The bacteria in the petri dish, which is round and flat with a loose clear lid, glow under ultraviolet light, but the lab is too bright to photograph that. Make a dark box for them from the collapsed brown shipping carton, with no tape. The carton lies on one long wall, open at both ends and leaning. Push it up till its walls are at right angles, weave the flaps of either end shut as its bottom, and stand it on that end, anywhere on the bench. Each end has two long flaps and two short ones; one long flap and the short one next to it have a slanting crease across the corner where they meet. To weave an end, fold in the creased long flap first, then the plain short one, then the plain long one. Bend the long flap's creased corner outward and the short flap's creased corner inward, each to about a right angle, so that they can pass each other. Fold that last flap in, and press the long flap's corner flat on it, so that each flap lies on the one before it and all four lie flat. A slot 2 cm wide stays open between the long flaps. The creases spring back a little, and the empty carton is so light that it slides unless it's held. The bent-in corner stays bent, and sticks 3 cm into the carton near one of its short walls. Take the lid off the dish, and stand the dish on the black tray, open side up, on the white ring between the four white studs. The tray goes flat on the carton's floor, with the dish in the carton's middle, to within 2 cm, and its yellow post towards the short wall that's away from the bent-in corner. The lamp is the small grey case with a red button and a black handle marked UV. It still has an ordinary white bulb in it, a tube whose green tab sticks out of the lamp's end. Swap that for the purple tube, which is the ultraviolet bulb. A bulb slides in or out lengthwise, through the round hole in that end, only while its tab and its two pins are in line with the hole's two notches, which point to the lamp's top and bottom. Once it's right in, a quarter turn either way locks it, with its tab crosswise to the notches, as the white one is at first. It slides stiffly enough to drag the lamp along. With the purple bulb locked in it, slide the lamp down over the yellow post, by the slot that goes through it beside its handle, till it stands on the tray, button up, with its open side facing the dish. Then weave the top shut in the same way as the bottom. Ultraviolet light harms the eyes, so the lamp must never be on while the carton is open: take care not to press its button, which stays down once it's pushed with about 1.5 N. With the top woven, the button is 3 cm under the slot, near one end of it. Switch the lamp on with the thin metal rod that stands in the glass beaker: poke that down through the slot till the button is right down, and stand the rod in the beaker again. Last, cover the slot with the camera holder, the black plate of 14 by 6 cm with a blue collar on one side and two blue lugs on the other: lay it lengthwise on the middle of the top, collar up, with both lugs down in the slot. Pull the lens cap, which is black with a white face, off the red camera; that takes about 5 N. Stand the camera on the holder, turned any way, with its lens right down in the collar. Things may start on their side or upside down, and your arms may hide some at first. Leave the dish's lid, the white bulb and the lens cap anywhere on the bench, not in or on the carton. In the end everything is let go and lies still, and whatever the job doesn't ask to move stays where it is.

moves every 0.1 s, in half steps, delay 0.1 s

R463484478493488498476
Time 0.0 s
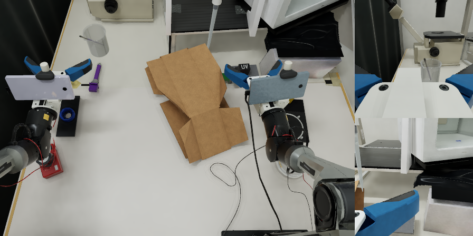C564 R560672380490515598599498511143 L423667383502504600600500498144

R424468457488478497476
R397452423481468492472
R389444399479464489483
R409452378475466481475
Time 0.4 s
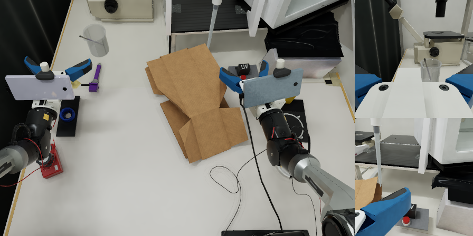C564 R547666369477525594597496525104 L423667383502504600600500498144

R426462365474470477483
R423496387462470466474
R413524416448468459481
R401550447441470450473
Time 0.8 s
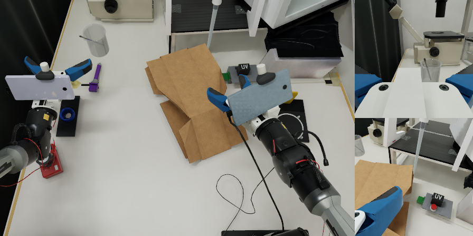C564 R532663350465547581589488545070 L423667383502504600600500498144

R398568465440472442481
R407576468446478436479
R419574464450482432487
R443570476466490446494
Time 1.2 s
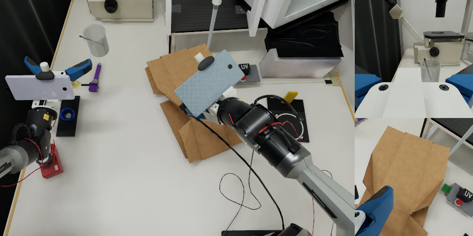C564 R514673344475579556574479564040 L423667383502504600600500498144

R464570492478496459500
R484564512490500477500
R494556525496502488500
R499546528
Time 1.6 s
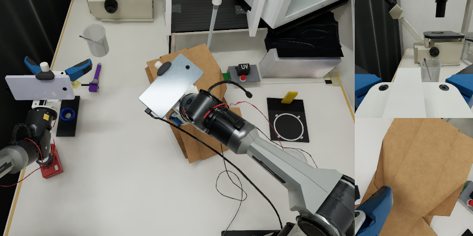C564 R509685343488588546568473569040 L423667383502504600600500498144

R494536532
R498522524
R501512514
R503504508
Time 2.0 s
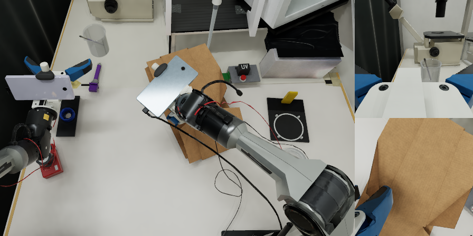C564 R508690347488588546568473568040 L423667383502504600600500498144

R505500506
R506500505
R506500505
R504500505
hold
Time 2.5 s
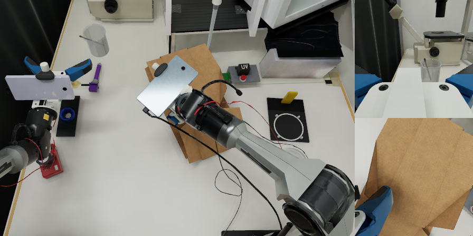C564 R508690347489588547568473568040 L423667383502504600600500498144

hold
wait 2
R500502500500500500495
R500502500500500500495
R500500500500500500490
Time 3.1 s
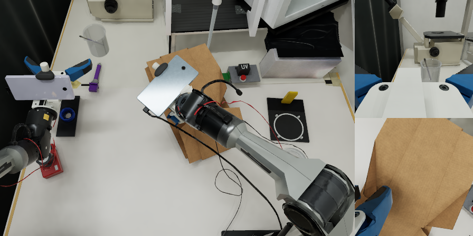C564 R508690348489588547568472568036 L423667383502504600600500498144

R502500499500500500490
R502500499500500500490
R500500500500500500490
R500498500500500500490
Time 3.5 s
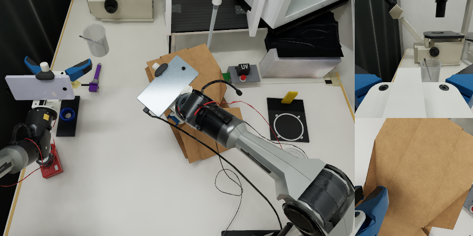C564 R508690347489588547568472568020 L423667383502504600600500498144

R500498500500500500490
R500498500500500500492
R500498500501500502493
R500498500500500500495
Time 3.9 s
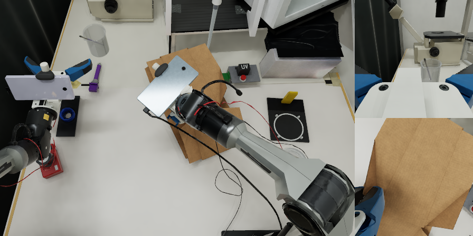C564 R509690347489588547568472568005 L423667383502504600600500498144

R500498500500500500495
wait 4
R500498500500500500505
hold
R487500477500480500500
R475500454500460500500
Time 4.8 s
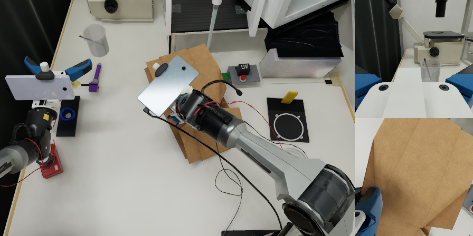C564 R509690347488588547567472569002 L423667383502504600600500498144

R466500440500444500500
R461498436501440502500
R462498441502438503500
R467496447502438503500
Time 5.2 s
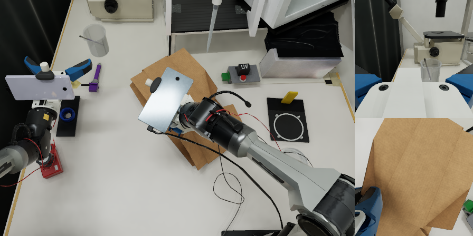C564 R505691337476588540542473587002 L423667383502504600600500498144

R469494456504438502500
R474494462504440502500
R475494471504440502500
R479494479504440505500
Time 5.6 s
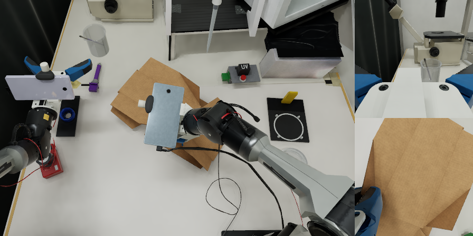C564 R501691331463589529510473596002 L423667383502504600600500498144

R482494483502438503500
R485494487501438502500
R485498494500438500500
R488500497500438500500
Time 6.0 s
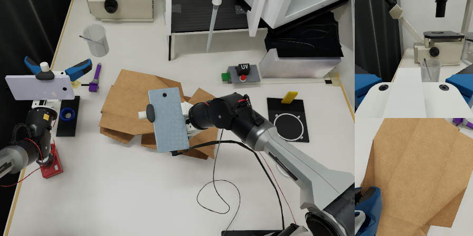C564 R499690330455588515478472594002 L423667383502504600600500498144

R490502497498458501500
R492502493498476501500
R492502493497492502500
R494500495
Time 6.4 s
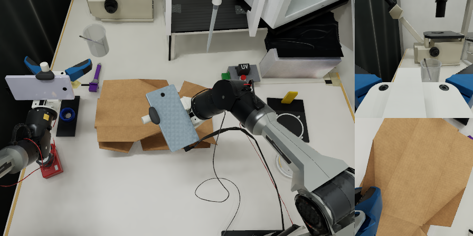C564 R499690331453588507462472588002 L423667383502504600600500498144

R494500495
R495500496
R495502496
hold
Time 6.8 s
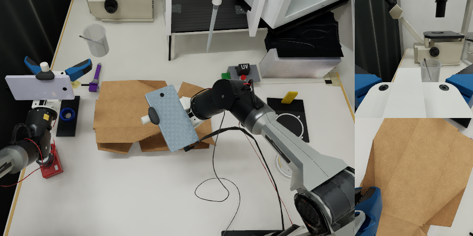C564 R498690330452587506461473588002 L423667383502504600600500498144

hold
hold
hold
hold
R500500500500500500528 L510510490487500477467
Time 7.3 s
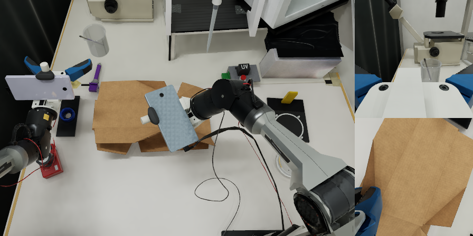C564 R498690330452587506461473588002 L423667383502504600600500498144

R500500500500500500528 L518520481472500454467
R519470498500500500517 L524524466463496435460
R535442496 L528520458459492428476
R552438503507494502494 L531520451458486426468
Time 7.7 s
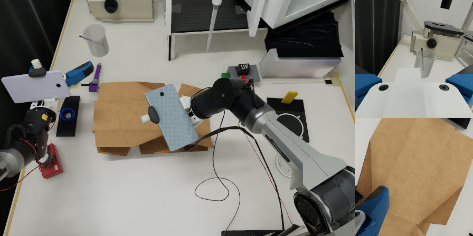C564 R499687330451587505461473588028 L425673378503522598596472503091

R560446509515488503495 L528524448457480427478
R571478526529480505491 L528536448453476430469
R575502538537476509493 L528544451449474431478
R581522546543474507491 L529552452447470435468
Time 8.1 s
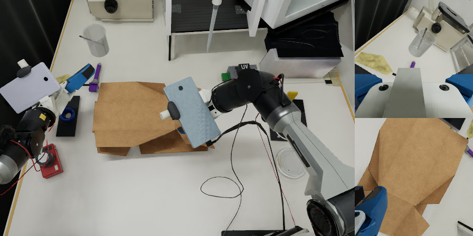C564 R510682333448585509455463581018 L428680370504546589578443526049

R582528558549476505494 L530558454445468439478
R580540565551480501493 L531560451443462446471
R580552567549480498495 L525564448441460452481
R583566565545482493495 L520570441440458458485
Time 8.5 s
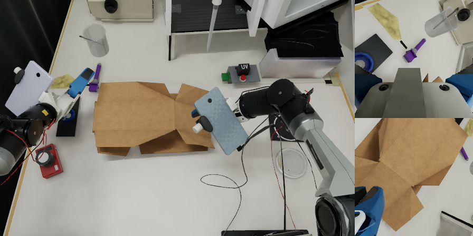C564 R523689342442579522446443563007 L431691363506570571549436559006

R586582560540484489495 L518568435441456462494
R578586546533490487500 L518572451458466472500
R570582535527492486500 L513576467474478482500
R546578520517496489500 L510552487488488491500
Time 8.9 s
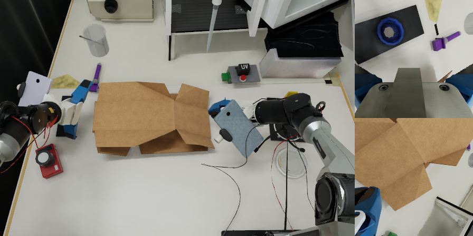C564 R535701351444576533439435546000 L432703354506585552527448581000

R529578511510498493500 L506528495495494496500
R515556503 L504506502
R510530500 L505500504
R507512500 L507500502
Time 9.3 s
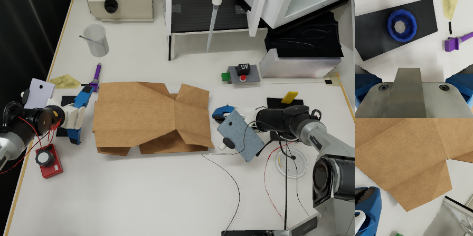C564 R538710352445576535437435542000 L432707353506586550524450583000

R506506498 L507500502
R506508495 L504500502
R506508495
R505506496
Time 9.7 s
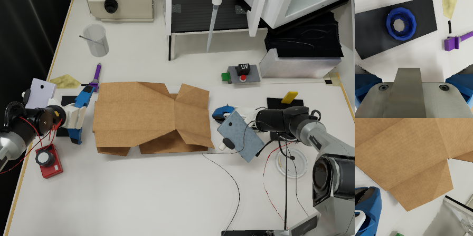C564 R538711352446576536437435542000 L433707354506586551524450583000

R503504498
hold
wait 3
R496504495 L508500494
R492508493 L517502489502500499500
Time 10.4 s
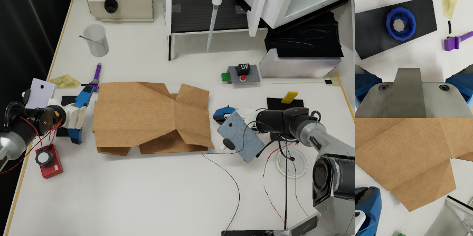C564 R539711352446576536437435543000 L433707354506586551524450583000

R488512494 L524502492
R483512498 L525496496
R483508498 L530474500
R486504498 L533456500
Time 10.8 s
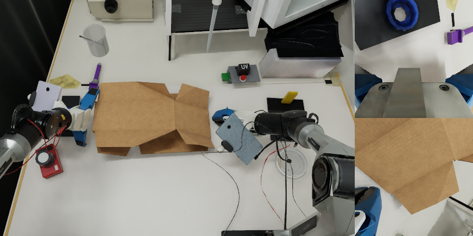C564 R538713351447576536437435543000 L437708352506586550524450583000

R490502497 L537442499
R492500496 L539436498
R495500494 L543438497
R497502490 L555440496
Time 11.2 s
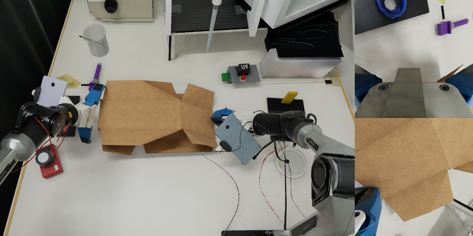C564 R538713352447576537437435543000 L442700352505586551524450583000

R499502488 L562446495
R500502487 L564450494
R497502487 L565454496
R495504486 L566458494500502497500
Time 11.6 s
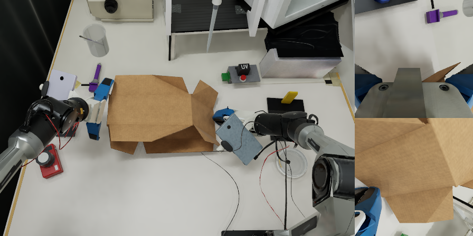C564 R539713352448576538438435544000 L451693352504586551523449583000

R489504486 L559468495
R482504483498494501500 L551478494
R474504482497494502500 L542486495
R468502482498492504500 L538486496
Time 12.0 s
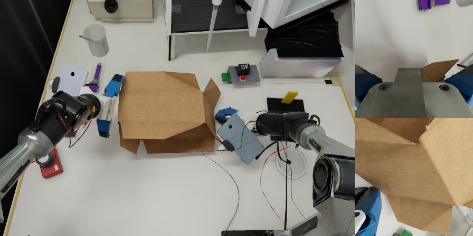C564 R541713353449577539437436544000 L459689352505586551523449583000

R460500481496492505500 L528488496
R455500481496492505500 L519490495
R454500483496492505500 L510492497
R453498485498494504500 L506494498
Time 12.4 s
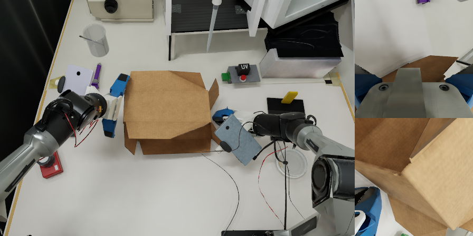C564 R538713352449577538437436543000 L461688352505586551523449583000

R455498487498496504500 L502494499
R457498487498496504500 L499494498
R463496488498496504500 L498496497
R466494488498496504500 L494494499
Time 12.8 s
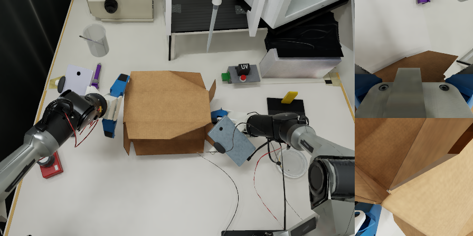C564 R534714351449577538436436543000 L461688352505586551523449583000

R467494490496496505500 L492496499
R471494492496498505500 L493496498
R471492492 L495496496
R471492495 L495494496
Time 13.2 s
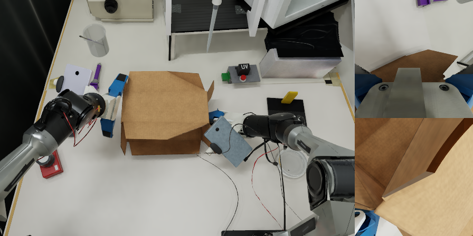C564 R531714350448577537436436543000 L460688352504586551524450583000

R474492495 L496492495
R478492494 L499492496
R482492496 L502492496
R484492495 L503492498
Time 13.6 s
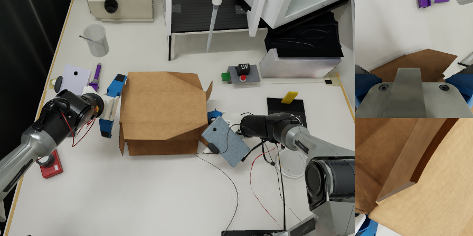C564 R530714350448577537436436543000 L459688352504586551524450583000

R484492495 L503492498
R484492495 L503492498
R486492495 L502494499
R489494496
R492494499
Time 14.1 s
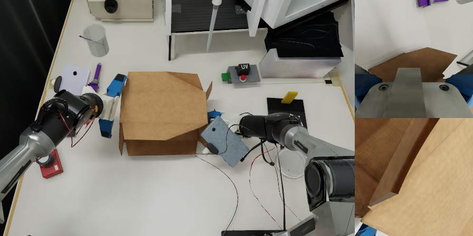C564 R529714350448577536437436544000 L459687351505586551524449583000

R493494498
R494494499
R494494499
R498496501
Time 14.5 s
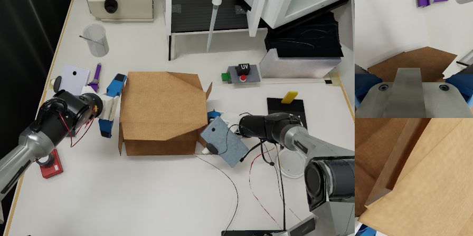C564 R528714350447577536437436544000 L459687352506586551524449583000

hold
hold
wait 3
R517474502 L487472500
R535450503504500499500 L476444498
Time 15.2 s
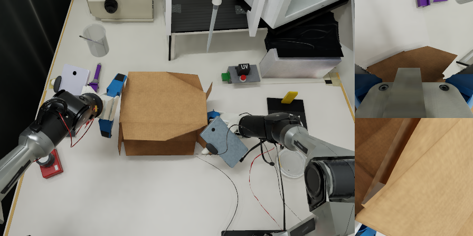C564 R528713349446576536437435543000 L459687351506586551524449583000

R538420501513500497500 L484420499503508500500
R542406503519504495500 L497410500505514504500
R536394498528506494500 L530438500512536509500
R533390490532506493500 L560464499518552514500
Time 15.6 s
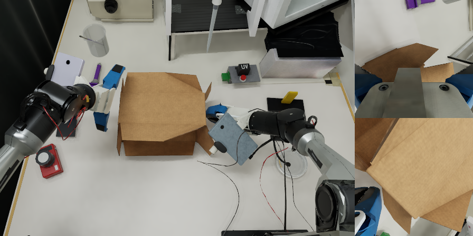C564 R531695350445572543437431534000 L460674353510584554531446578000

R531392478534508492500 L584482498526568518500
R530394474534508492500 L597484501533574517500
R532394466537510492500 L597484498537574519500
R532396460537510492500 L596482497541574521500
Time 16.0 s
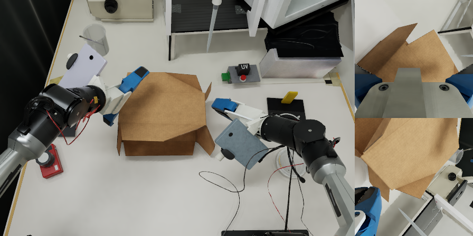C564 R533674345447561559435426519000 L476672353526577559563440550000

R528404448538510491500 L585486495540564519500
R523410442538508491500 L572490495538556516500
R501452423525496486500 L545510496526534510500
R480490409509486483500 L522528499515518506500
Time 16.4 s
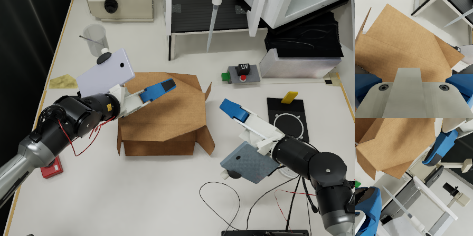C564 R534656334450549571433426503000 L489670352540567562579440513000

R467534402496478478500 L503534500507508502500
R464556401486474475500 L493534500
R474568407484472472500 L486532501
R478572409482472471500 L480534500
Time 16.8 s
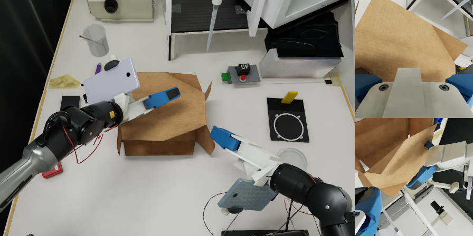C564 R525662315444559558424435493000 L490674352543564564579439508000

R497572414488472461500 L480534497
R517570421496474455500 L484532495495498506500
R534540459511482459500 L484534492493498508500
R536508495527488466500 L484534492490498507500
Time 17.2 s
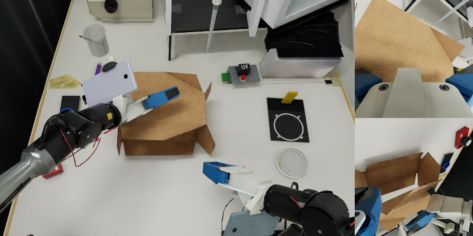C564 R525673298449574543414453478000 L490674353544562565578438507000

R519476531536494478500 L484534492490498507500
R498458550539498485500 L484534492490498507500
R465460572534506476500 L485532491490500507500
R438474586530512464500 L488530491493500508500
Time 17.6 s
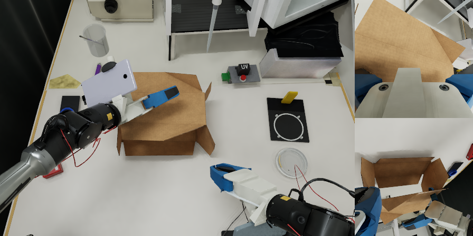C564 R527670302458573554410471468000 L490674353544562565578437507000

R427500589521512459500 L490528493493500508500
R430520587514512459500 L490524493494500505500
R459516582509506473500 L491524492494500505500
R484502581506502488500 L493524490494502505500
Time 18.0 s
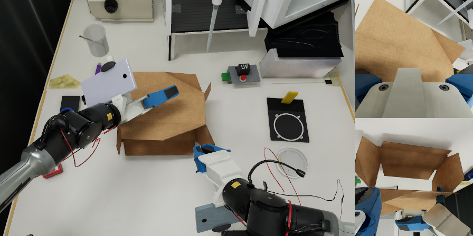C564 R519672315482577561403497476000 L490674353543562566578438507000

R491492557506496498500 L494524492494500505500
R483494533504494502500 L494524492494500505500
R469492529502494503500 L494524492494500505500
R464488538502494503500 L494522492494502505500
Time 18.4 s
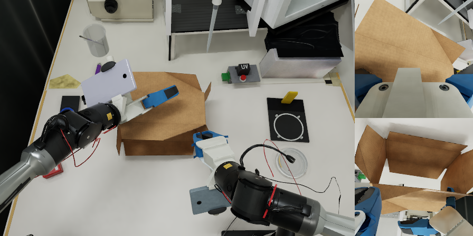C564 R521671322485577563403500476000 L490674353543562566578437507000

R459484549502494503500 L494522492494502505500
R457484553502494503500 L494524492494500505500
R456490554504494505500 L494524492494500505500
R453498557505494504500 L495522491492500503500
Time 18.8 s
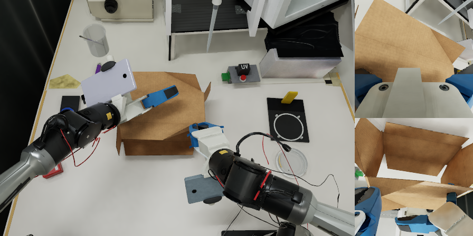C564 R518669328485577562403500477000 L489674353543562566578438507000

R459498542506494505500 L495522491495500504500
R465496530506494505500 L495522491495500504500
R472494519505494506500 L495522491495500504500
R475494517505494504500 L497522490495502504500
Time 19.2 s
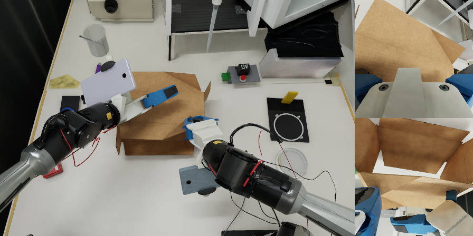C564 R516670331485577562403500476000 L489674353543562566578438507000

R475496517505494504500 L497522490495502504500
R477498516504494505500 L497522490495502504500
R481498512502496503500 L497522490494502505500
R489498509 L497522490495502504500
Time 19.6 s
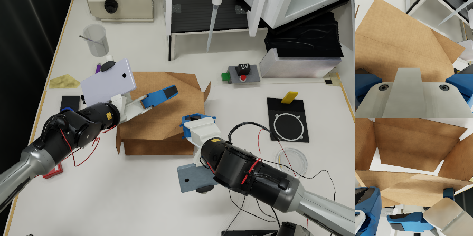C564 R514669333482576563403499474000 L489674353543562566578438507000

R494500502 L497522490495502504500
L497522490495500504500
L495522491495500504500
L497522490494500502500
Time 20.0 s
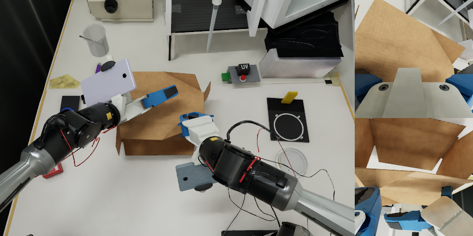C564 R513669333482576563403499474000 L489674353543562566578438507000

L497522490495502504500
L497522490495502504500
L497522490495502504500
L491522492495502504500
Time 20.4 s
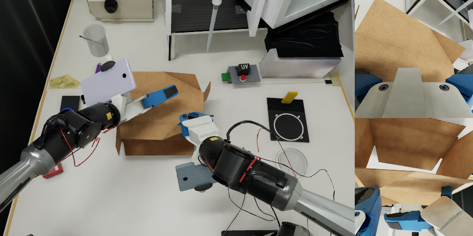C564 R513669333482576563403499474000 L489674353543562566578438507000

L485522491495502504500
R480482470504494502500 L485522491494500505500
R459466441507490502500 L487522490494500505500
R430464435507492502500 L487522490494500505500
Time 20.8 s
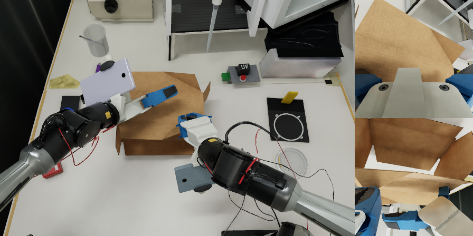C564 R508668329479575563405499469000 L489674353543562565578438507000

R417466448505498504500 L488522491495500504500
R406482474 L488522491495500504500
R403500489 L488522491495500504500
R420516514 L490522490495500504500
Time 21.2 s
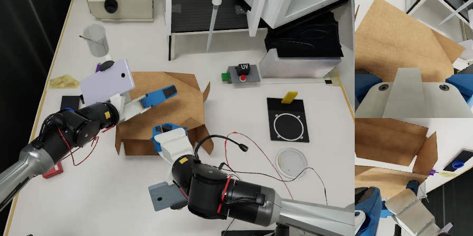C564 R491665323475573563406497467000 L489674353543562565578438507000

R439526532 L490522490495500504500
R467538526 L491520492495500504500
R481546512 L491520492495500504500
R495550496 L491520492495500504500
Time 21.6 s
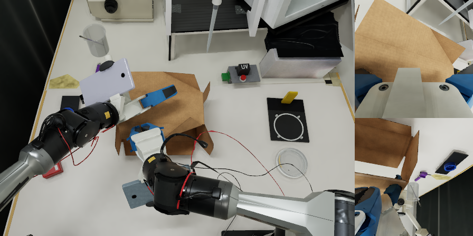C564 R482671325477573564405498467000 L489674353543562565578438507000

R505558486 L490522490495500504500
R505562491 L490522490495500504500
R506566495 L491522492495500504500
R507566510 L492516493
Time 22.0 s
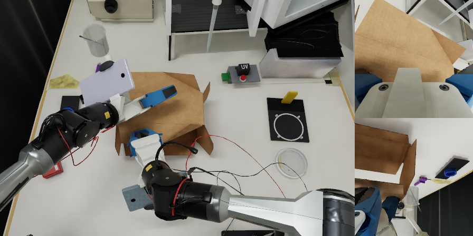C564 R482680325477573565405498468000 L489674353543562565578438507000

R507566520 L494516495
R508556534 L494516495
R510548545 L492516493
R511530534 L492516493
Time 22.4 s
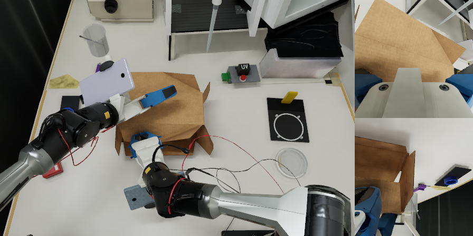C564 R481688328475573564405497468000 L488674353543562565578438508000

R516520521 L494516492
R519510511 L495516494
R519506508501504494500 L495516494
R520506510501504494500 L495516494
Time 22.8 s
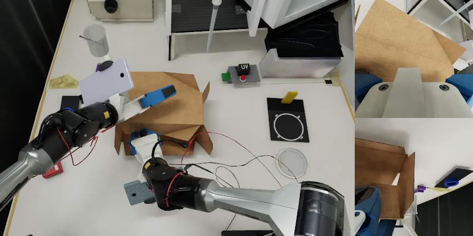C564 R480690330475573564406496467000 L488674353543562566578438508000

R520506510501504494500 L495518491
R516506508 L495518491
R516504508 L494518492
R514504505 L495516494
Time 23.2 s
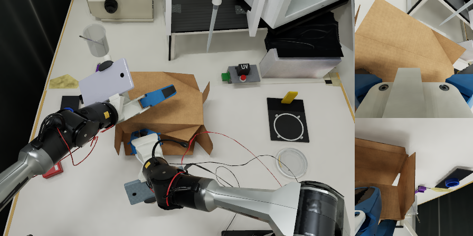C564 R481690330475573564406497467000 L488674353543562566578438508000

R510502503 L495516494
R508500501 L495516494
R506498501 L494518492
L495518491
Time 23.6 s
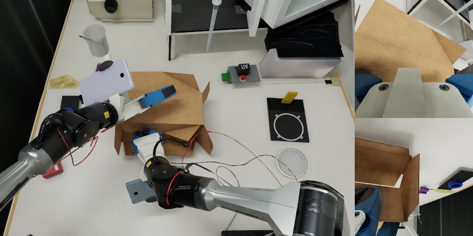C564 R482691331477573564405498468000 L488674353543562566578438508000

L495518491
L495516494
L495516494
L495516494
R492500460498502501500 L495516491
R484500424496504501500 L495518491
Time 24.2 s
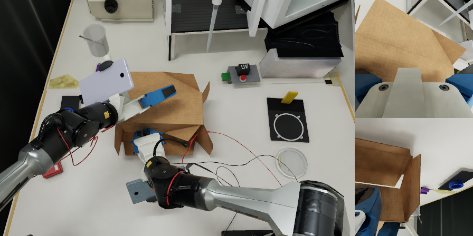C564 R483691330478573564405499468000 L488674353543562566578438508000

R465502396493506500500 L495518494
R445502383492504503500 L495516494
R411502417494504505500 L495516494
R387506451495502506500 L495516494
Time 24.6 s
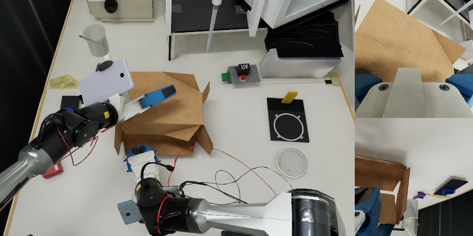C564 R477691315482575563404500472000 L488674353543562566578438508000

R369506474496500505500 L495518491
R367506484 L495518491
R390508504 L495516494
R414508523500494503500 L495516494
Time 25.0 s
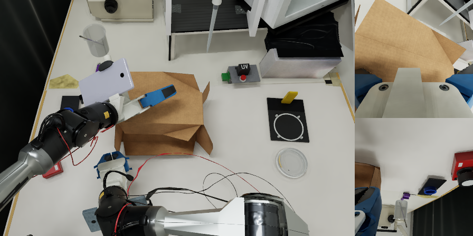C564 R458693314482575563404499474000 L488674353543562566578438508000

R450508546 L497516492
R475508562 L495518491
R500506543498496504500 L495518491
R515504513499494506500 L495518491
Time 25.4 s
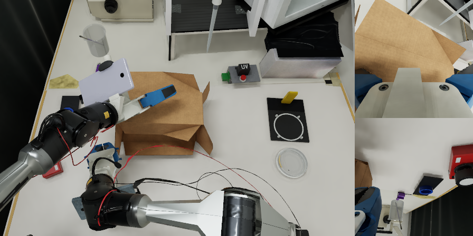C564 R456695324485576564403502475000 L488674353543562566578438508000

R530502490499494506500 L495516494
R534496479499494508500 L495516494
R535490486500496510500 L495516494
R535488493500496510500 L497516492
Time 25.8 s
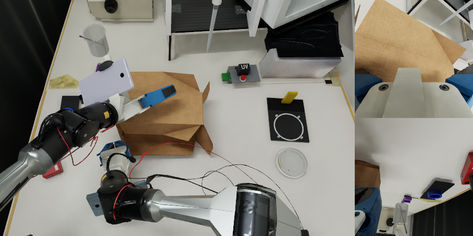C564 R465697323484576563404502473000 L488674353543562566578438508000

R535490506499496508500 L497516492
R535490516499496508500 L495518491
R529490528502496509500 L495518491
R525490536503496508500 L495518491
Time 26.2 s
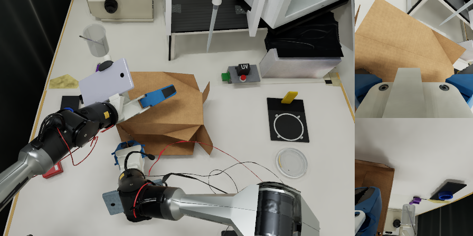C564 R474697325484577562404501474000 L488674353543562566578438508000

R507490525500494507500 L497516492
R495490514500496507500 L495516494
R488488504502496506500 L495516494
R486490498502496506500 L495516494
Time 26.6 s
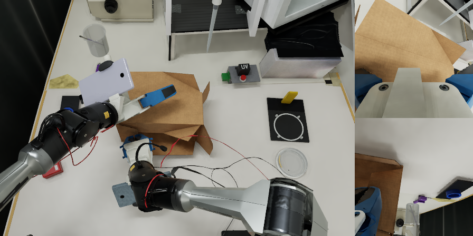C564 R476697329483576562404501473000 L488674353543562566578438508000

R486490498499496506500 L495516494
R486490498499496506500 L495518491
R486490498499498506500 L495518491
R489492499 L495516494
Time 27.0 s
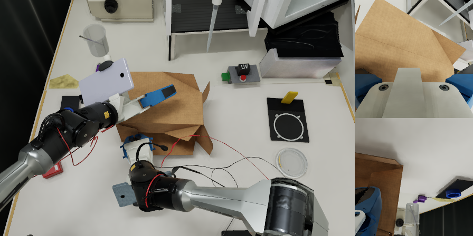C564 R476696329482576562404500473000 L488674353543562566578438508000

R492494499 L495516494
R492494499 L495516494
R493496498 L495518491
R494498499 L495518491
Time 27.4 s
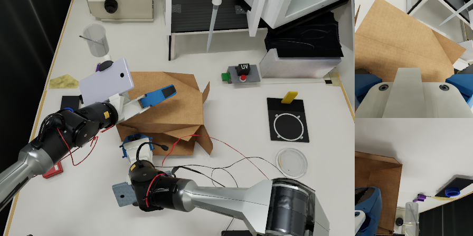C564 R476696329481576562404499472000 L488674353543562566578438508000

R496498498 L495518491
L495516494
L495516494
L497516492
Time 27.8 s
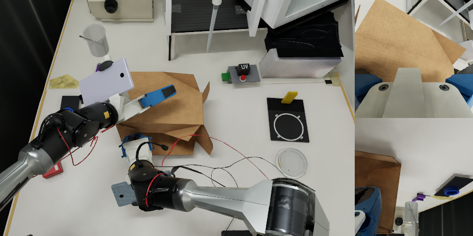C564 R475695329481576562404499472000 L488674353543562566578438508000

R508506464 L495518491
R515514428500504500500 L495518491
R528530402500506500500 L495518494
R542544397500508497500 L495516494
R553568421502508496500 L495516494
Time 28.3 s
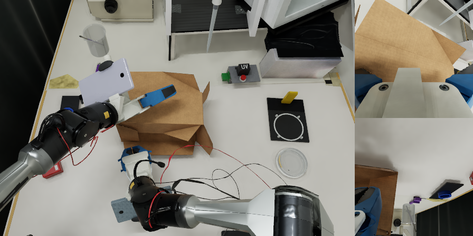C564 R477698315480576562404497472000 L488674353543562566578438508000

R557586446502506496500 L497516492
R551578491503506498500 L495518491
R537570522 L495518491
R521544550 L495518494
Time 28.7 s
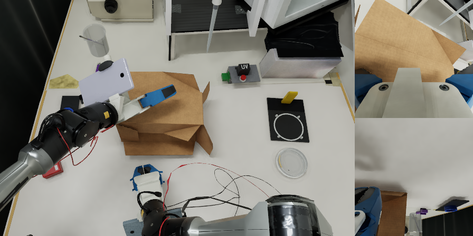C564 R483709310481575563403497475000 L488674353543562566578438508000

R515524569 L495516494
R514508567 L497516492
R512500561501498494500 L495516494
R506486551501498494500 L497516492
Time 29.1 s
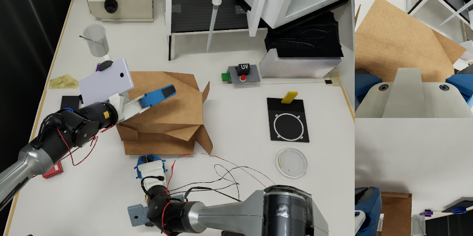C564 R484710319480576562403496474000 L487674354543562566578438508000

R513472553502500493500 L500520487495502504500
R518468557502504493500 L502520483494504505500
R519472554501504494500 L503516485495504504500
R514484535 L503516485495504504500
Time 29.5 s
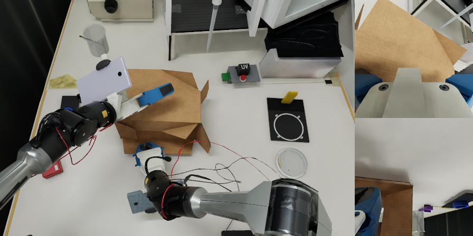C564 R484705328481576563404497474000 L486674355542562567578438508000

R512496516 L503520485495502504500
R510504503 L503518485495502504500
R507504500 L505516486494502502500
R507504500 L505516486494502502500
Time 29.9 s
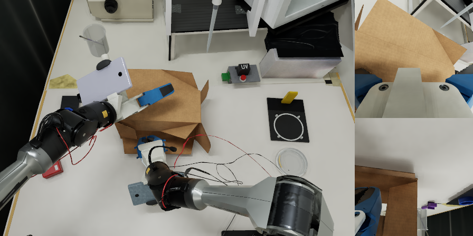C564 R485704331482576563403498474000 L486674355542562567578438508000

R506504498 L505516486494502502500
R506504498 L503518485494502502500
R504504499 L503518485494502502500
R506502501 L503516485494502502500
R506502501 L505516486494502502500
R506502501 L505516486494502502500
R504502499 L503516485494502502500
R504502499 L503518485494502502500
R504502499 L503518485494502502500
L503516485494502502500
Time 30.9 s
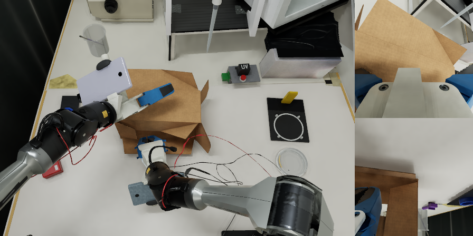C564 R485704331482576563403498475000 L486674355542562567578438508000

L505516486494502502500
L505516486494502502500
L503516485494502502500
L503518485494502502500
R495498471494500499500 L503518485494502502500
R492498440486502498500 L505516486494502502500
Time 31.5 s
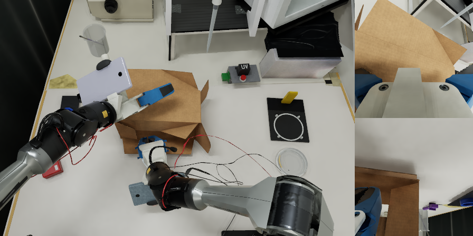C564 R486705330483576562403499476000 L486674355542562567578438508000

R492496443488502497500 L505516486494502502500
R489500443482500496500 L505516486494502502500
R489504450482500496500 L503518485494502502500
R488504459483500498500 L503518485494502502500
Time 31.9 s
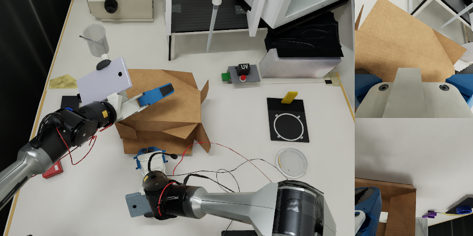C564 R486706320487582555403499478000 L486674355542562567578438508000

R490510467486498498500 L503518485494502502500
R489514476486498498500 L505516486494502502500
R489510486490498497500 L505516486494502502500
R489514496494498499500 L505516486494502502500
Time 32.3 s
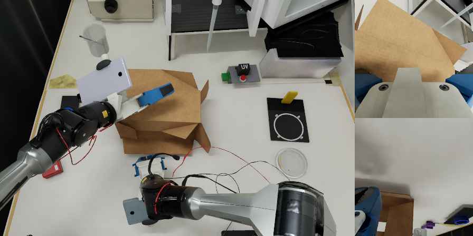C564 R485707315487587548402498478000 L486674355542562567578438508000

R492520503 L503518485494502502500
R495524506 L503518485494502502500
R493524508 L503516485494502502500
R492524509 L505516486494502502500
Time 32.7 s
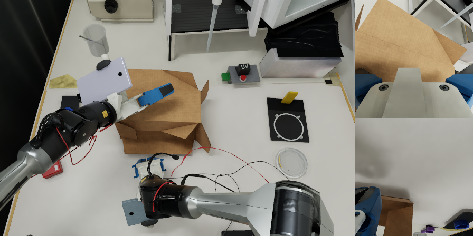C564 R485710315489587547402500478000 L486674355542562567578438508000

R490524510 L505516486494502502500
R492520509 L503516485494502502500
R492516506 L503518485494502502500
R491512505 L503518485494504502500
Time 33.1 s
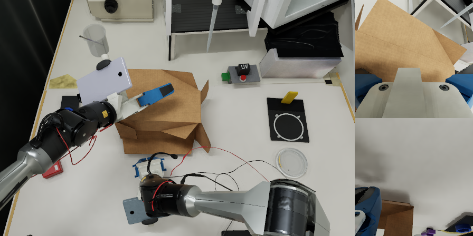C564 R485712316489587548402500478000 L486674355542562567578438508000

R491510505 L503516485494502502500
R492508503 L505516486494502502500
R492508503 L505516486494502502500
R491506502 L503516485494502502500
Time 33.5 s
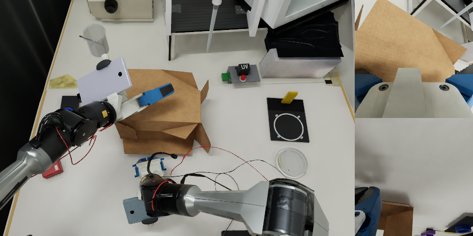C564 R485712316488587548403499478000 L486674355542562567578438507000

R496504501 L505516486494502502500
L505516486494502502500
L503514488
L503516488494502502500
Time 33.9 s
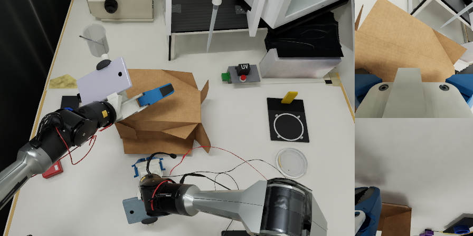C564 R484713316488587547403499477000 L486674355542562567578438507000

L503516488494502502500
L502516486494502502500
L503516485494502502500
R500500513 L503516488494502502500
R501500524 L503514488
R500500536 L503514488
R495498539504498502500 L502516486494502502500
R493486540514498505500 L503516485494502502500
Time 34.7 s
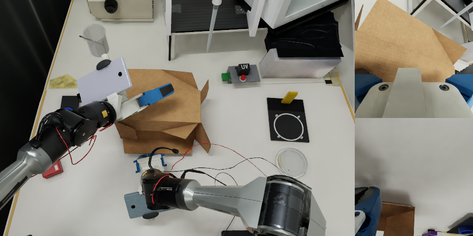C564 R485714320488587547402499478000 L486674355542562567578438507000

R495472546522498506500 L503516488494502502500
R501460550524500504500 L503514488
R501452547524500504500 L503514488
R502452552522500503500 L503514488
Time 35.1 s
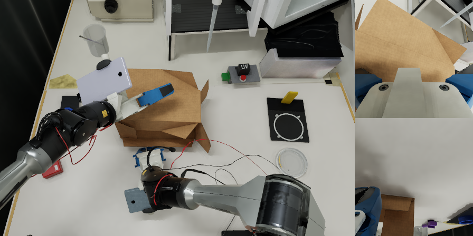C564 R484711326486582556403498477000 L486674355542562566579438507000

R503454553522500506500 L503514488
R503462540516500505500 L503514488
R504470525510500503500 L503516488
R505474519507502502500 L503516488
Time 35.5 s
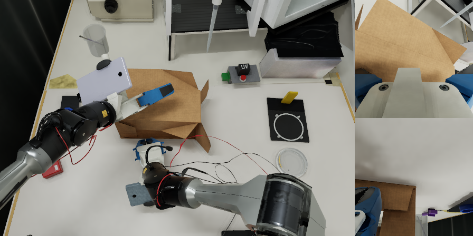C564 R484708330484578561403498476000 L486674355542562566579438507000

R505474519507502502500 L503514488
R505474519506502501500 L503514488
R505474519506502501500 L503514488
R503474518507500500500 L503514488
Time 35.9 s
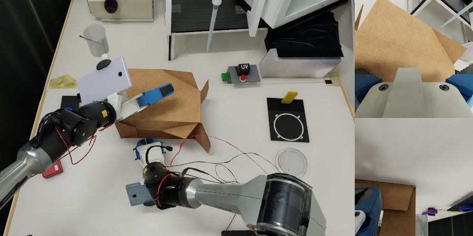C564 R484708331483577561403498476000 L486674355542562566579438507000

R503478513 L503514488
R503486510 L503514488
R502494506 L503514488
L503514488
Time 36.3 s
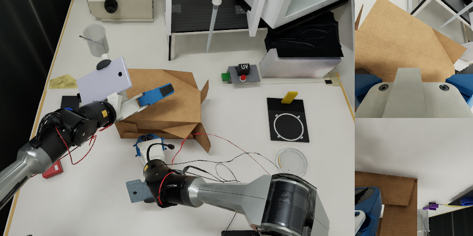C564 R484705333483576563403498476000 L486674355542562566579438507000

L503514488
L503514488
L503514488
L503514488
R516496462497502500500 L503514488
R532492427 L503514488
R554490403494504499500 L503514488
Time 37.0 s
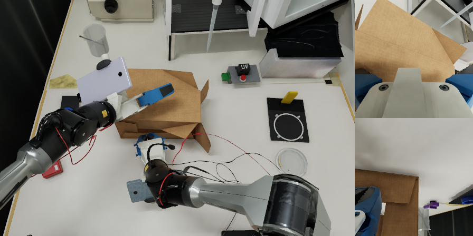C564 R487702331484574565403500476000 L486674355542562566579438507000

R562500384490504500500 L503514488
R584502410490504500500 L503514488
R605500439490504500500 L503514488
R620498463493504500500 L503514488
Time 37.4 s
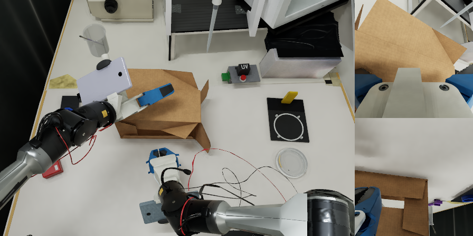C564 R499697318484575564403499477000 L486674355542562566579438507000

R623496473494502499500 L503514488
R623496476493500498500 L503514488
R623496479493500498500 L503514488
R620496478493498498500 L503514488
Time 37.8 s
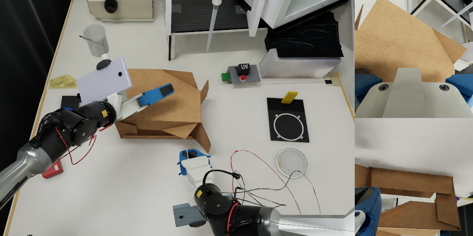C564 R519692317485574565402498479000 L486674355542562566579438507000

R620498478493498498500 L503514488
R604496488493498498500 L503514488
R588494496492496499500 L503514488
R537490519493494500500 L503514488
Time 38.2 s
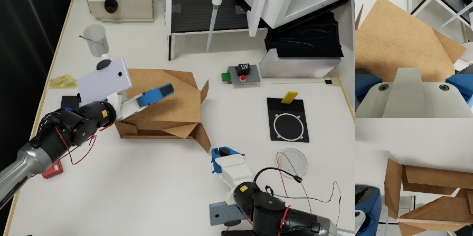C564 R540687318488575565402500482000 L486674355542562566579438507000

R489488539494492502500 L503514488
R447476556498490507500 L503514488
R435474563500492510500 L503514488
R446488542499494508500 L503514488
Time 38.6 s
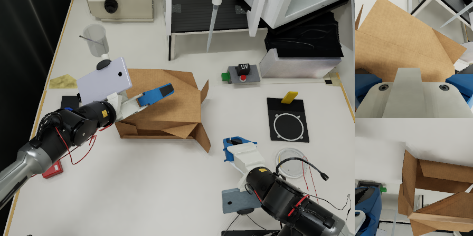C564 R541683326489576564402502481000 L486674355542562566579438507000

R459500519497494510500 L503514488
R468508502496496508500 L503514488
R470508498497496510500 L503514488
R470508498497496510500 L503514488
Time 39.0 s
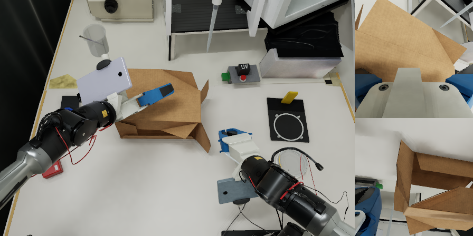C564 R540683328489577563402503480000 L486674355542562566579438507000

R470508498497496510500 L503514488
R476508498498498507500 L503514488
R486506498 L503514488
R493504498 L503514488
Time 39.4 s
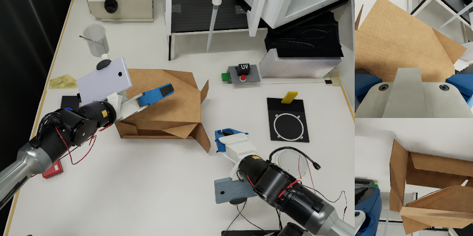C564 R537684328486577562402499479000 L486674355542562566579438507000

L503514488
L503514488
L503514488
L503514488
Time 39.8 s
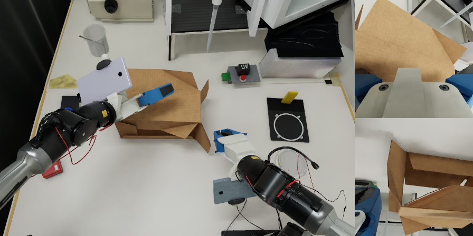C564 R536684328485577562402498479000 L486674355542562566579438507000

L503514488
R484502489 L503514488
R467504477 L503514488
R455508471 L503514488
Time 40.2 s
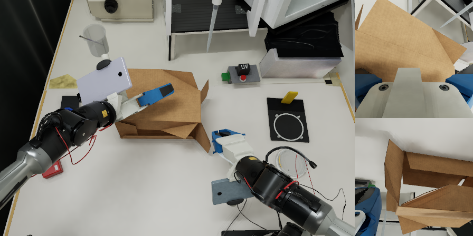C564 R532684326484576562403498477000 L486674355542562566579438507000

R458510472 L503514488
R456512486 L503514488
R455512497 L503514488
R454516513 L503514488
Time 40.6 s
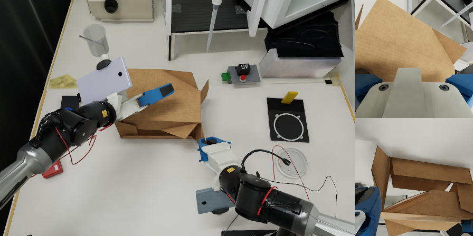C564 R524687323485577562402499478000 L486674355542562566579438507000

R456520521 L503514488
R469512519 L503514488
R481502512 L503514488
R492494506 L503514488
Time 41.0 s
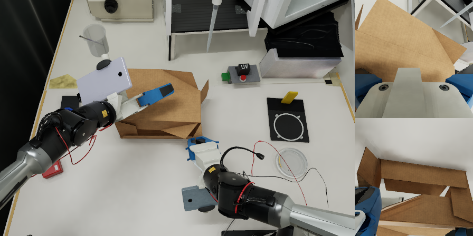C564 R519690325486577562402499479000 L486674355542562566579438507000

R496494505 L503514488
R499494506 L503514488
R499492506 L503514488
R498494504 L503514488
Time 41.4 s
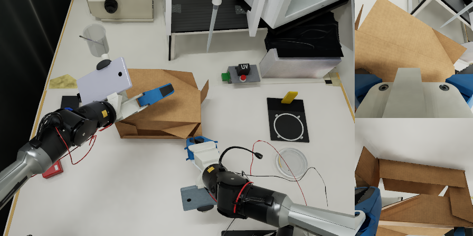C564 R519690325486577562402499479000 L486674355542562566579438507000

R500496503 L503514488
L503514488
L503514488
L503514488
L503514488
L503514488
L503514488
L503514488
R522506466 L503514488
R540514431499498498500 L503514488
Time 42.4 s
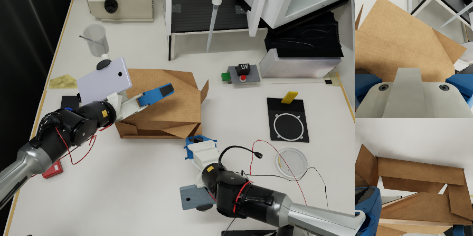C564 R518689324485577563402499478000 L486674355542562566579438507000

R573534431 L503514488
R597552448 L503514488
R604564478 L503514488
R602570492 L503514488
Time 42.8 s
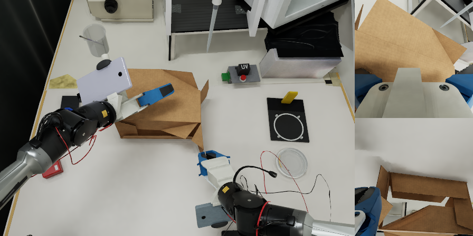C564 R532696315487577562402501479000 L486674355542562566579438507000

R566556520 L503514488
R532542538501494504500 L503514488
R490518559501492504500 L503514488
R466508567502492503500 L503514488
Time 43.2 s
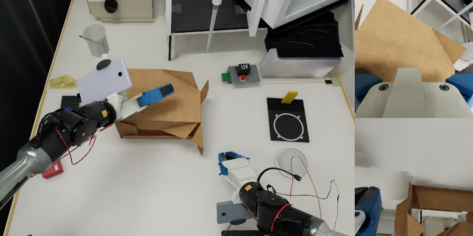C564 R542704321488577563402499482000 L486674355542562566579438507000

R450502553501494502500 L503514488
R444498538 L503514488
R442498507 L503514488
R444502483 L503514488
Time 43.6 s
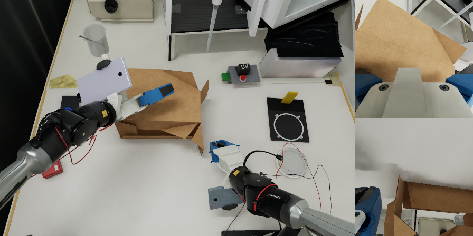C564 R533705328485577562403499477000 L486674355542562566579438507000

R446502479 L503514488
R448502482 L503514488
R445500494 L503514488
R442498504 L503514488
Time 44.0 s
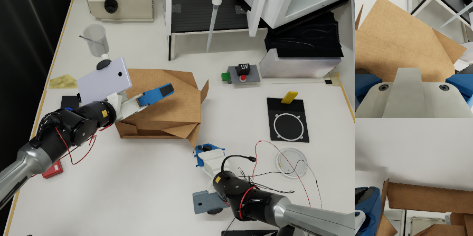C564 R524705325485577562402498478000 L486674355542562566579438507000

R446496519 L503514488
R448496527 L503514488
R455496537 L503514488
R463496544 L503514488
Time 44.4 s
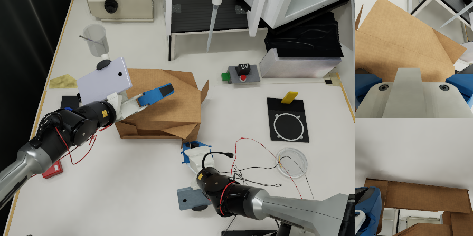C564 R515706328486577562402499479000 L486674355542562566579438507000

R476496531 L503514488
R485496517 L503514488
R489496506 L503514488
R492496503 L503514488
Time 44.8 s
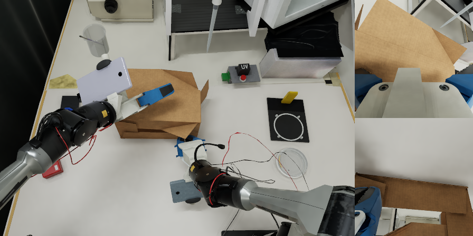C564 R513706332486577562402499479000 L486674355542562566579438507000

R492496503 L503514488
R492496503 L503514488
R494496502 L503514488
R497496502 L503514488
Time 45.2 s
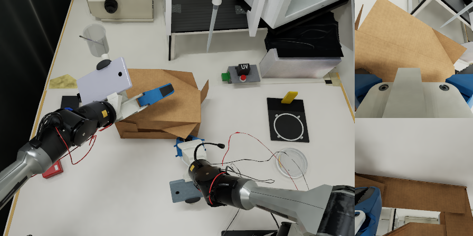C564 R512706332486577562402499478000 L486674355542562566579438507000

L503514488
L503514488
L503514488
L503514488
L503514488
L503514488
L503514488
R486498465501496502500 L503514488
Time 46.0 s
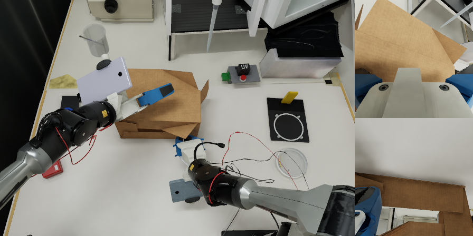C564 R512706332485577562402499478000 L486674355542562566579438507000

R469498430504492502500 L503514488
R454480411504492502500 L503514488
R454466411 L503514488
R457434437502500499500 L503514488
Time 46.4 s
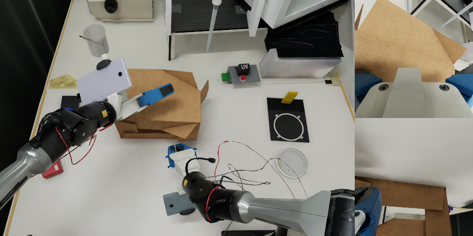C564 R503702321480576562404498472000 L486674355542562566579438507000

R457412457 L503514488
R474396482 L503514488
R492394496 L503514488
R519398518 L503514488
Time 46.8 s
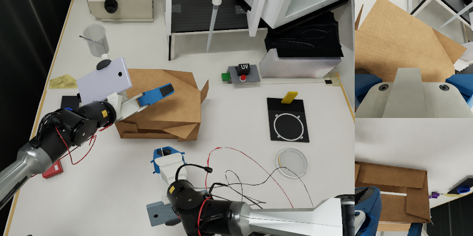C564 R496685318480575563404496473000 L486674355542562566579438507000

R537404532 L503514488
R553442543 L503514488
R558478546 L503514488
R553522540 L503514488
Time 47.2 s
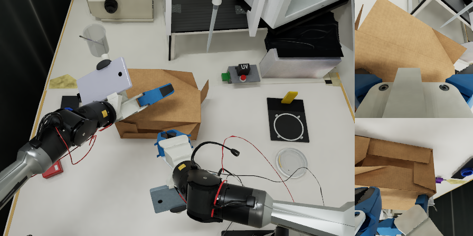C564 R502672325482575564403498474000 L486674355542562566579438507000

R544546534 L503514488
R533560513 L503514488
R526560498 L503514488
R523558487 L503514488
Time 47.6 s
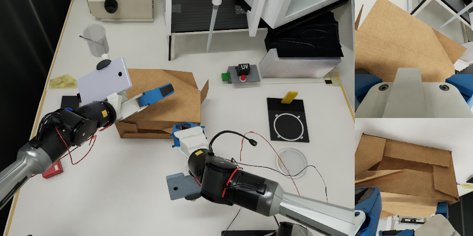C564 R510680329483576563403500474000 L486674355542562566579438507000

R522556486 L503514488
R525556496 L503514488
R525556506 L503514488
R521546521 L503514488
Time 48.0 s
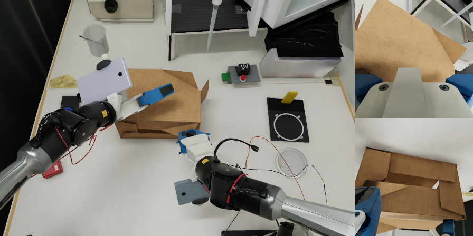C564 R514688329483576563403499474000 L486674355542562566579438507000

R516540531 L503514488
R511532521 L503514488
R509528508 L503514488
R507520500498496494500 L503514488
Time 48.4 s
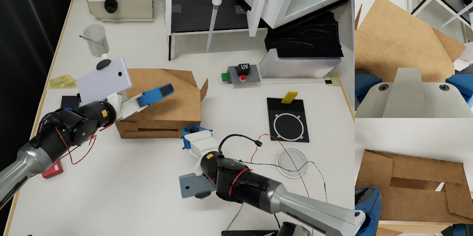C564 R515691333480575563403496474000 L486674355542562566579439507000

R508518497499498496500 L503514488
R506518495 L503514488
R506516495 L505514486
R505514496 L505514486
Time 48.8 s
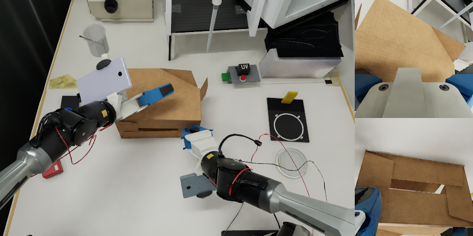C564 R516692334481575563404498473000 L486674355542562566579439507000

R502508496 L503514488
R499504496 L505514486
R498502497 L505514486
R496500498 L505514486
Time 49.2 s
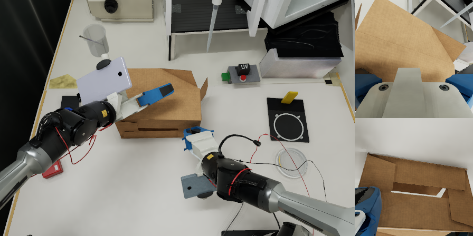C564 R517693333482576563404499474000 L486674355542562566579439507000

R496500498 L505514486
L505514486
L503514488
L505514486
R498478468500498500510 L506504488497502500500
R496458440502498499510 L507494487500502500500
R481416446507494502528 L510484487502502499500
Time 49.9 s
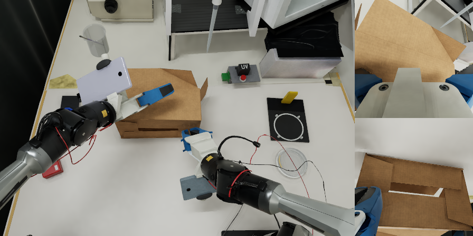C564 R514691329479575563404498471008 L486674355542562566579439507000

R475388471512492503523 L512476486503502498500
R457370500518490507532 L509444488510502493500
R447364513520486507522 L504416489517500489500
R445402540508500504530 L458408495521500501500
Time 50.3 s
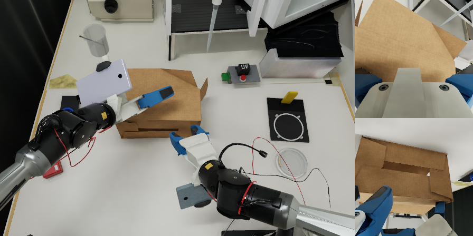C564 R507673327474569567406498466051 L486674351542564565580440508000

R447442566497514500520 L417400503528498514500
R449484582488526497528 L379398507531498524500
R456508590482532493519 L359396513533496530500
R469522574485528494510 L354394507534496532500
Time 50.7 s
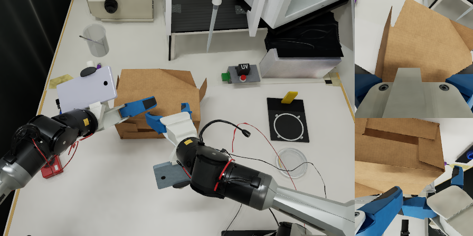C564 R497666339481571568403497475088 L467674345530571563589456508000

R477530558486522495500 L353394502533494533500
R492542532492514496500 L354398494531494534500
R499548516493508498500 L355402485528494534500
R504544505497504500500 L360404476526494533500
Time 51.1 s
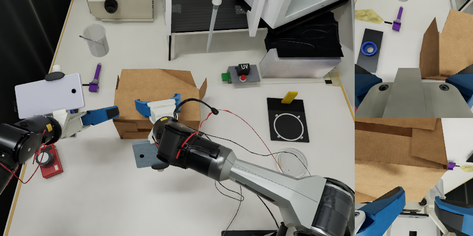C564 R494673346489575565401499484089 L442671337511576564597478509000

R501538504 L366406470526492533500
R501522504 L386410474525492529500
R500512503 L407414481526494523500
R501510479 L445418504527498512500
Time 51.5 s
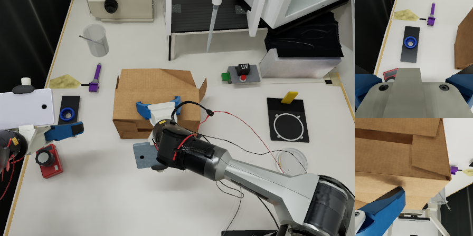C564 R494676347489574566401499484089 L422669326495580560599497513000

R503508455 L477420526529500505500
R506508440 L496420538533502500500
R508508428494504499500 L504418545534500499500
R512510427494506499500 L505416546535502496500
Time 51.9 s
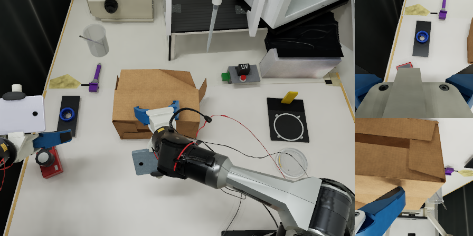C564 R492676341487574566402499482089 L418670323491581559599501513000

R516512429494506499500 L505418546535500496500
R516518429494506499500 L506426544532502496500
R516524429494506499500 L505444536523502497500
R518532431494508499500 L504466525516502498500
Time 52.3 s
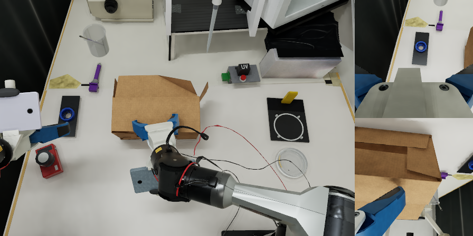C564 R492676331486573566402498482089 L418661327492573567599499513000

R519538433494508499500 L503482513507500500500
R520544434493508498500 L502494506
R521548436493508498500
R521552436493508498500
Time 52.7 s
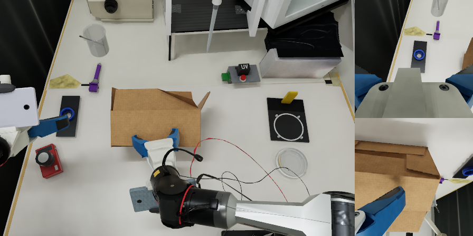C564 R492679321486573567402498482089 L419659328493571570599498513000

R520552437493508498500
R517546444495506496500
R513538447
R513536452
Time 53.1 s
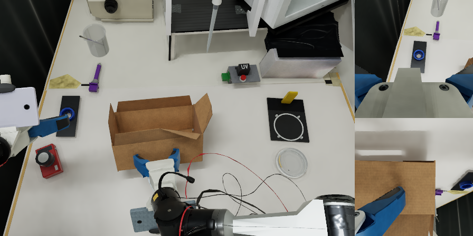C564 R493687310487576564401497484089 L419659329493571570599498513000

R514536456
R514538462503504498500
R513540465503504498500
R514544469
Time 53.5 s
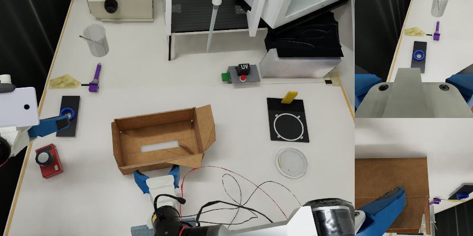C564 R493694302488576563401497484089 L419659329493571570599498513000

R511548471
R507546470
R504544466
R504518456
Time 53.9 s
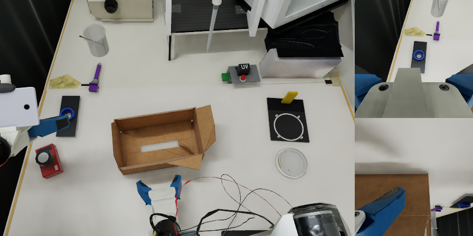C564 R494702297489576564401498485089 L419659329492571570599498513000

R504496449
R506486465
R512488486503504498500
R513492500503506498500
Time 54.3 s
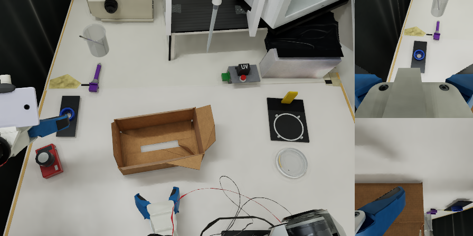C564 R493703290487576563402497483089 L419659328492571570599498513000

R512492503503506498500
R511492504503506498500
R511492504503506498500
R510496503
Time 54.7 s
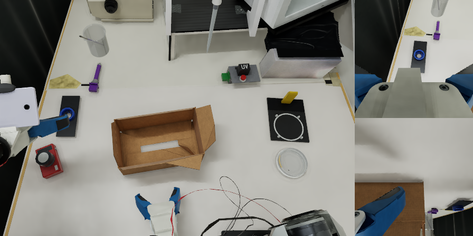C564 R494702290488576564401498484089 L419659328492571570599498513000

R507498502
hold
hold
hold
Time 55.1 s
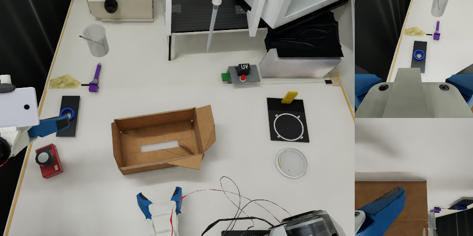C564 R495702291489575565401499486089 L419659328492571570599498513000

hold
R498462481496500505500 L537500502503488475514
R498424461494502512500 L572498505504476449510
R496378465484506535505 L600496506502468428512
R496352478476510557505 L612496505501464419505
R506342495469512572506 L615490502497462417509
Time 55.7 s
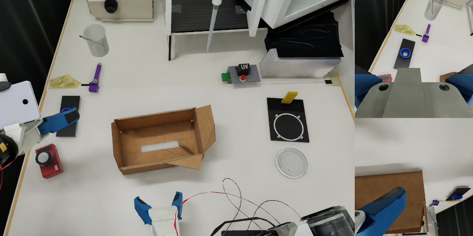C564 R494686285479577560402481490093 L430658329503571571591468527015

R516338505467514578500 L614488501494460416507
R542368528466528574500 L610488496488460416510
R562396551464540568500 L608488493484460417507
R580448575465558552500 L608490493477460417509
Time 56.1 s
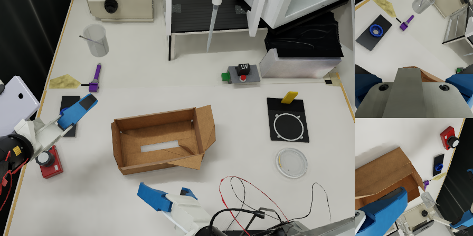C564 R499663288454573550419442510097 L445656328519569570560436547028

R589486586466568538500 L608494493471460419507
R596516585468574530500 L610500496465460421510
R595526578468576527500 L611504500460460425507
R595526568470578530505 L612508505453458430509
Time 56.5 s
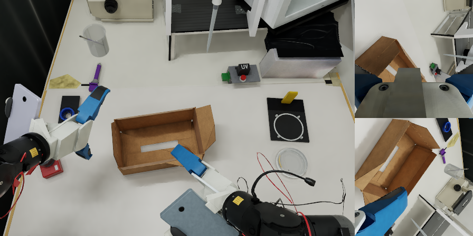C564 R517664303465576555444436553097 L461658326533570563518429568040

R590524562474578532505 L612510505450458432507
R590520552477578536500 L611512503446456436510
R591518546480578536500 L611516500444456440507
R591516536484576538500 L608522495440454445510
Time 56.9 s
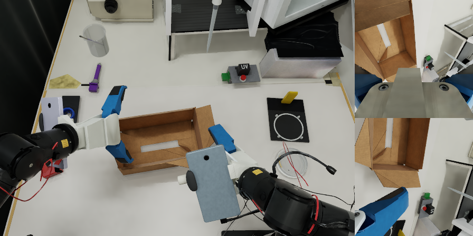C564 R535669311481580556486441579101 L478664325543576549480454587053

R590516532486578538500 L607520491440452448507
R587514524491578540500 L593530489444460457513
R586512520493580540500 L581538491450470465511
R585508515497580542500 L555554496467494477516
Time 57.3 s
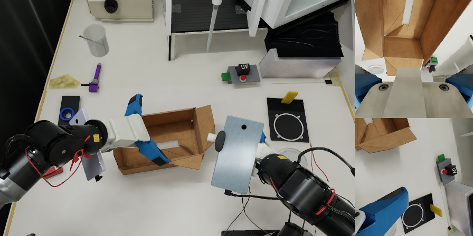C564 R552672314493583556535450579101 L493671321550579535454490588069

R585506512500580543500 L534566502483512485511
R582504508503580540505 L518576507494526492511
R579502505506578541505 L509582508499532496506
R578500500511580540500 L503554518500522497533
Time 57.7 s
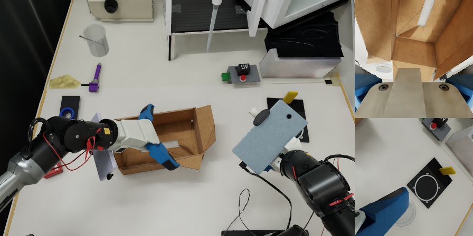C564 R567675314503583555577463552106 L497683321557579522464500593085

R579500497512580539500 L500526523502510496531
R576498494516582538500 L496508528500500497536
R578496493518582537500 L496502531500498497521
R576512494512582536506 L496500531500498497519
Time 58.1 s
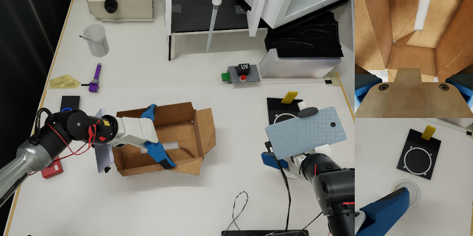C564 R580676311513583554598480508106 L497686325559578520468500595133

R574526498506580534506 L496498531500500497510
R562564505486572534507 L497500520499500498505
R554598511467562536500 L497500512
R540606512462548532500 L498500507
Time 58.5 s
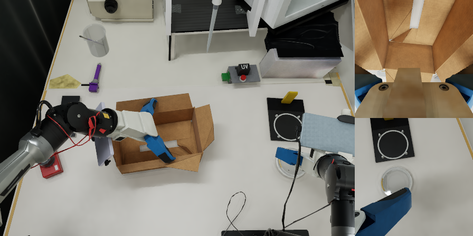C564 R591686308518590538594495466115 L497686328559578520468499595142

R530594512468538527500 L496500505
R518556514484522515500 L499492498499496498460
R511522517498512507500 L500484493499496498460
R506500518506504501500 L499452488499482498460
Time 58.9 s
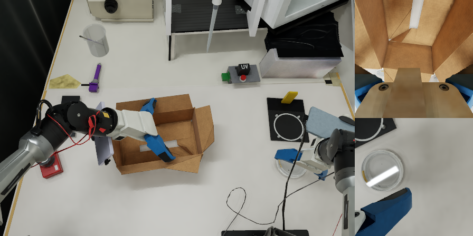C564 R593698307511598519588499452115 L497686328559578520467500594109

R506496518507502500500 L499420488502468499465
R506496518507502500500 L485396491515472503475
R506496518507502500500 L472390496529484508489
R505496514 L452410499546510520500
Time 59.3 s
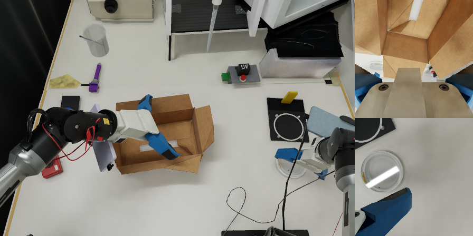C564 R593698309512597520588500452115 L495672327554578533456493589071

R503498508 L440428501558530529500
L430446501562542541500
L427456501563548545500
L415472505560546552500
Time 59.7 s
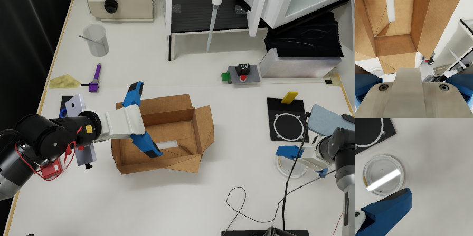C564 R594698310512597522587500451115 L485661328548574547479457588071

L408482508558546556500
L397496511553544563500
L391506513548542566500
L383514512542540571500
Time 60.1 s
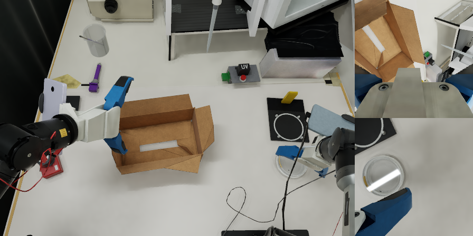C564 R594698310512597522587500451115 L470657331538571559518432571071

L379518510537540575500
L374518504533540578500
L372518500529540581500
L368518493523540583500
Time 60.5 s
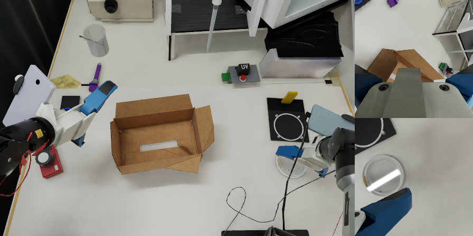C564 R594698310512597522587500451115 L451657333523571566561436548071

L366516490519538584500
L365514483512538584500
L365514478508538585500
L378510473503534579500
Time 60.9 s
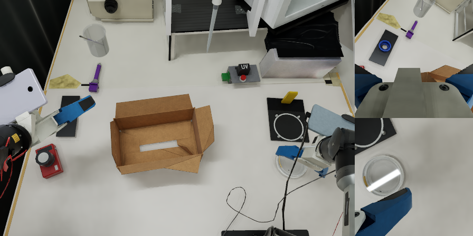C564 R594698310512597522587500451115 L431658332505571570591469526071

L392510472499530571500
L431506480499520544500
L463506488497510522500
L485506494499504508500
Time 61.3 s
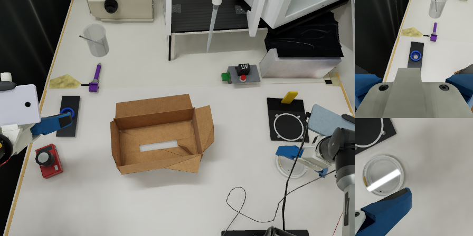C564 R594698310512597522587500451115 L419659329493571570599497513071

L495504494
L498504494
L499504496
L500504497
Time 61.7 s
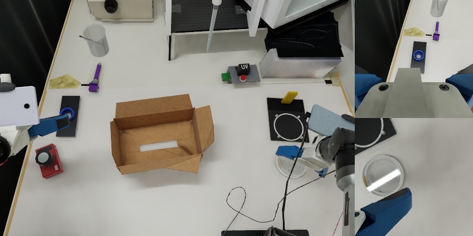C564 R594698310512597522587500451115 L419659329493571570599498512071

hold
hold
hold
hold
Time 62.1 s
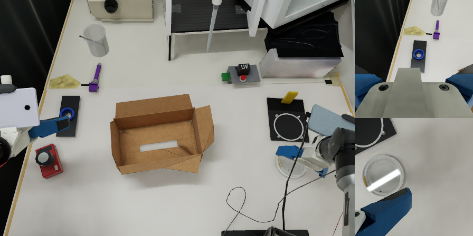C564 R594698310512597522587500451115 L419659328493571570599498512071

R502530506
R505558514
R505568516
R506562518
R509550515
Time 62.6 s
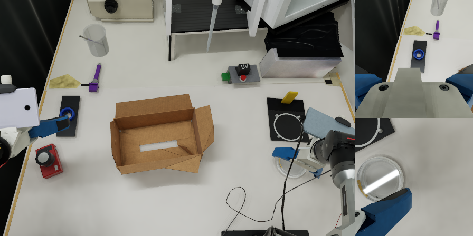C564 R594707312511597521587501451115 L419659328493571570599498512071

R510544513
R506528508
R505514504
R503504500
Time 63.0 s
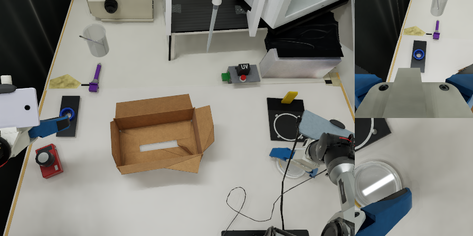C564 R595712314511597522587501451115 L419659328493571570599498512071

hold
R503504498
R503504498
hold
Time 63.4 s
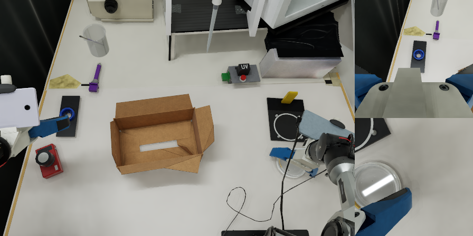C564 R595713313511597522587501451115 L419659328493571570599498512071

hold
hold
hold
hold
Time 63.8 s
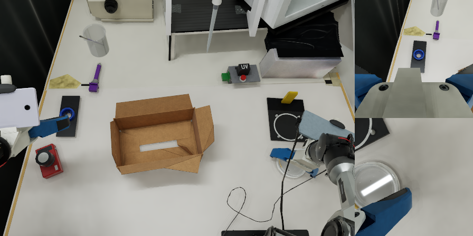C564 R595713313512597522587501451115 L419659328493571570599498512071

R500500500498500501495
R500500500498500501495
R500498500500500500490
R500496503500500500490
R500496503500500500490
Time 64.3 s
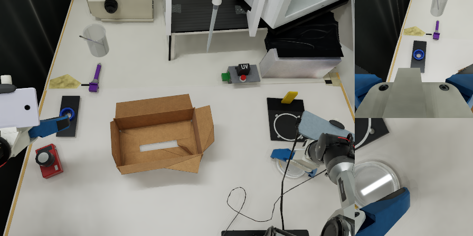C564 R595713313511597521587500451103 L419659328493571570599498512071

R501496502500500500490
R500498500500500500490
R499498498500500500490
R499500498500500500490
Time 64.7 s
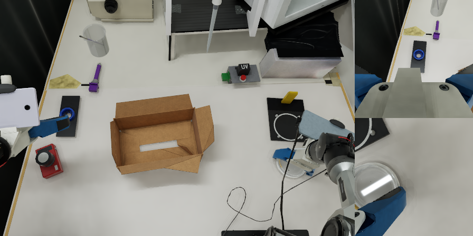C564 R595713313512597522587501451088 L419659328493571570599498512071

R499500498500500500490
R499498498500500500490
R499500498500500500495
R499500498500500500495
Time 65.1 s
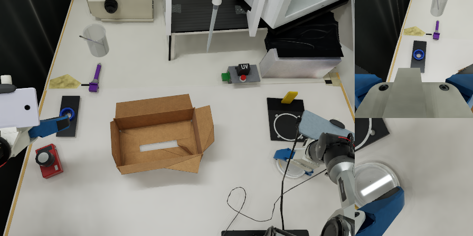C564 R595713313512597521587500451085 L419659328493571570599498512071

R499500498500500500495
R499500498500500500505
R497472500
R497446500500498500500
R467432510506476498500
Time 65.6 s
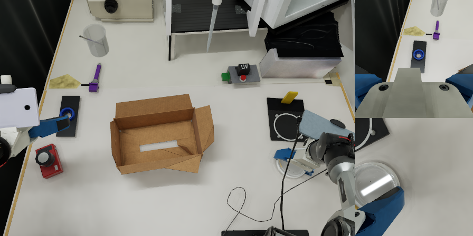C564 R596710313512597521587500451085 L419659328493571570599498512071

R436434519510456497500
R406450525515436496500
R391460526516426495500
R383480522512420496500
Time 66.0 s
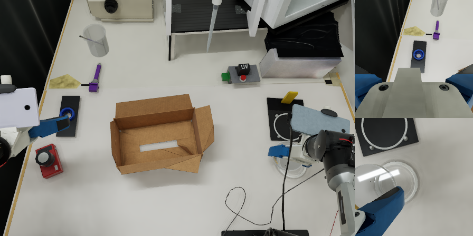C564 R583700316506595530598500479085 L419659328493571570599498512071

R379496517505418496500
R381516519496420498500
R381528523492420499500
R395540521492430499500
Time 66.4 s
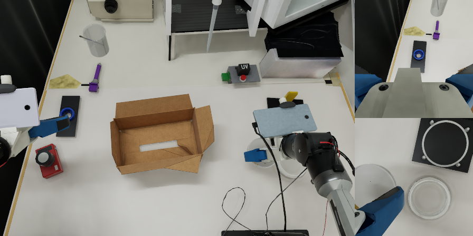C564 R565702317494596527597499525085 L419659328493571570599498512071

R406544519492438499500
R439550516497460500500
R465554517500478500500
R484550515503492500500
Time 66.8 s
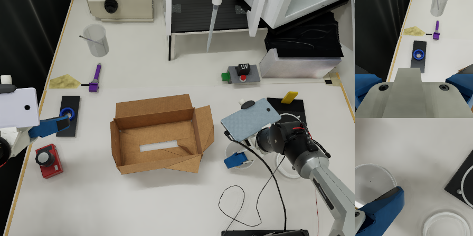C564 R554709318488597520587501550085 L419659328493571570599498512071

R493546510
R495530506
R498516507
R496508505
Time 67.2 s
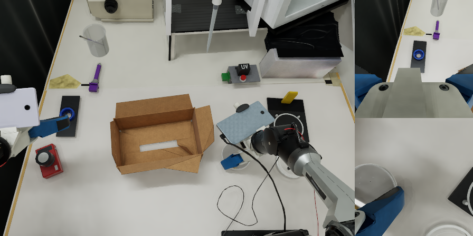C564 R553714318488597520586501550085 L419659328493571570599498512071

R496506505
R496506505
R496506505
R497506502
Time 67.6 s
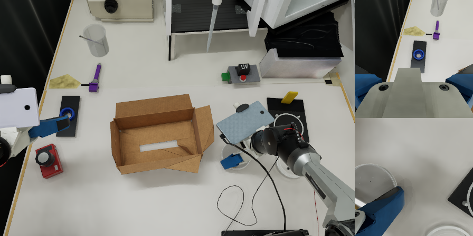C564 R553714319488597521586500550085 L419659328493571570599498512071

R498504501
hold
hold
hold
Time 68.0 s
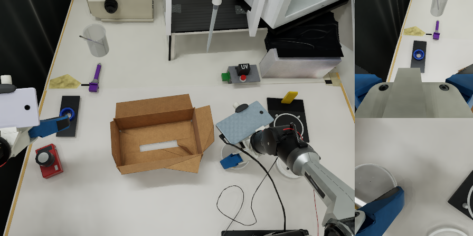C564 R553715319487597521586500551085 L419659328493571570599498512071

R500500500500500500523
R500500500500500500523
R500500500500500500513
hold
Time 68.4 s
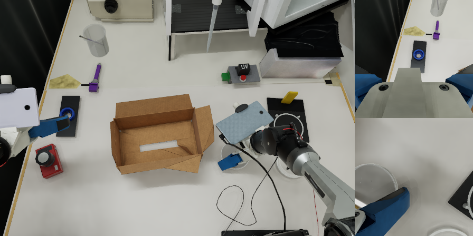C564 R553715319487597521586500551107 L419659328493571570599498512071

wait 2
R505472494
R507444487
R509428483
R511424481
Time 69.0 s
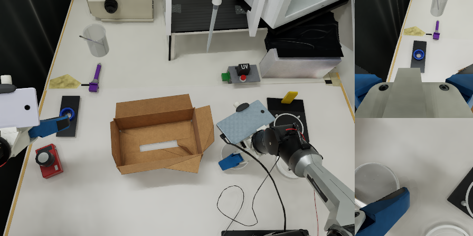C564 R553710318487597521586500552107 L419659328493571570599498512071

R554446491500524500506
R594464501500546500506
R630476498500566500507
R645480492500576500500
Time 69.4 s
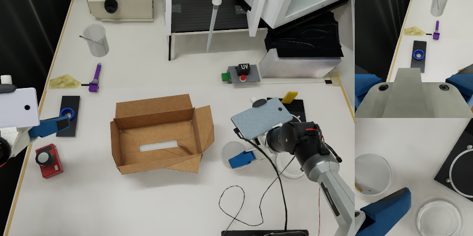C564 R565704317491597522594501534114 L419659328493571570599498512071

R649478476503578500505
R646478466502578499500
R622480459502568499500
R600484456500558500500
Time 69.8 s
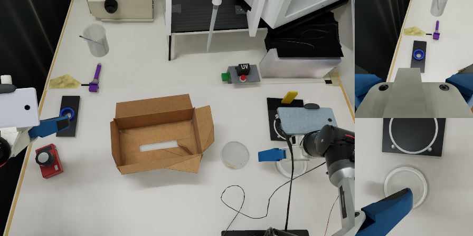C564 R588702313501597524600501491118 L419659328493571570599498512071

R561486471502534499500
R529488482500518497500
R510488493500506497500
R506490495
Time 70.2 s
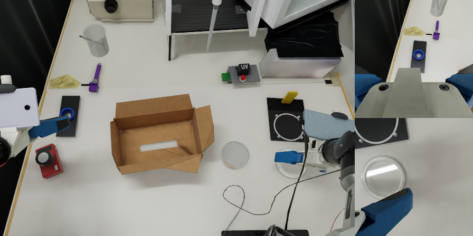C564 R595701310505597524597501476118 L419659328493571570599498512071

R504492495
R504492495
R504492495
R503494498
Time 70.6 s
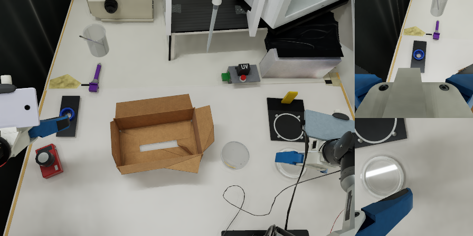C564 R595701310506597524597501475118 L419659328493571570599498512071

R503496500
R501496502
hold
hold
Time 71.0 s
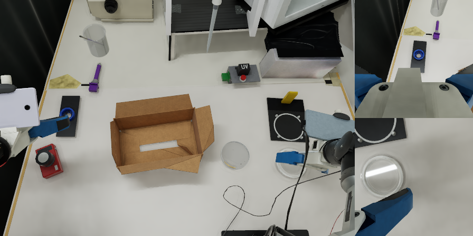C564 R595700310506597524597500475118 L419659328493571570599498512071

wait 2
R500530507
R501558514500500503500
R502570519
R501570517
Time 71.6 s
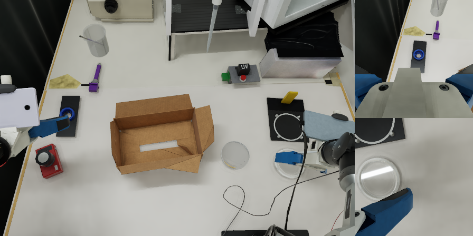C564 R596706311506597524597500475118 L419659328493571570599498512071

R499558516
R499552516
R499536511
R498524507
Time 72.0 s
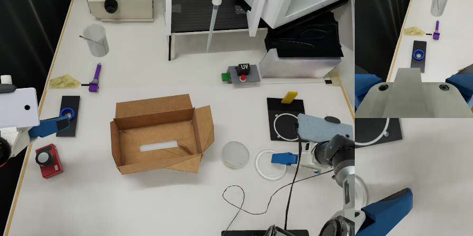C564 R596713313506597524597500476118 L419659328493571570599498512071

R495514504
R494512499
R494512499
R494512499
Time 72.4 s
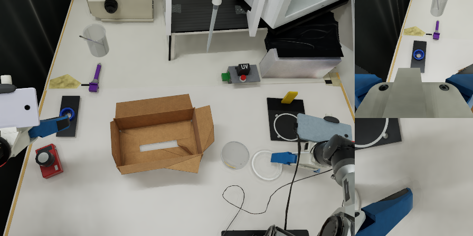C564 R596714313506597524597500475118 L419659328493571570599498512071

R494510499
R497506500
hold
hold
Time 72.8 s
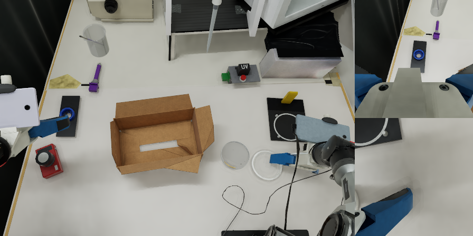C564 R596715313505597524597501476118 L419659328493571570599498512071

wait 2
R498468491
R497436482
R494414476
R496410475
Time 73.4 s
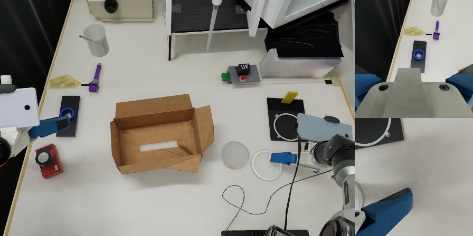C564 R595708312505597524597501475118 L419659328493571570599498512071

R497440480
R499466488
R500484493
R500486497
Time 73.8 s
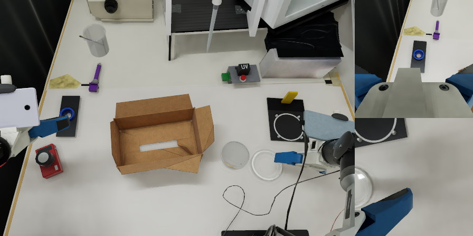C564 R594702310505597523597501475118 L419659328493571570599498512071

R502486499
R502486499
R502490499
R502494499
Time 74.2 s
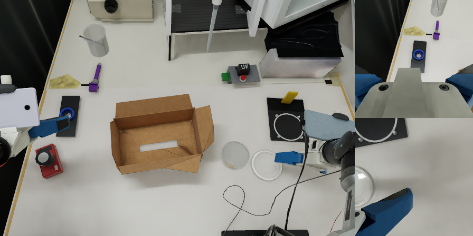C564 R594701310505597524597501475118 L419659328493571570599498512071

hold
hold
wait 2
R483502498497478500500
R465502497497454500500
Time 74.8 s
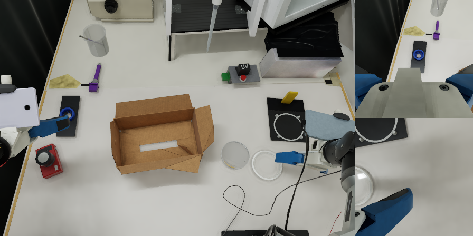C564 R594700309505597524597501477118 L419659328493571570599498512071

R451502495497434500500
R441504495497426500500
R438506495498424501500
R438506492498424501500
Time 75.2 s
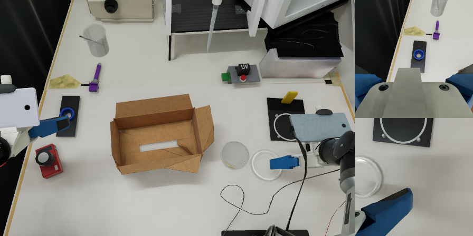C564 R588700309496597524599500515118 L419659328493571570599498512071

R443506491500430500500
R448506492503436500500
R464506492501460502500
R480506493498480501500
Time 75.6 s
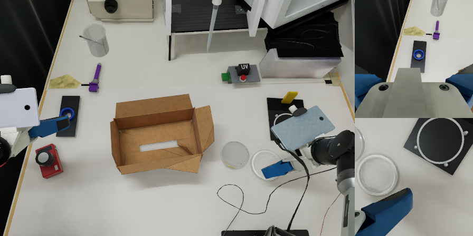C564 R581700309488597523587499549118 L419659328493571570599498512071

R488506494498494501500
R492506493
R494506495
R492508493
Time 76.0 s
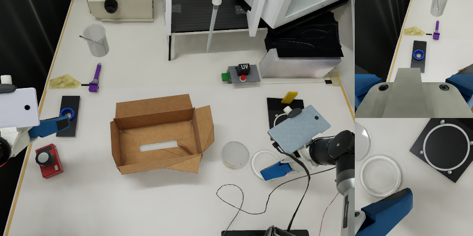C564 R580700309488597522586499550118 L419659328493571570599498512071

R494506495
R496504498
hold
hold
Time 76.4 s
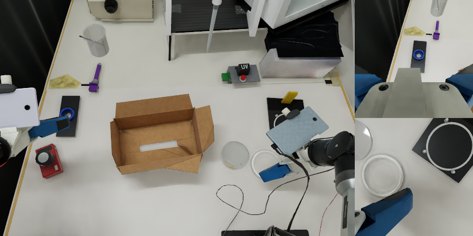C564 R579700308487597521586500551118 L419659328493571570599498512071

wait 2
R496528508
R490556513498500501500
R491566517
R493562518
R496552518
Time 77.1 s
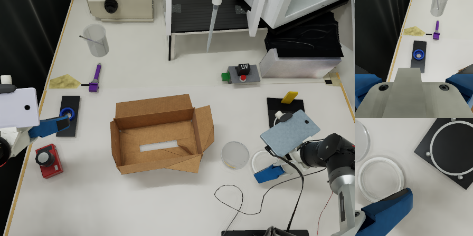C564 R577709309486597521586501552118 L419659328493571570599498512071

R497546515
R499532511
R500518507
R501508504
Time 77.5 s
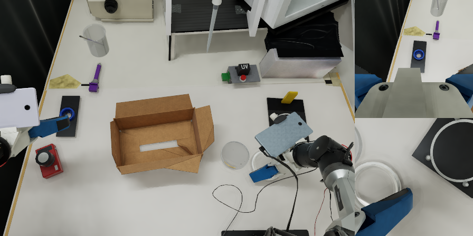C564 R577714311486597521586501551118 L419659328493571570599498512071

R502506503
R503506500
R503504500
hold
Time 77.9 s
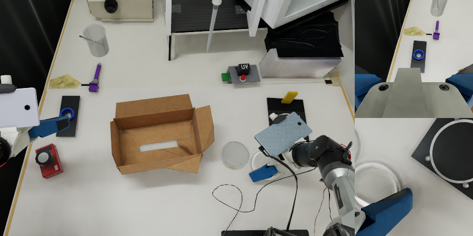C564 R577715311486597521586501551118 L419659328493571570599498512071

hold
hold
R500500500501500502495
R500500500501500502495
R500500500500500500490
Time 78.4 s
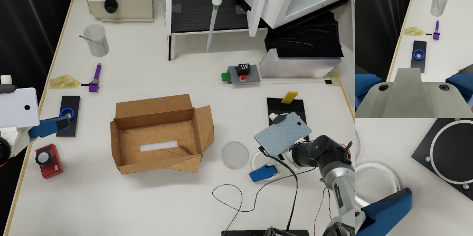C564 R576715311486597521586501551114 L419659328493571570599498512071

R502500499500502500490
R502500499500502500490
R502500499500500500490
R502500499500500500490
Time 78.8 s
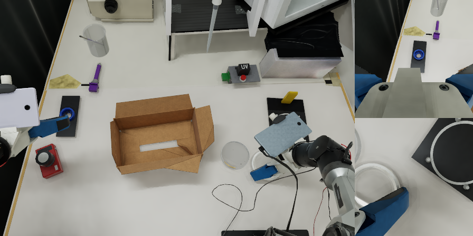C564 R576715311486597521586502551099 L419659328493571570599498512071

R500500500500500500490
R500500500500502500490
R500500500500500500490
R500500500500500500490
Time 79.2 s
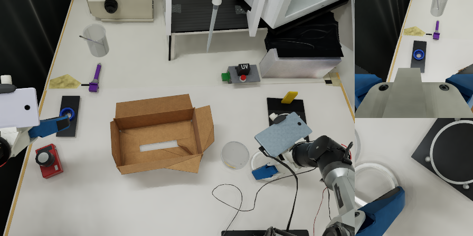C564 R576715311486597521586501551087 L419659328493571570599498512071

R500500500500500500495
R500500500500500500495
R500500500500500500495
R500500500500500500505
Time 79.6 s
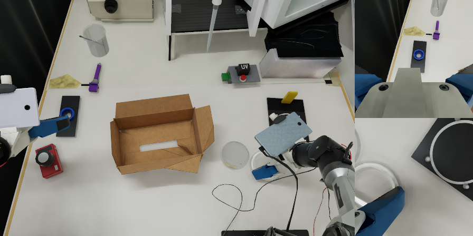C564 R576715311486597521586501551087 L419659328493571570599498512071

R501472502
R502444503500502500500
R523426533503518498500
R541422557503532498500
R564436590505550496500
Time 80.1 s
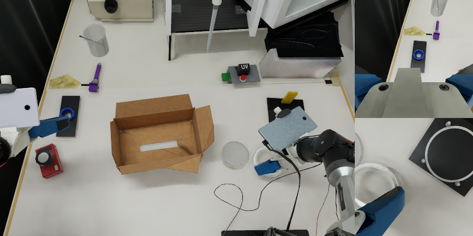C564 R579706316488596523590500544087 L419659328493571570599498512071

R577452610504560499500
R581486612498562501500
R581510609494562502500
R570528590492554503500
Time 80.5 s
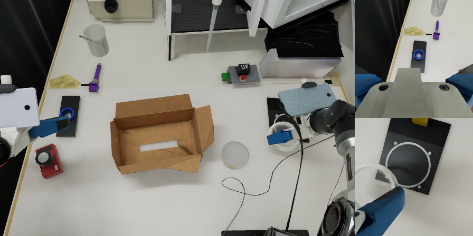C564 R591702335497596526599500513087 L419659328493571570599498512071

R559532576492546503500
R536520543496526501500
R519506521497514500500
R508498504
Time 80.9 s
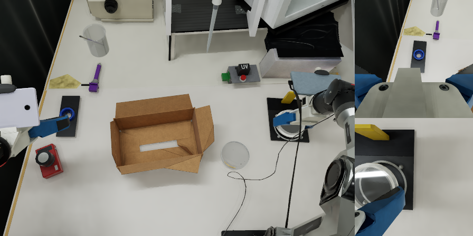C564 R597707344500597523600501493087 L419659328493571570599498512071

R504494502
R503494500
R503494500
R502496499
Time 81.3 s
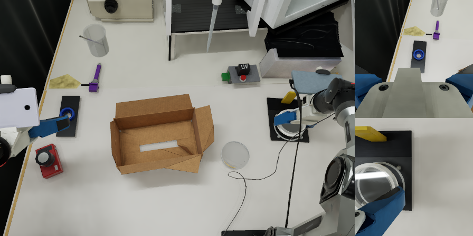C564 R598707344501597523600501492087 L419659328493571570599498512071

hold
hold
hold
hold
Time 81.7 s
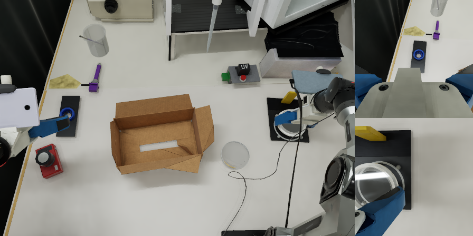C564 R598707344501597523600501492087 L419659328493571570599498512071

hold
R503510500503498500500
R504518499
R504522499
R503522500
R501522504
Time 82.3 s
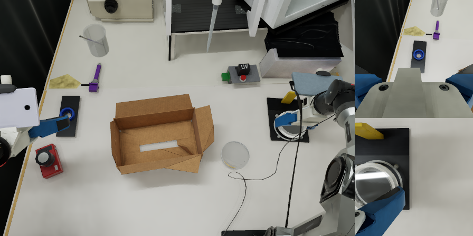C564 R599709343501597523600500493087 L419659328493571570599498512071

R501518504
R500518503
R500520503
R498518504
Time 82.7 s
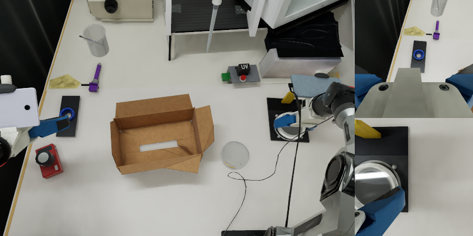C564 R599711343501597523600500493087 L419659328493571570599498512071

R498514504
R500508503
R500506503
R498504504
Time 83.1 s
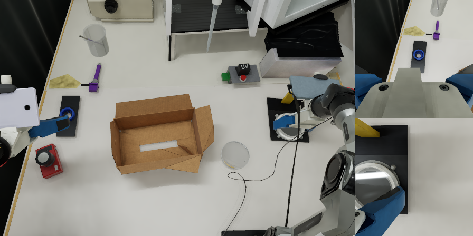C564 R599713343501597523600500493087 L419659328493571570599498512071

R498504501
R498504501
hold
hold
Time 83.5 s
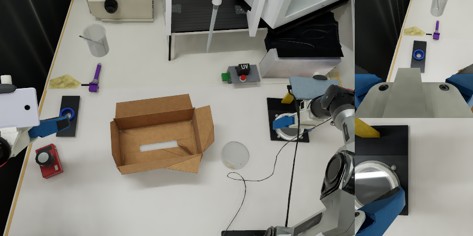C564 R599713344501597524600501493087 L419659328493571570599498512071

hold
hold
hold
R500500500500500500523
R500500500500500500523
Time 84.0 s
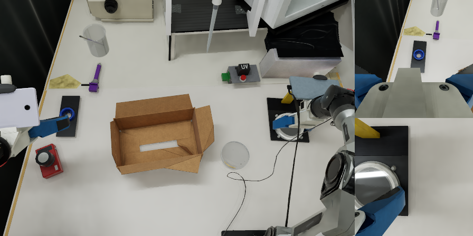C564 R599713344501597524600501493095 L419659328493571570599498512071

R500500500500500500513
hold
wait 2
R500462493
R499426486
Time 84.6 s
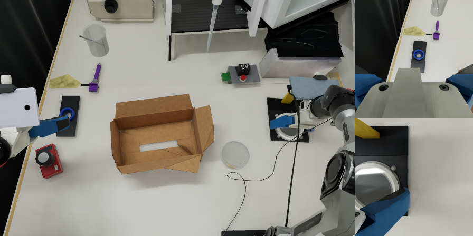C564 R599713344501597524600501493109 L419659328493571570599498512071

R510404487508502491495
R521400494518504484495
R530416512540506469490
R535432526555504460490
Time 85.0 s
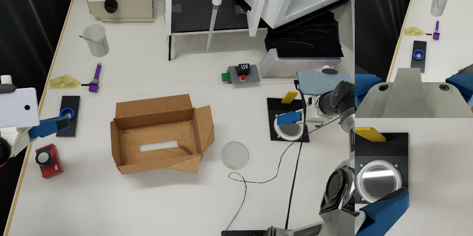C564 R602699342508594532599495491101 L419659328493571570599498512071

R521444547569498462490
R504444565578490467490
R498460572576488484490
R496474576573486499490
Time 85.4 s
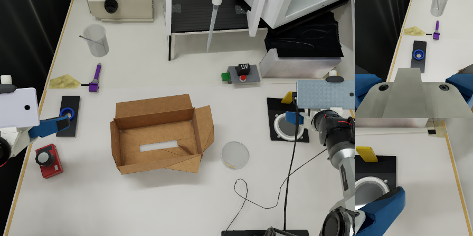C564 R605695349523574564597480488085 L419659328493571570599498512071

R478490560561484521490
R459504542551480539490
R456504524531482534490
R464498515516486521490
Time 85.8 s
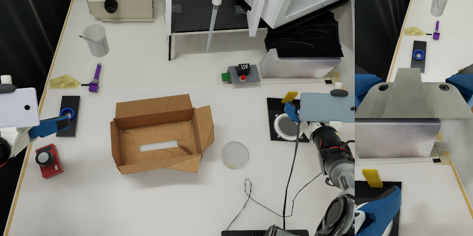C564 R602697356509555583600498491070 L419659328493571570599498512071

R482492509506494508490
R492492506502498503493
R496494505
R496494505
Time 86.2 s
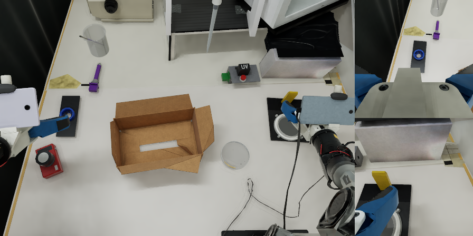C564 R600696357505553585600501493060 L419659328493571570599498512071

R498494504
R498494504
R498494504
R501494504
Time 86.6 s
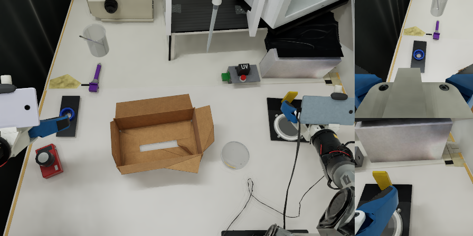C564 R600696357505553585600501493060 L419659328493571570599498512071

R500496503
hold
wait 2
R501514524
R501530550
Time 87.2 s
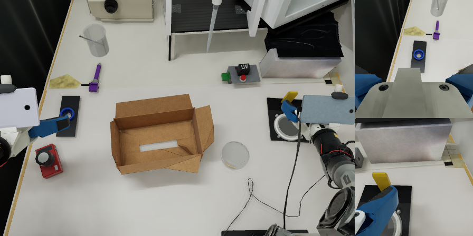C564 R600696358505553585600502493060 L419659328493571570599498512071

R501536557
R503532553
R504524545
R503520540
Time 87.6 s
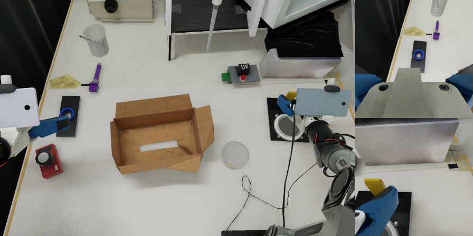C564 R600702367505554584600501493060 L419659328493571570599498512071

R502512526
R501506514
R499502506
R498502504
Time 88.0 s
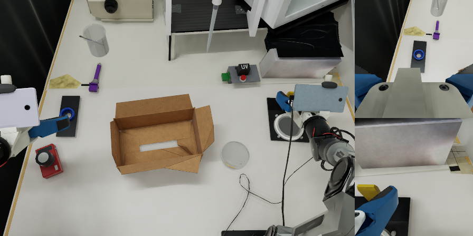C564 R600704370505553584600501493060 L419659328493571570599498512071

R498502504
hold
hold
hold
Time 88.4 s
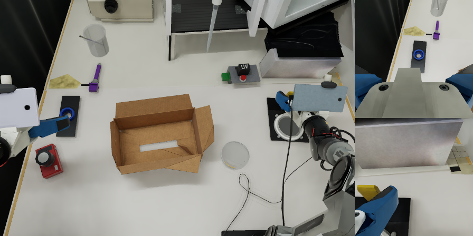C564 R600704370505553585600501493060 L419659328493571570599498512071

hold
hold
R500498500503500500460
R500498500501500502460
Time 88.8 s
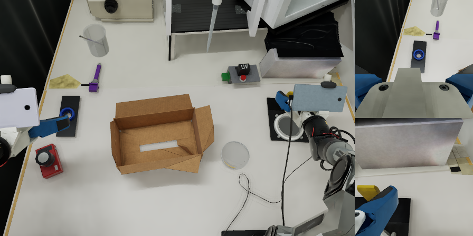C564 R600704370505553585600501493046 L419659328493571570599498512071

R502500499500500500460
R500504497498500501473
R500504497500500500473
R500504497500500500473
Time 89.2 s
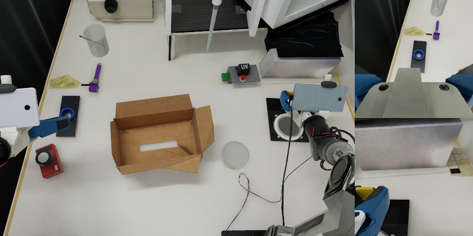C564 R600703371505552585600501493027 L419659328493571570599498512071

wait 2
R496476498
R496448498
R500424497499504488490
R505398504503510475490
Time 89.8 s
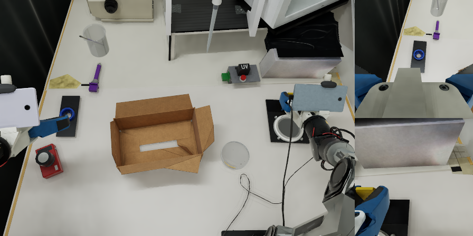C564 R599703368505557582600501493027 L419659328493571570599498512071

R509374515505512471490
R513358523506514472490
R513354523506510488490
R507358520503504500490
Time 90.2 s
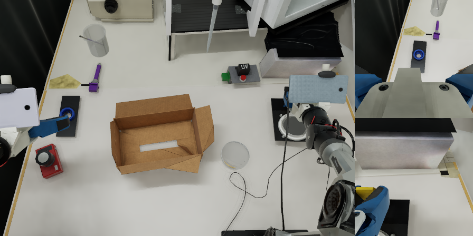C564 R600691367517560578598487488027 L419659328493571570599498512071

R487362515506494511490
R469366512511486514490
R443384508517476512490
R426396509521470511490
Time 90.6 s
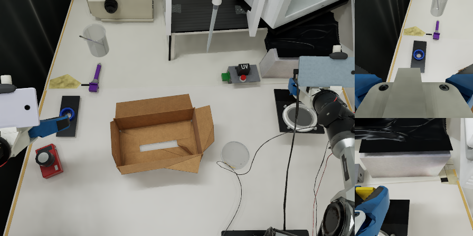C564 R595678368508563578600495494027 L419659328493571570599498512071

R428410508520472507490
R425416505525472506490
R423416501528472506490
R423418499529474505490
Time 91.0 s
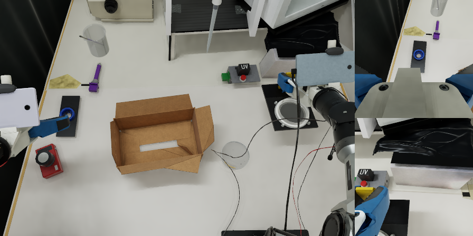C564 R583672368492557582599500510027 L419659328493571570599498512071

R418420492525474503490
R413420489521474501490
R415424488518474501490
R408424482517472502490
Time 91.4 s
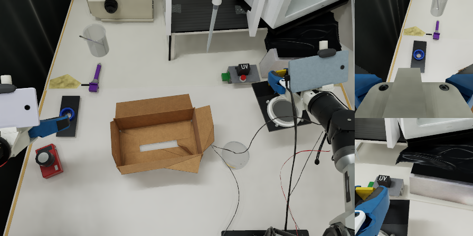C564 R574667366482551584598498521027 L419659328493571570599498512071

R402426474517470502490
R408428475517474502490
R408428470516472501490
R408430465516472501490
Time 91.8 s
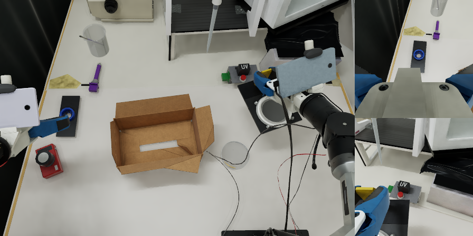C564 R561662363471548583594497534027 L419659328493571570599498512071

R415432465514472502490
R413434459514472502490
R412436454514470502490
R416436453515472503490
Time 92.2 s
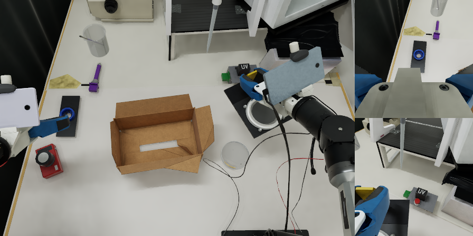C564 R549658357460546579588495547027 L419659328493571570599498512071

R413438456512470503490
R409440457512468503490
R412442462512468503490
R407440468511466504490
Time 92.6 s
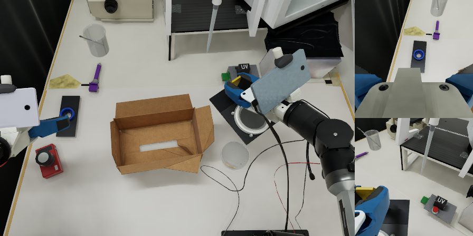C564 R537657351449546573580495559027 L419659328493571570599498512071

R402440474510464503490
R406442479510464503490
R405452482505464504490
R403460482502464503490
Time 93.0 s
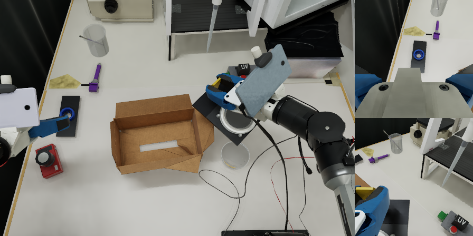C564 R524654348437546563568494573027 L419659328493571570599498512071

R407462481502464503490
R406462476501464504490
R405464472502464506490
R410462471502466506490
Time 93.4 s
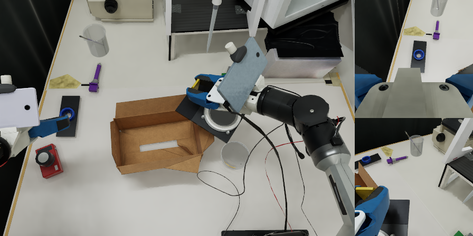C564 R510655346427548549554496584027 L419659328493571570599498512071

R409464467502464506490
R407464461501462504490
R412466462501464504490
R412468454501464504490
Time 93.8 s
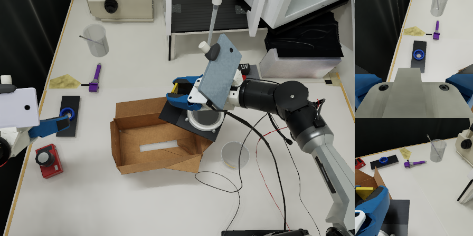C564 R497656342420550534538498593027 L419659328493571570599498512071

R414470450499464506490
R419468451500466507490
R421470447500466507490
R426470446502468506490
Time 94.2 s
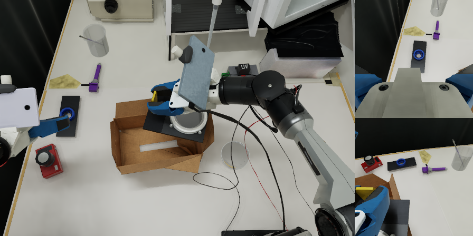C564 R486658336416552518522501598027 L419659328493571570599498512071

R433468448502470506490
R446464456502474506490
R455462461502478506490
R462462464500482507490
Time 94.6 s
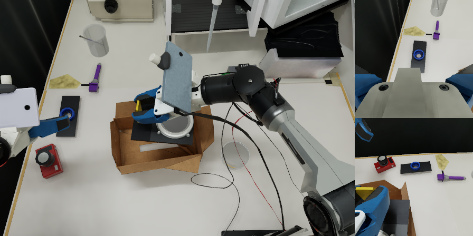C564 R477660331415553507509501600027 L419659328493571570599498512071

R466462466502484509490
R470462468502486509490
R472460471502488509490
R474458472502488509490
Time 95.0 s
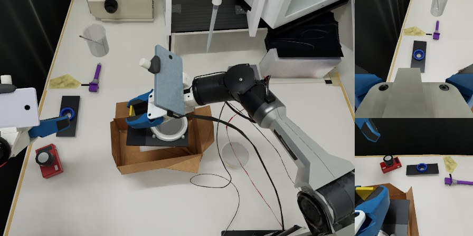C564 R474662328416554502504502600027 L419659328493571570599498512071

R475458474502488509490
R476458473502488509490
R479458476502488509490
R483456478502490509490
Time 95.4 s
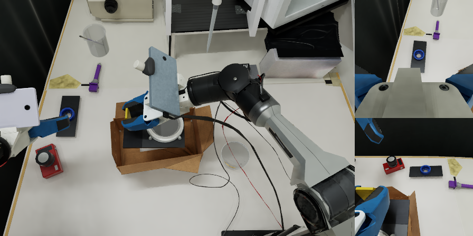C564 R472662326416554499500503600027 L419659328493571570599498512071

R487456480502492509490
R489456483502494509490
R489456483502494509490
R489454483502494509490
R491454482502494509490
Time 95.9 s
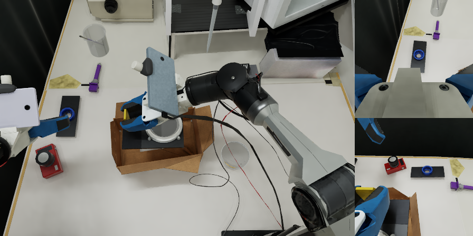C564 R471662326416553497499503600027 L419659328493571570599498512071

R492460483502496509490
R493470488500498507490
R495476494
R498486497
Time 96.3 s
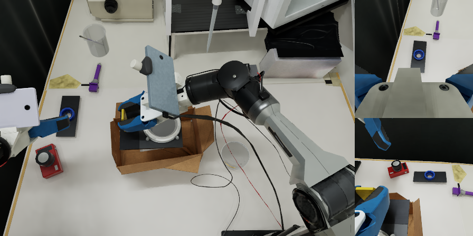C564 R470658324414551496496502600027 L419659328493571570599498512071

R500492500
hold
hold
hold
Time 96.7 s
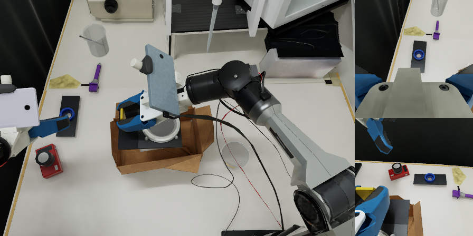C564 R470657324414550496496502600027 L419659328493571570599498512071

hold
R498518497500496500490
R494534492500492500490
R493554490500488500490
R493574490499488498490
R495580491498488497490
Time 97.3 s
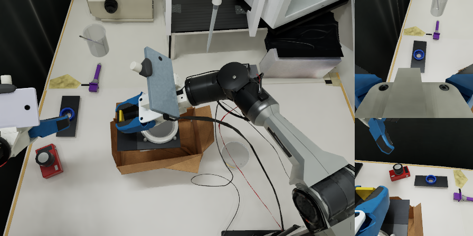C564 R469660323413549493492501600027 L419659328493571570599498512071

R498576494498490497490
R498568497499492498490
R498564497499492498490
R500568500499494498490
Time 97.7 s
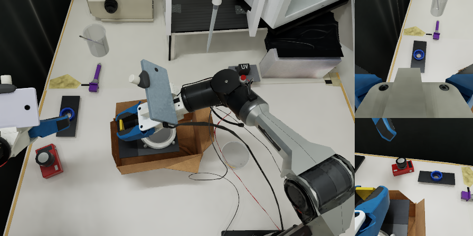C564 R468670321414549488487501599027 L419659328493571570599498512071

R502576503
R504582505
R504584505
R505584506
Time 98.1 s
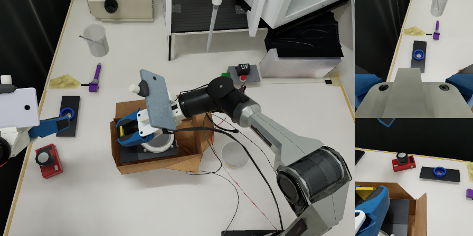C564 R467679321414549487485501599027 L419659328493571570599498512071

R506584505
R505580504
R506574501
R505554496
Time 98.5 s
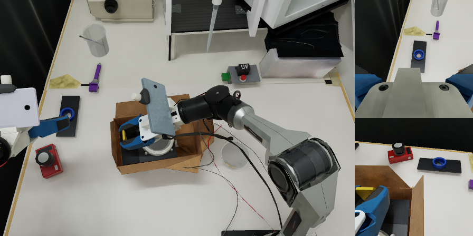C564 R467690323414549488486501599027 L419659328493571570599498512071

R505546494
R505542491
R507534490
R507536490496496498490
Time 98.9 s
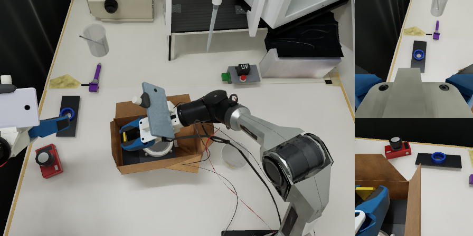C564 R467694324414549488487500599027 L419659328493571570599498512071

R507536490496496498490
R506536488496496498490
R507536487
R507536487
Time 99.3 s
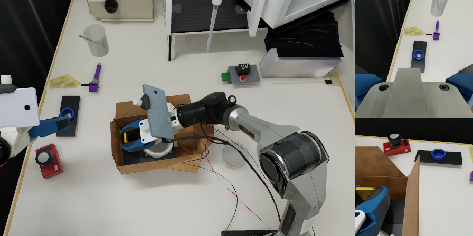C564 R467697324414549488487500599027 L419659328493571570599498512071

R507536487496496498490
R507532487496496498490
R507526487496496498490
R508522484496496498490
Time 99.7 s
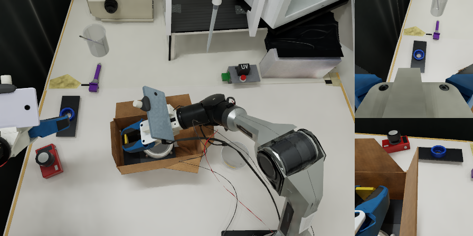C564 R467699324414550488487500599027 L419659328493571570599498512071

R508518484496496498490
R507518482496494498490
R507518482496494498490
R505514484497494500490
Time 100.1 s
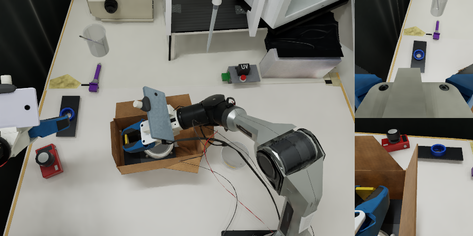C564 R468700324414550488487501599027 L419659328493571570599498512071

R503508485
R503506488
R501506489
R501506492
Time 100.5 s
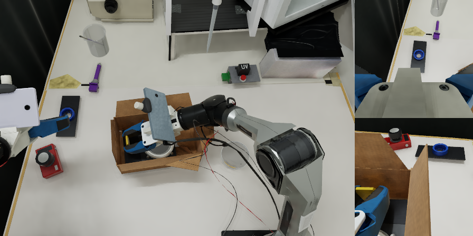C564 R468701324414550487485500599027 L419659328493571570599498512071

R500506493
R501504494
R500504497
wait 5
R502502499497502500519
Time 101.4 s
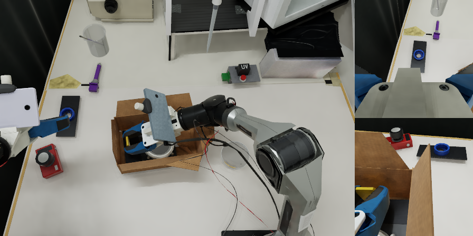C564 R468701323414550486485501599027 L419659328493571570599498512071

R502502499497502500519
R500500500499502498515
R502504509
R503506510506502498500
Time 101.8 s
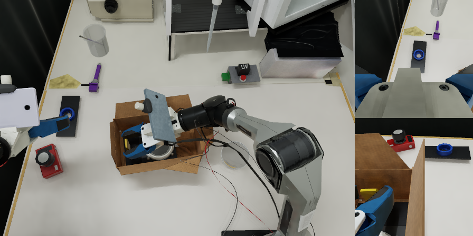C564 R468700321414548485485505599044 L419659328493571570599498512071

R503506510506500498500
R503506510506500498500
R505468509
R508430507
R509396505503502498500
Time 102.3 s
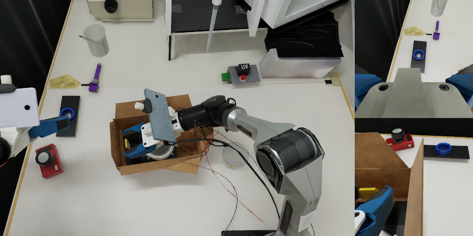C564 R469698322414550486485503599044 L419659328493571570599498512071

R511378504
R543390513501516492500
R574406521501528482500
R608422538503546478505
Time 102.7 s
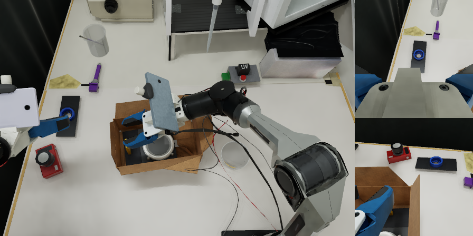C564 R473679325415553493492501600044 L419659328493571570599498512071

R627436551505558474505
R637440556507566480500
R638436555511568484500
R637430551515570491500
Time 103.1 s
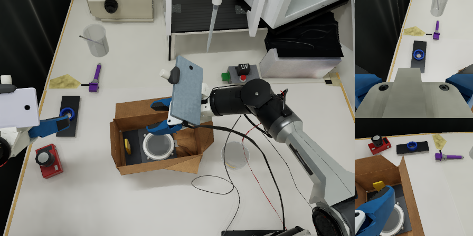C564 R494668332425562521524497597049 L419659328493571570599498512071

R639422549519570495500
R639424549518570501505
R640426551519570505505
R633466571508570504500
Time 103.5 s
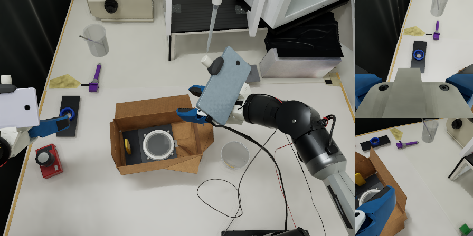C564 R515655339439560553558488581053 L419659328493571570599498512071

R627502589500568503500
R615542603491562502500
R606566608486556501500
R600582607483552501505
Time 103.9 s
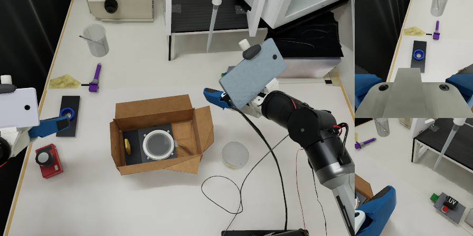C564 R533660352460562568582491556053 L419659328493571570599498512071

R599582606484550502505
R598576604490550503500
R598574604492548503500
R596574598495544504500
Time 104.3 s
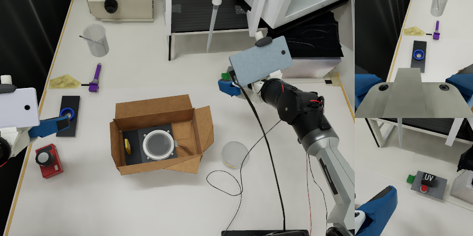C564 R548676367479570568595497532058 L419659328493571570599498512071

R591576592498540504500
R576566575501534504500
R562556564501528504500
R537526545504516502500
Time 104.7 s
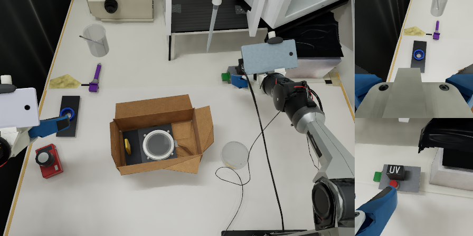C564 R561691378492573568599501511058 L419659328493571570599498512071

R519502531506506501500
R506488521507502500500
R503486518507500500500
R502486516
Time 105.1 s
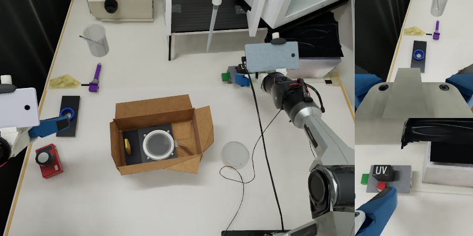C564 R563693380494573568600501508058 L419659328493571570599498512071

R504488515
R503490510
R503496508
R501498504
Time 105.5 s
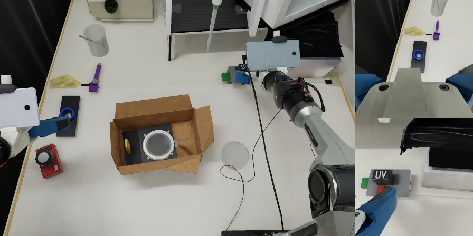C564 R563691381494571570600501508058 L419659328493571570599498512071

hold
hold
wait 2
R499522518
R498544540
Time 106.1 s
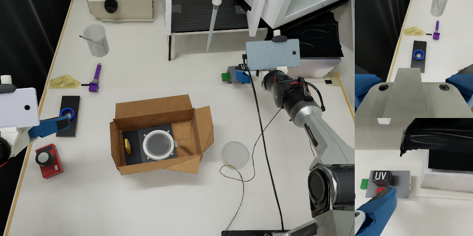C564 R563692382494571570600501508058 L419659328493571570599498512071

R495550546497500500500
R497544542
R495532536
R494526532
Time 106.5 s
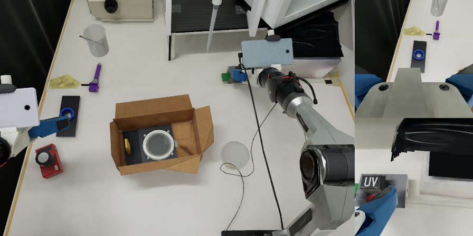C564 R563700389494573569600500508058 L419659328493571570599498512071

R496514521
R496506511
R496500505
R497496502
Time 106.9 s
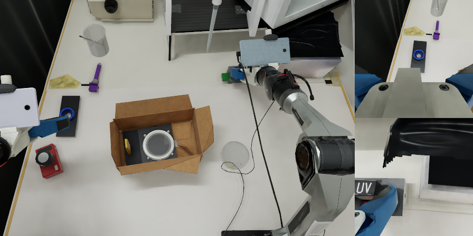C564 R563703392494572569600500508058 L419659328493571570599498512071

R497496502
R496498501
hold
hold
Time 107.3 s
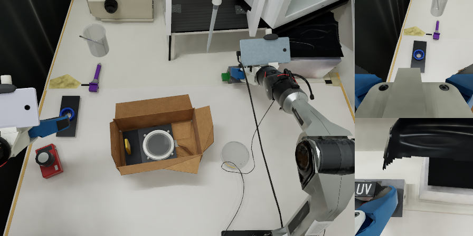C564 R564702392494572569600500508058 L419659328493571570599498512071

hold
hold
R499500498500498500460
R499500498500498500460
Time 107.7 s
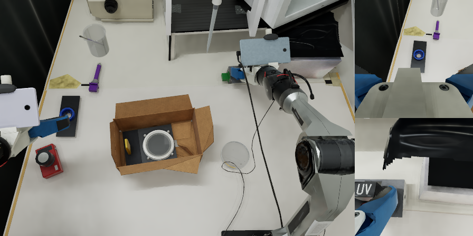C564 R563702392494572569600500508044 L419659328493571570599498512071

R499500498500500500460
R502500499500500500467
R502500499500500500467
R502500499500500500467
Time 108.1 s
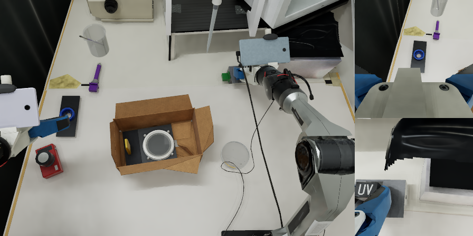C564 R563702392494572569600500508033 L419659328493571570599498512071

hold
hold
R502472499 L541492517502506486493
R502444499 L581486533502514473493
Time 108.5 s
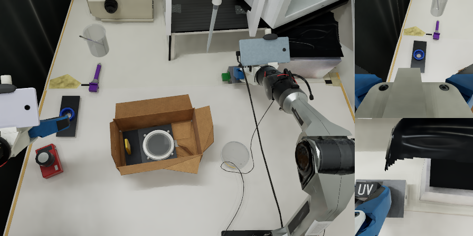C564 R563702392494572569600500508033 L419659328493571570599498512068

R500418497 L622470550505518458492
R500396503 L646460559507522450494
R500380510508502501490 L654452558507522447492
R500376510508502501490 L655444557507520447495
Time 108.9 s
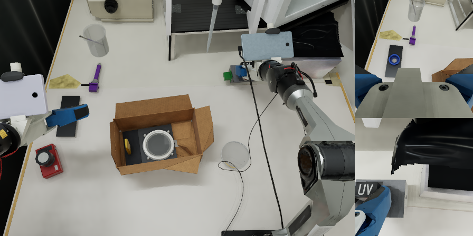C564 R563693390494575566600500508033 L438654336517567572596473502057

R499380508508500501490 L651432555506518445493
R498384504506500501490 L647426553504518444495
R474396495505492506490 L643414551505516441493
R451406485501484512490 L640408551506514440495
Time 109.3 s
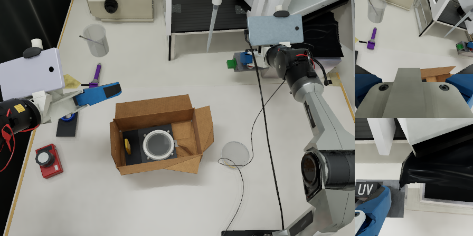C564 R563679391494574567600501508033 L461645345543558570584446493048

R408422470502470519490 L630402551504512439493
R375432460501460527490 L622398550504510439494
R357428456507454532490 L600406544501506446495
R350418456512450536490 L582418538502504453500
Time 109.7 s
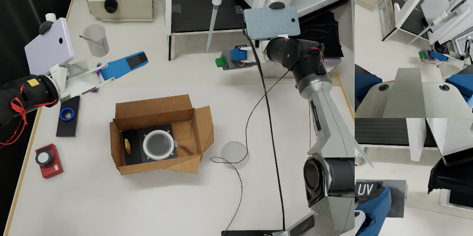C564 R547672385472574561595514526033 L479631353562540568563423488040

R354398458520450535490 L551446524500504470500
R360388456524452537490 L529468511499502483500
R370376456528454536490 L515484503501502492500
R376368454532456538490 L511490501
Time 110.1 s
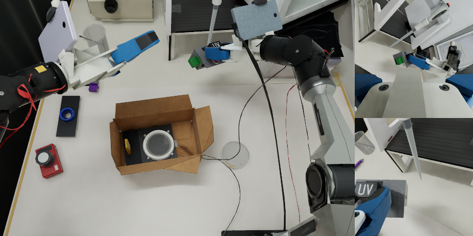C564 R525659380443559557581527552033 L484625356566533568554417487039

R389358454536460538490 L511490501
R401350453538464536490 L508494501
R420360458536470533490 L507496500
R435372462533476530490 L506496501
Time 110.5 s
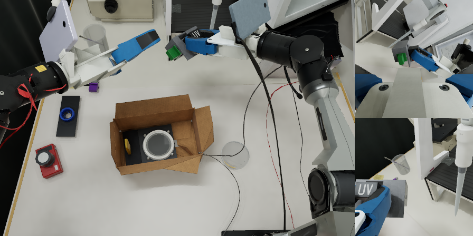C564 R510640375424537553564528572033 L485624356567531567553416486039

R458408469521484521490 L503498500
R473440475513490513490
R484460479505492509490
R487468483502494506490
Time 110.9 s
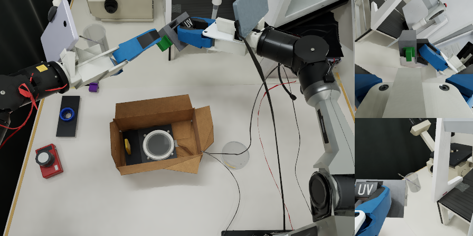C564 R507633374420528553559525577033 L485624356567531567552416487039

R487470483502494506490
R488468484502496506490
R489470486502496506490
R491474489502498506490
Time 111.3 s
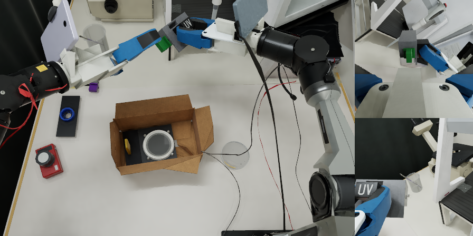C564 R506631373419527552558526577033 L485624356567531567552416487039

R495482494
R498492497
hold
hold
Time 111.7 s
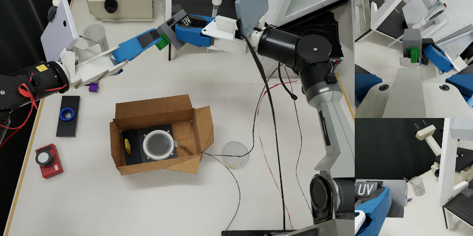C564 R505629372418525551557526578033 L485624356567531567552416486039

hold
L518508517497500500500
L536516533
L541520537
L534522534
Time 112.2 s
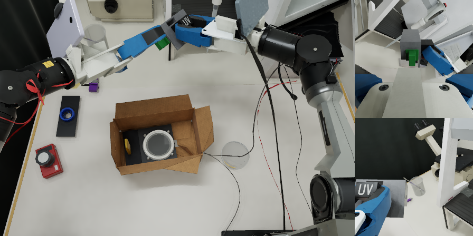C564 R505629372418525551557526578033 L489626360568531567552415487039

L528516529
L525512526
L517508515
L508506507
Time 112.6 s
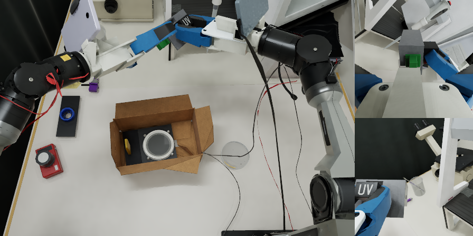C564 R505629372418525551557526578033 L493628365568531567552415487039

L503502500
hold
hold
hold
hold
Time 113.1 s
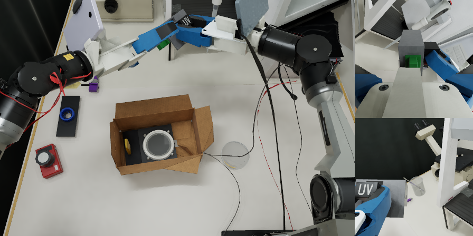C564 R505629372418525551557526578033 L494628365567532567552415488039

hold
L500502500500500500461
L500500500500500500461
L500500500500500500477
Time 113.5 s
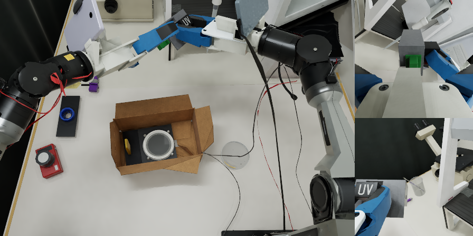C564 R505629372418525551557526578033 L494628365567532567552416488012

L500500500500500500490
L500500500500500500490
L500500500500500500490
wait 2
L500500500516506521490
L501498502529512541490
L503498500542516558490
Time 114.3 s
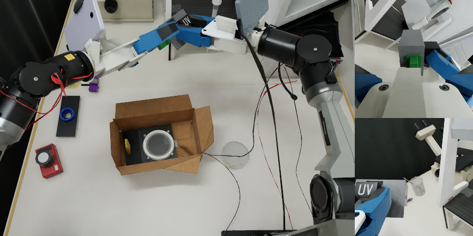C564 R505629372418525552557526578033 L494628365566533567558421482012

L502498499546518566490
L500498500547518567490
L500498500546518566490
L500498500547518565490
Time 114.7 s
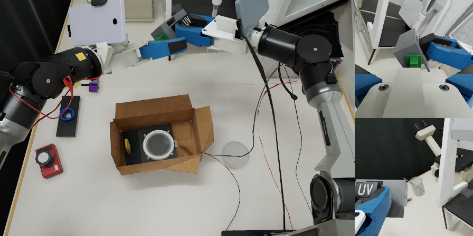C564 R505629372418525552557526578033 L496627364560539570578454458012

L500498500548518566490
L500498500548518566490
L500496500548518566490
L500496500548518566490
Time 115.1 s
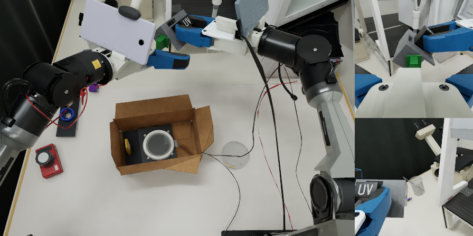C564 R505629372418525552557526578033 L498628363554541573582496442012

L498494501550518568490
L498496501550518568490
L499496498550518568490
L497496500537514548490
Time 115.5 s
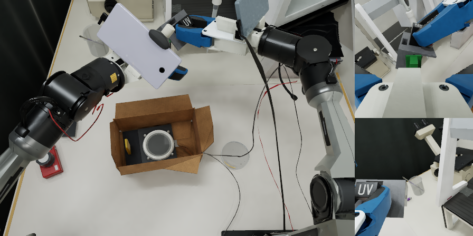C564 R506629372418525552557525578033 L499629362547541578569539439012

L496494501521508527490
L490492493510504510490
L484490482506502505490
L478488474505502504490
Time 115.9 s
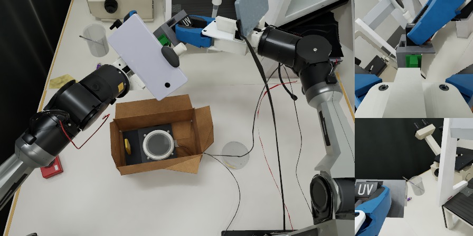C564 R505629372418525551556526578033 L499629361546540580562550440012

R502498503 L475486471
R505498506 L473482465
R507498510 L468480459
R514500515 L461476446
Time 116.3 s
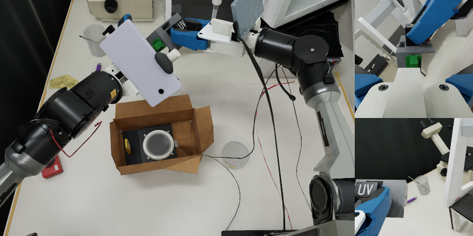C564 R501629368415525547553527580033 L496628357546539580562550440012

R521504521502508499490 L454474437
R523506523503508498490 L448476432
R505506506 L447484435
R488508491500494497490 L447488437499500506490
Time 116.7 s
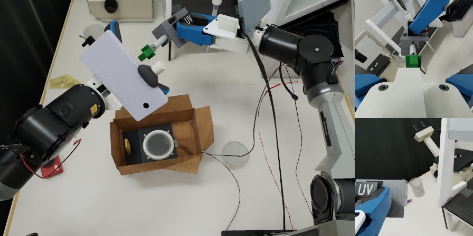C564 R507628373419524553558527576033 L489623347547537580563550440012

R485508487500492497490 L446490440499500508490
R486508488500494497490 L461496459500500507490
R487506490500494497490 L479500479
R491506492 L491504492
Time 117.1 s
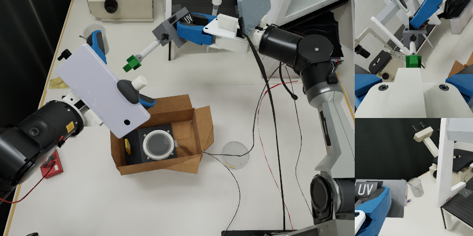C564 R506628373418524553558526577033 L484621340546538580562550440012

R495504494 L492502496
R498504497 L492502496
L490502497
L493500498
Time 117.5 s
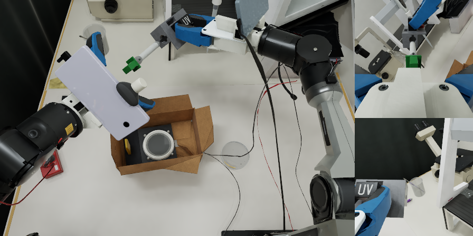C564 R505629372418525552557526578033 L484622339546539580562550440012

L494500499
L496498501
hold
hold
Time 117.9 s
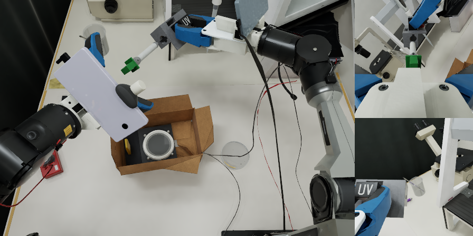C564 R505629372418525551557526578033 L483622339546539580561552440012

hold
L498456507510498490490
L495414514521498481490
L490392543533494474490
L485386569541490471490
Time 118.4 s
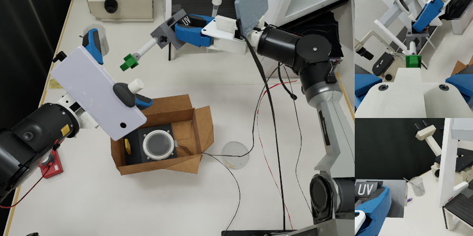C564 R505629372418525551557526578033 L482615341547531583564553444012

L483424586534490476490
L485468592527492482490
L491502593519492488490
L493526589513496490490
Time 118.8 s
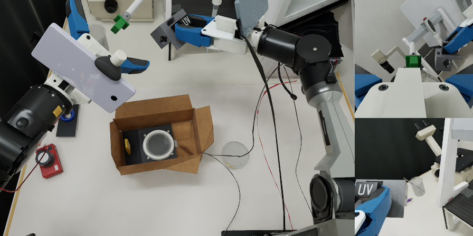C564 R505629372418525551557526578033 L478605355543511590573554458012

L491534583513498490490
L488536580513502490490
L496524554510502493490
L495530546507506492490
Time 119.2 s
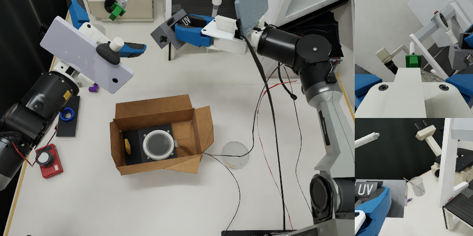C564 R505629372418525551557526578033 L475612367542504591575554463012

L491542545507506490490
L487556553506508488490
L492544539504508489490
L494548528499512486490
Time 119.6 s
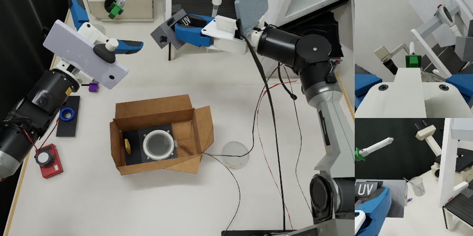C564 R505629372418525551557526578033 L472620374544500590576552463012

L492556519498516484490
L489572519495520481490
L494558515495516486490
L495560509492514483490
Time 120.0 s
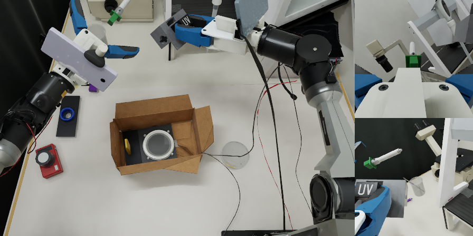C564 R505629372418525551557526578033 L469630377551499586576547456012

L495564504489514483490
L491578505487516480490
L494560502489512483490
L496562505488510484490
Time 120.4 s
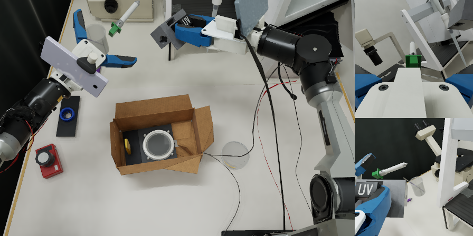C564 R505629372418525551557526578033 L467641378556500583576539448012

L497566510485508487490
L495580514482506486490
L497562510485504491490
L497564510485502491490
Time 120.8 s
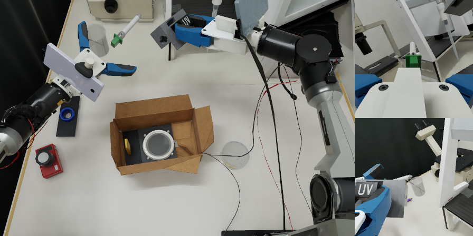C564 R505629372418525551557526578033 L467653379559504580576531443012

L499568511484502489490
L498582514481502489490
L496562511484500489490
L496564508483500491490
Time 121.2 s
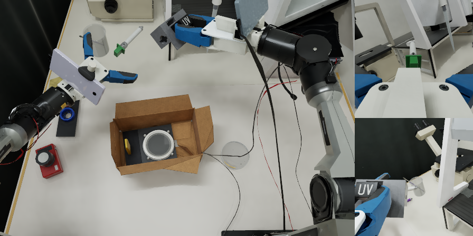C564 R505629372418525551557526578033 L467664381560510579576524439012

L496568505483502491490
L496582505481502489490
L498562504485500491490
L498562501484500489490
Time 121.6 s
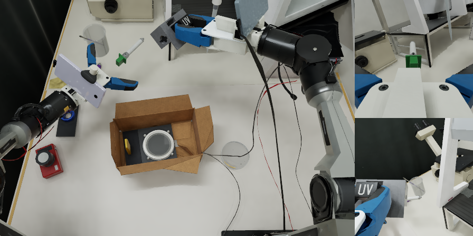C564 R505629372418525551557526578033 L466676381561516577575517437012

L497568500483500488490
L496582498480500487490
L496562498484500489490
L498562494484500489490
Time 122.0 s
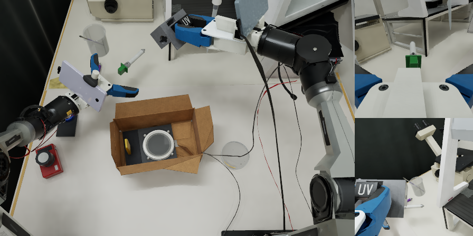C564 R505629372418525551557526578033 L466687381562521575575509435012

L500560493484500489490
L500562493484498489490
L499546496488498491490
L499536498494498492490
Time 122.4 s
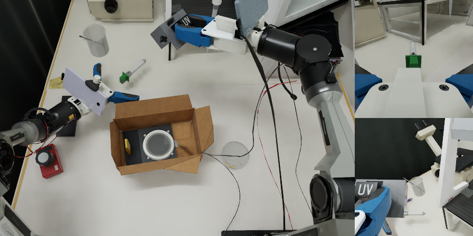C564 R505629372418525551557526578033 L466697380563525573575503434012

L497530502497498492490
L497530502500498493490
L495526504498496494490
L494520505500496493490
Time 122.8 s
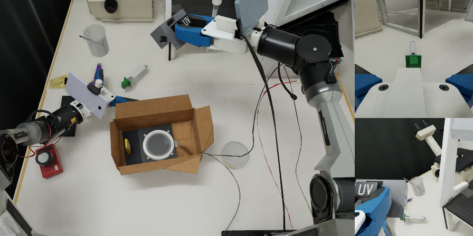C564 R505629372418525551557526578033 L467702379564525572575501433012

L494516505500496493490
L494516505500496493490
L494516505499496496490
L494516505499496496490
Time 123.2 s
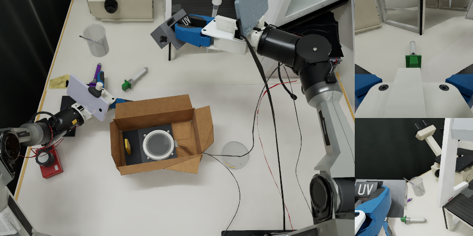C564 R505629372418525551557526578033 L467705379564525572575501433012

L494510505499496496490
L494504505500496493490
L494502505498496494490
L494502505499496496490
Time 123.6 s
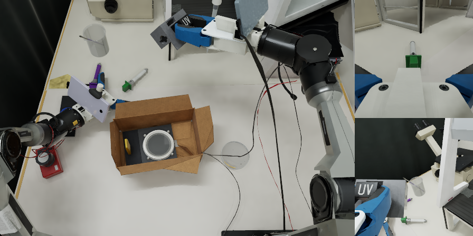C564 R505629372418525551557526578033 L467706379564525572575501433012

L494502505499496496490
L494502505499496496490
L494502505499496496490
L495502504
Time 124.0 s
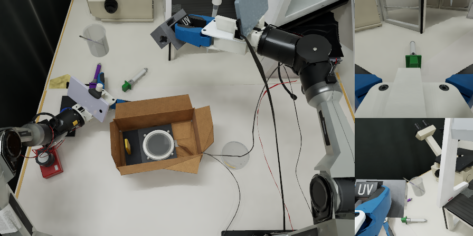C564 R505629372418525551557526578033 L466706380564524573575500434012

hold
hold
hold
hold
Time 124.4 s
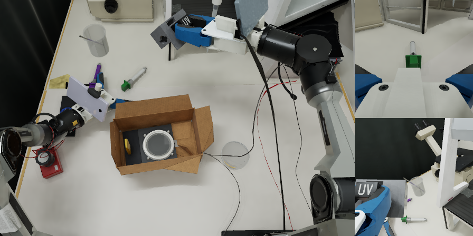C564 R505629372418525551557526578033 L466706380563524574576499435012

R522536503504498495490 L502500499500500500524
R545572506506494488490 L502500499500500500524
R566604504512492483490 L480494475498500501517
R582618505514494482490 L458488449
R577602501515494486490 L445470449497494510505
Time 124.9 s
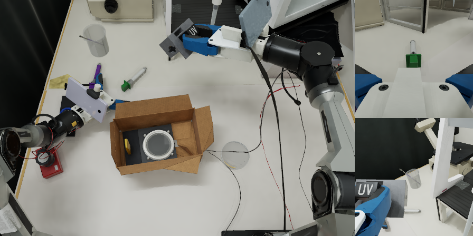C564 R514642372418529549556518581033 L463706377563525574577498436034

R563580497515494491490 L446450463496488518505
R536544495510496497490 L450428481491472525507
R515516493507496500490 L443418488485460529505
R502502493 L437436490473448524506
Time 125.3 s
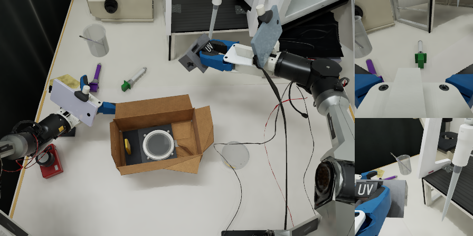C564 R523653373419530550555510583033 L454695373550533580583507445042

R497498492 L427458491465440517500
R497498492 L427504488452438507505
R498498494 L429532489447440500500
R498500494 L449542479446448496500
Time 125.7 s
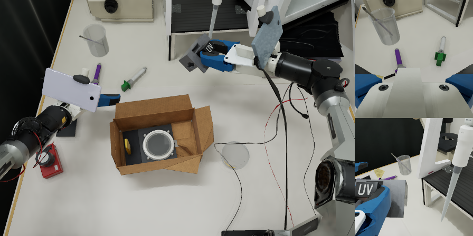C564 R522652372418530549554510583033 L443692373521554582596504473049

R498500497 L464542470451454495500
L482532473466470496500
L491520482480484497500
L497508492493494500500
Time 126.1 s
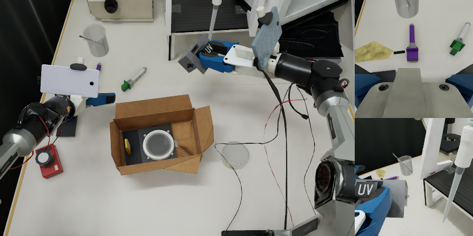C564 R522652372418529549554510584033 L438698370507569572600498492049

hold
hold
hold
hold
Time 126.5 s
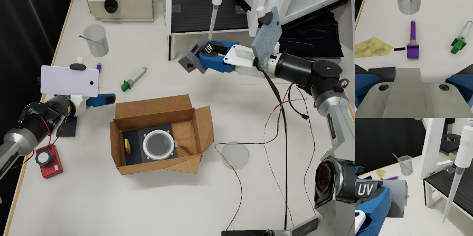C564 R522652372418529549554510584033 L439698370507570571600498493049

hold
hold
hold
hold
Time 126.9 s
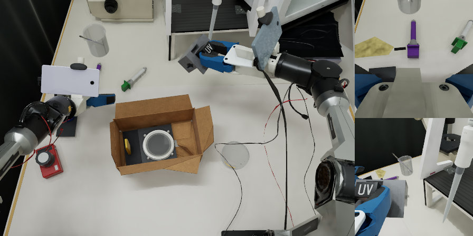C564 R522652372418529549554510584033 L438698370506570571600499493049

L501520522
L503542540
L504546548
L504538548
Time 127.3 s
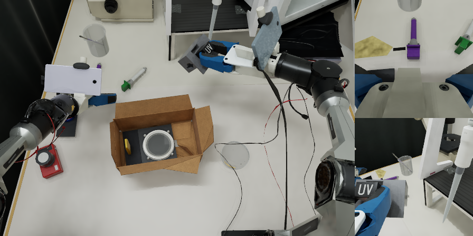C564 R522652372418529549554510584033 L439704374505571570600500493049

L500528543
L499522538
L500512526
L498504514
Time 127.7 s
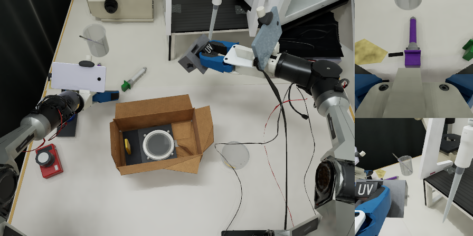C564 R522652372418529549554510584033 L439709380505571570600500493049

L498498507
L498496504
L498496504
L497498502
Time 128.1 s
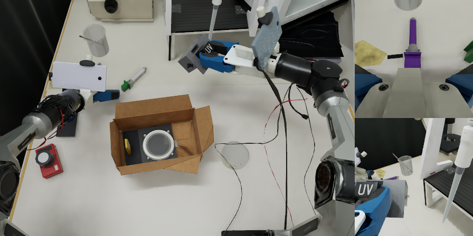C564 R522652372418529549554510584033 L439709380506571571600499493049

hold
hold
hold
hold
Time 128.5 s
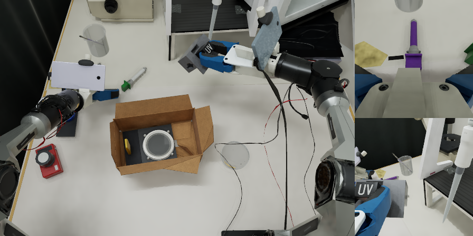C564 R522652372418529549554510584033 L439708381506570571600499493049

hold
L499500498497500500460
L500500500497500500460
L500500500498500501466
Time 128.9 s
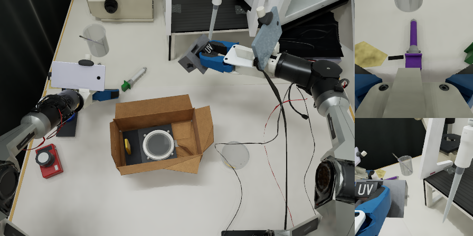C564 R522652372418529549554510584033 L439709380507571571600499492024

L498500501500498500477
L497500500501498502477
L500500500500500500477
hold
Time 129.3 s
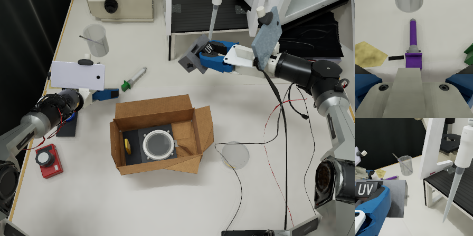C564 R522652372418529549554510584033 L439708381506570571600499493024

hold
L502470499
L500440500
L504406492503498498490
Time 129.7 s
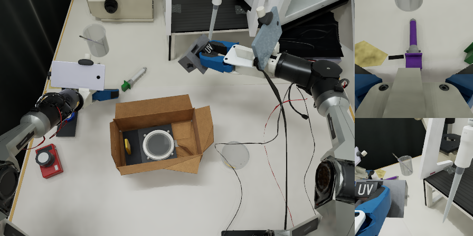C564 R522652372418529549554510584033 L438707380506572569600499493024

L510380487508496491490
L522360470512496483490
L530348457514496476490
L543344441515500471490
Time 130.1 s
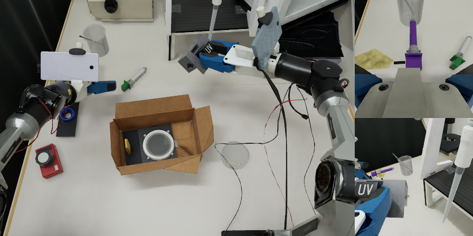C564 R522652372418529549554510584033 L440687376508569572600492496024

L550346434517502469490
L558354425517508467490
L563362418517510467490
L567370410516516468490
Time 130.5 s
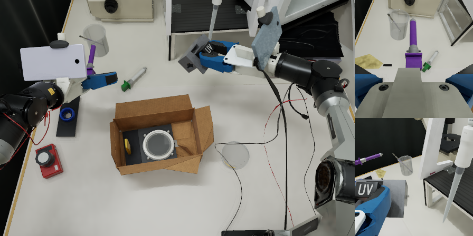C564 R522652372418529549554510584033 L447662364521559578597475493024

L571378405516518468490
L587408400506526465490
L606436398496532462490
L626498411474538460490
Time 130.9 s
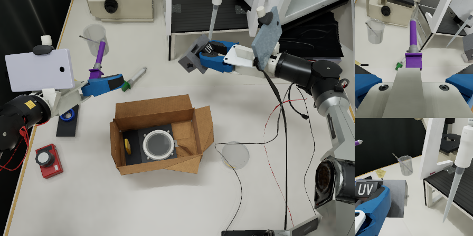C564 R522652372418529549554510584033 L460646349541550577589458480024

L635544423458542459490
L641556437449544451490
L641554447446546443490
L623520463455538439490
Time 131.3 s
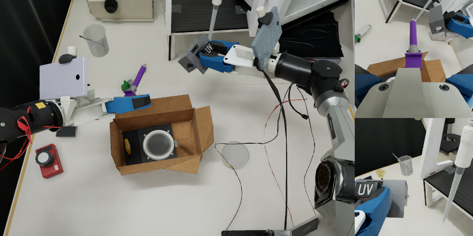C564 R522652372418529549554510584033 L482654338569552550569432475024

L609490477462532438490
L582478508476520453490
L563478532486512468490
L536480530495504484490
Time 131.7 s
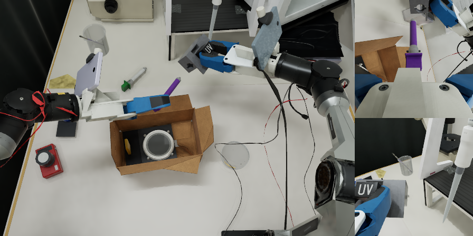C564 R522652372418529549554510584033 L496655339587539532546413481024

L519484515500502490490
L511486501501500494490
L507488500
L507490500
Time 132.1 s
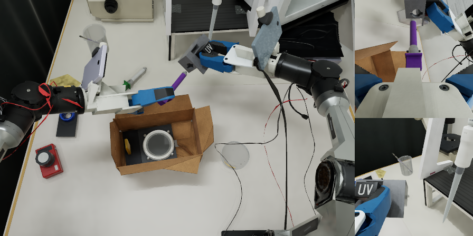C564 R522652372418529549554510584033 L498655341588537531544412481024

L507490500
L506492501
L503494500
hold
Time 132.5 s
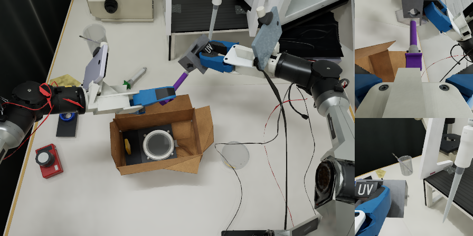C564 R522652372418529549554510584033 L499654341588535531542411481024

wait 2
L503500508
L507502515503500500490
L507502515
L504502512
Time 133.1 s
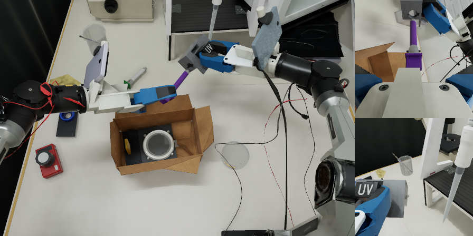C564 R522652372418529549554510584033 L499653342588535532542411481024

L505502514
L508502517
L507502515
L508502514
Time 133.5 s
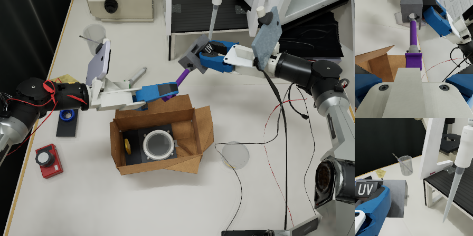C564 R522652372418529549554510584033 L500654344588535532542412480024

L508502514
L508502514
L508502517
L508502517
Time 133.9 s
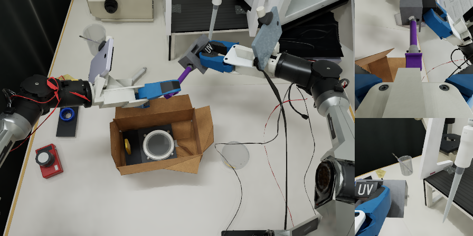C564 R522652372418529549554510584033 L502654346588535532542412480024

L508502517
L504502512
L502502506
L501502504
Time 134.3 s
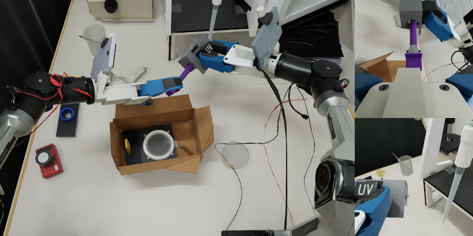C564 R522652372418529549554510584033 L502654347588535532542412480024

hold
hold
hold
hold
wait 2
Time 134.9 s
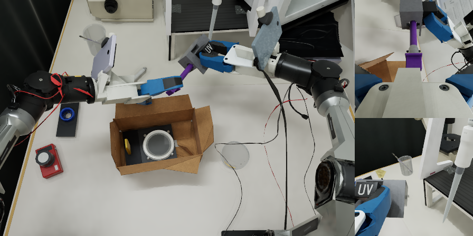C564 R522652372418529549554510584033 L503654348588535532542412480024

hold
L507502512
L515502526
L521504534
L524504537
L522504539
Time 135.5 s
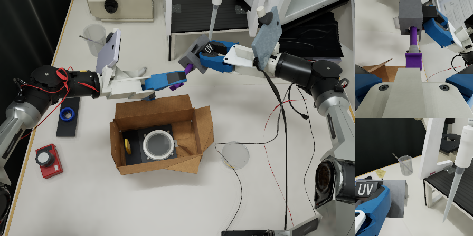C564 R522652372418529549554510584033 L506654353588535532542411480024

L521504537
L517504532
L515504526500500500490
L513504523
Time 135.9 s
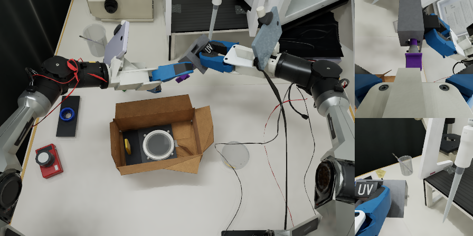C564 R522652372418529549554510584033 L509654359588535532542411480024

L511502521
L511500521
L511502521
L510502520
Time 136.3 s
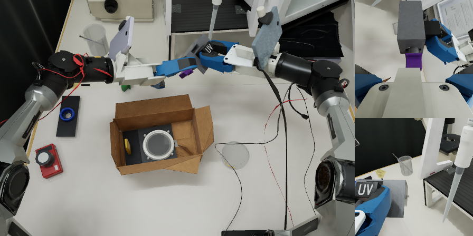C564 R522652372418529549554510584033 L512655362589535531542411480024

L509500518
R495500496 L506500518
R494500495 L505500516
R494500495 L505500516
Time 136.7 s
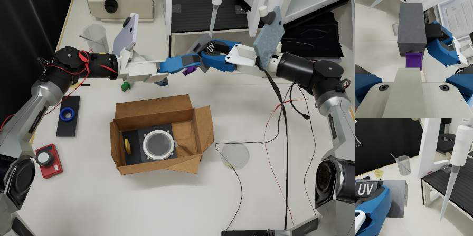C564 R523652373419529550555510583033 L514655365589535531541411480024

R494500495 L505500516
R495502494 L504498512
R495500494 L500498507
R494500492 L501498504
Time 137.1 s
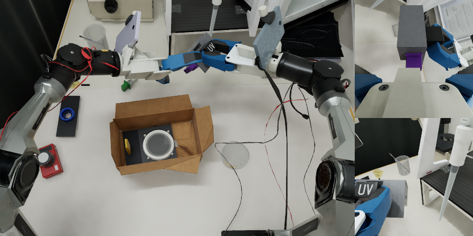C564 R523653373419529551555510583033 L514656366589535530542411481024

R494500492
R494500492
R494500492
R495500494
R495500494
R495500494
R495500494
R495500494
R495500494
R495500494
R495500494
R496500495
R495500496
R495498496
R496498495
R495500496
R495500496
R495498496
R496500495
R498500497
R496500498
R498500497
R498500497499502498490 L498500504515502519490
R496500498498504497490 L498502504528506536490
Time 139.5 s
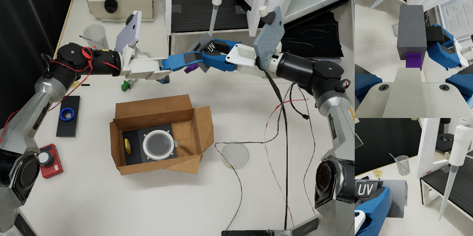C564 R523653373419529551556510583033 L515656366588536530543412479024

R496502498496506495490 L498502507539508551490
R496502498496506495490 L495502506544508557490
R495502496496506495490 L495502506545508559490
R493500498495506494490 L493500508548508559490
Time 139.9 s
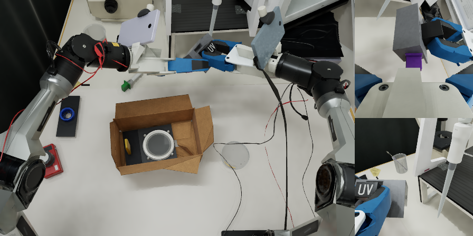C564 R524653373422532553558509581033 L516656366577554535564435460024

R494500499495508494490 L493498508548508559490
R494498499495508494490 L492498509550508558490
R494496499496508495490 L493494510550510558490
R496496501496508495490 L494492512551510557490
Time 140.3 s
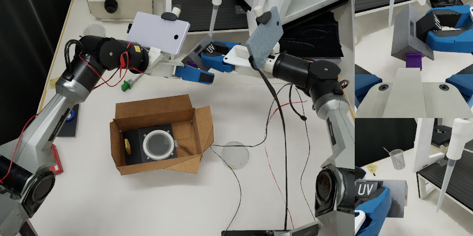C564 R524654373425537555561508579033 L516657365560567545577470443024

R497496502498510494490 L494492515553510555490
R497498502498510494490 L494494515556510556490
R498494504499510496490 L495490516557510554490
R499494506499510496490 L498488517557510554490
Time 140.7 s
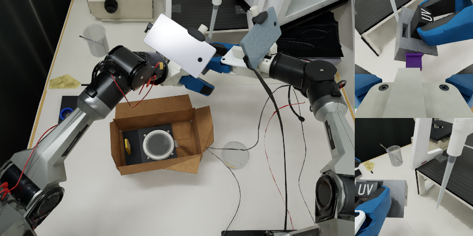C564 R523655373428541556564508576033 L516658364541569559576509436024

R500492507500508497490 L499486518542508538490
R500488507502506499490 L501484517529506521490
R502488506 L499482518516504508490
R502488506 L502482516512504503490
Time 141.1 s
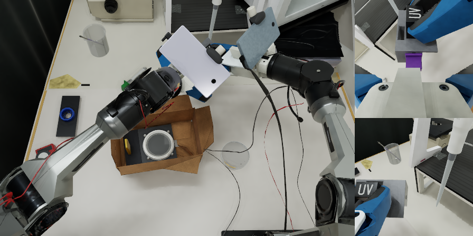C564 R523656373430542557566507575033 L516659364533567567572529436024

R502488506 L499482516512504503490
R502488506 L499482516511504501490
R501492504 L500486513510504503490
R500494503 L500488510507502502490
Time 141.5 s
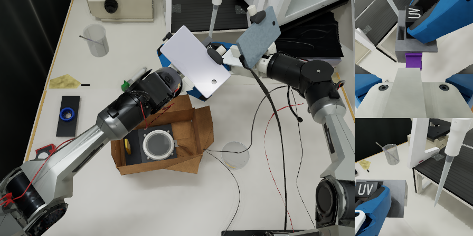C564 R523655373431542559567506574033 L517658365533565568570531436024

L498490507
L499492506
L498494504
L498496504
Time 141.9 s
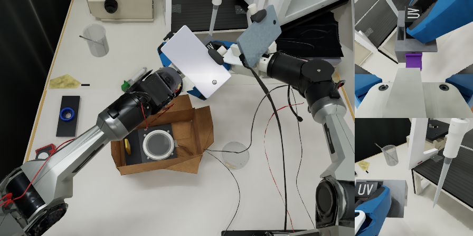C564 R524654374431542559567506574033 L517658365533564569570533436024

L498496504
L498496504
L498496504
L500496503
L500498503
L500498503
L500498503
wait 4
L490498493
L482498483
L485498484499500498527
R503504500 L489500489499500498527
R510504507 L492502493497500500520
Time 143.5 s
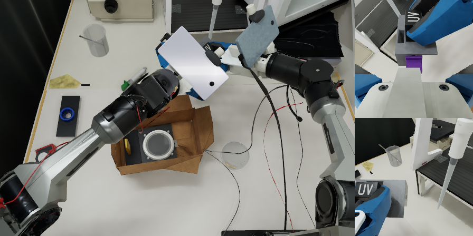C564 R521653372429541557566509575033 L516655364535562570570532436046

R513506507504504495490 L490514493
R513508507504502495490 L490518493495498504500
R513508507504502495490 L490518493495498504500
R512506509504502495490 L491516495495498504500
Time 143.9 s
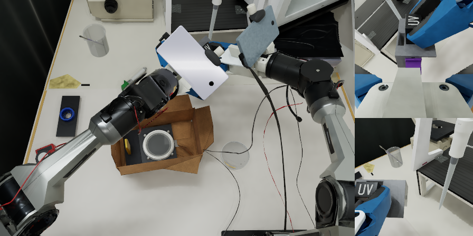C564 R521654372429541557566509575033 L516655364535562570570532436048

R512504509 L479494473495498504500
R512502509 L468476452
R513502510 L462466438495498504500
R519498518503508498490 L461472429492498506500
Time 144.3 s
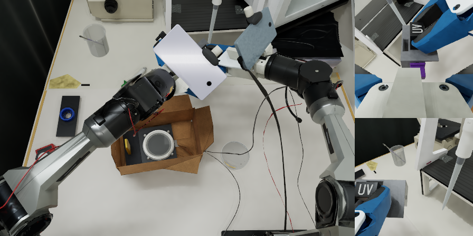C564 R519655370427541554562509578033 L514648361537559572570532437048

R525496526503512498490 L468500446490496507500
R524496524503512498490 L476522463490496510500
R491488489505498494490 L437532480486486508500
R455478451507484490490 L393532492482476503500
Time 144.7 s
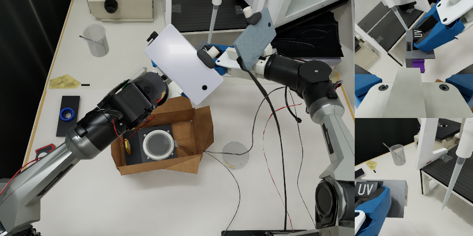C564 R521655371429542556565507576033 L511644356537559572570533437048

R426470411508472484490 L347528494479466499500
R406466381507462482490 L324528494478460494500
R409472363505458481490 L322534478477460493500
R420478357507458480490 L326540467477460490500
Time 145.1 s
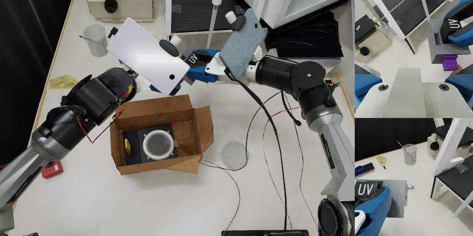C564 R508649356424546546550496586033 L486643359527560575582527450048

R438484354507460477490 L333544454477458490500
R448488351509460475490 L334548446476458488500
R451510361504460472490 L340552434477456487500
R451528374500458467490 L343556424476456486500
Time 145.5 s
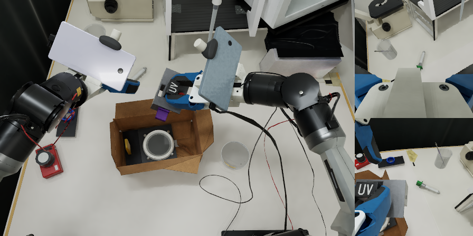C564 R498646332422555529526486595033 L458644355515562577593518468048

R440566435488464471490 L350562411478454484500
R432592494480472475490 L356566401478454484500
R430604527477480480490 L369572392478454481500
R437608533477484483490 L379576386480454480500
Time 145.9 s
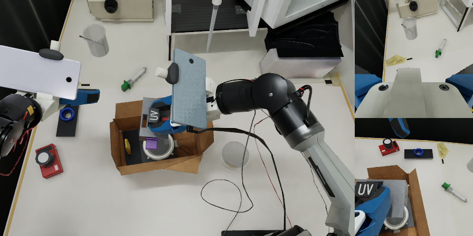C564 R488658325427568509506493600033 L433649344501564577599509491048

R438586515485480487490 L405574394481460482500
R438566498491474492490 L428570404482466483500
R443550488496472495490 L463556432483478488500
R452544484499472498490 L486544455483488491500
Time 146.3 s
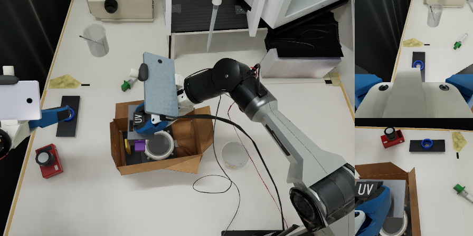C564 R478671326431572496494500600033 L418654332492566575600501510048

R467546487500480500490 L500538470482494493500
R477550490500486500490 L505536474484496495500
R487536493500492500490 L505534474485498497500
R492522499 L503532475485498497500
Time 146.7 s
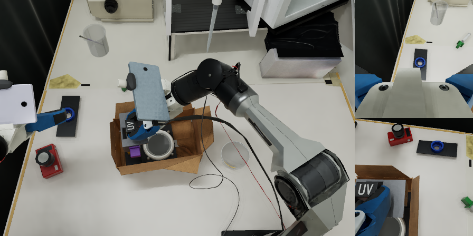C564 R475678325432573489484500599033 L418655331492567574599500511048

R493512500 L504528479488498497500
R494506502 L505522486490498497500
R494506502 L502514493
R494506499 L503506498
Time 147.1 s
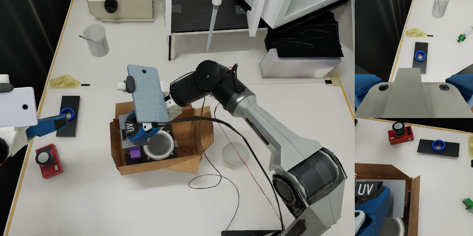C564 R475679325432573489484500599033 L418658328492571570599499513048

R494506499
R497504500
hold
hold
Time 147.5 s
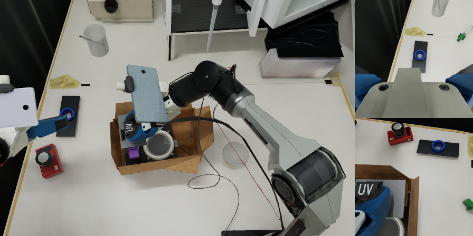C564 R474679325432572489484500599033 L418659328492571570599498513048

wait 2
R499508498
R496516498
R497522500
R498524501
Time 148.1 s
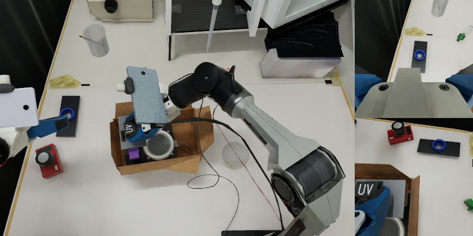C564 R474681325432573489484500599033 L418659328492571570599498513048

R498522501
R498520501
R500516503
R500516503
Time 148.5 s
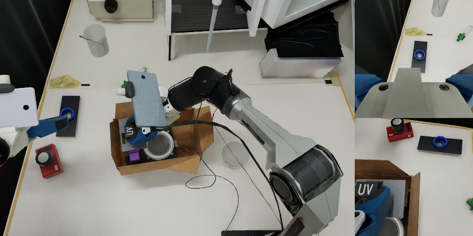C564 R474685324432573489484500599033 L418659328492571570599498513048

R500518503
R498516504
R498510504
R500504503
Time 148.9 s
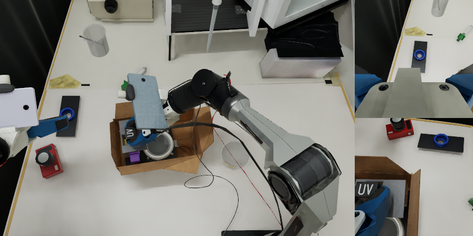C564 R474687324432573488484500599033 L418659328492571570599498513048

hold
hold
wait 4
R500514503
R498530504
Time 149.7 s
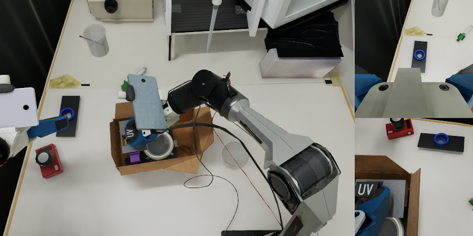C564 R474688324432572489484500599033 L418659328492571570599498513048

R498542504
R499544506
R501536504
R501534504
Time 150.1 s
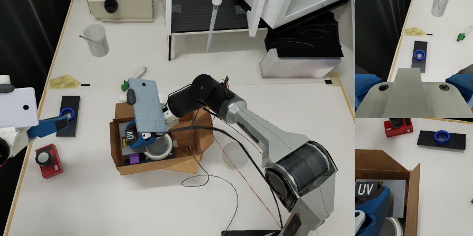C564 R473692324431571489484500599033 L418659328492571570599498513048

R502536503
R505538504
R507536502
R507540502
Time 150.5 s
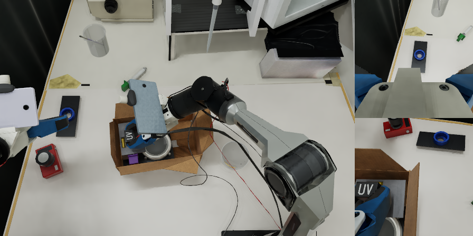C564 R472693325430570489484499599033 L418659328492571570599498513048

R507546502
R507552502498500494490
R510552503498500494490
R510550503498500491490
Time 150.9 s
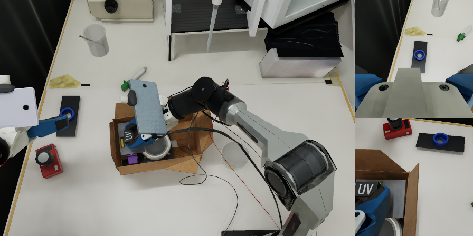C564 R472693325428569489484499599033 L418659328492571570599498513048

R512550503498500491490
R512550503498500491490
R512550503498500491490
R512548503498500491490
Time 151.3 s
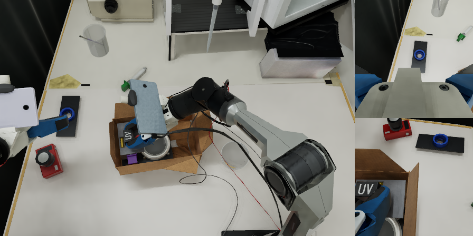C564 R471693325428569489484499599033 L418659328492571570599498513048

R514550502499500488490
R514550502499500488490
R514548502497500490490
R511546501498500491490
R512546503498500491490
R514546502500500490490
R514544502500500490490
R514544502498500491490
R514544502498500491490
R513544500498500491490
R514544502498500491490
R514544502498500491490
R514544502500500490490
R513544500500500490490
R514544502498500491490
R514544502498500491490
R500500500500500500490
hold
R502506499
R503506500
R503500500
R504494499
R509492498500500497490
R515492496502498496490
R515492496
R514492495
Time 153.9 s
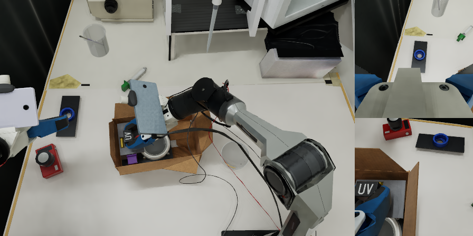C564 R471694325428569489484499599033 L418659328492571570599498513048

R512492496
R512492496
R512492496
R512492496
R510492497
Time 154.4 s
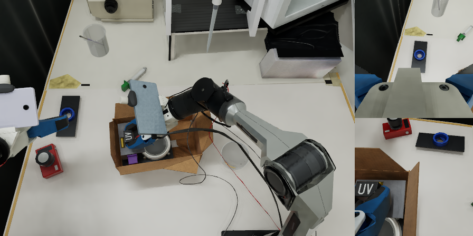C564 R472694325429570489484499599033 L418659328492571570599498513048

R506492498
R502492499
R500492497
R500494497
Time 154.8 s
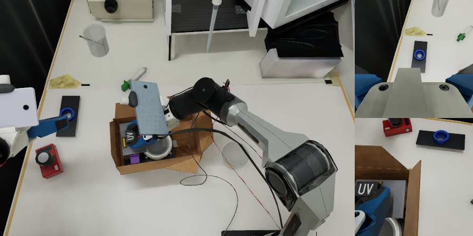C564 R473694325430571490484498599033 L418659328492571570599498513048

R498494497
R498494497
R496496498
R496496498
R496498498
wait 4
R497504500
R496510501
R496514501
R497520500
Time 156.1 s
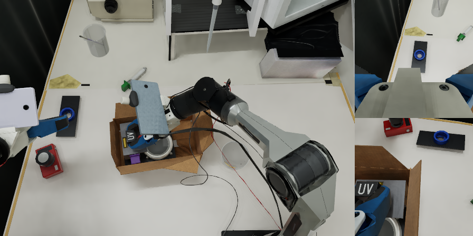C564 R473693325430570489483498599033 L418659328492571570599498513048

R498526501
R498530504
R498528504
R498522504
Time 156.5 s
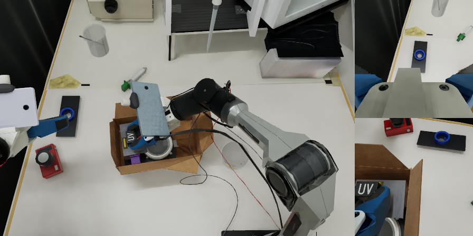C564 R473695325429570489482497598033 L418659328492571570599498513048

R498518504
R500516503
R498516504
R498516504
R500514503
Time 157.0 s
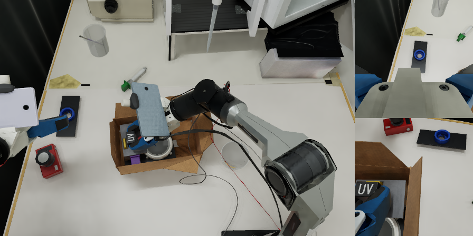C564 R473696325429570489483498599033 L418659328492571570599498513048

R500508503
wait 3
R500506500
R500512503
R500512503
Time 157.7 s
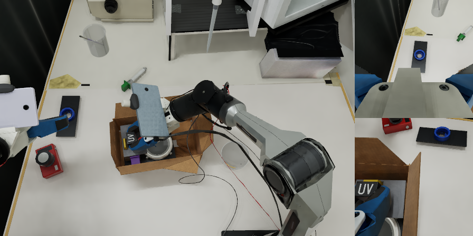C564 R473698325430570489484499599033 L418659328492571570599498513048

R501514502
R501514502
R500510500
R500506500
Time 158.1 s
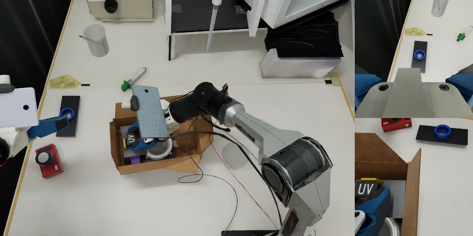C564 R473699325429570490483498599033 L418659328492571570599498513048

R501506502
R501506502
R500506500
R501506502
R501506502
R501506502
R500506500
R502506499
R502504499
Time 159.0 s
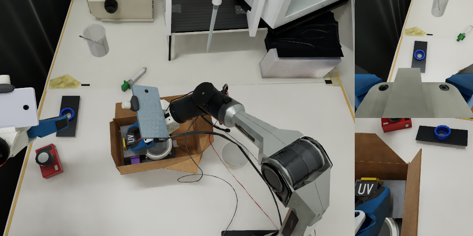C564 R473699325429570490483498599033 L418659328492571570599498513048

R502504499
R502504499
R502504499
R502504499499500498518
R502504499500500500518
R502504499500500500515
R500496497
R502494496
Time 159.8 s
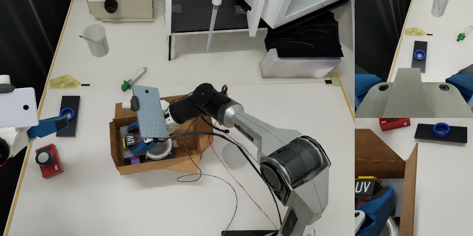C564 R473701325429570490485499599049 L418659328492571570599498513048

R500494497
R500496497
R521464501
R541432504
R557406499509492498500
R564394498516488498500
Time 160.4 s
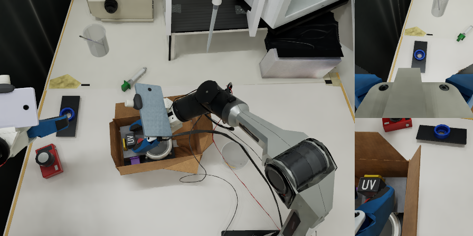C564 R478694326429570490483497599049 L418659328492571570599498513048

R559406485538474494493
R555422473555462490493
R552438470569454488490
R548450463573448487494
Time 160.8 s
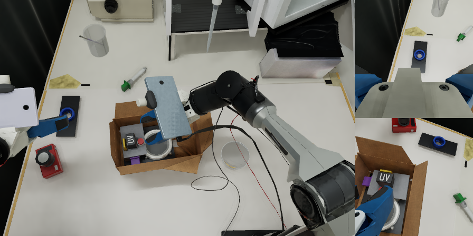C564 R487679324433574498468473591040 L418659328492571570599498513048

R547456466573448484492
R546456472576448484494
R547456476577450481491
R547456482579450482494
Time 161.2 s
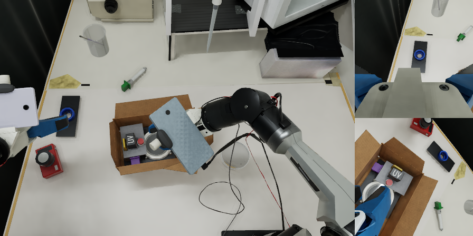C564 R494672318438578508441447561030 L418659328492571570599498513048

R549462485578450480491
R551470484577448479494
R552480483574448475491
R551488481572446472493
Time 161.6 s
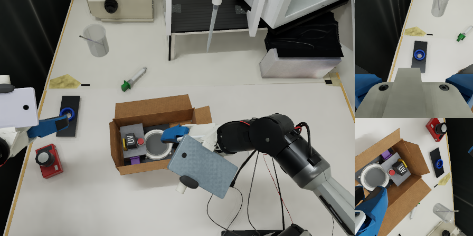C564 R502667313442579522423439517019 L418659328492571570599498513048

R551498481572446469491
R551506481571444468494
R549510482570444466494
R548512483570444466500
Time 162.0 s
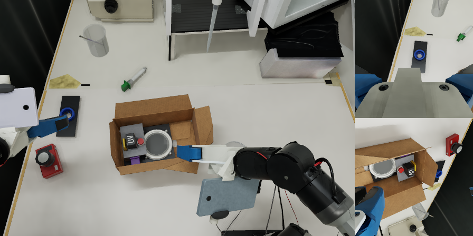C564 R511669308447578532416455471007 L418659328492571570599498513048

R545514486567444466492
R541516488567444466495
R532526496556452472500
R523536500547460476500
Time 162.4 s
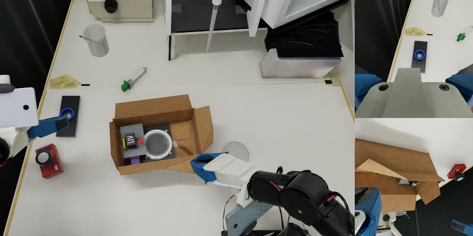C564 R518674303450576540425485435000 L418659328492571570599498513048

R512544509533476487500
R507548515521488494500
R502526519513496500500
R495502516508498504500
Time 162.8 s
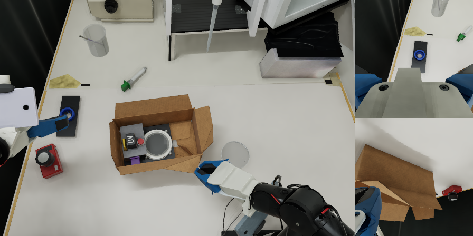C564 R520684302450576542433498426000 L418659328492571570599498513048

R494486515506500505500
R494484512508500504500
R497486512507502502500
R497488512505502504500
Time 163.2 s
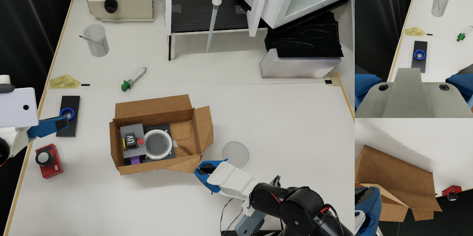C564 R519683303449574543433498425000 L418659328492571570599498513048

R499490511
R498494507
R498496504
hold
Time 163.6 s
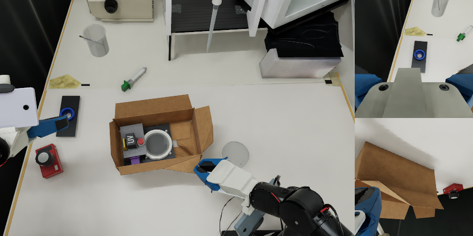C564 R519682304449573545433498426000 L418659328492571570599498513048

hold
hold
hold
R491518495 L517508499503484478494
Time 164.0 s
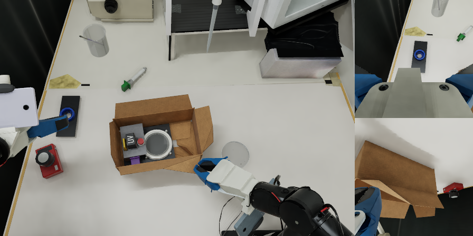C564 R519682304448573545433498426000 L418659328492571570599498513048

R481538492499498498500 L535514496503468455494
R476554496 L550520497504454436492
R477560503 L559516498507448427495
R484544505 L559512498504444424493
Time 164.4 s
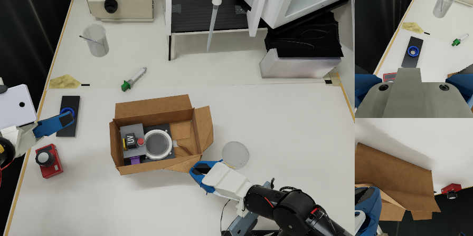C564 R515688303447572545433498425000 L422663327496573569590473533039

R494524505 L557510499504442424495
R486484473496492495500 L556508497501442423493
R475454441495482494500 L553508497501442423495
R467450444493486490500 L549508498499442423493
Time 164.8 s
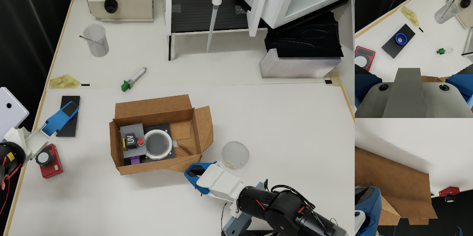C564 R511687300446573541437498422000 L429667326502573569558443558030

R469456463496494488500 L548506496496442422495
R443484481498502491500 L545506496494442424493
R414510490500504493500 L544504494494442424495
R397528481499502496500 L539506495491442423493
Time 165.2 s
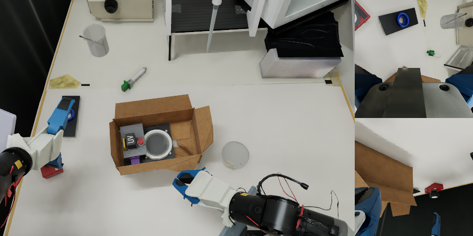C564 R502682294448576538439498420000 L434671324509573568510432572022

R388526470501498502500 L538506496490440425495
R409528490501506504500 L535506496488440426493
R431528518501516504500 L531506494487440424494
R459506542502516503500 L527508492485440425494
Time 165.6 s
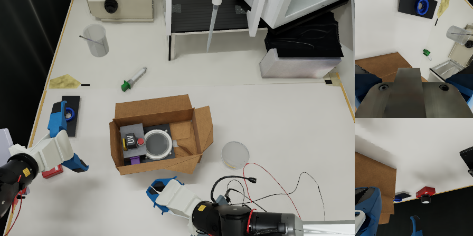C564 R487688292449577539437498422000 L439675321514574566461443572012

R475482552504510502500 L528508491484440427500
R484462555 L524510492481438426500
R489458554 L523512490479438427500
R492466555 L521510491482444433493
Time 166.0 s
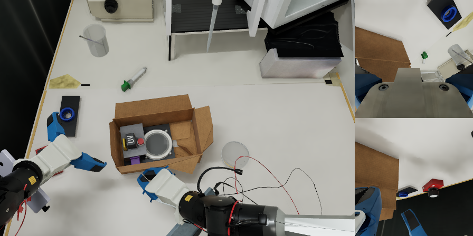C564 R483684300449575542434497425000 L443680318520575564422473556008

R495476559 L521508491484450439493
R496494564501500494500 L515500496491466459500
R496506566 L510496500497482477500
R496522564 L505490504501494489500
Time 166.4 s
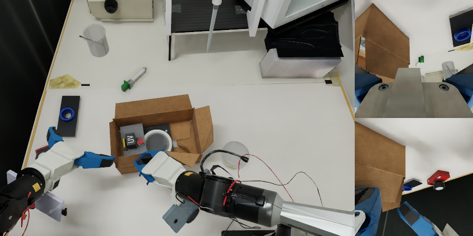C564 R482681310450576542434497425000 L446682315524574563408498539000

R494530560 L504488505504498495500
R493542550503500498500 L504488505
R495548542 L502488506
R495536526 L501490504
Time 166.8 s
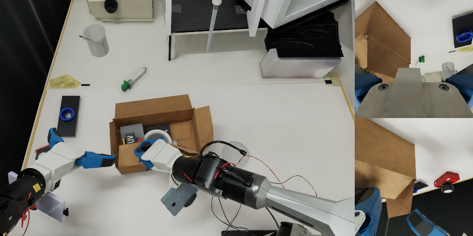C564 R480686318449575542433497425000 L446682315525573563408499538000

R501528512 L501492504
R507522502 L501496502
R507520500
R509520498
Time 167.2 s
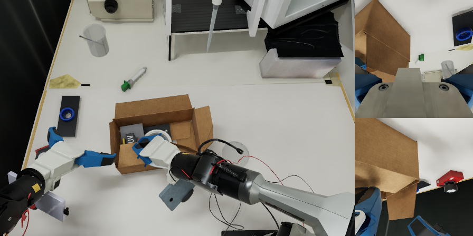C564 R479687320449574543434498425000 L446681316525573564407499538000

R509520498
R509518498
R508516497
R508514497
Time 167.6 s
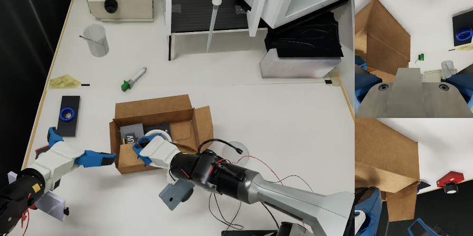C564 R479688320449575543434498425000 L447681316525573564407499538000

R506510498
R504506499
R503504498
R503504498
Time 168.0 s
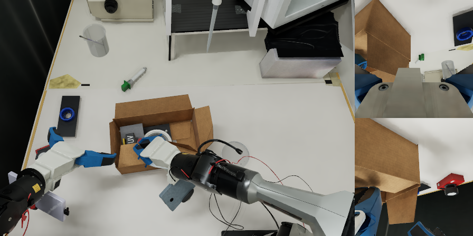C564 R480689320450575543434499425000 L447681316526573564407499538000

R503504498
R503502498
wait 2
R508458507500502500500 L525508506500504500500
R512414516500506500500 L553518513500510500500
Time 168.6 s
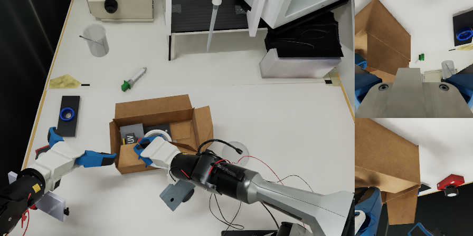C564 R481689320451576543434499425000 L448680316526572564408499539000

R532378528501510502500 L564520514500510500500
R544352537505512509500 L561520511497506500500
R577378547505516509500 L557514509
R603416552503520508500 L555508508
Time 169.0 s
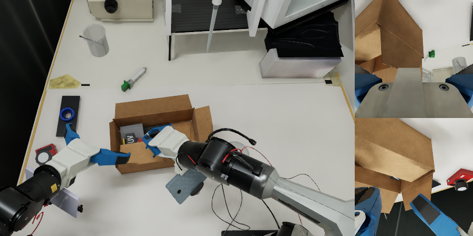C564 R491675325458579545428500431000 L458682318530572563410500543000

R621442548505522506500 L556508510
R627450544506524508500 L557510512
R632454530508524507500 L554522514
R634456520508524507500 L553530513
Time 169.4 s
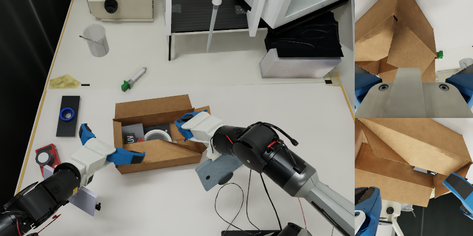C564 R514671332465580549418499443000 L467684319529573562409500542000

R635456505510524507500 L541540511
R635456495510524507500 L533550507
R602494469509510505500 L515544503
R572532449508496504500 L506532501
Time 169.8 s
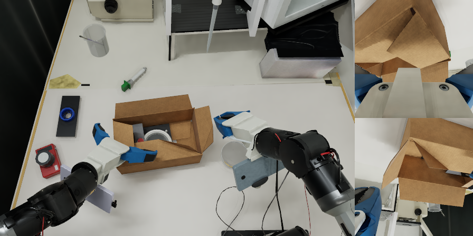C564 R539669330472579554410498456000 L473688321530571564409501542000

R527552446511482504500 L492496509495506506500
R496550455514478505500 L482470516495508509500
R466530478516476505500 L487442520495516509500
R450516498516476505500 L493428518496520505500
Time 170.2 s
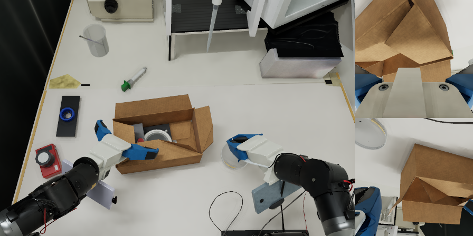C564 R541683318465580548415495447000 L473684324531573561411500546000

R463492518518486504500 L504428538498522504500
R480478526517494502500 L513434556498520501500
R494472528514500502500 L515456585497512502500
R497472525514502502500 L510478601495508504500
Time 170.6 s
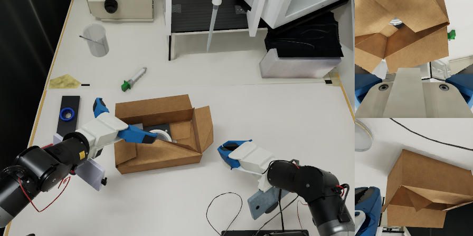C564 R537685318461578548419496441000 L475670334538571559416499555000

R498474524513502500500 L503498612494504505500
R498474524511502501500 L497502614495504504500
R500478520510504503500 L489508614
R501482514507502502500 L485512612
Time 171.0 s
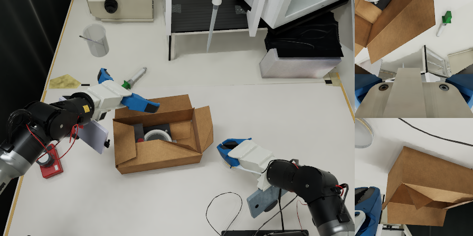C564 R536683319461577550419498441000 L475668354537572558417499555000

R500488510 L487538575496508501500
R499492506 L492560539497512500500
R500496503 L502576496497516500500
L508584474497516500500
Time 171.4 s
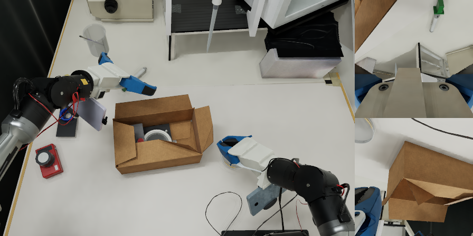C564 R536682320460576552419498441000 L473674363540572556420499560000

L510564457496512501500
L511538449497508500500
L515508448
L526492445
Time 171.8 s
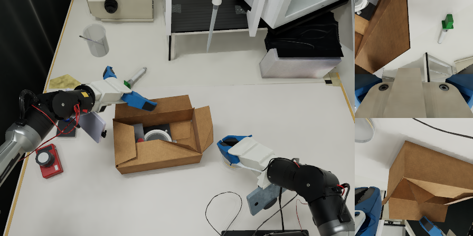C564 R536682320460576552419498441000 L475681357543573554423499564000

L527496436
L520502431
L515514428494502502500
L514522426494502502500
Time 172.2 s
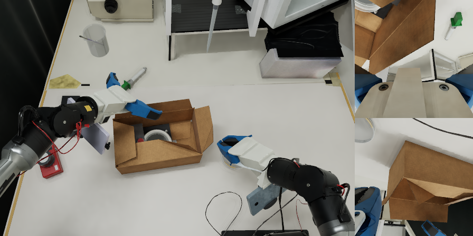C564 R536682320460576552419498441000 L479678348544571555423498564000

L511530429494502502500
L510536431494502502500
L510546437494502502500
L508554441494500502500
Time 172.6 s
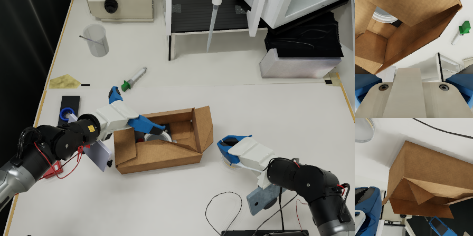C564 R536682320460576552419498441000 L481681338544572554424498564000

L505562454
L505568464
L502554473
L500538480494502502500
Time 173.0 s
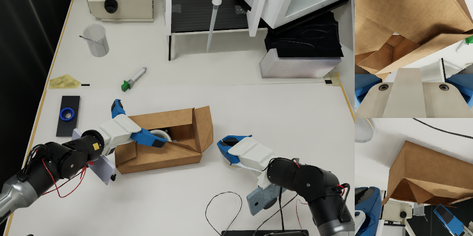C564 R536682320460576552419498441000 L482687334544571555423498564000

L499530483492502503500
L497530482491502505500
L497530482491502505500
L497530482491502505500
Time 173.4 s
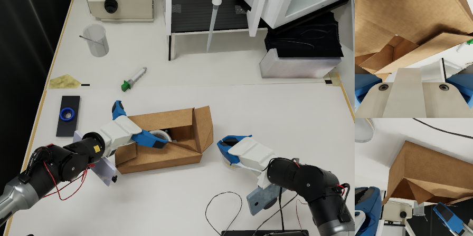C564 R536682320460576552419498441000 L482687334545570556423499564000

L497530482491502505500
L497528482492502503500
L496526485492502503500
L497518490495502504500
L499508496
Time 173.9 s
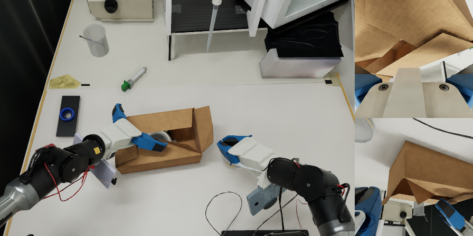C564 R536682320460576552419498441000 L482690332544572553423500564000

hold
hold
hold
R484492499 L497466502501502502500
R468484497 L496434501502504503500
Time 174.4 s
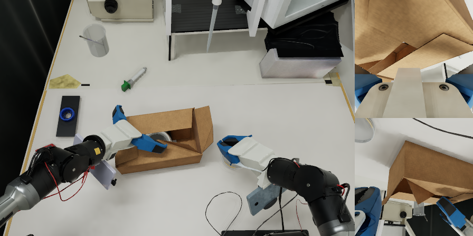C564 R535682320460576552420498440000 L482690331544573552424499565000

R459476496 L490424507509508508500
R459474496 L488420517519510508500
R458478502 L476420528536522520500
R455482507 L464422532544536531500
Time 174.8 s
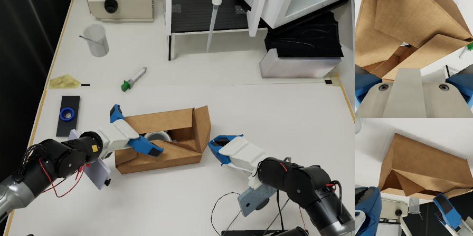C564 R528677319460576551420498440000 L479686329541577548430492571000

R455494514 L451424535551546544500
R455502520503502500500 L446426534555550551500
R456512524 L440428531554552554500
R457520526 L436430529554552557500
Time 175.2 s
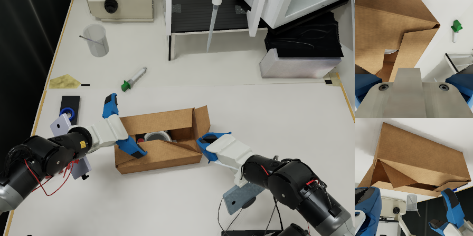C564 R520677321460575552419497441000 L470681332534577554460460582000

R472516519 L432432527550552558500
R487508513 L431434522548552559500
R496502505 L426436519545552561500
L422438517544552564500
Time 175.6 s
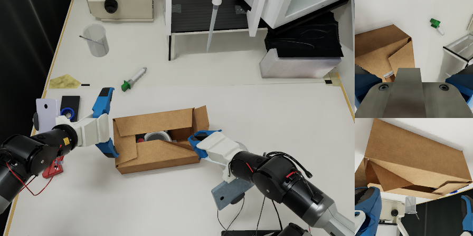C564 R517680323461576552419497442000 L459676334526576559504438578000

L417438513541552567500
L415440510537550568500
L411440506534550570500
L407442504531548570500
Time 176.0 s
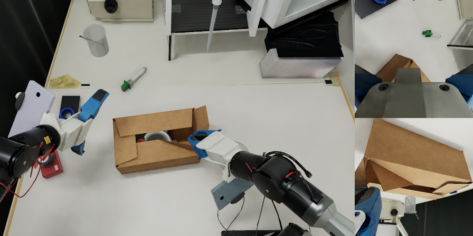C564 R517680323461576552419498441000 L446672334516576563551439561000

L404442500528548572500
L400440498525548574500
L398440493520548575500
L395440488517548575500
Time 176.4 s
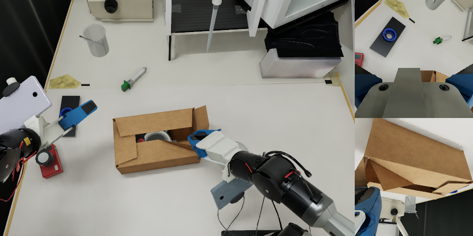C564 R516680323461576552419499441000 L432667331504576565586464536000

L401442486514542570500
L409442487512538564500
L441448495512524541500
L468454504511512521500
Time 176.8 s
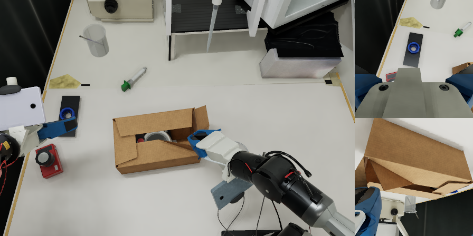C564 R516680323461576552419499441000 L420664327493575566599497514000

L486460511513504507500
L493460513514502502500
L495460514513500500500
L497460515514500499500
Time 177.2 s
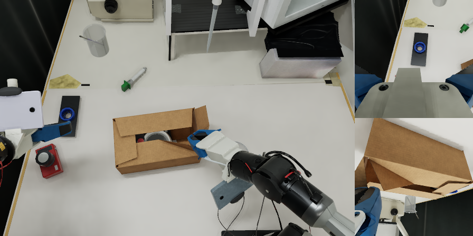C564 R516680323461576552419499441000 L419663327492575566599500512000

L498468514512500499500
L499480508509500498500
L500488507507500500500
L502492506
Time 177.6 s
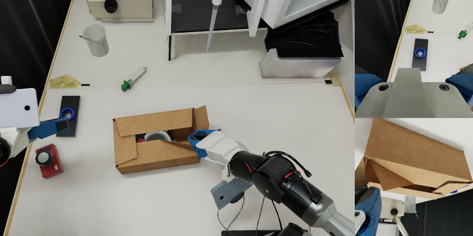C564 R516680323461576552419499441000 L418659328492572569599499513000

L502498503
hold
hold
hold
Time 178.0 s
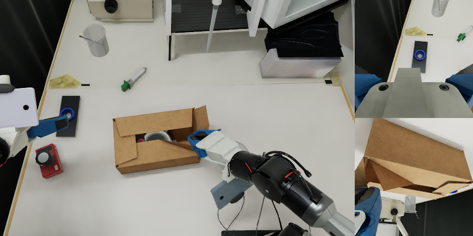C564 R516680324461576552419499441000 L418659328492571570599498513000

hold
hold
hold
hold
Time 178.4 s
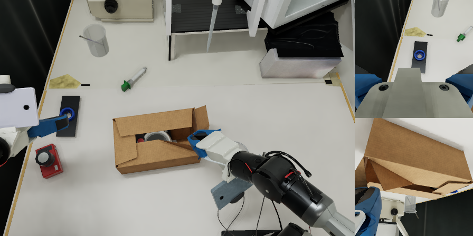C564 R516680323461576552419499441000 L418659328492571570599499513000

hold
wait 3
R535474509499508498500
R566450517495516496500
R589444530494518495500
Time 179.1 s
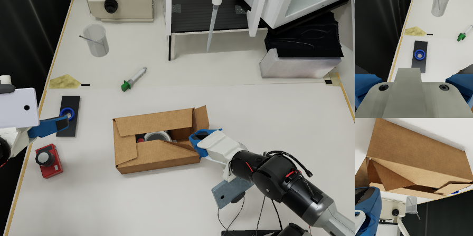C564 R521678325464577553417499445000 L418659328492571570599499513000

R589448537495514496500
R584478557496508498500
R577504574
R547528570501496502500
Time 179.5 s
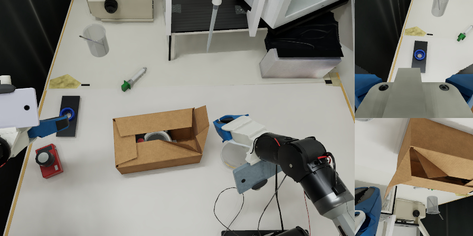C564 R537674335471579553412499453000 L418659328492571570599499513000

R517538558502490503500
R477538533505486504500
R451542515505482504500
R461526505504488502500
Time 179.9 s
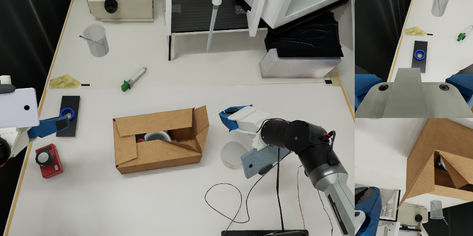C564 R537682341467579551415499447000 L418659328492571570599499513000

R474508502502494503500
R488496501
R492494503
R493494500
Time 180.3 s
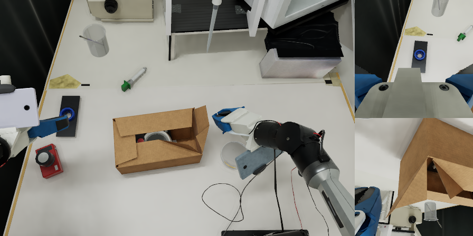C564 R535684341465579551417499445000 L418659328492571570599499513000

R493494500
R496496501
R497496502
hold
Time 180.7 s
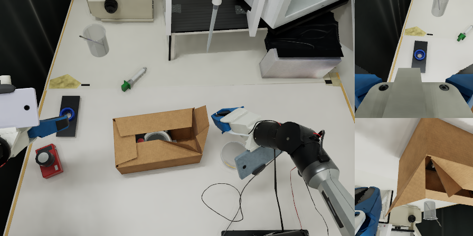C564 R534684341464578551417498445000 L418659328492571570599499513000

hold
hold
R483488498
R464478495
R452468494
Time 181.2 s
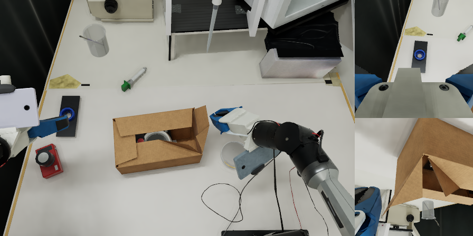C564 R531683340463578550418498443000 L418659328492571570599499513000

R454462495
R449468496
R446474496
R445488497
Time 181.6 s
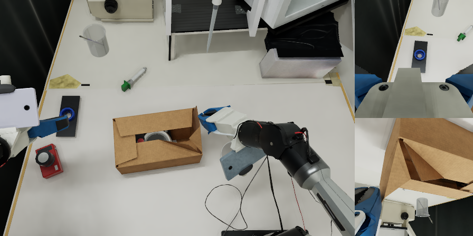C564 R522679339464579550417498444000 L418659328492571570599499513000

R446502499501502502500
R448516502
R451526502
R460536503
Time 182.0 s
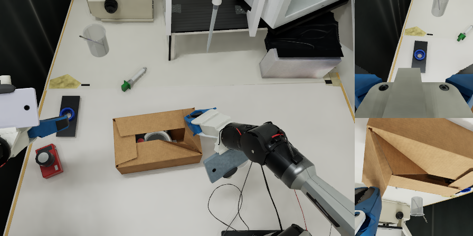C564 R513681338464578550417498444000 L418659328492571570599499513000

R472548504
R487538503
R496524501
R502514499
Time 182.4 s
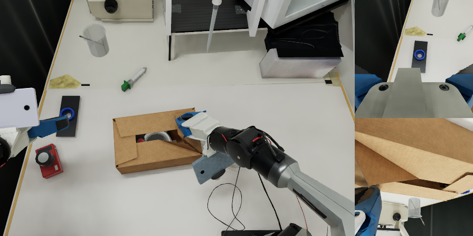C564 R509685339463577552417497445000 L418659328492571570599499513000

R503512498
R505512496
R505512496
R505510496
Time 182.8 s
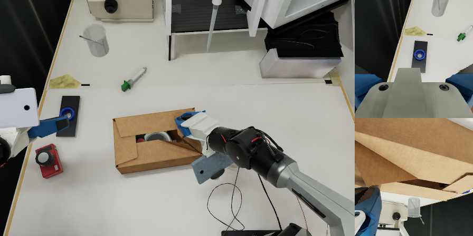C564 R509686339463577552417498444000 L418659328492571570599499513000

R505510496
R505508496
R505506496
R503506498
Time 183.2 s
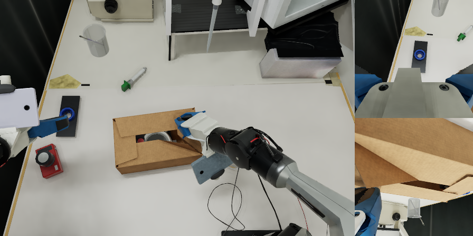C564 R509686339464577552417498444000 L418659328492571570599499513000

R503506498
R503504498
R503502498
R500502497
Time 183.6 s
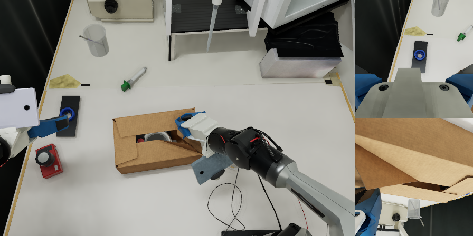C564 R509686339464578552417498444000 L418659328492571570599499513000

hold
R488466491501490502500
R475430484503478500500
R460400465505468504500
R452376454510464510500
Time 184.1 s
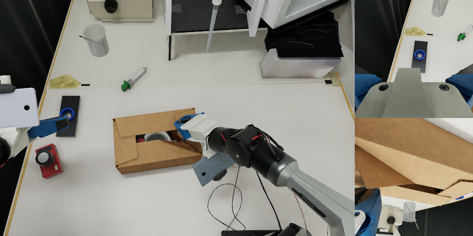C564 R507683335462580546422499437000 L418659328492571570599499513000

R461396426511468511500
R470424402510472510500
R485452385506476508500
R496470380505480506500
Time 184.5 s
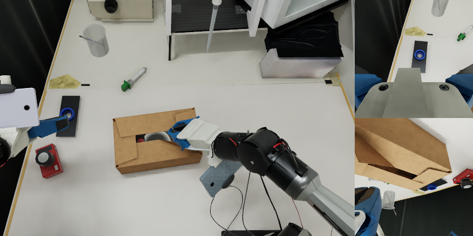C564 R502672320452578540434498425000 L418659328492571570599499513000

R512488397504482505500
R520498414505484506500
R521516469506488505500
R517530509508490507500
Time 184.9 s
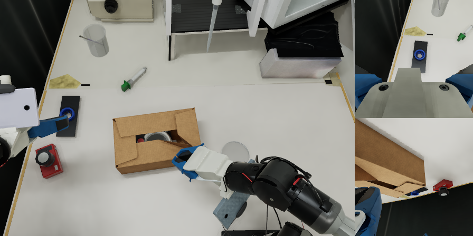C564 R507676304450579535441498419000 L418659328492571570599499513000

R511534540509494508500
R504528555510496510500
R497508545510498510500
R493490533509500508500
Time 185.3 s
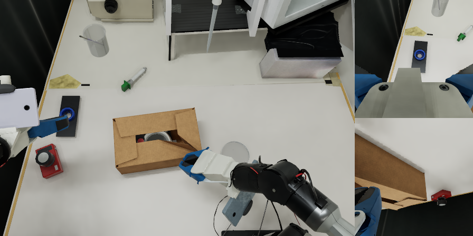C564 R510686308448579532444497417000 L418659328492571570599499513000

R496474541509502508500
R503470556508502507500
R507468568509502505500
R508466570509500505500
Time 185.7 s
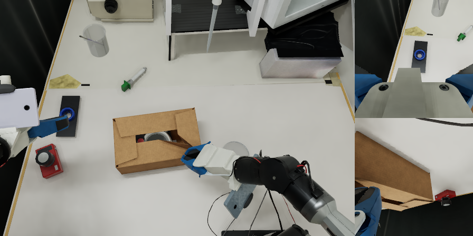C564 R512685314448578533443497418000 L418659328492571570599499513000

R508476567508500507500
R507484565506498505500
R504500558508500504500
R503510553509500505500
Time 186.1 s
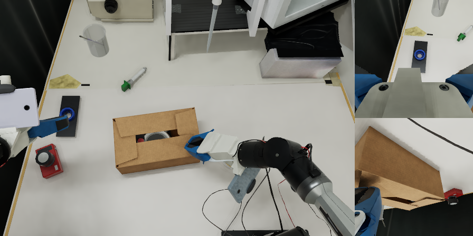C564 R514687321447578532445496417000 L418659328492571570599499513000

R502504542511502504500
R503498533510504503500
R504494525507504502500
R505494519506504501500
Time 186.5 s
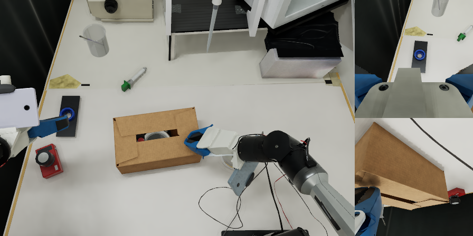C564 R513688324445576533446497416000 L418659328492571570599499513000

R505494519506504501500
R505496516504504499500
R504496515
R504496512
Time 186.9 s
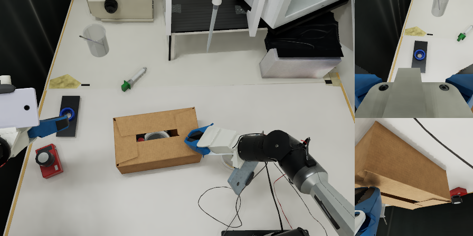C564 R513688325445576534445498417000 L418659328492571570599499513000

R502496509
R501496504
R501496504
R500496503
R500496503
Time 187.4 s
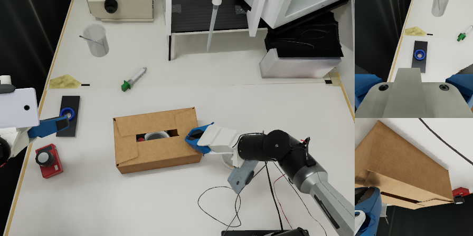C564 R514687326445576535444498417000 L418659328492571570599499513000

hold
hold
hold
hold
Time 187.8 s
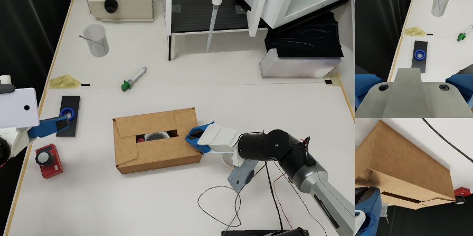C564 R514687326446576536444499417000 L418659328492571570599499513000

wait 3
R502474499 L509502528503504498514
R507450500 L521502557509506495509
R512434499 L527502575512506496505
R529442495 L532508584512506493504
R545456496 L532512587512506493505
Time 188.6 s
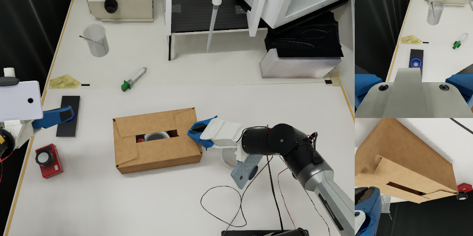C564 R516680328446576536443499418000 L421658337495566575600496509011

R556466497 L533512588514508492500
R542474495 L525510569511504491500
R536476498504494502500 L524514570511504491506
R536476498504496502500 L523512576513504490506
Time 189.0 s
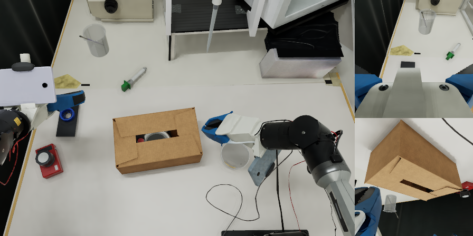C564 R526677329447577536442498418000 L426660350500561579600493505016

R538472501 L526516586514504489500
R526476498 L522514569511502491500
R509482495502494503500 L518514569513502490506
R497488492501496504500 L517516575514502489506
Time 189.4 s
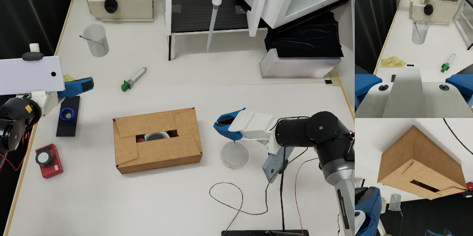C564 R532674330447577537442500418000 L431662361505555583599488502022

R491492492 L520520585519502488500
R491492495 L514516567515500491500
R491492495 L510518568517498489506
R491492495 L505520575519496488506
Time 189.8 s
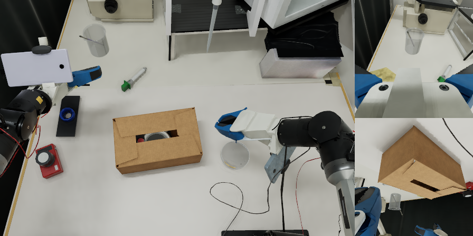C564 R532674330447576537442499418000 L434665373509548587598482499027

R492494496 L505526585520496487500
R495496496 L503520566517496489500
R498496497 L496522564519494488506
R499498498 L489524561520492490506
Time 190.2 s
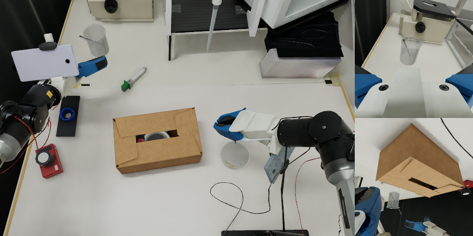C564 R531673330445576536443498418000 L436669384511538592597477498033

L484526561520492490500
L485522552518492491500
L485514539514494492500
L483512531512494493500
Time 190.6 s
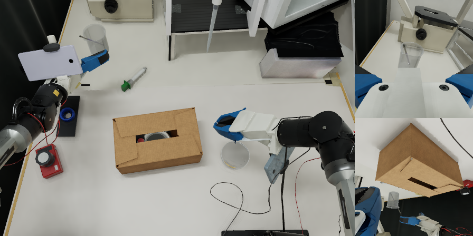C564 R531673329445576536443498418000 L435674392510529595596473498035

L481512525511492494500
L481512522509494495500
L482512519509494495500
L482512516508494497500
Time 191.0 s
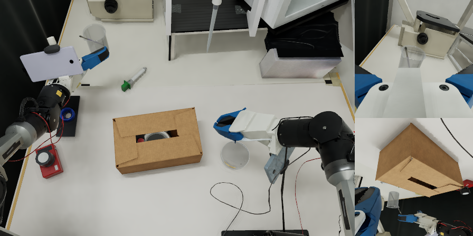C564 R531673329445576536443498418000 L434676395509524597596471498035

L482512516508494497500
L481512515506494495500
L481510512505494496500
L483506508503494498500
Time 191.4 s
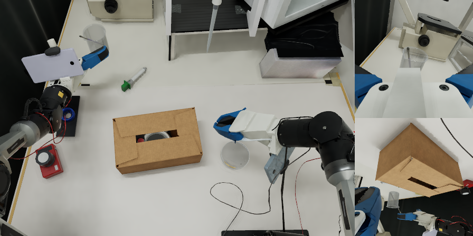C564 R531673329445576536443498418000 L433677397508521598595470498035

L486504505
L487502503
L490504503
L491504502
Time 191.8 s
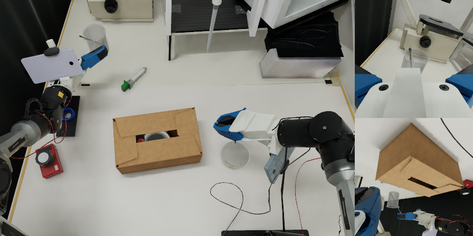C564 R531673329445576536443498418000 L432677397507520598595469499035

L491502502
L493502500
L496502501
hold
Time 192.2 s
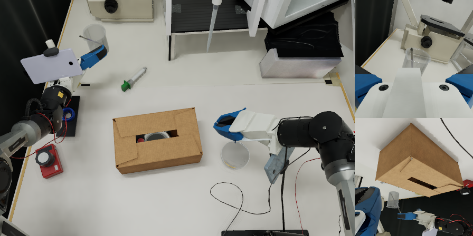C564 R531673329445576536443498418000 L431678397506520598595469500035

hold
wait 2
L499504528
L501508557
L501508567
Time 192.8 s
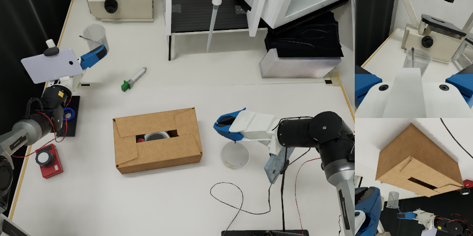C564 R531673329445576536443498418000 L431679401506520598595469501035

L502506562
L503506550
L504504545
L503502530
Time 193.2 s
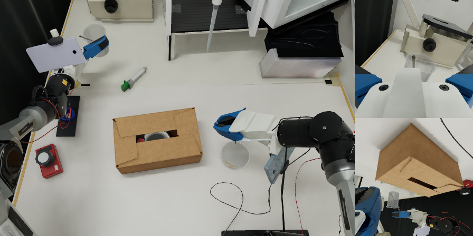C564 R531673329445576536443498418000 L431681410506519598595469501035

L504500515
L504498505
L502496503
L502496503
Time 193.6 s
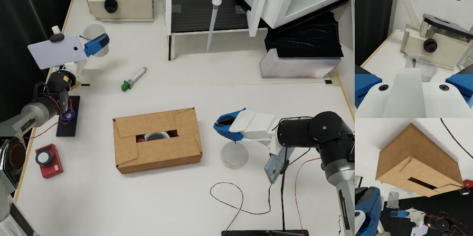C564 R531673329445576536443498418000 L431681412506520598595469501035

L502496503
L502496503
L504498502
hold
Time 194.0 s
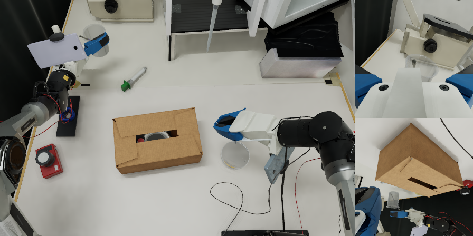C564 R531673329445576536443498418000 L431681412506520598595469501035

hold
hold
L503500500502500499465
L503500500502500499465
L503500500502502499480
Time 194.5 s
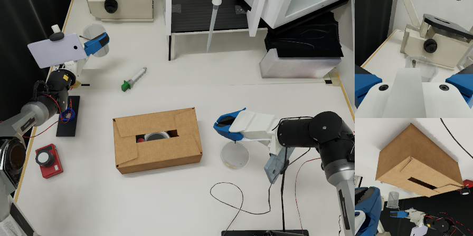C564 R531673329445576536443498418000 L431681412506520598595469501005

hold
hold
hold
hold
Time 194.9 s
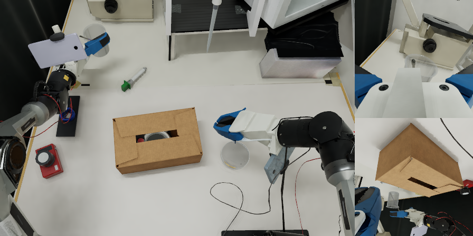C564 R531673329445576536443498418000 L432681412506520598595468500005

hold
R494500505486520511500 L492466486506498501496
R486500508470540523500 L488436471510498500496
R483500511456558534500 L484406459517498499497
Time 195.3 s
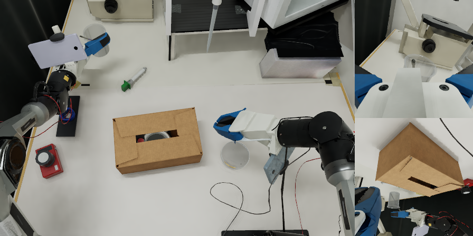C564 R531673329445575536438491422000 L432679410507519598595468500005

R479502511451566538500 L481388456520500500496
R479504511448566537500 L480384457522500499497
R477506510446566539500 L481386456522500499496
R478508507444566538500 L485396458519500498497
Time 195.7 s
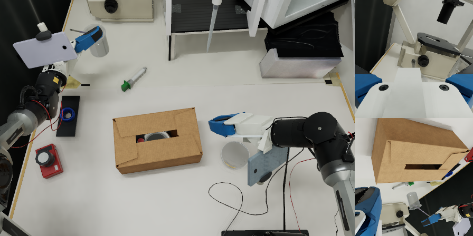C564 R527673330442574535420459455000 L429661404506508599595468496005

R476510506442564540500 L488406461517500499497
R474512502441564538500 L490438475512500499497
R473512501441562538500 L493466485506500501497
R472510496439562539500 L535478473493506508497
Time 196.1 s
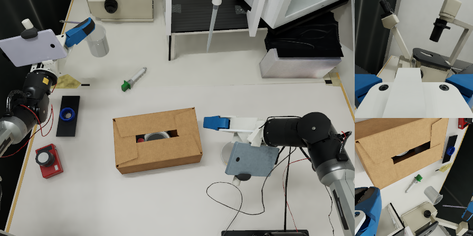C564 R523674330439572533424435500000 L428650400507500600594467494005

R472510496438560538500 L573474454482512516496
R470508493436560539500 L609472429476520524497
R468508492436558539500 L623474410472526529497
R470508493441552535500 L619478396472530529496
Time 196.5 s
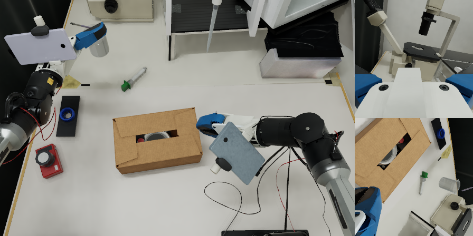C564 R519674328434569530446429546000 L443646391516512598596477487005

R471508492446548532500 L613482385472532526497
R482508496463532518500 L604486377476532524497
R491508502479516509500 L597488370477536526497
R498506504491506502500 L588492362480538526497
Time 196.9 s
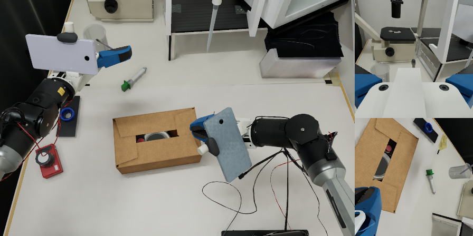C564 R515675326431567528467437570000 L461644372530529591595488472005

R499506506 L585494354481542525497
R500504507 L577496347481542522497
R500504507 L566500343484544522496
R502504506 L555502349486542521497
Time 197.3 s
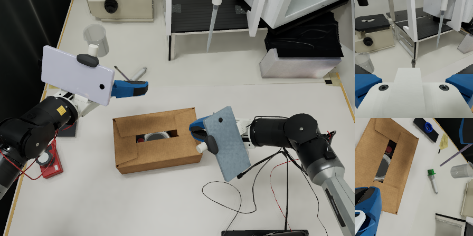C564 R515675326431567527467438571000 L474643349545542579588496452005

R502502506 L547504355487542520497
L534506380491534517497
L526510402491528515497
L520526441489520511497
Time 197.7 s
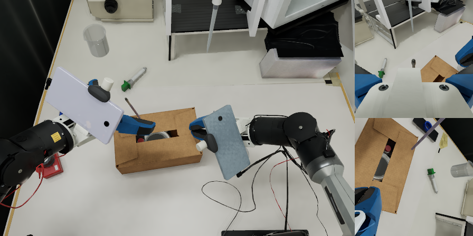C564 R515676326432568528468438571000 L481644329555551566577500436005

L517540469487512513497
L512532486490508507497
L510520490494506505497
L504512492495504504497
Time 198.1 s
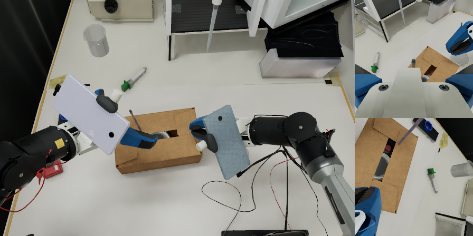C564 R515676326432568528467438571000 L483648326556555562574500433005

L503508490495504504496
L503508490
L504508492
L502506493
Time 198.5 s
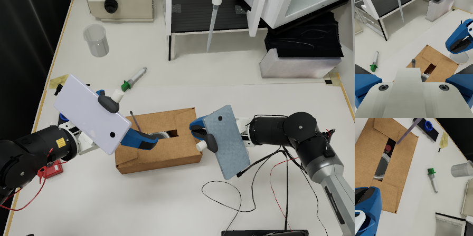C564 R515676326432568528467438571000 L483648326556557561574500432005

L502502496
hold
hold
hold
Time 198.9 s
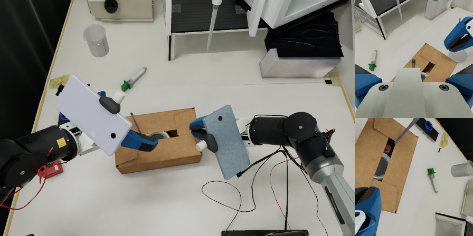C564 R515676326432568528467438571000 L483649325556557560573500432005

hold
L502504499
L502506499498500504497
L502506499
L502504499
L501514504497500502497
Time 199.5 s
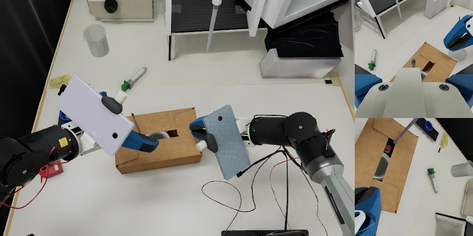C564 R515676326432568528467438571000 L484649325555559559573500431005

L503522508495500504497
L504530512494500505497
L504532512492500506497
L503530513494498505497
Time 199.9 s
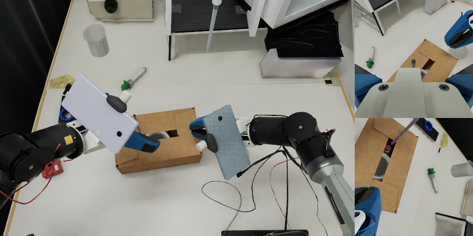C564 R515676326432568528467438571000 L485654326554562557572500431005

L501528512494498505497
L500526513494498505497
L499526516495498506497
L498524514496498505497
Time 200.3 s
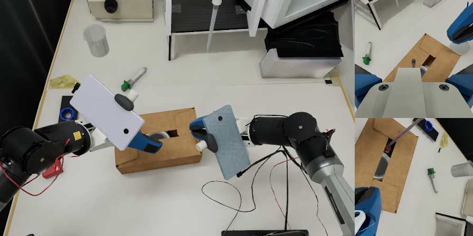C564 R515676326432568528467438571000 L486658327553566554572499431005

L498522514496498505497
L500520513495498504497
L500522513
L500520513495498504496
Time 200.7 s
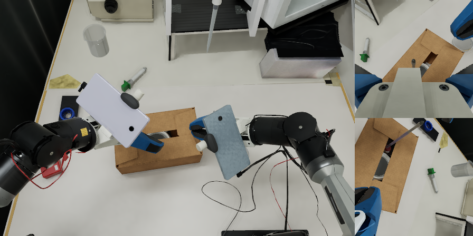C564 R515676326432568528467438571000 L487662328551569552572499431005

L500524513495498504497
L499520508
L496516505
L495510504
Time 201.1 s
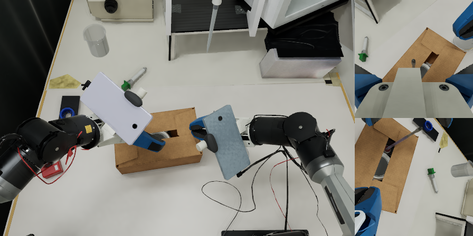C564 R515676326432568528467438571000 L487664329550570551572498431005

L494510505
L494510505
L495510504
L495510504
L497510502
L494502499501500502497
L494492495503500500497
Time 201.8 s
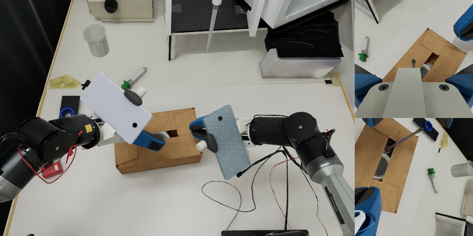C564 R515676326432568528467438571000 L487663330550570551573498431005

L491486492504500499497
L491478489506500498497
L490470487509500495497
L492462486510500493497
L492448483511500491497
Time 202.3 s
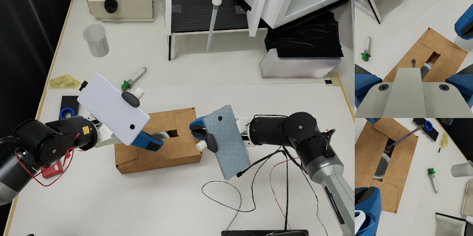C564 R515676326432568528467438571000 L485662329550568553573500432005

L494438482514500489497
L494430476516500488497
L493426475517502487497
L492422470519502485497
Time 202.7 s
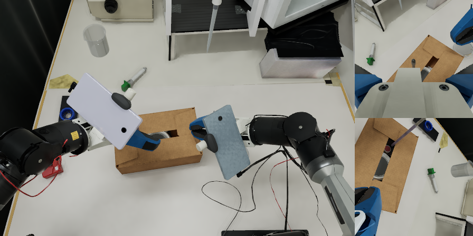C564 R515676326432568528467438571000 L484654327553562558573501432005

L490420467519502485497
L495440474513502487497
L500462480508502491496
L503478485504504495497
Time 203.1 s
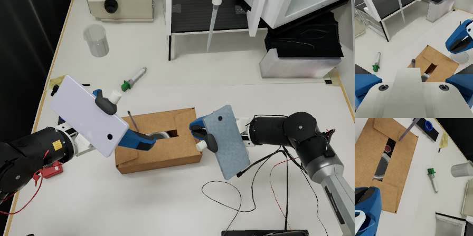C564 R515676326432568528467438571000 L482646325555555562574502433005

L503484488
L503484488
L503482490
L501486492
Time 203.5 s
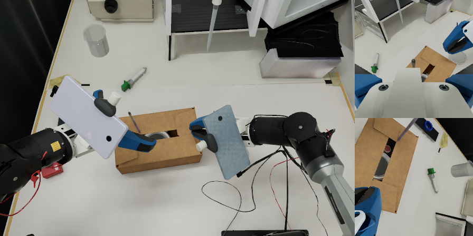C564 R515676326432568528467438571000 L482645324557554562573501432005

L501490494
L500492497
L502496499
hold
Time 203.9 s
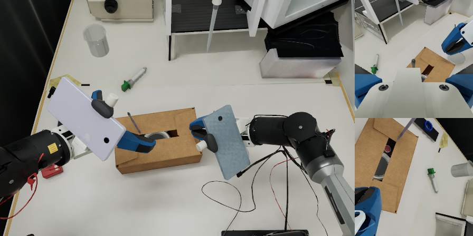C564 R515676326432568528467438571000 L482644323557554562573501431005

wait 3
L491492545505488496496
L482486587507478492496
L467482631511466489497
L456484655513460487496
L446488660516460488497
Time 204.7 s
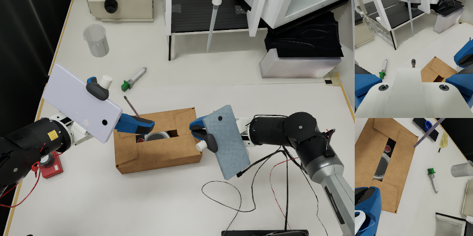C564 R515676326432568528467438571000 L478641339551548572582500442005

L440492658516462488497
L432484654520464487497
L426486650522464486497
L420490645523466487497
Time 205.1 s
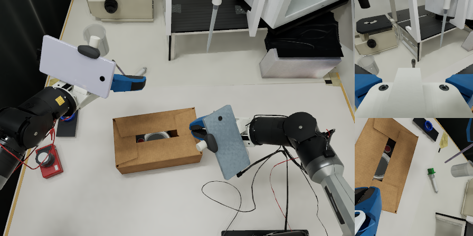C564 R515676326432568528467438571000 L467641364537538585592498461005

L415492642523468487497
L407494635524470489496
L402496628525472486496
L401502617526474488497
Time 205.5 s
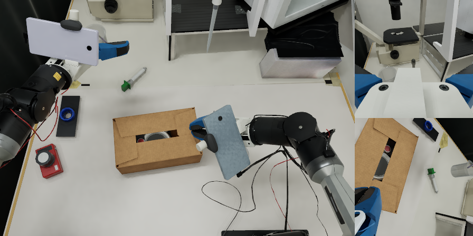C564 R515676326432568528467438571000 L452641386523527594597495478005

L402504608526478488497
L419508585520484490496
L437510566517488492496
L465524542508494497496
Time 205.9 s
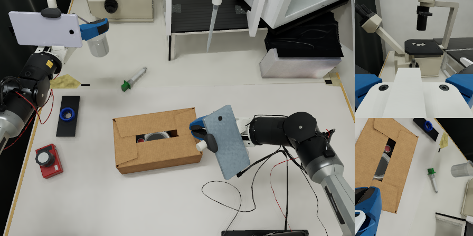C564 R515676326432568528467438571000 L437644400513516598599492489005

L483536531500498497497
L493526518
L497514510
L499500506
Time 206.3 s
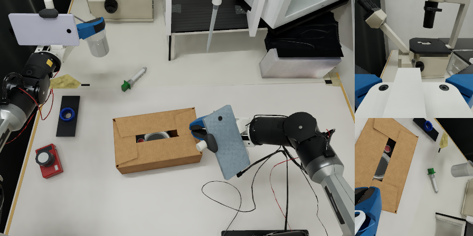C564 R515676326432568528467438571000 L435649403512517598599491490005

L499496506
L499496506
L499498506
L498498504
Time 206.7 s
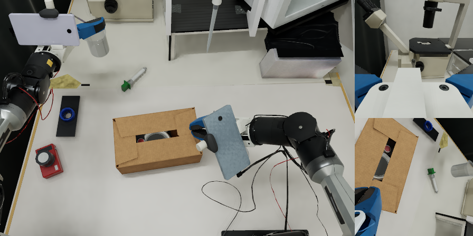C564 R515676326432568528467438571000 L435649403512516598599491490005

hold
hold
hold
hold
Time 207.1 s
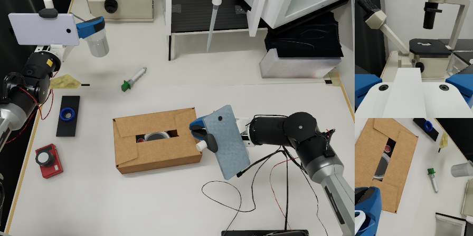C564 R515676326432568528467438571000 L435649404512516598599490490005

L495516506498500501496
L493532513494500502496
L495552516488500501496
L498564517486500501496
L501572517486498501496
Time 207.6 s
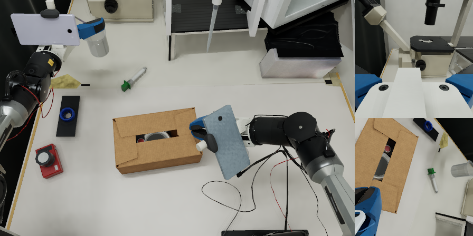C564 R515676326432568528467438571000 L434654407512519597599491490005

L501576522484498502497
L503574523484500502497
L504564522486500501497
L505550516488500501496
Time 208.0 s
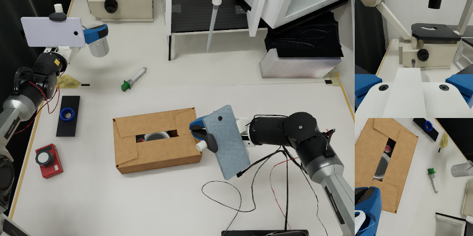C564 R515676326432568528467438571000 L435666411511526596599491491005

L504542512491500502496
L505536509491500502496
L505532509493500500497
L505528506493500500496
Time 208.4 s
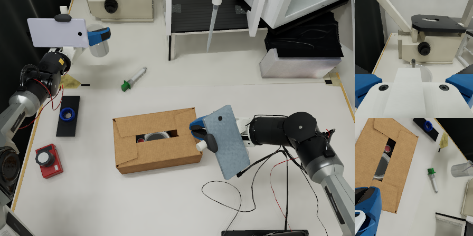C564 R515676326432568528467438571000 L435671413511529595599491491005

L504522502493500500496
L504522502493500500497
L504522502493500500496
L505524504493500500496
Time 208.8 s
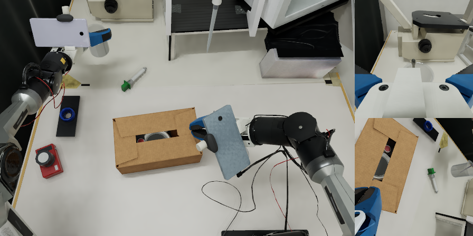C564 R515676326432568528467438571000 L435673415511531595599491492005

L507526502493500500496
L507520500
L506514498
L506508495
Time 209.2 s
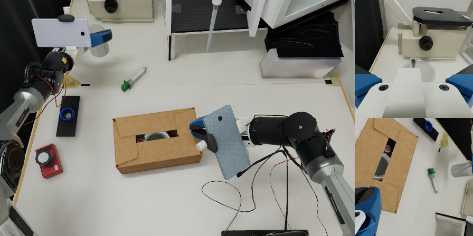C564 R515676326432568528467438571000 L435676415511532594599490492005

L506506495
L506508495
L506506495
L508506497
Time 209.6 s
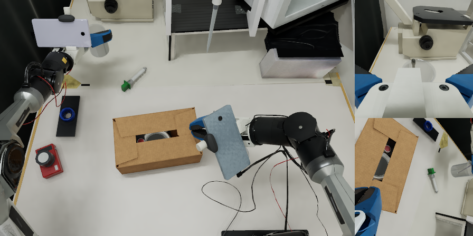C564 R515676326432568528467438571000 L435676415511533594599490492005

L506502498
L504500499
hold
hold
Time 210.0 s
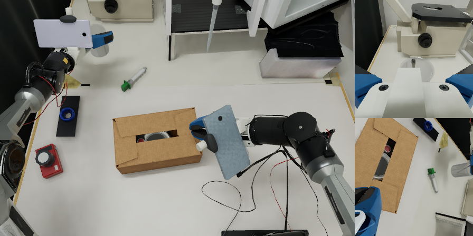C564 R515676326432568528467438571000 L436677415511534593599490492005

hold
L500498500502500499532
L500498500500500500532
L500498500501500502522
hold
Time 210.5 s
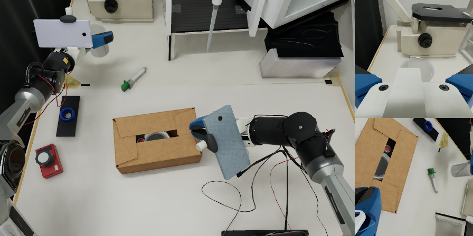C564 R515676326432568528467438571000 L436677415511534593599490492035

hold
hold
hold
L497482470
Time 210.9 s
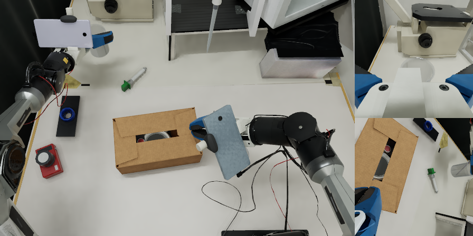C564 R515676326432568528467438571000 L435677415511534594599491492035

L495464441
L497470411488496491508
L500482399478494484508
L495526382458482475512
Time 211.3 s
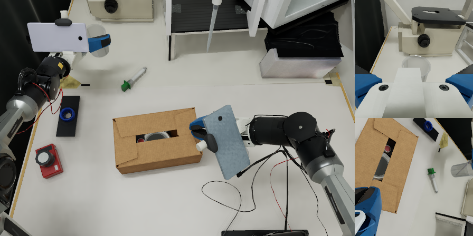C564 R515676326432568528467438571000 L435670404510536593599488493042

L490564372443472468508
L478584363437460470511
L467588356437452478508
L465588356441446485510
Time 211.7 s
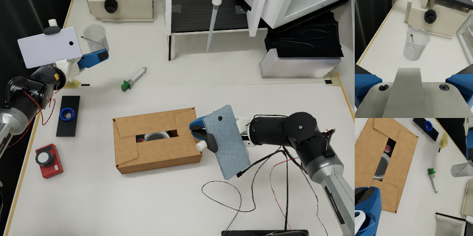C564 R515676326432568528467438571000 L433679384503561579595473517057

L467590356441444490506
L464582358446440499509
L457572359449438506507
L451548374460440513506
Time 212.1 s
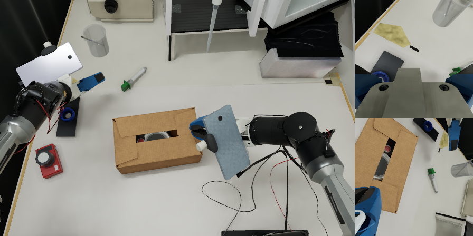C564 R515676326432568528467438571000 L429691363485581557583479551069

L447528392471446518500
L458514432483464513500
L469508463490480510500
L478506481495490506500
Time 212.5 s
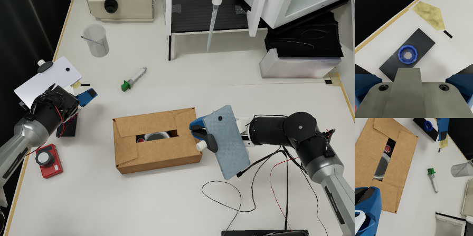C564 R515676326432568528467438571000 L424694351470585543571490570071

L486506488496496505500
L486506488495496504500
L486506488495496504500
L487506490495498504500
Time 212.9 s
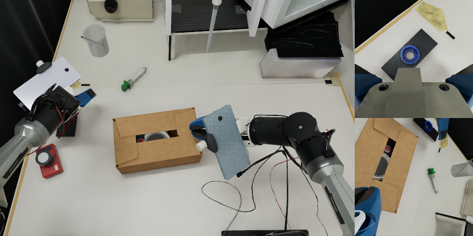C564 R515676326432568528467438571000 L424694351469585543570490570071

L491506492
L494506495
L495504496
L496504498
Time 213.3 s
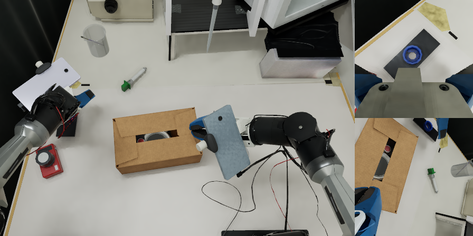C564 R515676326432568528467438571000 L423694350468585542570492571071

L497504500
hold
hold
hold
hold
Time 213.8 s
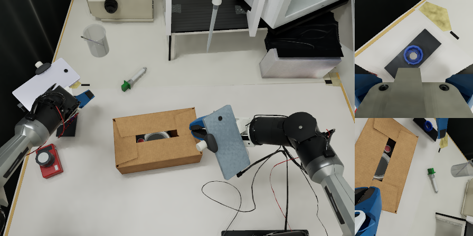C564 R515676326432568528467438571000 L422694350468585541570492571071

hold
L491526512
L481552525500500497500
L479560529
L486552534505502496500
L492538532506502495500
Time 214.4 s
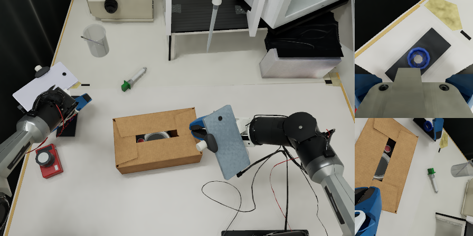C564 R515676326432568528467438571000 L418704352467586538570494572071

L493534530508502497500
L497520522506502498500
L502508516
L506500511
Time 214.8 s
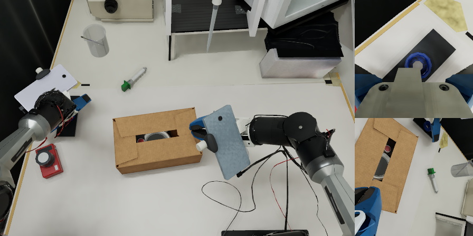C564 R515676326432568528467438571000 L416708355468586540570493571071

L506498508
L506498508
L506498508
L505498506
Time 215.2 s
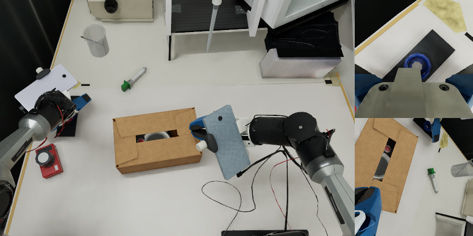C564 R515676326432568528467438571000 L417708355468586541570492571071

L504498505
hold
hold
hold
L501500502500500500460
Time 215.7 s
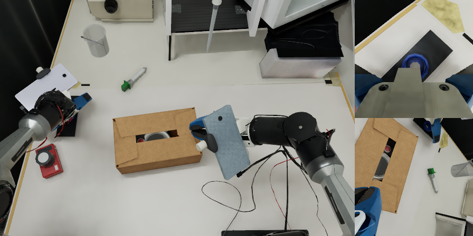C564 R515676326432568528467438571000 L417708356469585541570492571071

L500500500500500500460
L501498502500500500460
L500498500500500500460
L500498500500500500460
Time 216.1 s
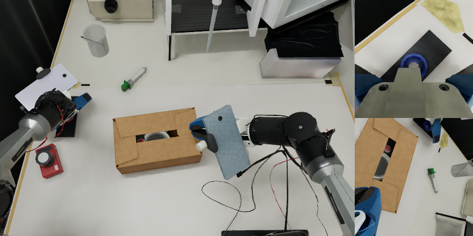C564 R515676326432568528467438571000 L417708356469586541570492571042

L500498500500500500460
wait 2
R509484495484520505500 L500468500
R518468491466540511500 L500438500
R526454488455558517500 L502412499502502499490
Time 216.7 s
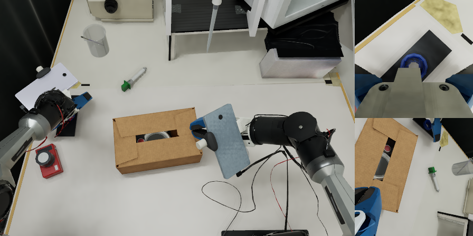C564 R516675326433569528475443578000 L417705357469586542570491571042

R529446485453566521500 L501400494
R528456481451568522500 L502400493503502498490
R527468479450568523500 L502402493
R526482478447568523500 L504402492503502498490
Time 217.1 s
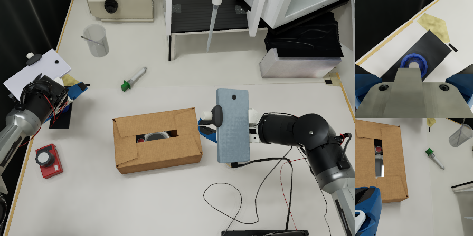C564 R521668324438570535513465593000 L417690356469585542570491571042

R526492478446566522500 L507402492504504499490
R524500479446566522500 L546412485504524499490
R523506480447566523500 L583424479503542500490
R521506481453562521500 L623438466503564500490
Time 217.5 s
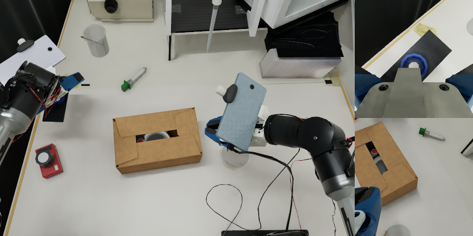C564 R525668322443574536550496586000 L422676355473584546577490563042

R519506485457558520500 L647446458506576501490
R514500489473538511500 L655454446507582502490
R505498491485520507500 L658462439508586504490
R501496492494506502500 L662476441506588505490
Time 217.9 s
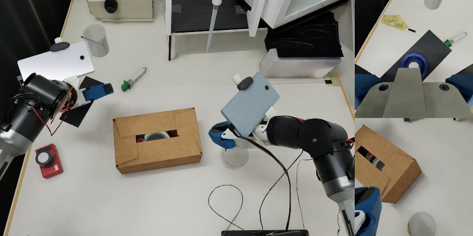C564 R527669321447576537570514570000 L447669348495583555597490524042

R498496491 L664488444505588506490
R498496491 L665500446505586509490
R498498491 L664510444503584510490
R498498491 L648516446503576510490
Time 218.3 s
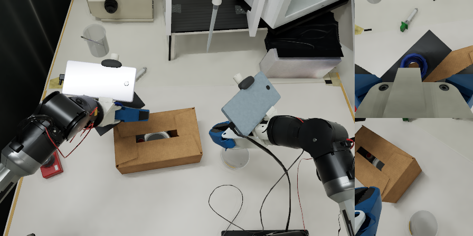C564 R527669320447577536570515570000 L474668338518583553597495476042

R501498494 L632516449503568510490
R500498497 L601516460504552505490
L575518473504538502490
L549532488504522499490
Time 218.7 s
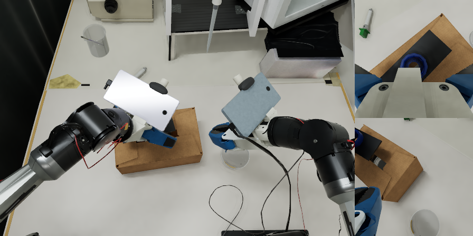C564 R527668320447577536570516570000 L492672330529584546584500446042

L531548494502512499490
L518538497502506499490
L512518499
L508502501
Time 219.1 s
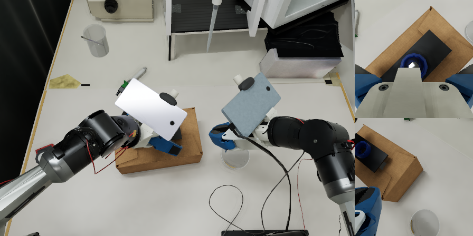C564 R527668320447577536570515570000 L495679329531584544582501442042

L507498502
L507498502
L506498501
L504498499
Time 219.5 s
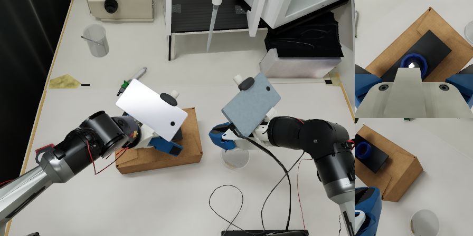C564 R527668320447577536570515570000 L496678329532584545581501442042

hold
hold
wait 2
L500506500
L500514500
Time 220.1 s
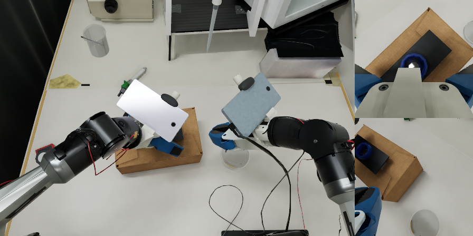C564 R527668320447577536570515570000 L496679329532584545581501441042

L500512500
L500506500
L501506502
L501512502
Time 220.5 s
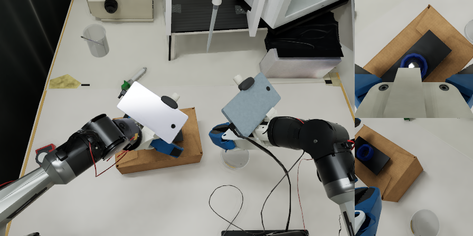C564 R527668319447577536570515570000 L496681329532583545581501441042

L501514502
L500516503
L500516503
L500518503
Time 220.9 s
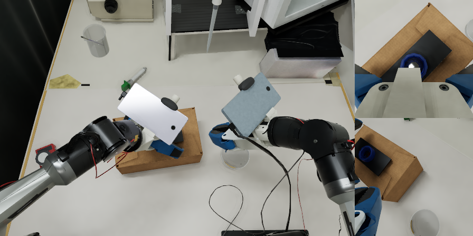C564 R527668319447577536570515570000 L496683329532583545581500441042

L500514503
L498510504
L498506504
L497504502
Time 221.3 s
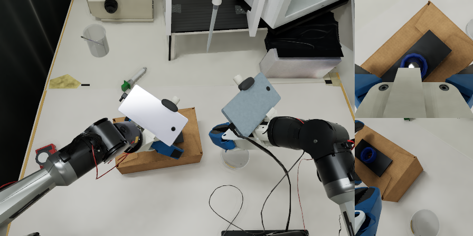C564 R527668319447577536570515570000 L496684329533583545581500441042

L497504502
L497506502
L497504502
L497504502
L497504502
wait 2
L500502500497500500519
L500502500497500500519
L500502500498500501516
L503496498
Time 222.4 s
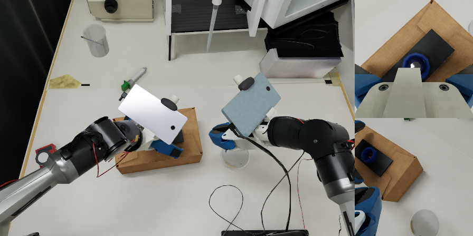C564 R527668319447577536570515570000 L496685330532584545582500442059

L502496496
L502496496
L502496496
L493462485
L484428472
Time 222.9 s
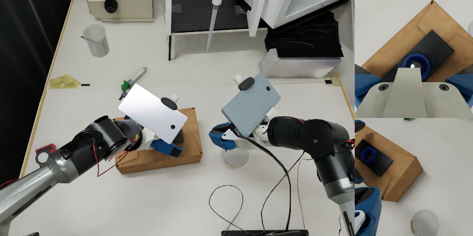C564 R527668319447577536570515570000 L496684330531584545581501442059

L450418475499492498500
L421424480498480497500
L383464492498464497505
L354498504496450498505
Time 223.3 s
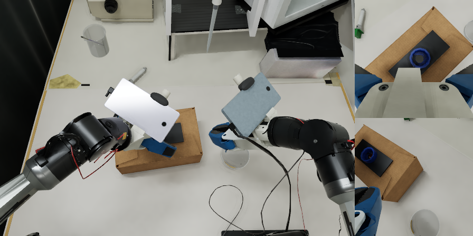C564 R527668319447577536570515570000 L486672326529584546585499448062

L337522502496442498505
L329534498494438499500
L331538484496438498500
L334540474497436500500
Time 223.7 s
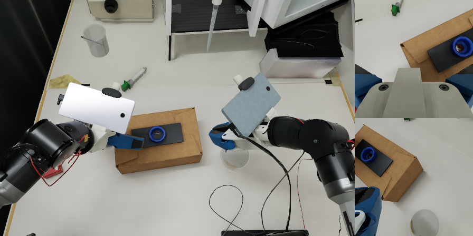C564 R527668319447577536570515570000 L459676327514585551598497479066

L338544460499436498505
L341548454499434498505
L349550442499434498505
L357552436500436500500
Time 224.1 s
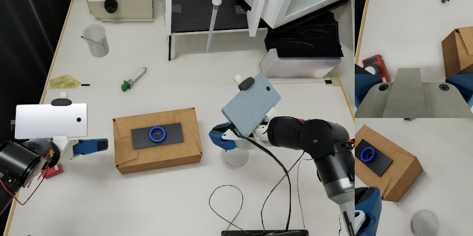C564 R527668319447577536570515570000 L433683320496585552599496514072

L381546438500444500500
L402542442502452499500
L441526462503470500500
L469514479501484502500
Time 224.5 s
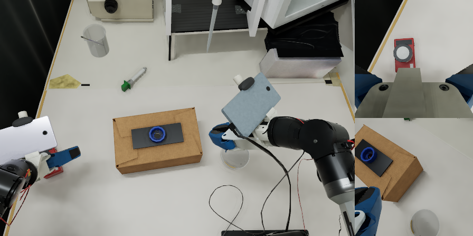C564 R527668319447577536570515570000 L416689311483585549591495540073

L485504494501494502500
L492502496
L492504496
L494504495
L494504495
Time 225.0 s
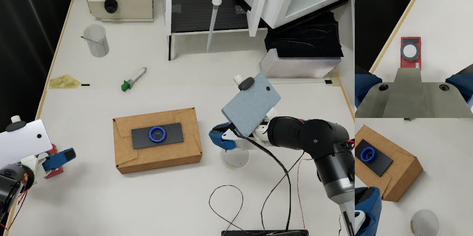C564 R527668319447577536570515570000 L415690310482585549591496542073

L496502498
hold
hold
hold
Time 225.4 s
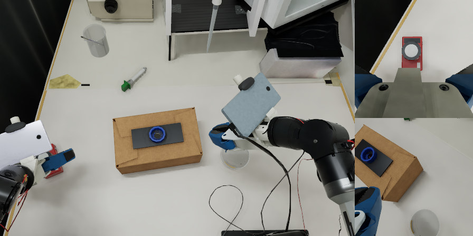C564 R527668319447577536570515570000 L415690310481585549591496542073

hold
L494526515500496500500
L489550531502492499500
L489552539503494498500
L493550540
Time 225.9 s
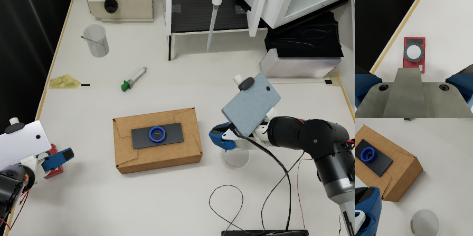C564 R527668319447577536570515570000 L413695313479585549589495546073

L495542536
L496538534
L500524523
L502512516
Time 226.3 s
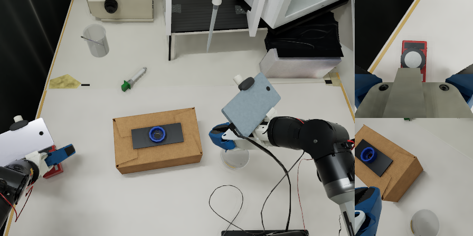C564 R527668319447577536570515570000 L411701317479584549588495546073

L503504508
L505504506
L504504505
L504504505
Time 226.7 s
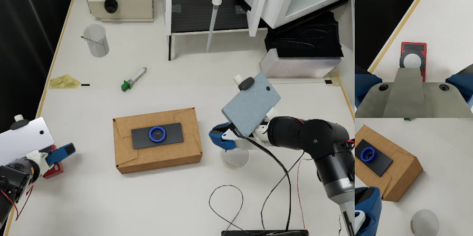C564 R527668319447577536570515570000 L411701318479584550589495546073

L504502505
L502502503
hold
hold
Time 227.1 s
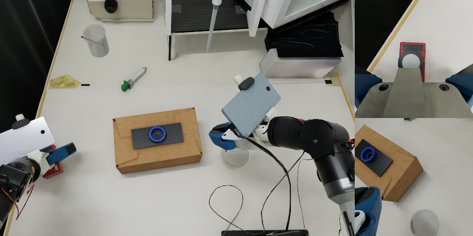C564 R527668319447577536570515570000 L412702318480584550589494546073

hold
hold
L500500500500498500460
L500500500500498500460
L500498500500498500460
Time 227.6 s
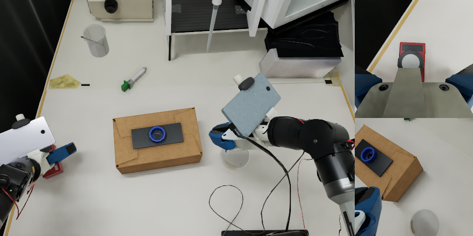C564 R527668319447577536570515570000 L411702318479584550589495546041

L502500499500500500461
L502500499500500500461
L502500499500500500461
hold
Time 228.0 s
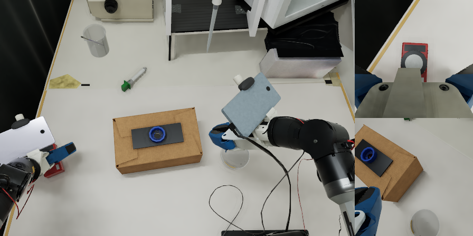C564 R527668319447577536570515570000 L411702318479584550588494547041

hold
R529512541511514491514 L502472499
R557524580521526481514 L502444499
R582522619535536473519 L520424513501508494490
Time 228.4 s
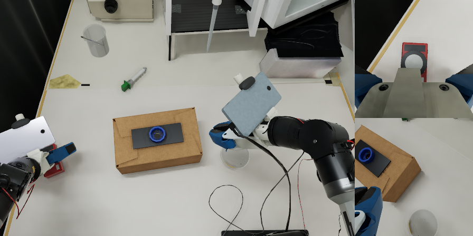C564 R530669324452577542574510567012 L411700317479585547588496547041

R589514638544538471510 L539412531504516489490
R571488647558530473514 L566408553512528483490
R550466651568520473510 L582412563515536481490
R497432631575500483515 L587414567515540481490
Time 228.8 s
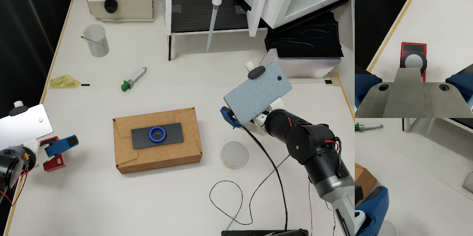C564 R543669347474566570584480550030 L420688323491586551593489536041

R453410612578482493510 L587412567518540481490
R399408565571464503514 L584408567521540481490
R366414530563454510510 L582404568524540482490
R351432484548446513514 L584404569525540483490
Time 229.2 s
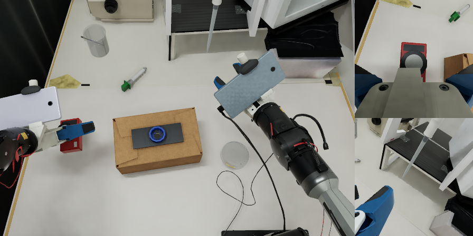C564 R533656361464535587577459548049 L434676332512582557597477512041

R348448453537440515510 L587404570526540485490
R348466428525436516518 L588404568528542484490
R347478413519436515514 L588402568531542484490
R348488410512434516531 L587398570533542484490
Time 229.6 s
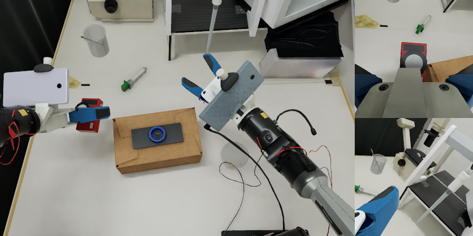C564 R509649354436516575563454563071 L449665342532574559594470486041

R349496412508432517525 L584394569536538485490
R354514448499436516538 L569396563535532486490
R361524483495442514526 L558400556533528487490
R388532515493456510525 L536424540524516489490
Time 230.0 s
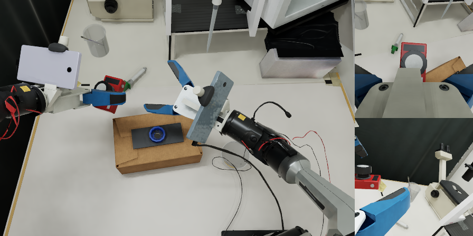C564 R486651346414509549542458580120 L461653350549563560587468462041

R414540529492468509513 L518446524517506492490
R449528519494480505507 L505462514511500494490
R472512504497488502500 L499466511509498495490
R487498493500492503500 L499466511509498495490
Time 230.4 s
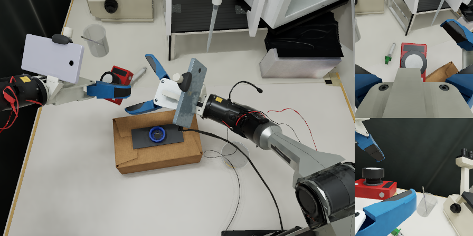C564 R476657350408509539533462587133 L464650352552560560585468458041

R491494492501494504500 L499466511509498495490
R492496493 L500470510508498494490
R494498495 L499478508506498495490
R496498495 L498486504
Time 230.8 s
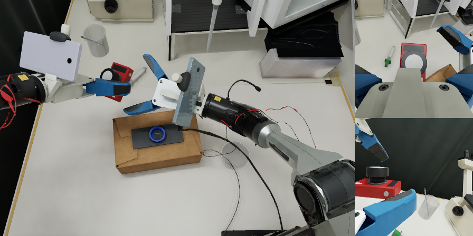C564 R475656350407508537531462587133 L464648353554557562584467457040

L498490504
L497492502
L498494501
hold
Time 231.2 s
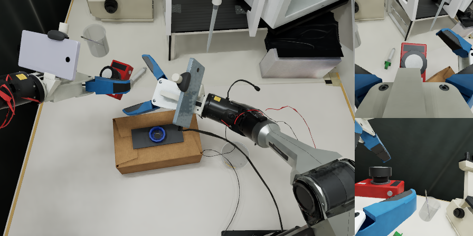C564 R475656349407507536531462587133 L463647353554556563584468457040

hold
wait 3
R487510510501504502500
R476516518501506504500
R470518520502506503500
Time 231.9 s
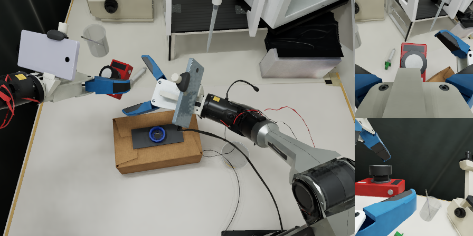C564 R473658350407507537532464587133 L463646353553556563584468457040

R471510522502506503500
R476502518505504504500
R479498516504504502500
R487498513
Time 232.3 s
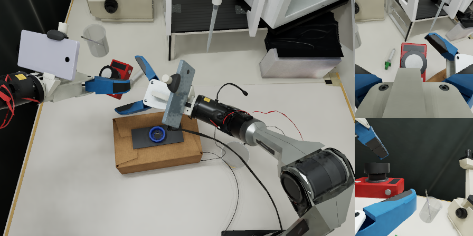C564 R469660352408505538534463587133 L463646353553556563584468457040

R487496510
R487498513
R484500512
R485502514
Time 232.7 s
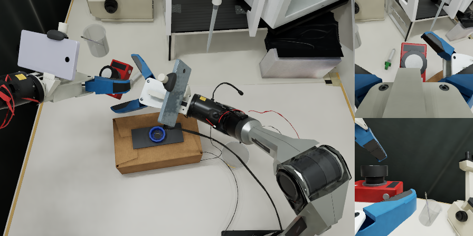C564 R466659353408504538534463587133 L463646353553556563584468457040

R491502512
R497502510
R499502508
R500504507
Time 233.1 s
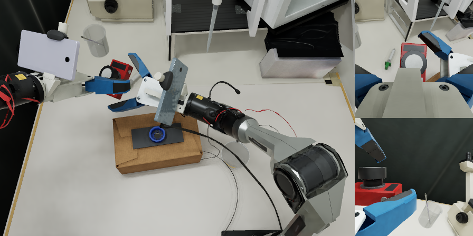C564 R465659353408504538534463586133 L463646353553556563584468457040

R500504507500504500460
R500502507500504500460
R501502504500502500460
R501504502500502497460
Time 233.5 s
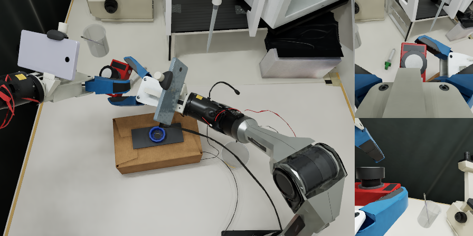C564 R465659354408504539535463586096 L463646353553556563584468457040

R501504502500502497460
R501504502500500497460
R501504502499500498460
R501502502
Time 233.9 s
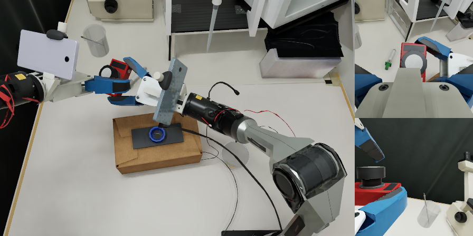C564 R465659354408504539535463586096 L463646353553556564585468458040

hold
hold
R503504500
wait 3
L496492495
L492484493
L488476491
L485468491
R504506505 L479454489
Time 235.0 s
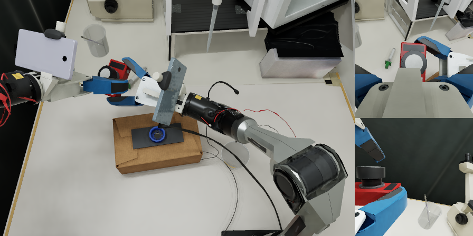C564 R464658353407503538534462586096 L462645352554557562584467457040

R503510508 L473442488
R505510509 L480454490
R496486495 L490490490
R491460489507496510490 L494518492492502503490
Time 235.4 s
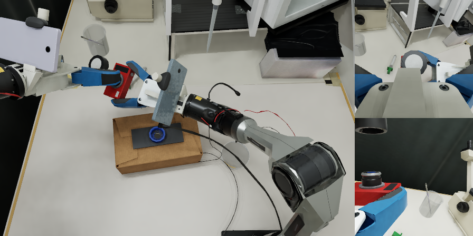C564 R467666355409511541535464587096 L460634351554553566584468457040

R491456489509496511490 L494524495491500505490
R494462492507496510490 L495524496492500503490
R496468495506498508490 L493526498492500503490
R497478500 L496524498492502503490
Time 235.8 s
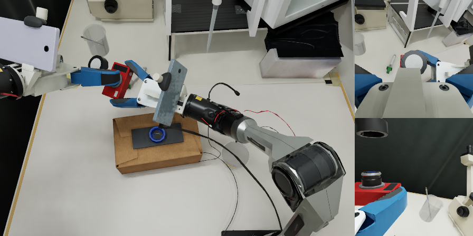C564 R466662354408506539534463586096 L460634351554553565584468457040

R498486501 L496522498495502504490
R498494501 L496518501
L497510502
L498506501
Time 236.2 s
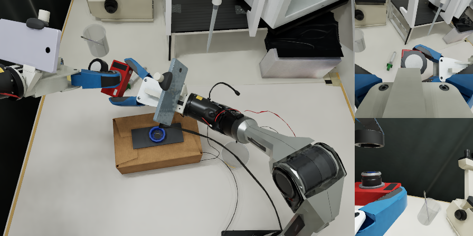C564 R466661354408505540535463586096 L459636350554556564584468457040

hold
hold
hold
hold
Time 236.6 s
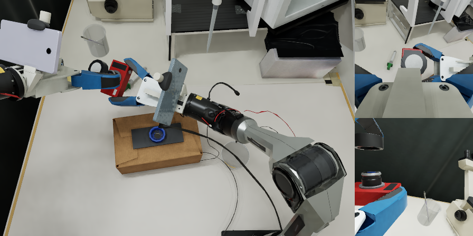C564 R465660354408505540535462586096 L459637350554556563584468457040

hold
R517498492523502487490
R535496486548504473490
R551496478566506462490 L476534518492490503490
R556500474573506457490 L454570535488482507490
R558504473573506454490 L433606544483474511490
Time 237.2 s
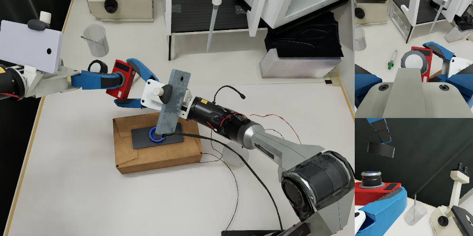C564 R471657351410506542528434569096 L457641352551558563586468460040

R559508472575506453490 L423624547479468511490
R558510470573504451490 L415628540478468514490
R557512469575504450490 L413628534479468516490
R556512467575504450490 L413628524482470516490
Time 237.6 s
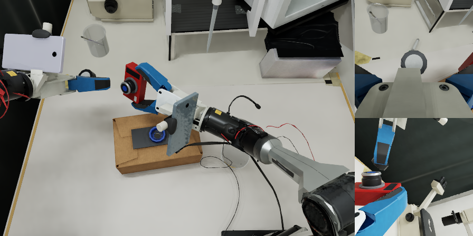C564 R480654347412508547510407534096 L443663359535570563594472479040

R553514464575504450490 L412630517482472516490
R552514463574504448490 L415630508483474518490
R551514461574504448490 L414630500482476519490
R548514458574502448490 L428618495485480517490
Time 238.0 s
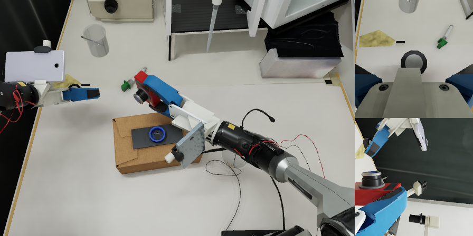C564 R488652341415508551486401493096 L430686360518579558598480496040

R547520459573504447490 L438604492488486514490
R543522454574502445490 L461586495495492509490
R542524453574502445490 L479574499496494505490
R539528452573502444490 L491556502
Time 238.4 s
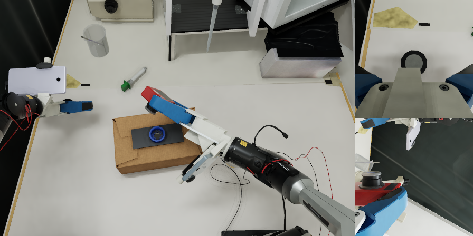C564 R495650333417507555462420454096 L422702359510583554599486503040

R537530449573502444490 L497544502
R531532448571502445490 L497524502
R529536450570500443490 L498510504
R519544460566498444490
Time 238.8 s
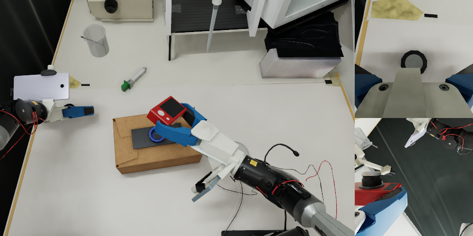C564 R500650324418505557446457427096 L421708359509584554599487504040

R508550468563496444490
R480566500548488445490
R457578526535484448490
R454586538520484457490
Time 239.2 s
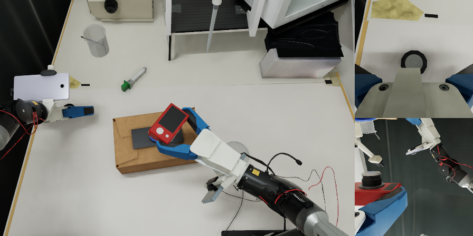C564 R498656322417510555445497417096 L421708359509584554599487504040

R457586536511486469490
R474588522504492479490
R486588511500494487490
R494558505500498493490
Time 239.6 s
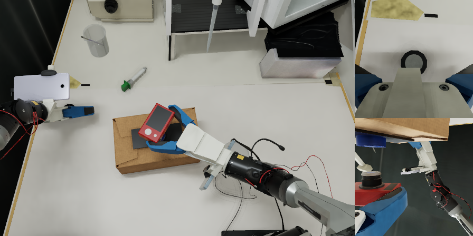C564 R492668327416518550450509414096 L421708359509584554599487504040

R499538498
R502524496
R501522492
R501524492496498498490
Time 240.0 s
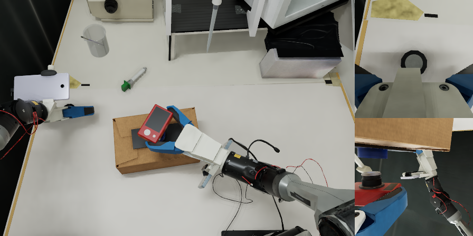C564 R492670327416518551450510414096 L421708359509584554599487504040

R501524492495498496490
R501518494
R500512497
R500510497
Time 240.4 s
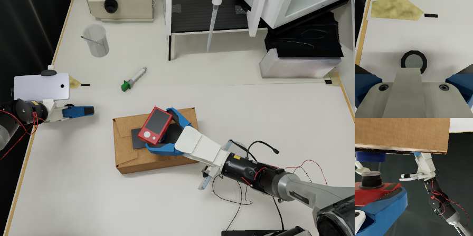C564 R492671327415519550451509413096 L421708359509584554599487504040

R502510499
R502506499
R502506499
hold
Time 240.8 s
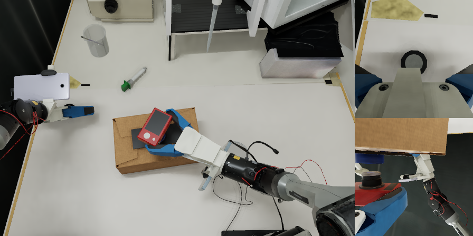C564 R491672326415519549452509413096 L421708359509584554599487504040

hold
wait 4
R498508501493504498490 L500500500500500500523
R496514505488508491490 L502500499500500500523
R499512506490508493490 L498480484500500500519
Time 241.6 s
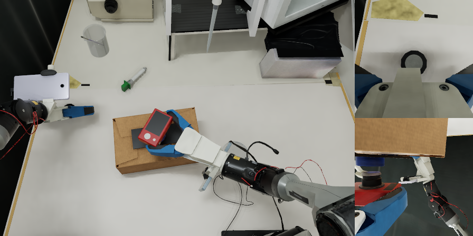C564 R491675326416524550451507413096 L421708359509584554599487504059

R500498507495506496490 L496464472
R499488508 L497458467
R498490507 L495462464
R498494507 L493470465
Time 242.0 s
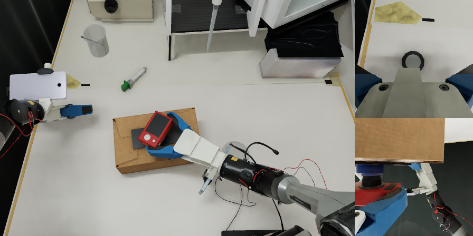C564 R492676326418527550449505414096 L421702357509583556599487504061

R499496506 L493476468
R498496504 L494480472
R497496502 L494486476
R497500502 L495492484
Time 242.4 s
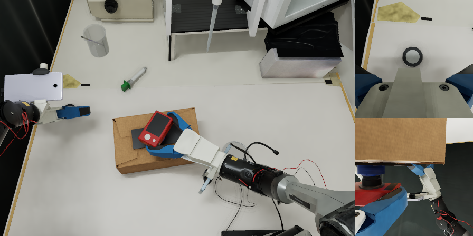C564 R492677327419527551448505415096 L421698354509583555599486503061

R496506501 L495496486
R497504500 L494498489
R497502500 L494498489
R496500501505500504490 L494498489
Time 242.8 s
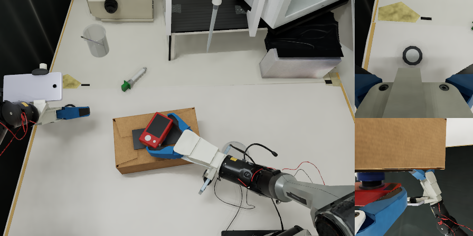C564 R492679327419528551448505415096 L421698354509583555599487503061

L494498489
L495498491
L498500494
hold
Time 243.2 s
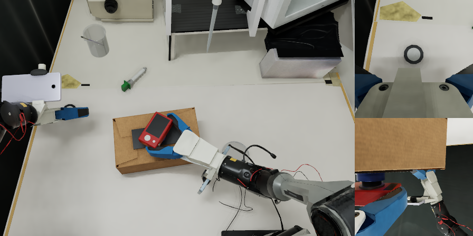C564 R492679327418526552448506415096 L420697353509583555599487504061

hold
hold
R499500498500500500520
R499500498500500500520
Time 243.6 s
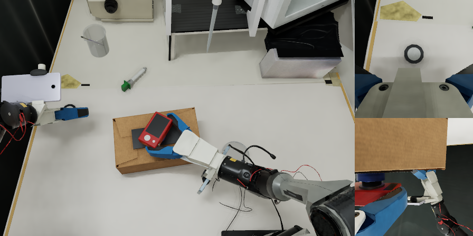C564 R492679327419526552448506415098 L420697352509583555599487504061

R499500498500500500517
hold
R502506499
R502504499
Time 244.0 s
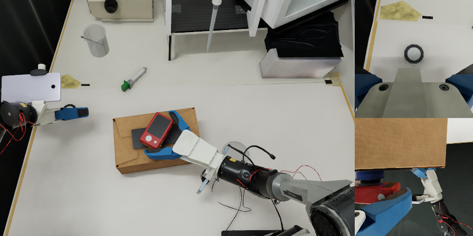C564 R491678327418525552448506415115 L420697352509583554599487504061

R503504500
R525490486
R546474472
R561462455
R564460448
R555466447
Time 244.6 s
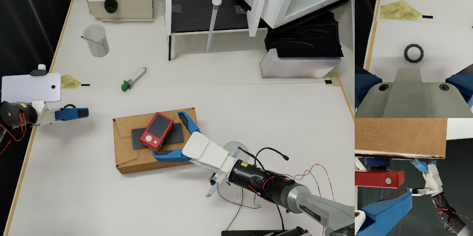C564 R500671322418524553447507415115 L420697352509583554599487504061

R548472451495498496500
R530486467495498496500
R511494479
R503498490
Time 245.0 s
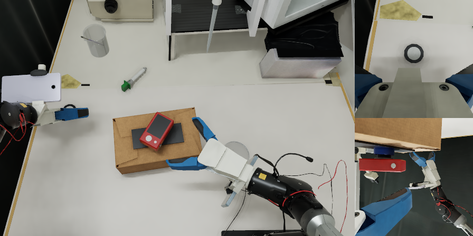C564 R506668316419526552448506415115 L420697352509583554599487504061

R502496499
R500496500
R500496500
R501496502
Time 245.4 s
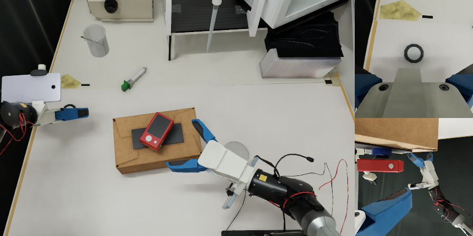C564 R506668316418526551448506415115 L420697352509583554599487504061

hold
hold
hold
hold
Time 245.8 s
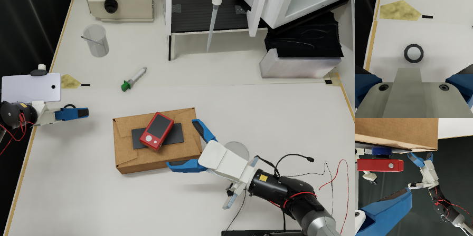C564 R506668316418526551448506415115 L420697352509583554599487504061

hold
hold
hold
hold
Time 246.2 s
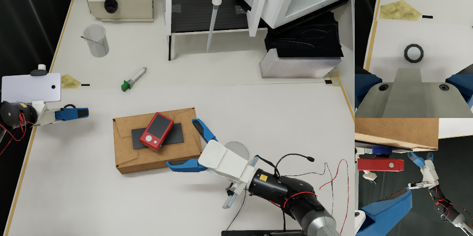C564 R506667316418526551448506415115 L420697352509583554599487504061

hold
hold
hold
hold
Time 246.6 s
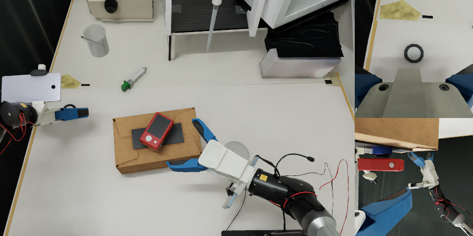C564 R506667316418526551448506415115 L420697352509583554599487504061

hold
hold
hold
hold
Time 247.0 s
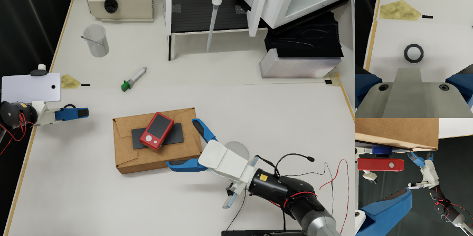C564 R506667316418526551448506415115 L420697352509583554599487504061

done
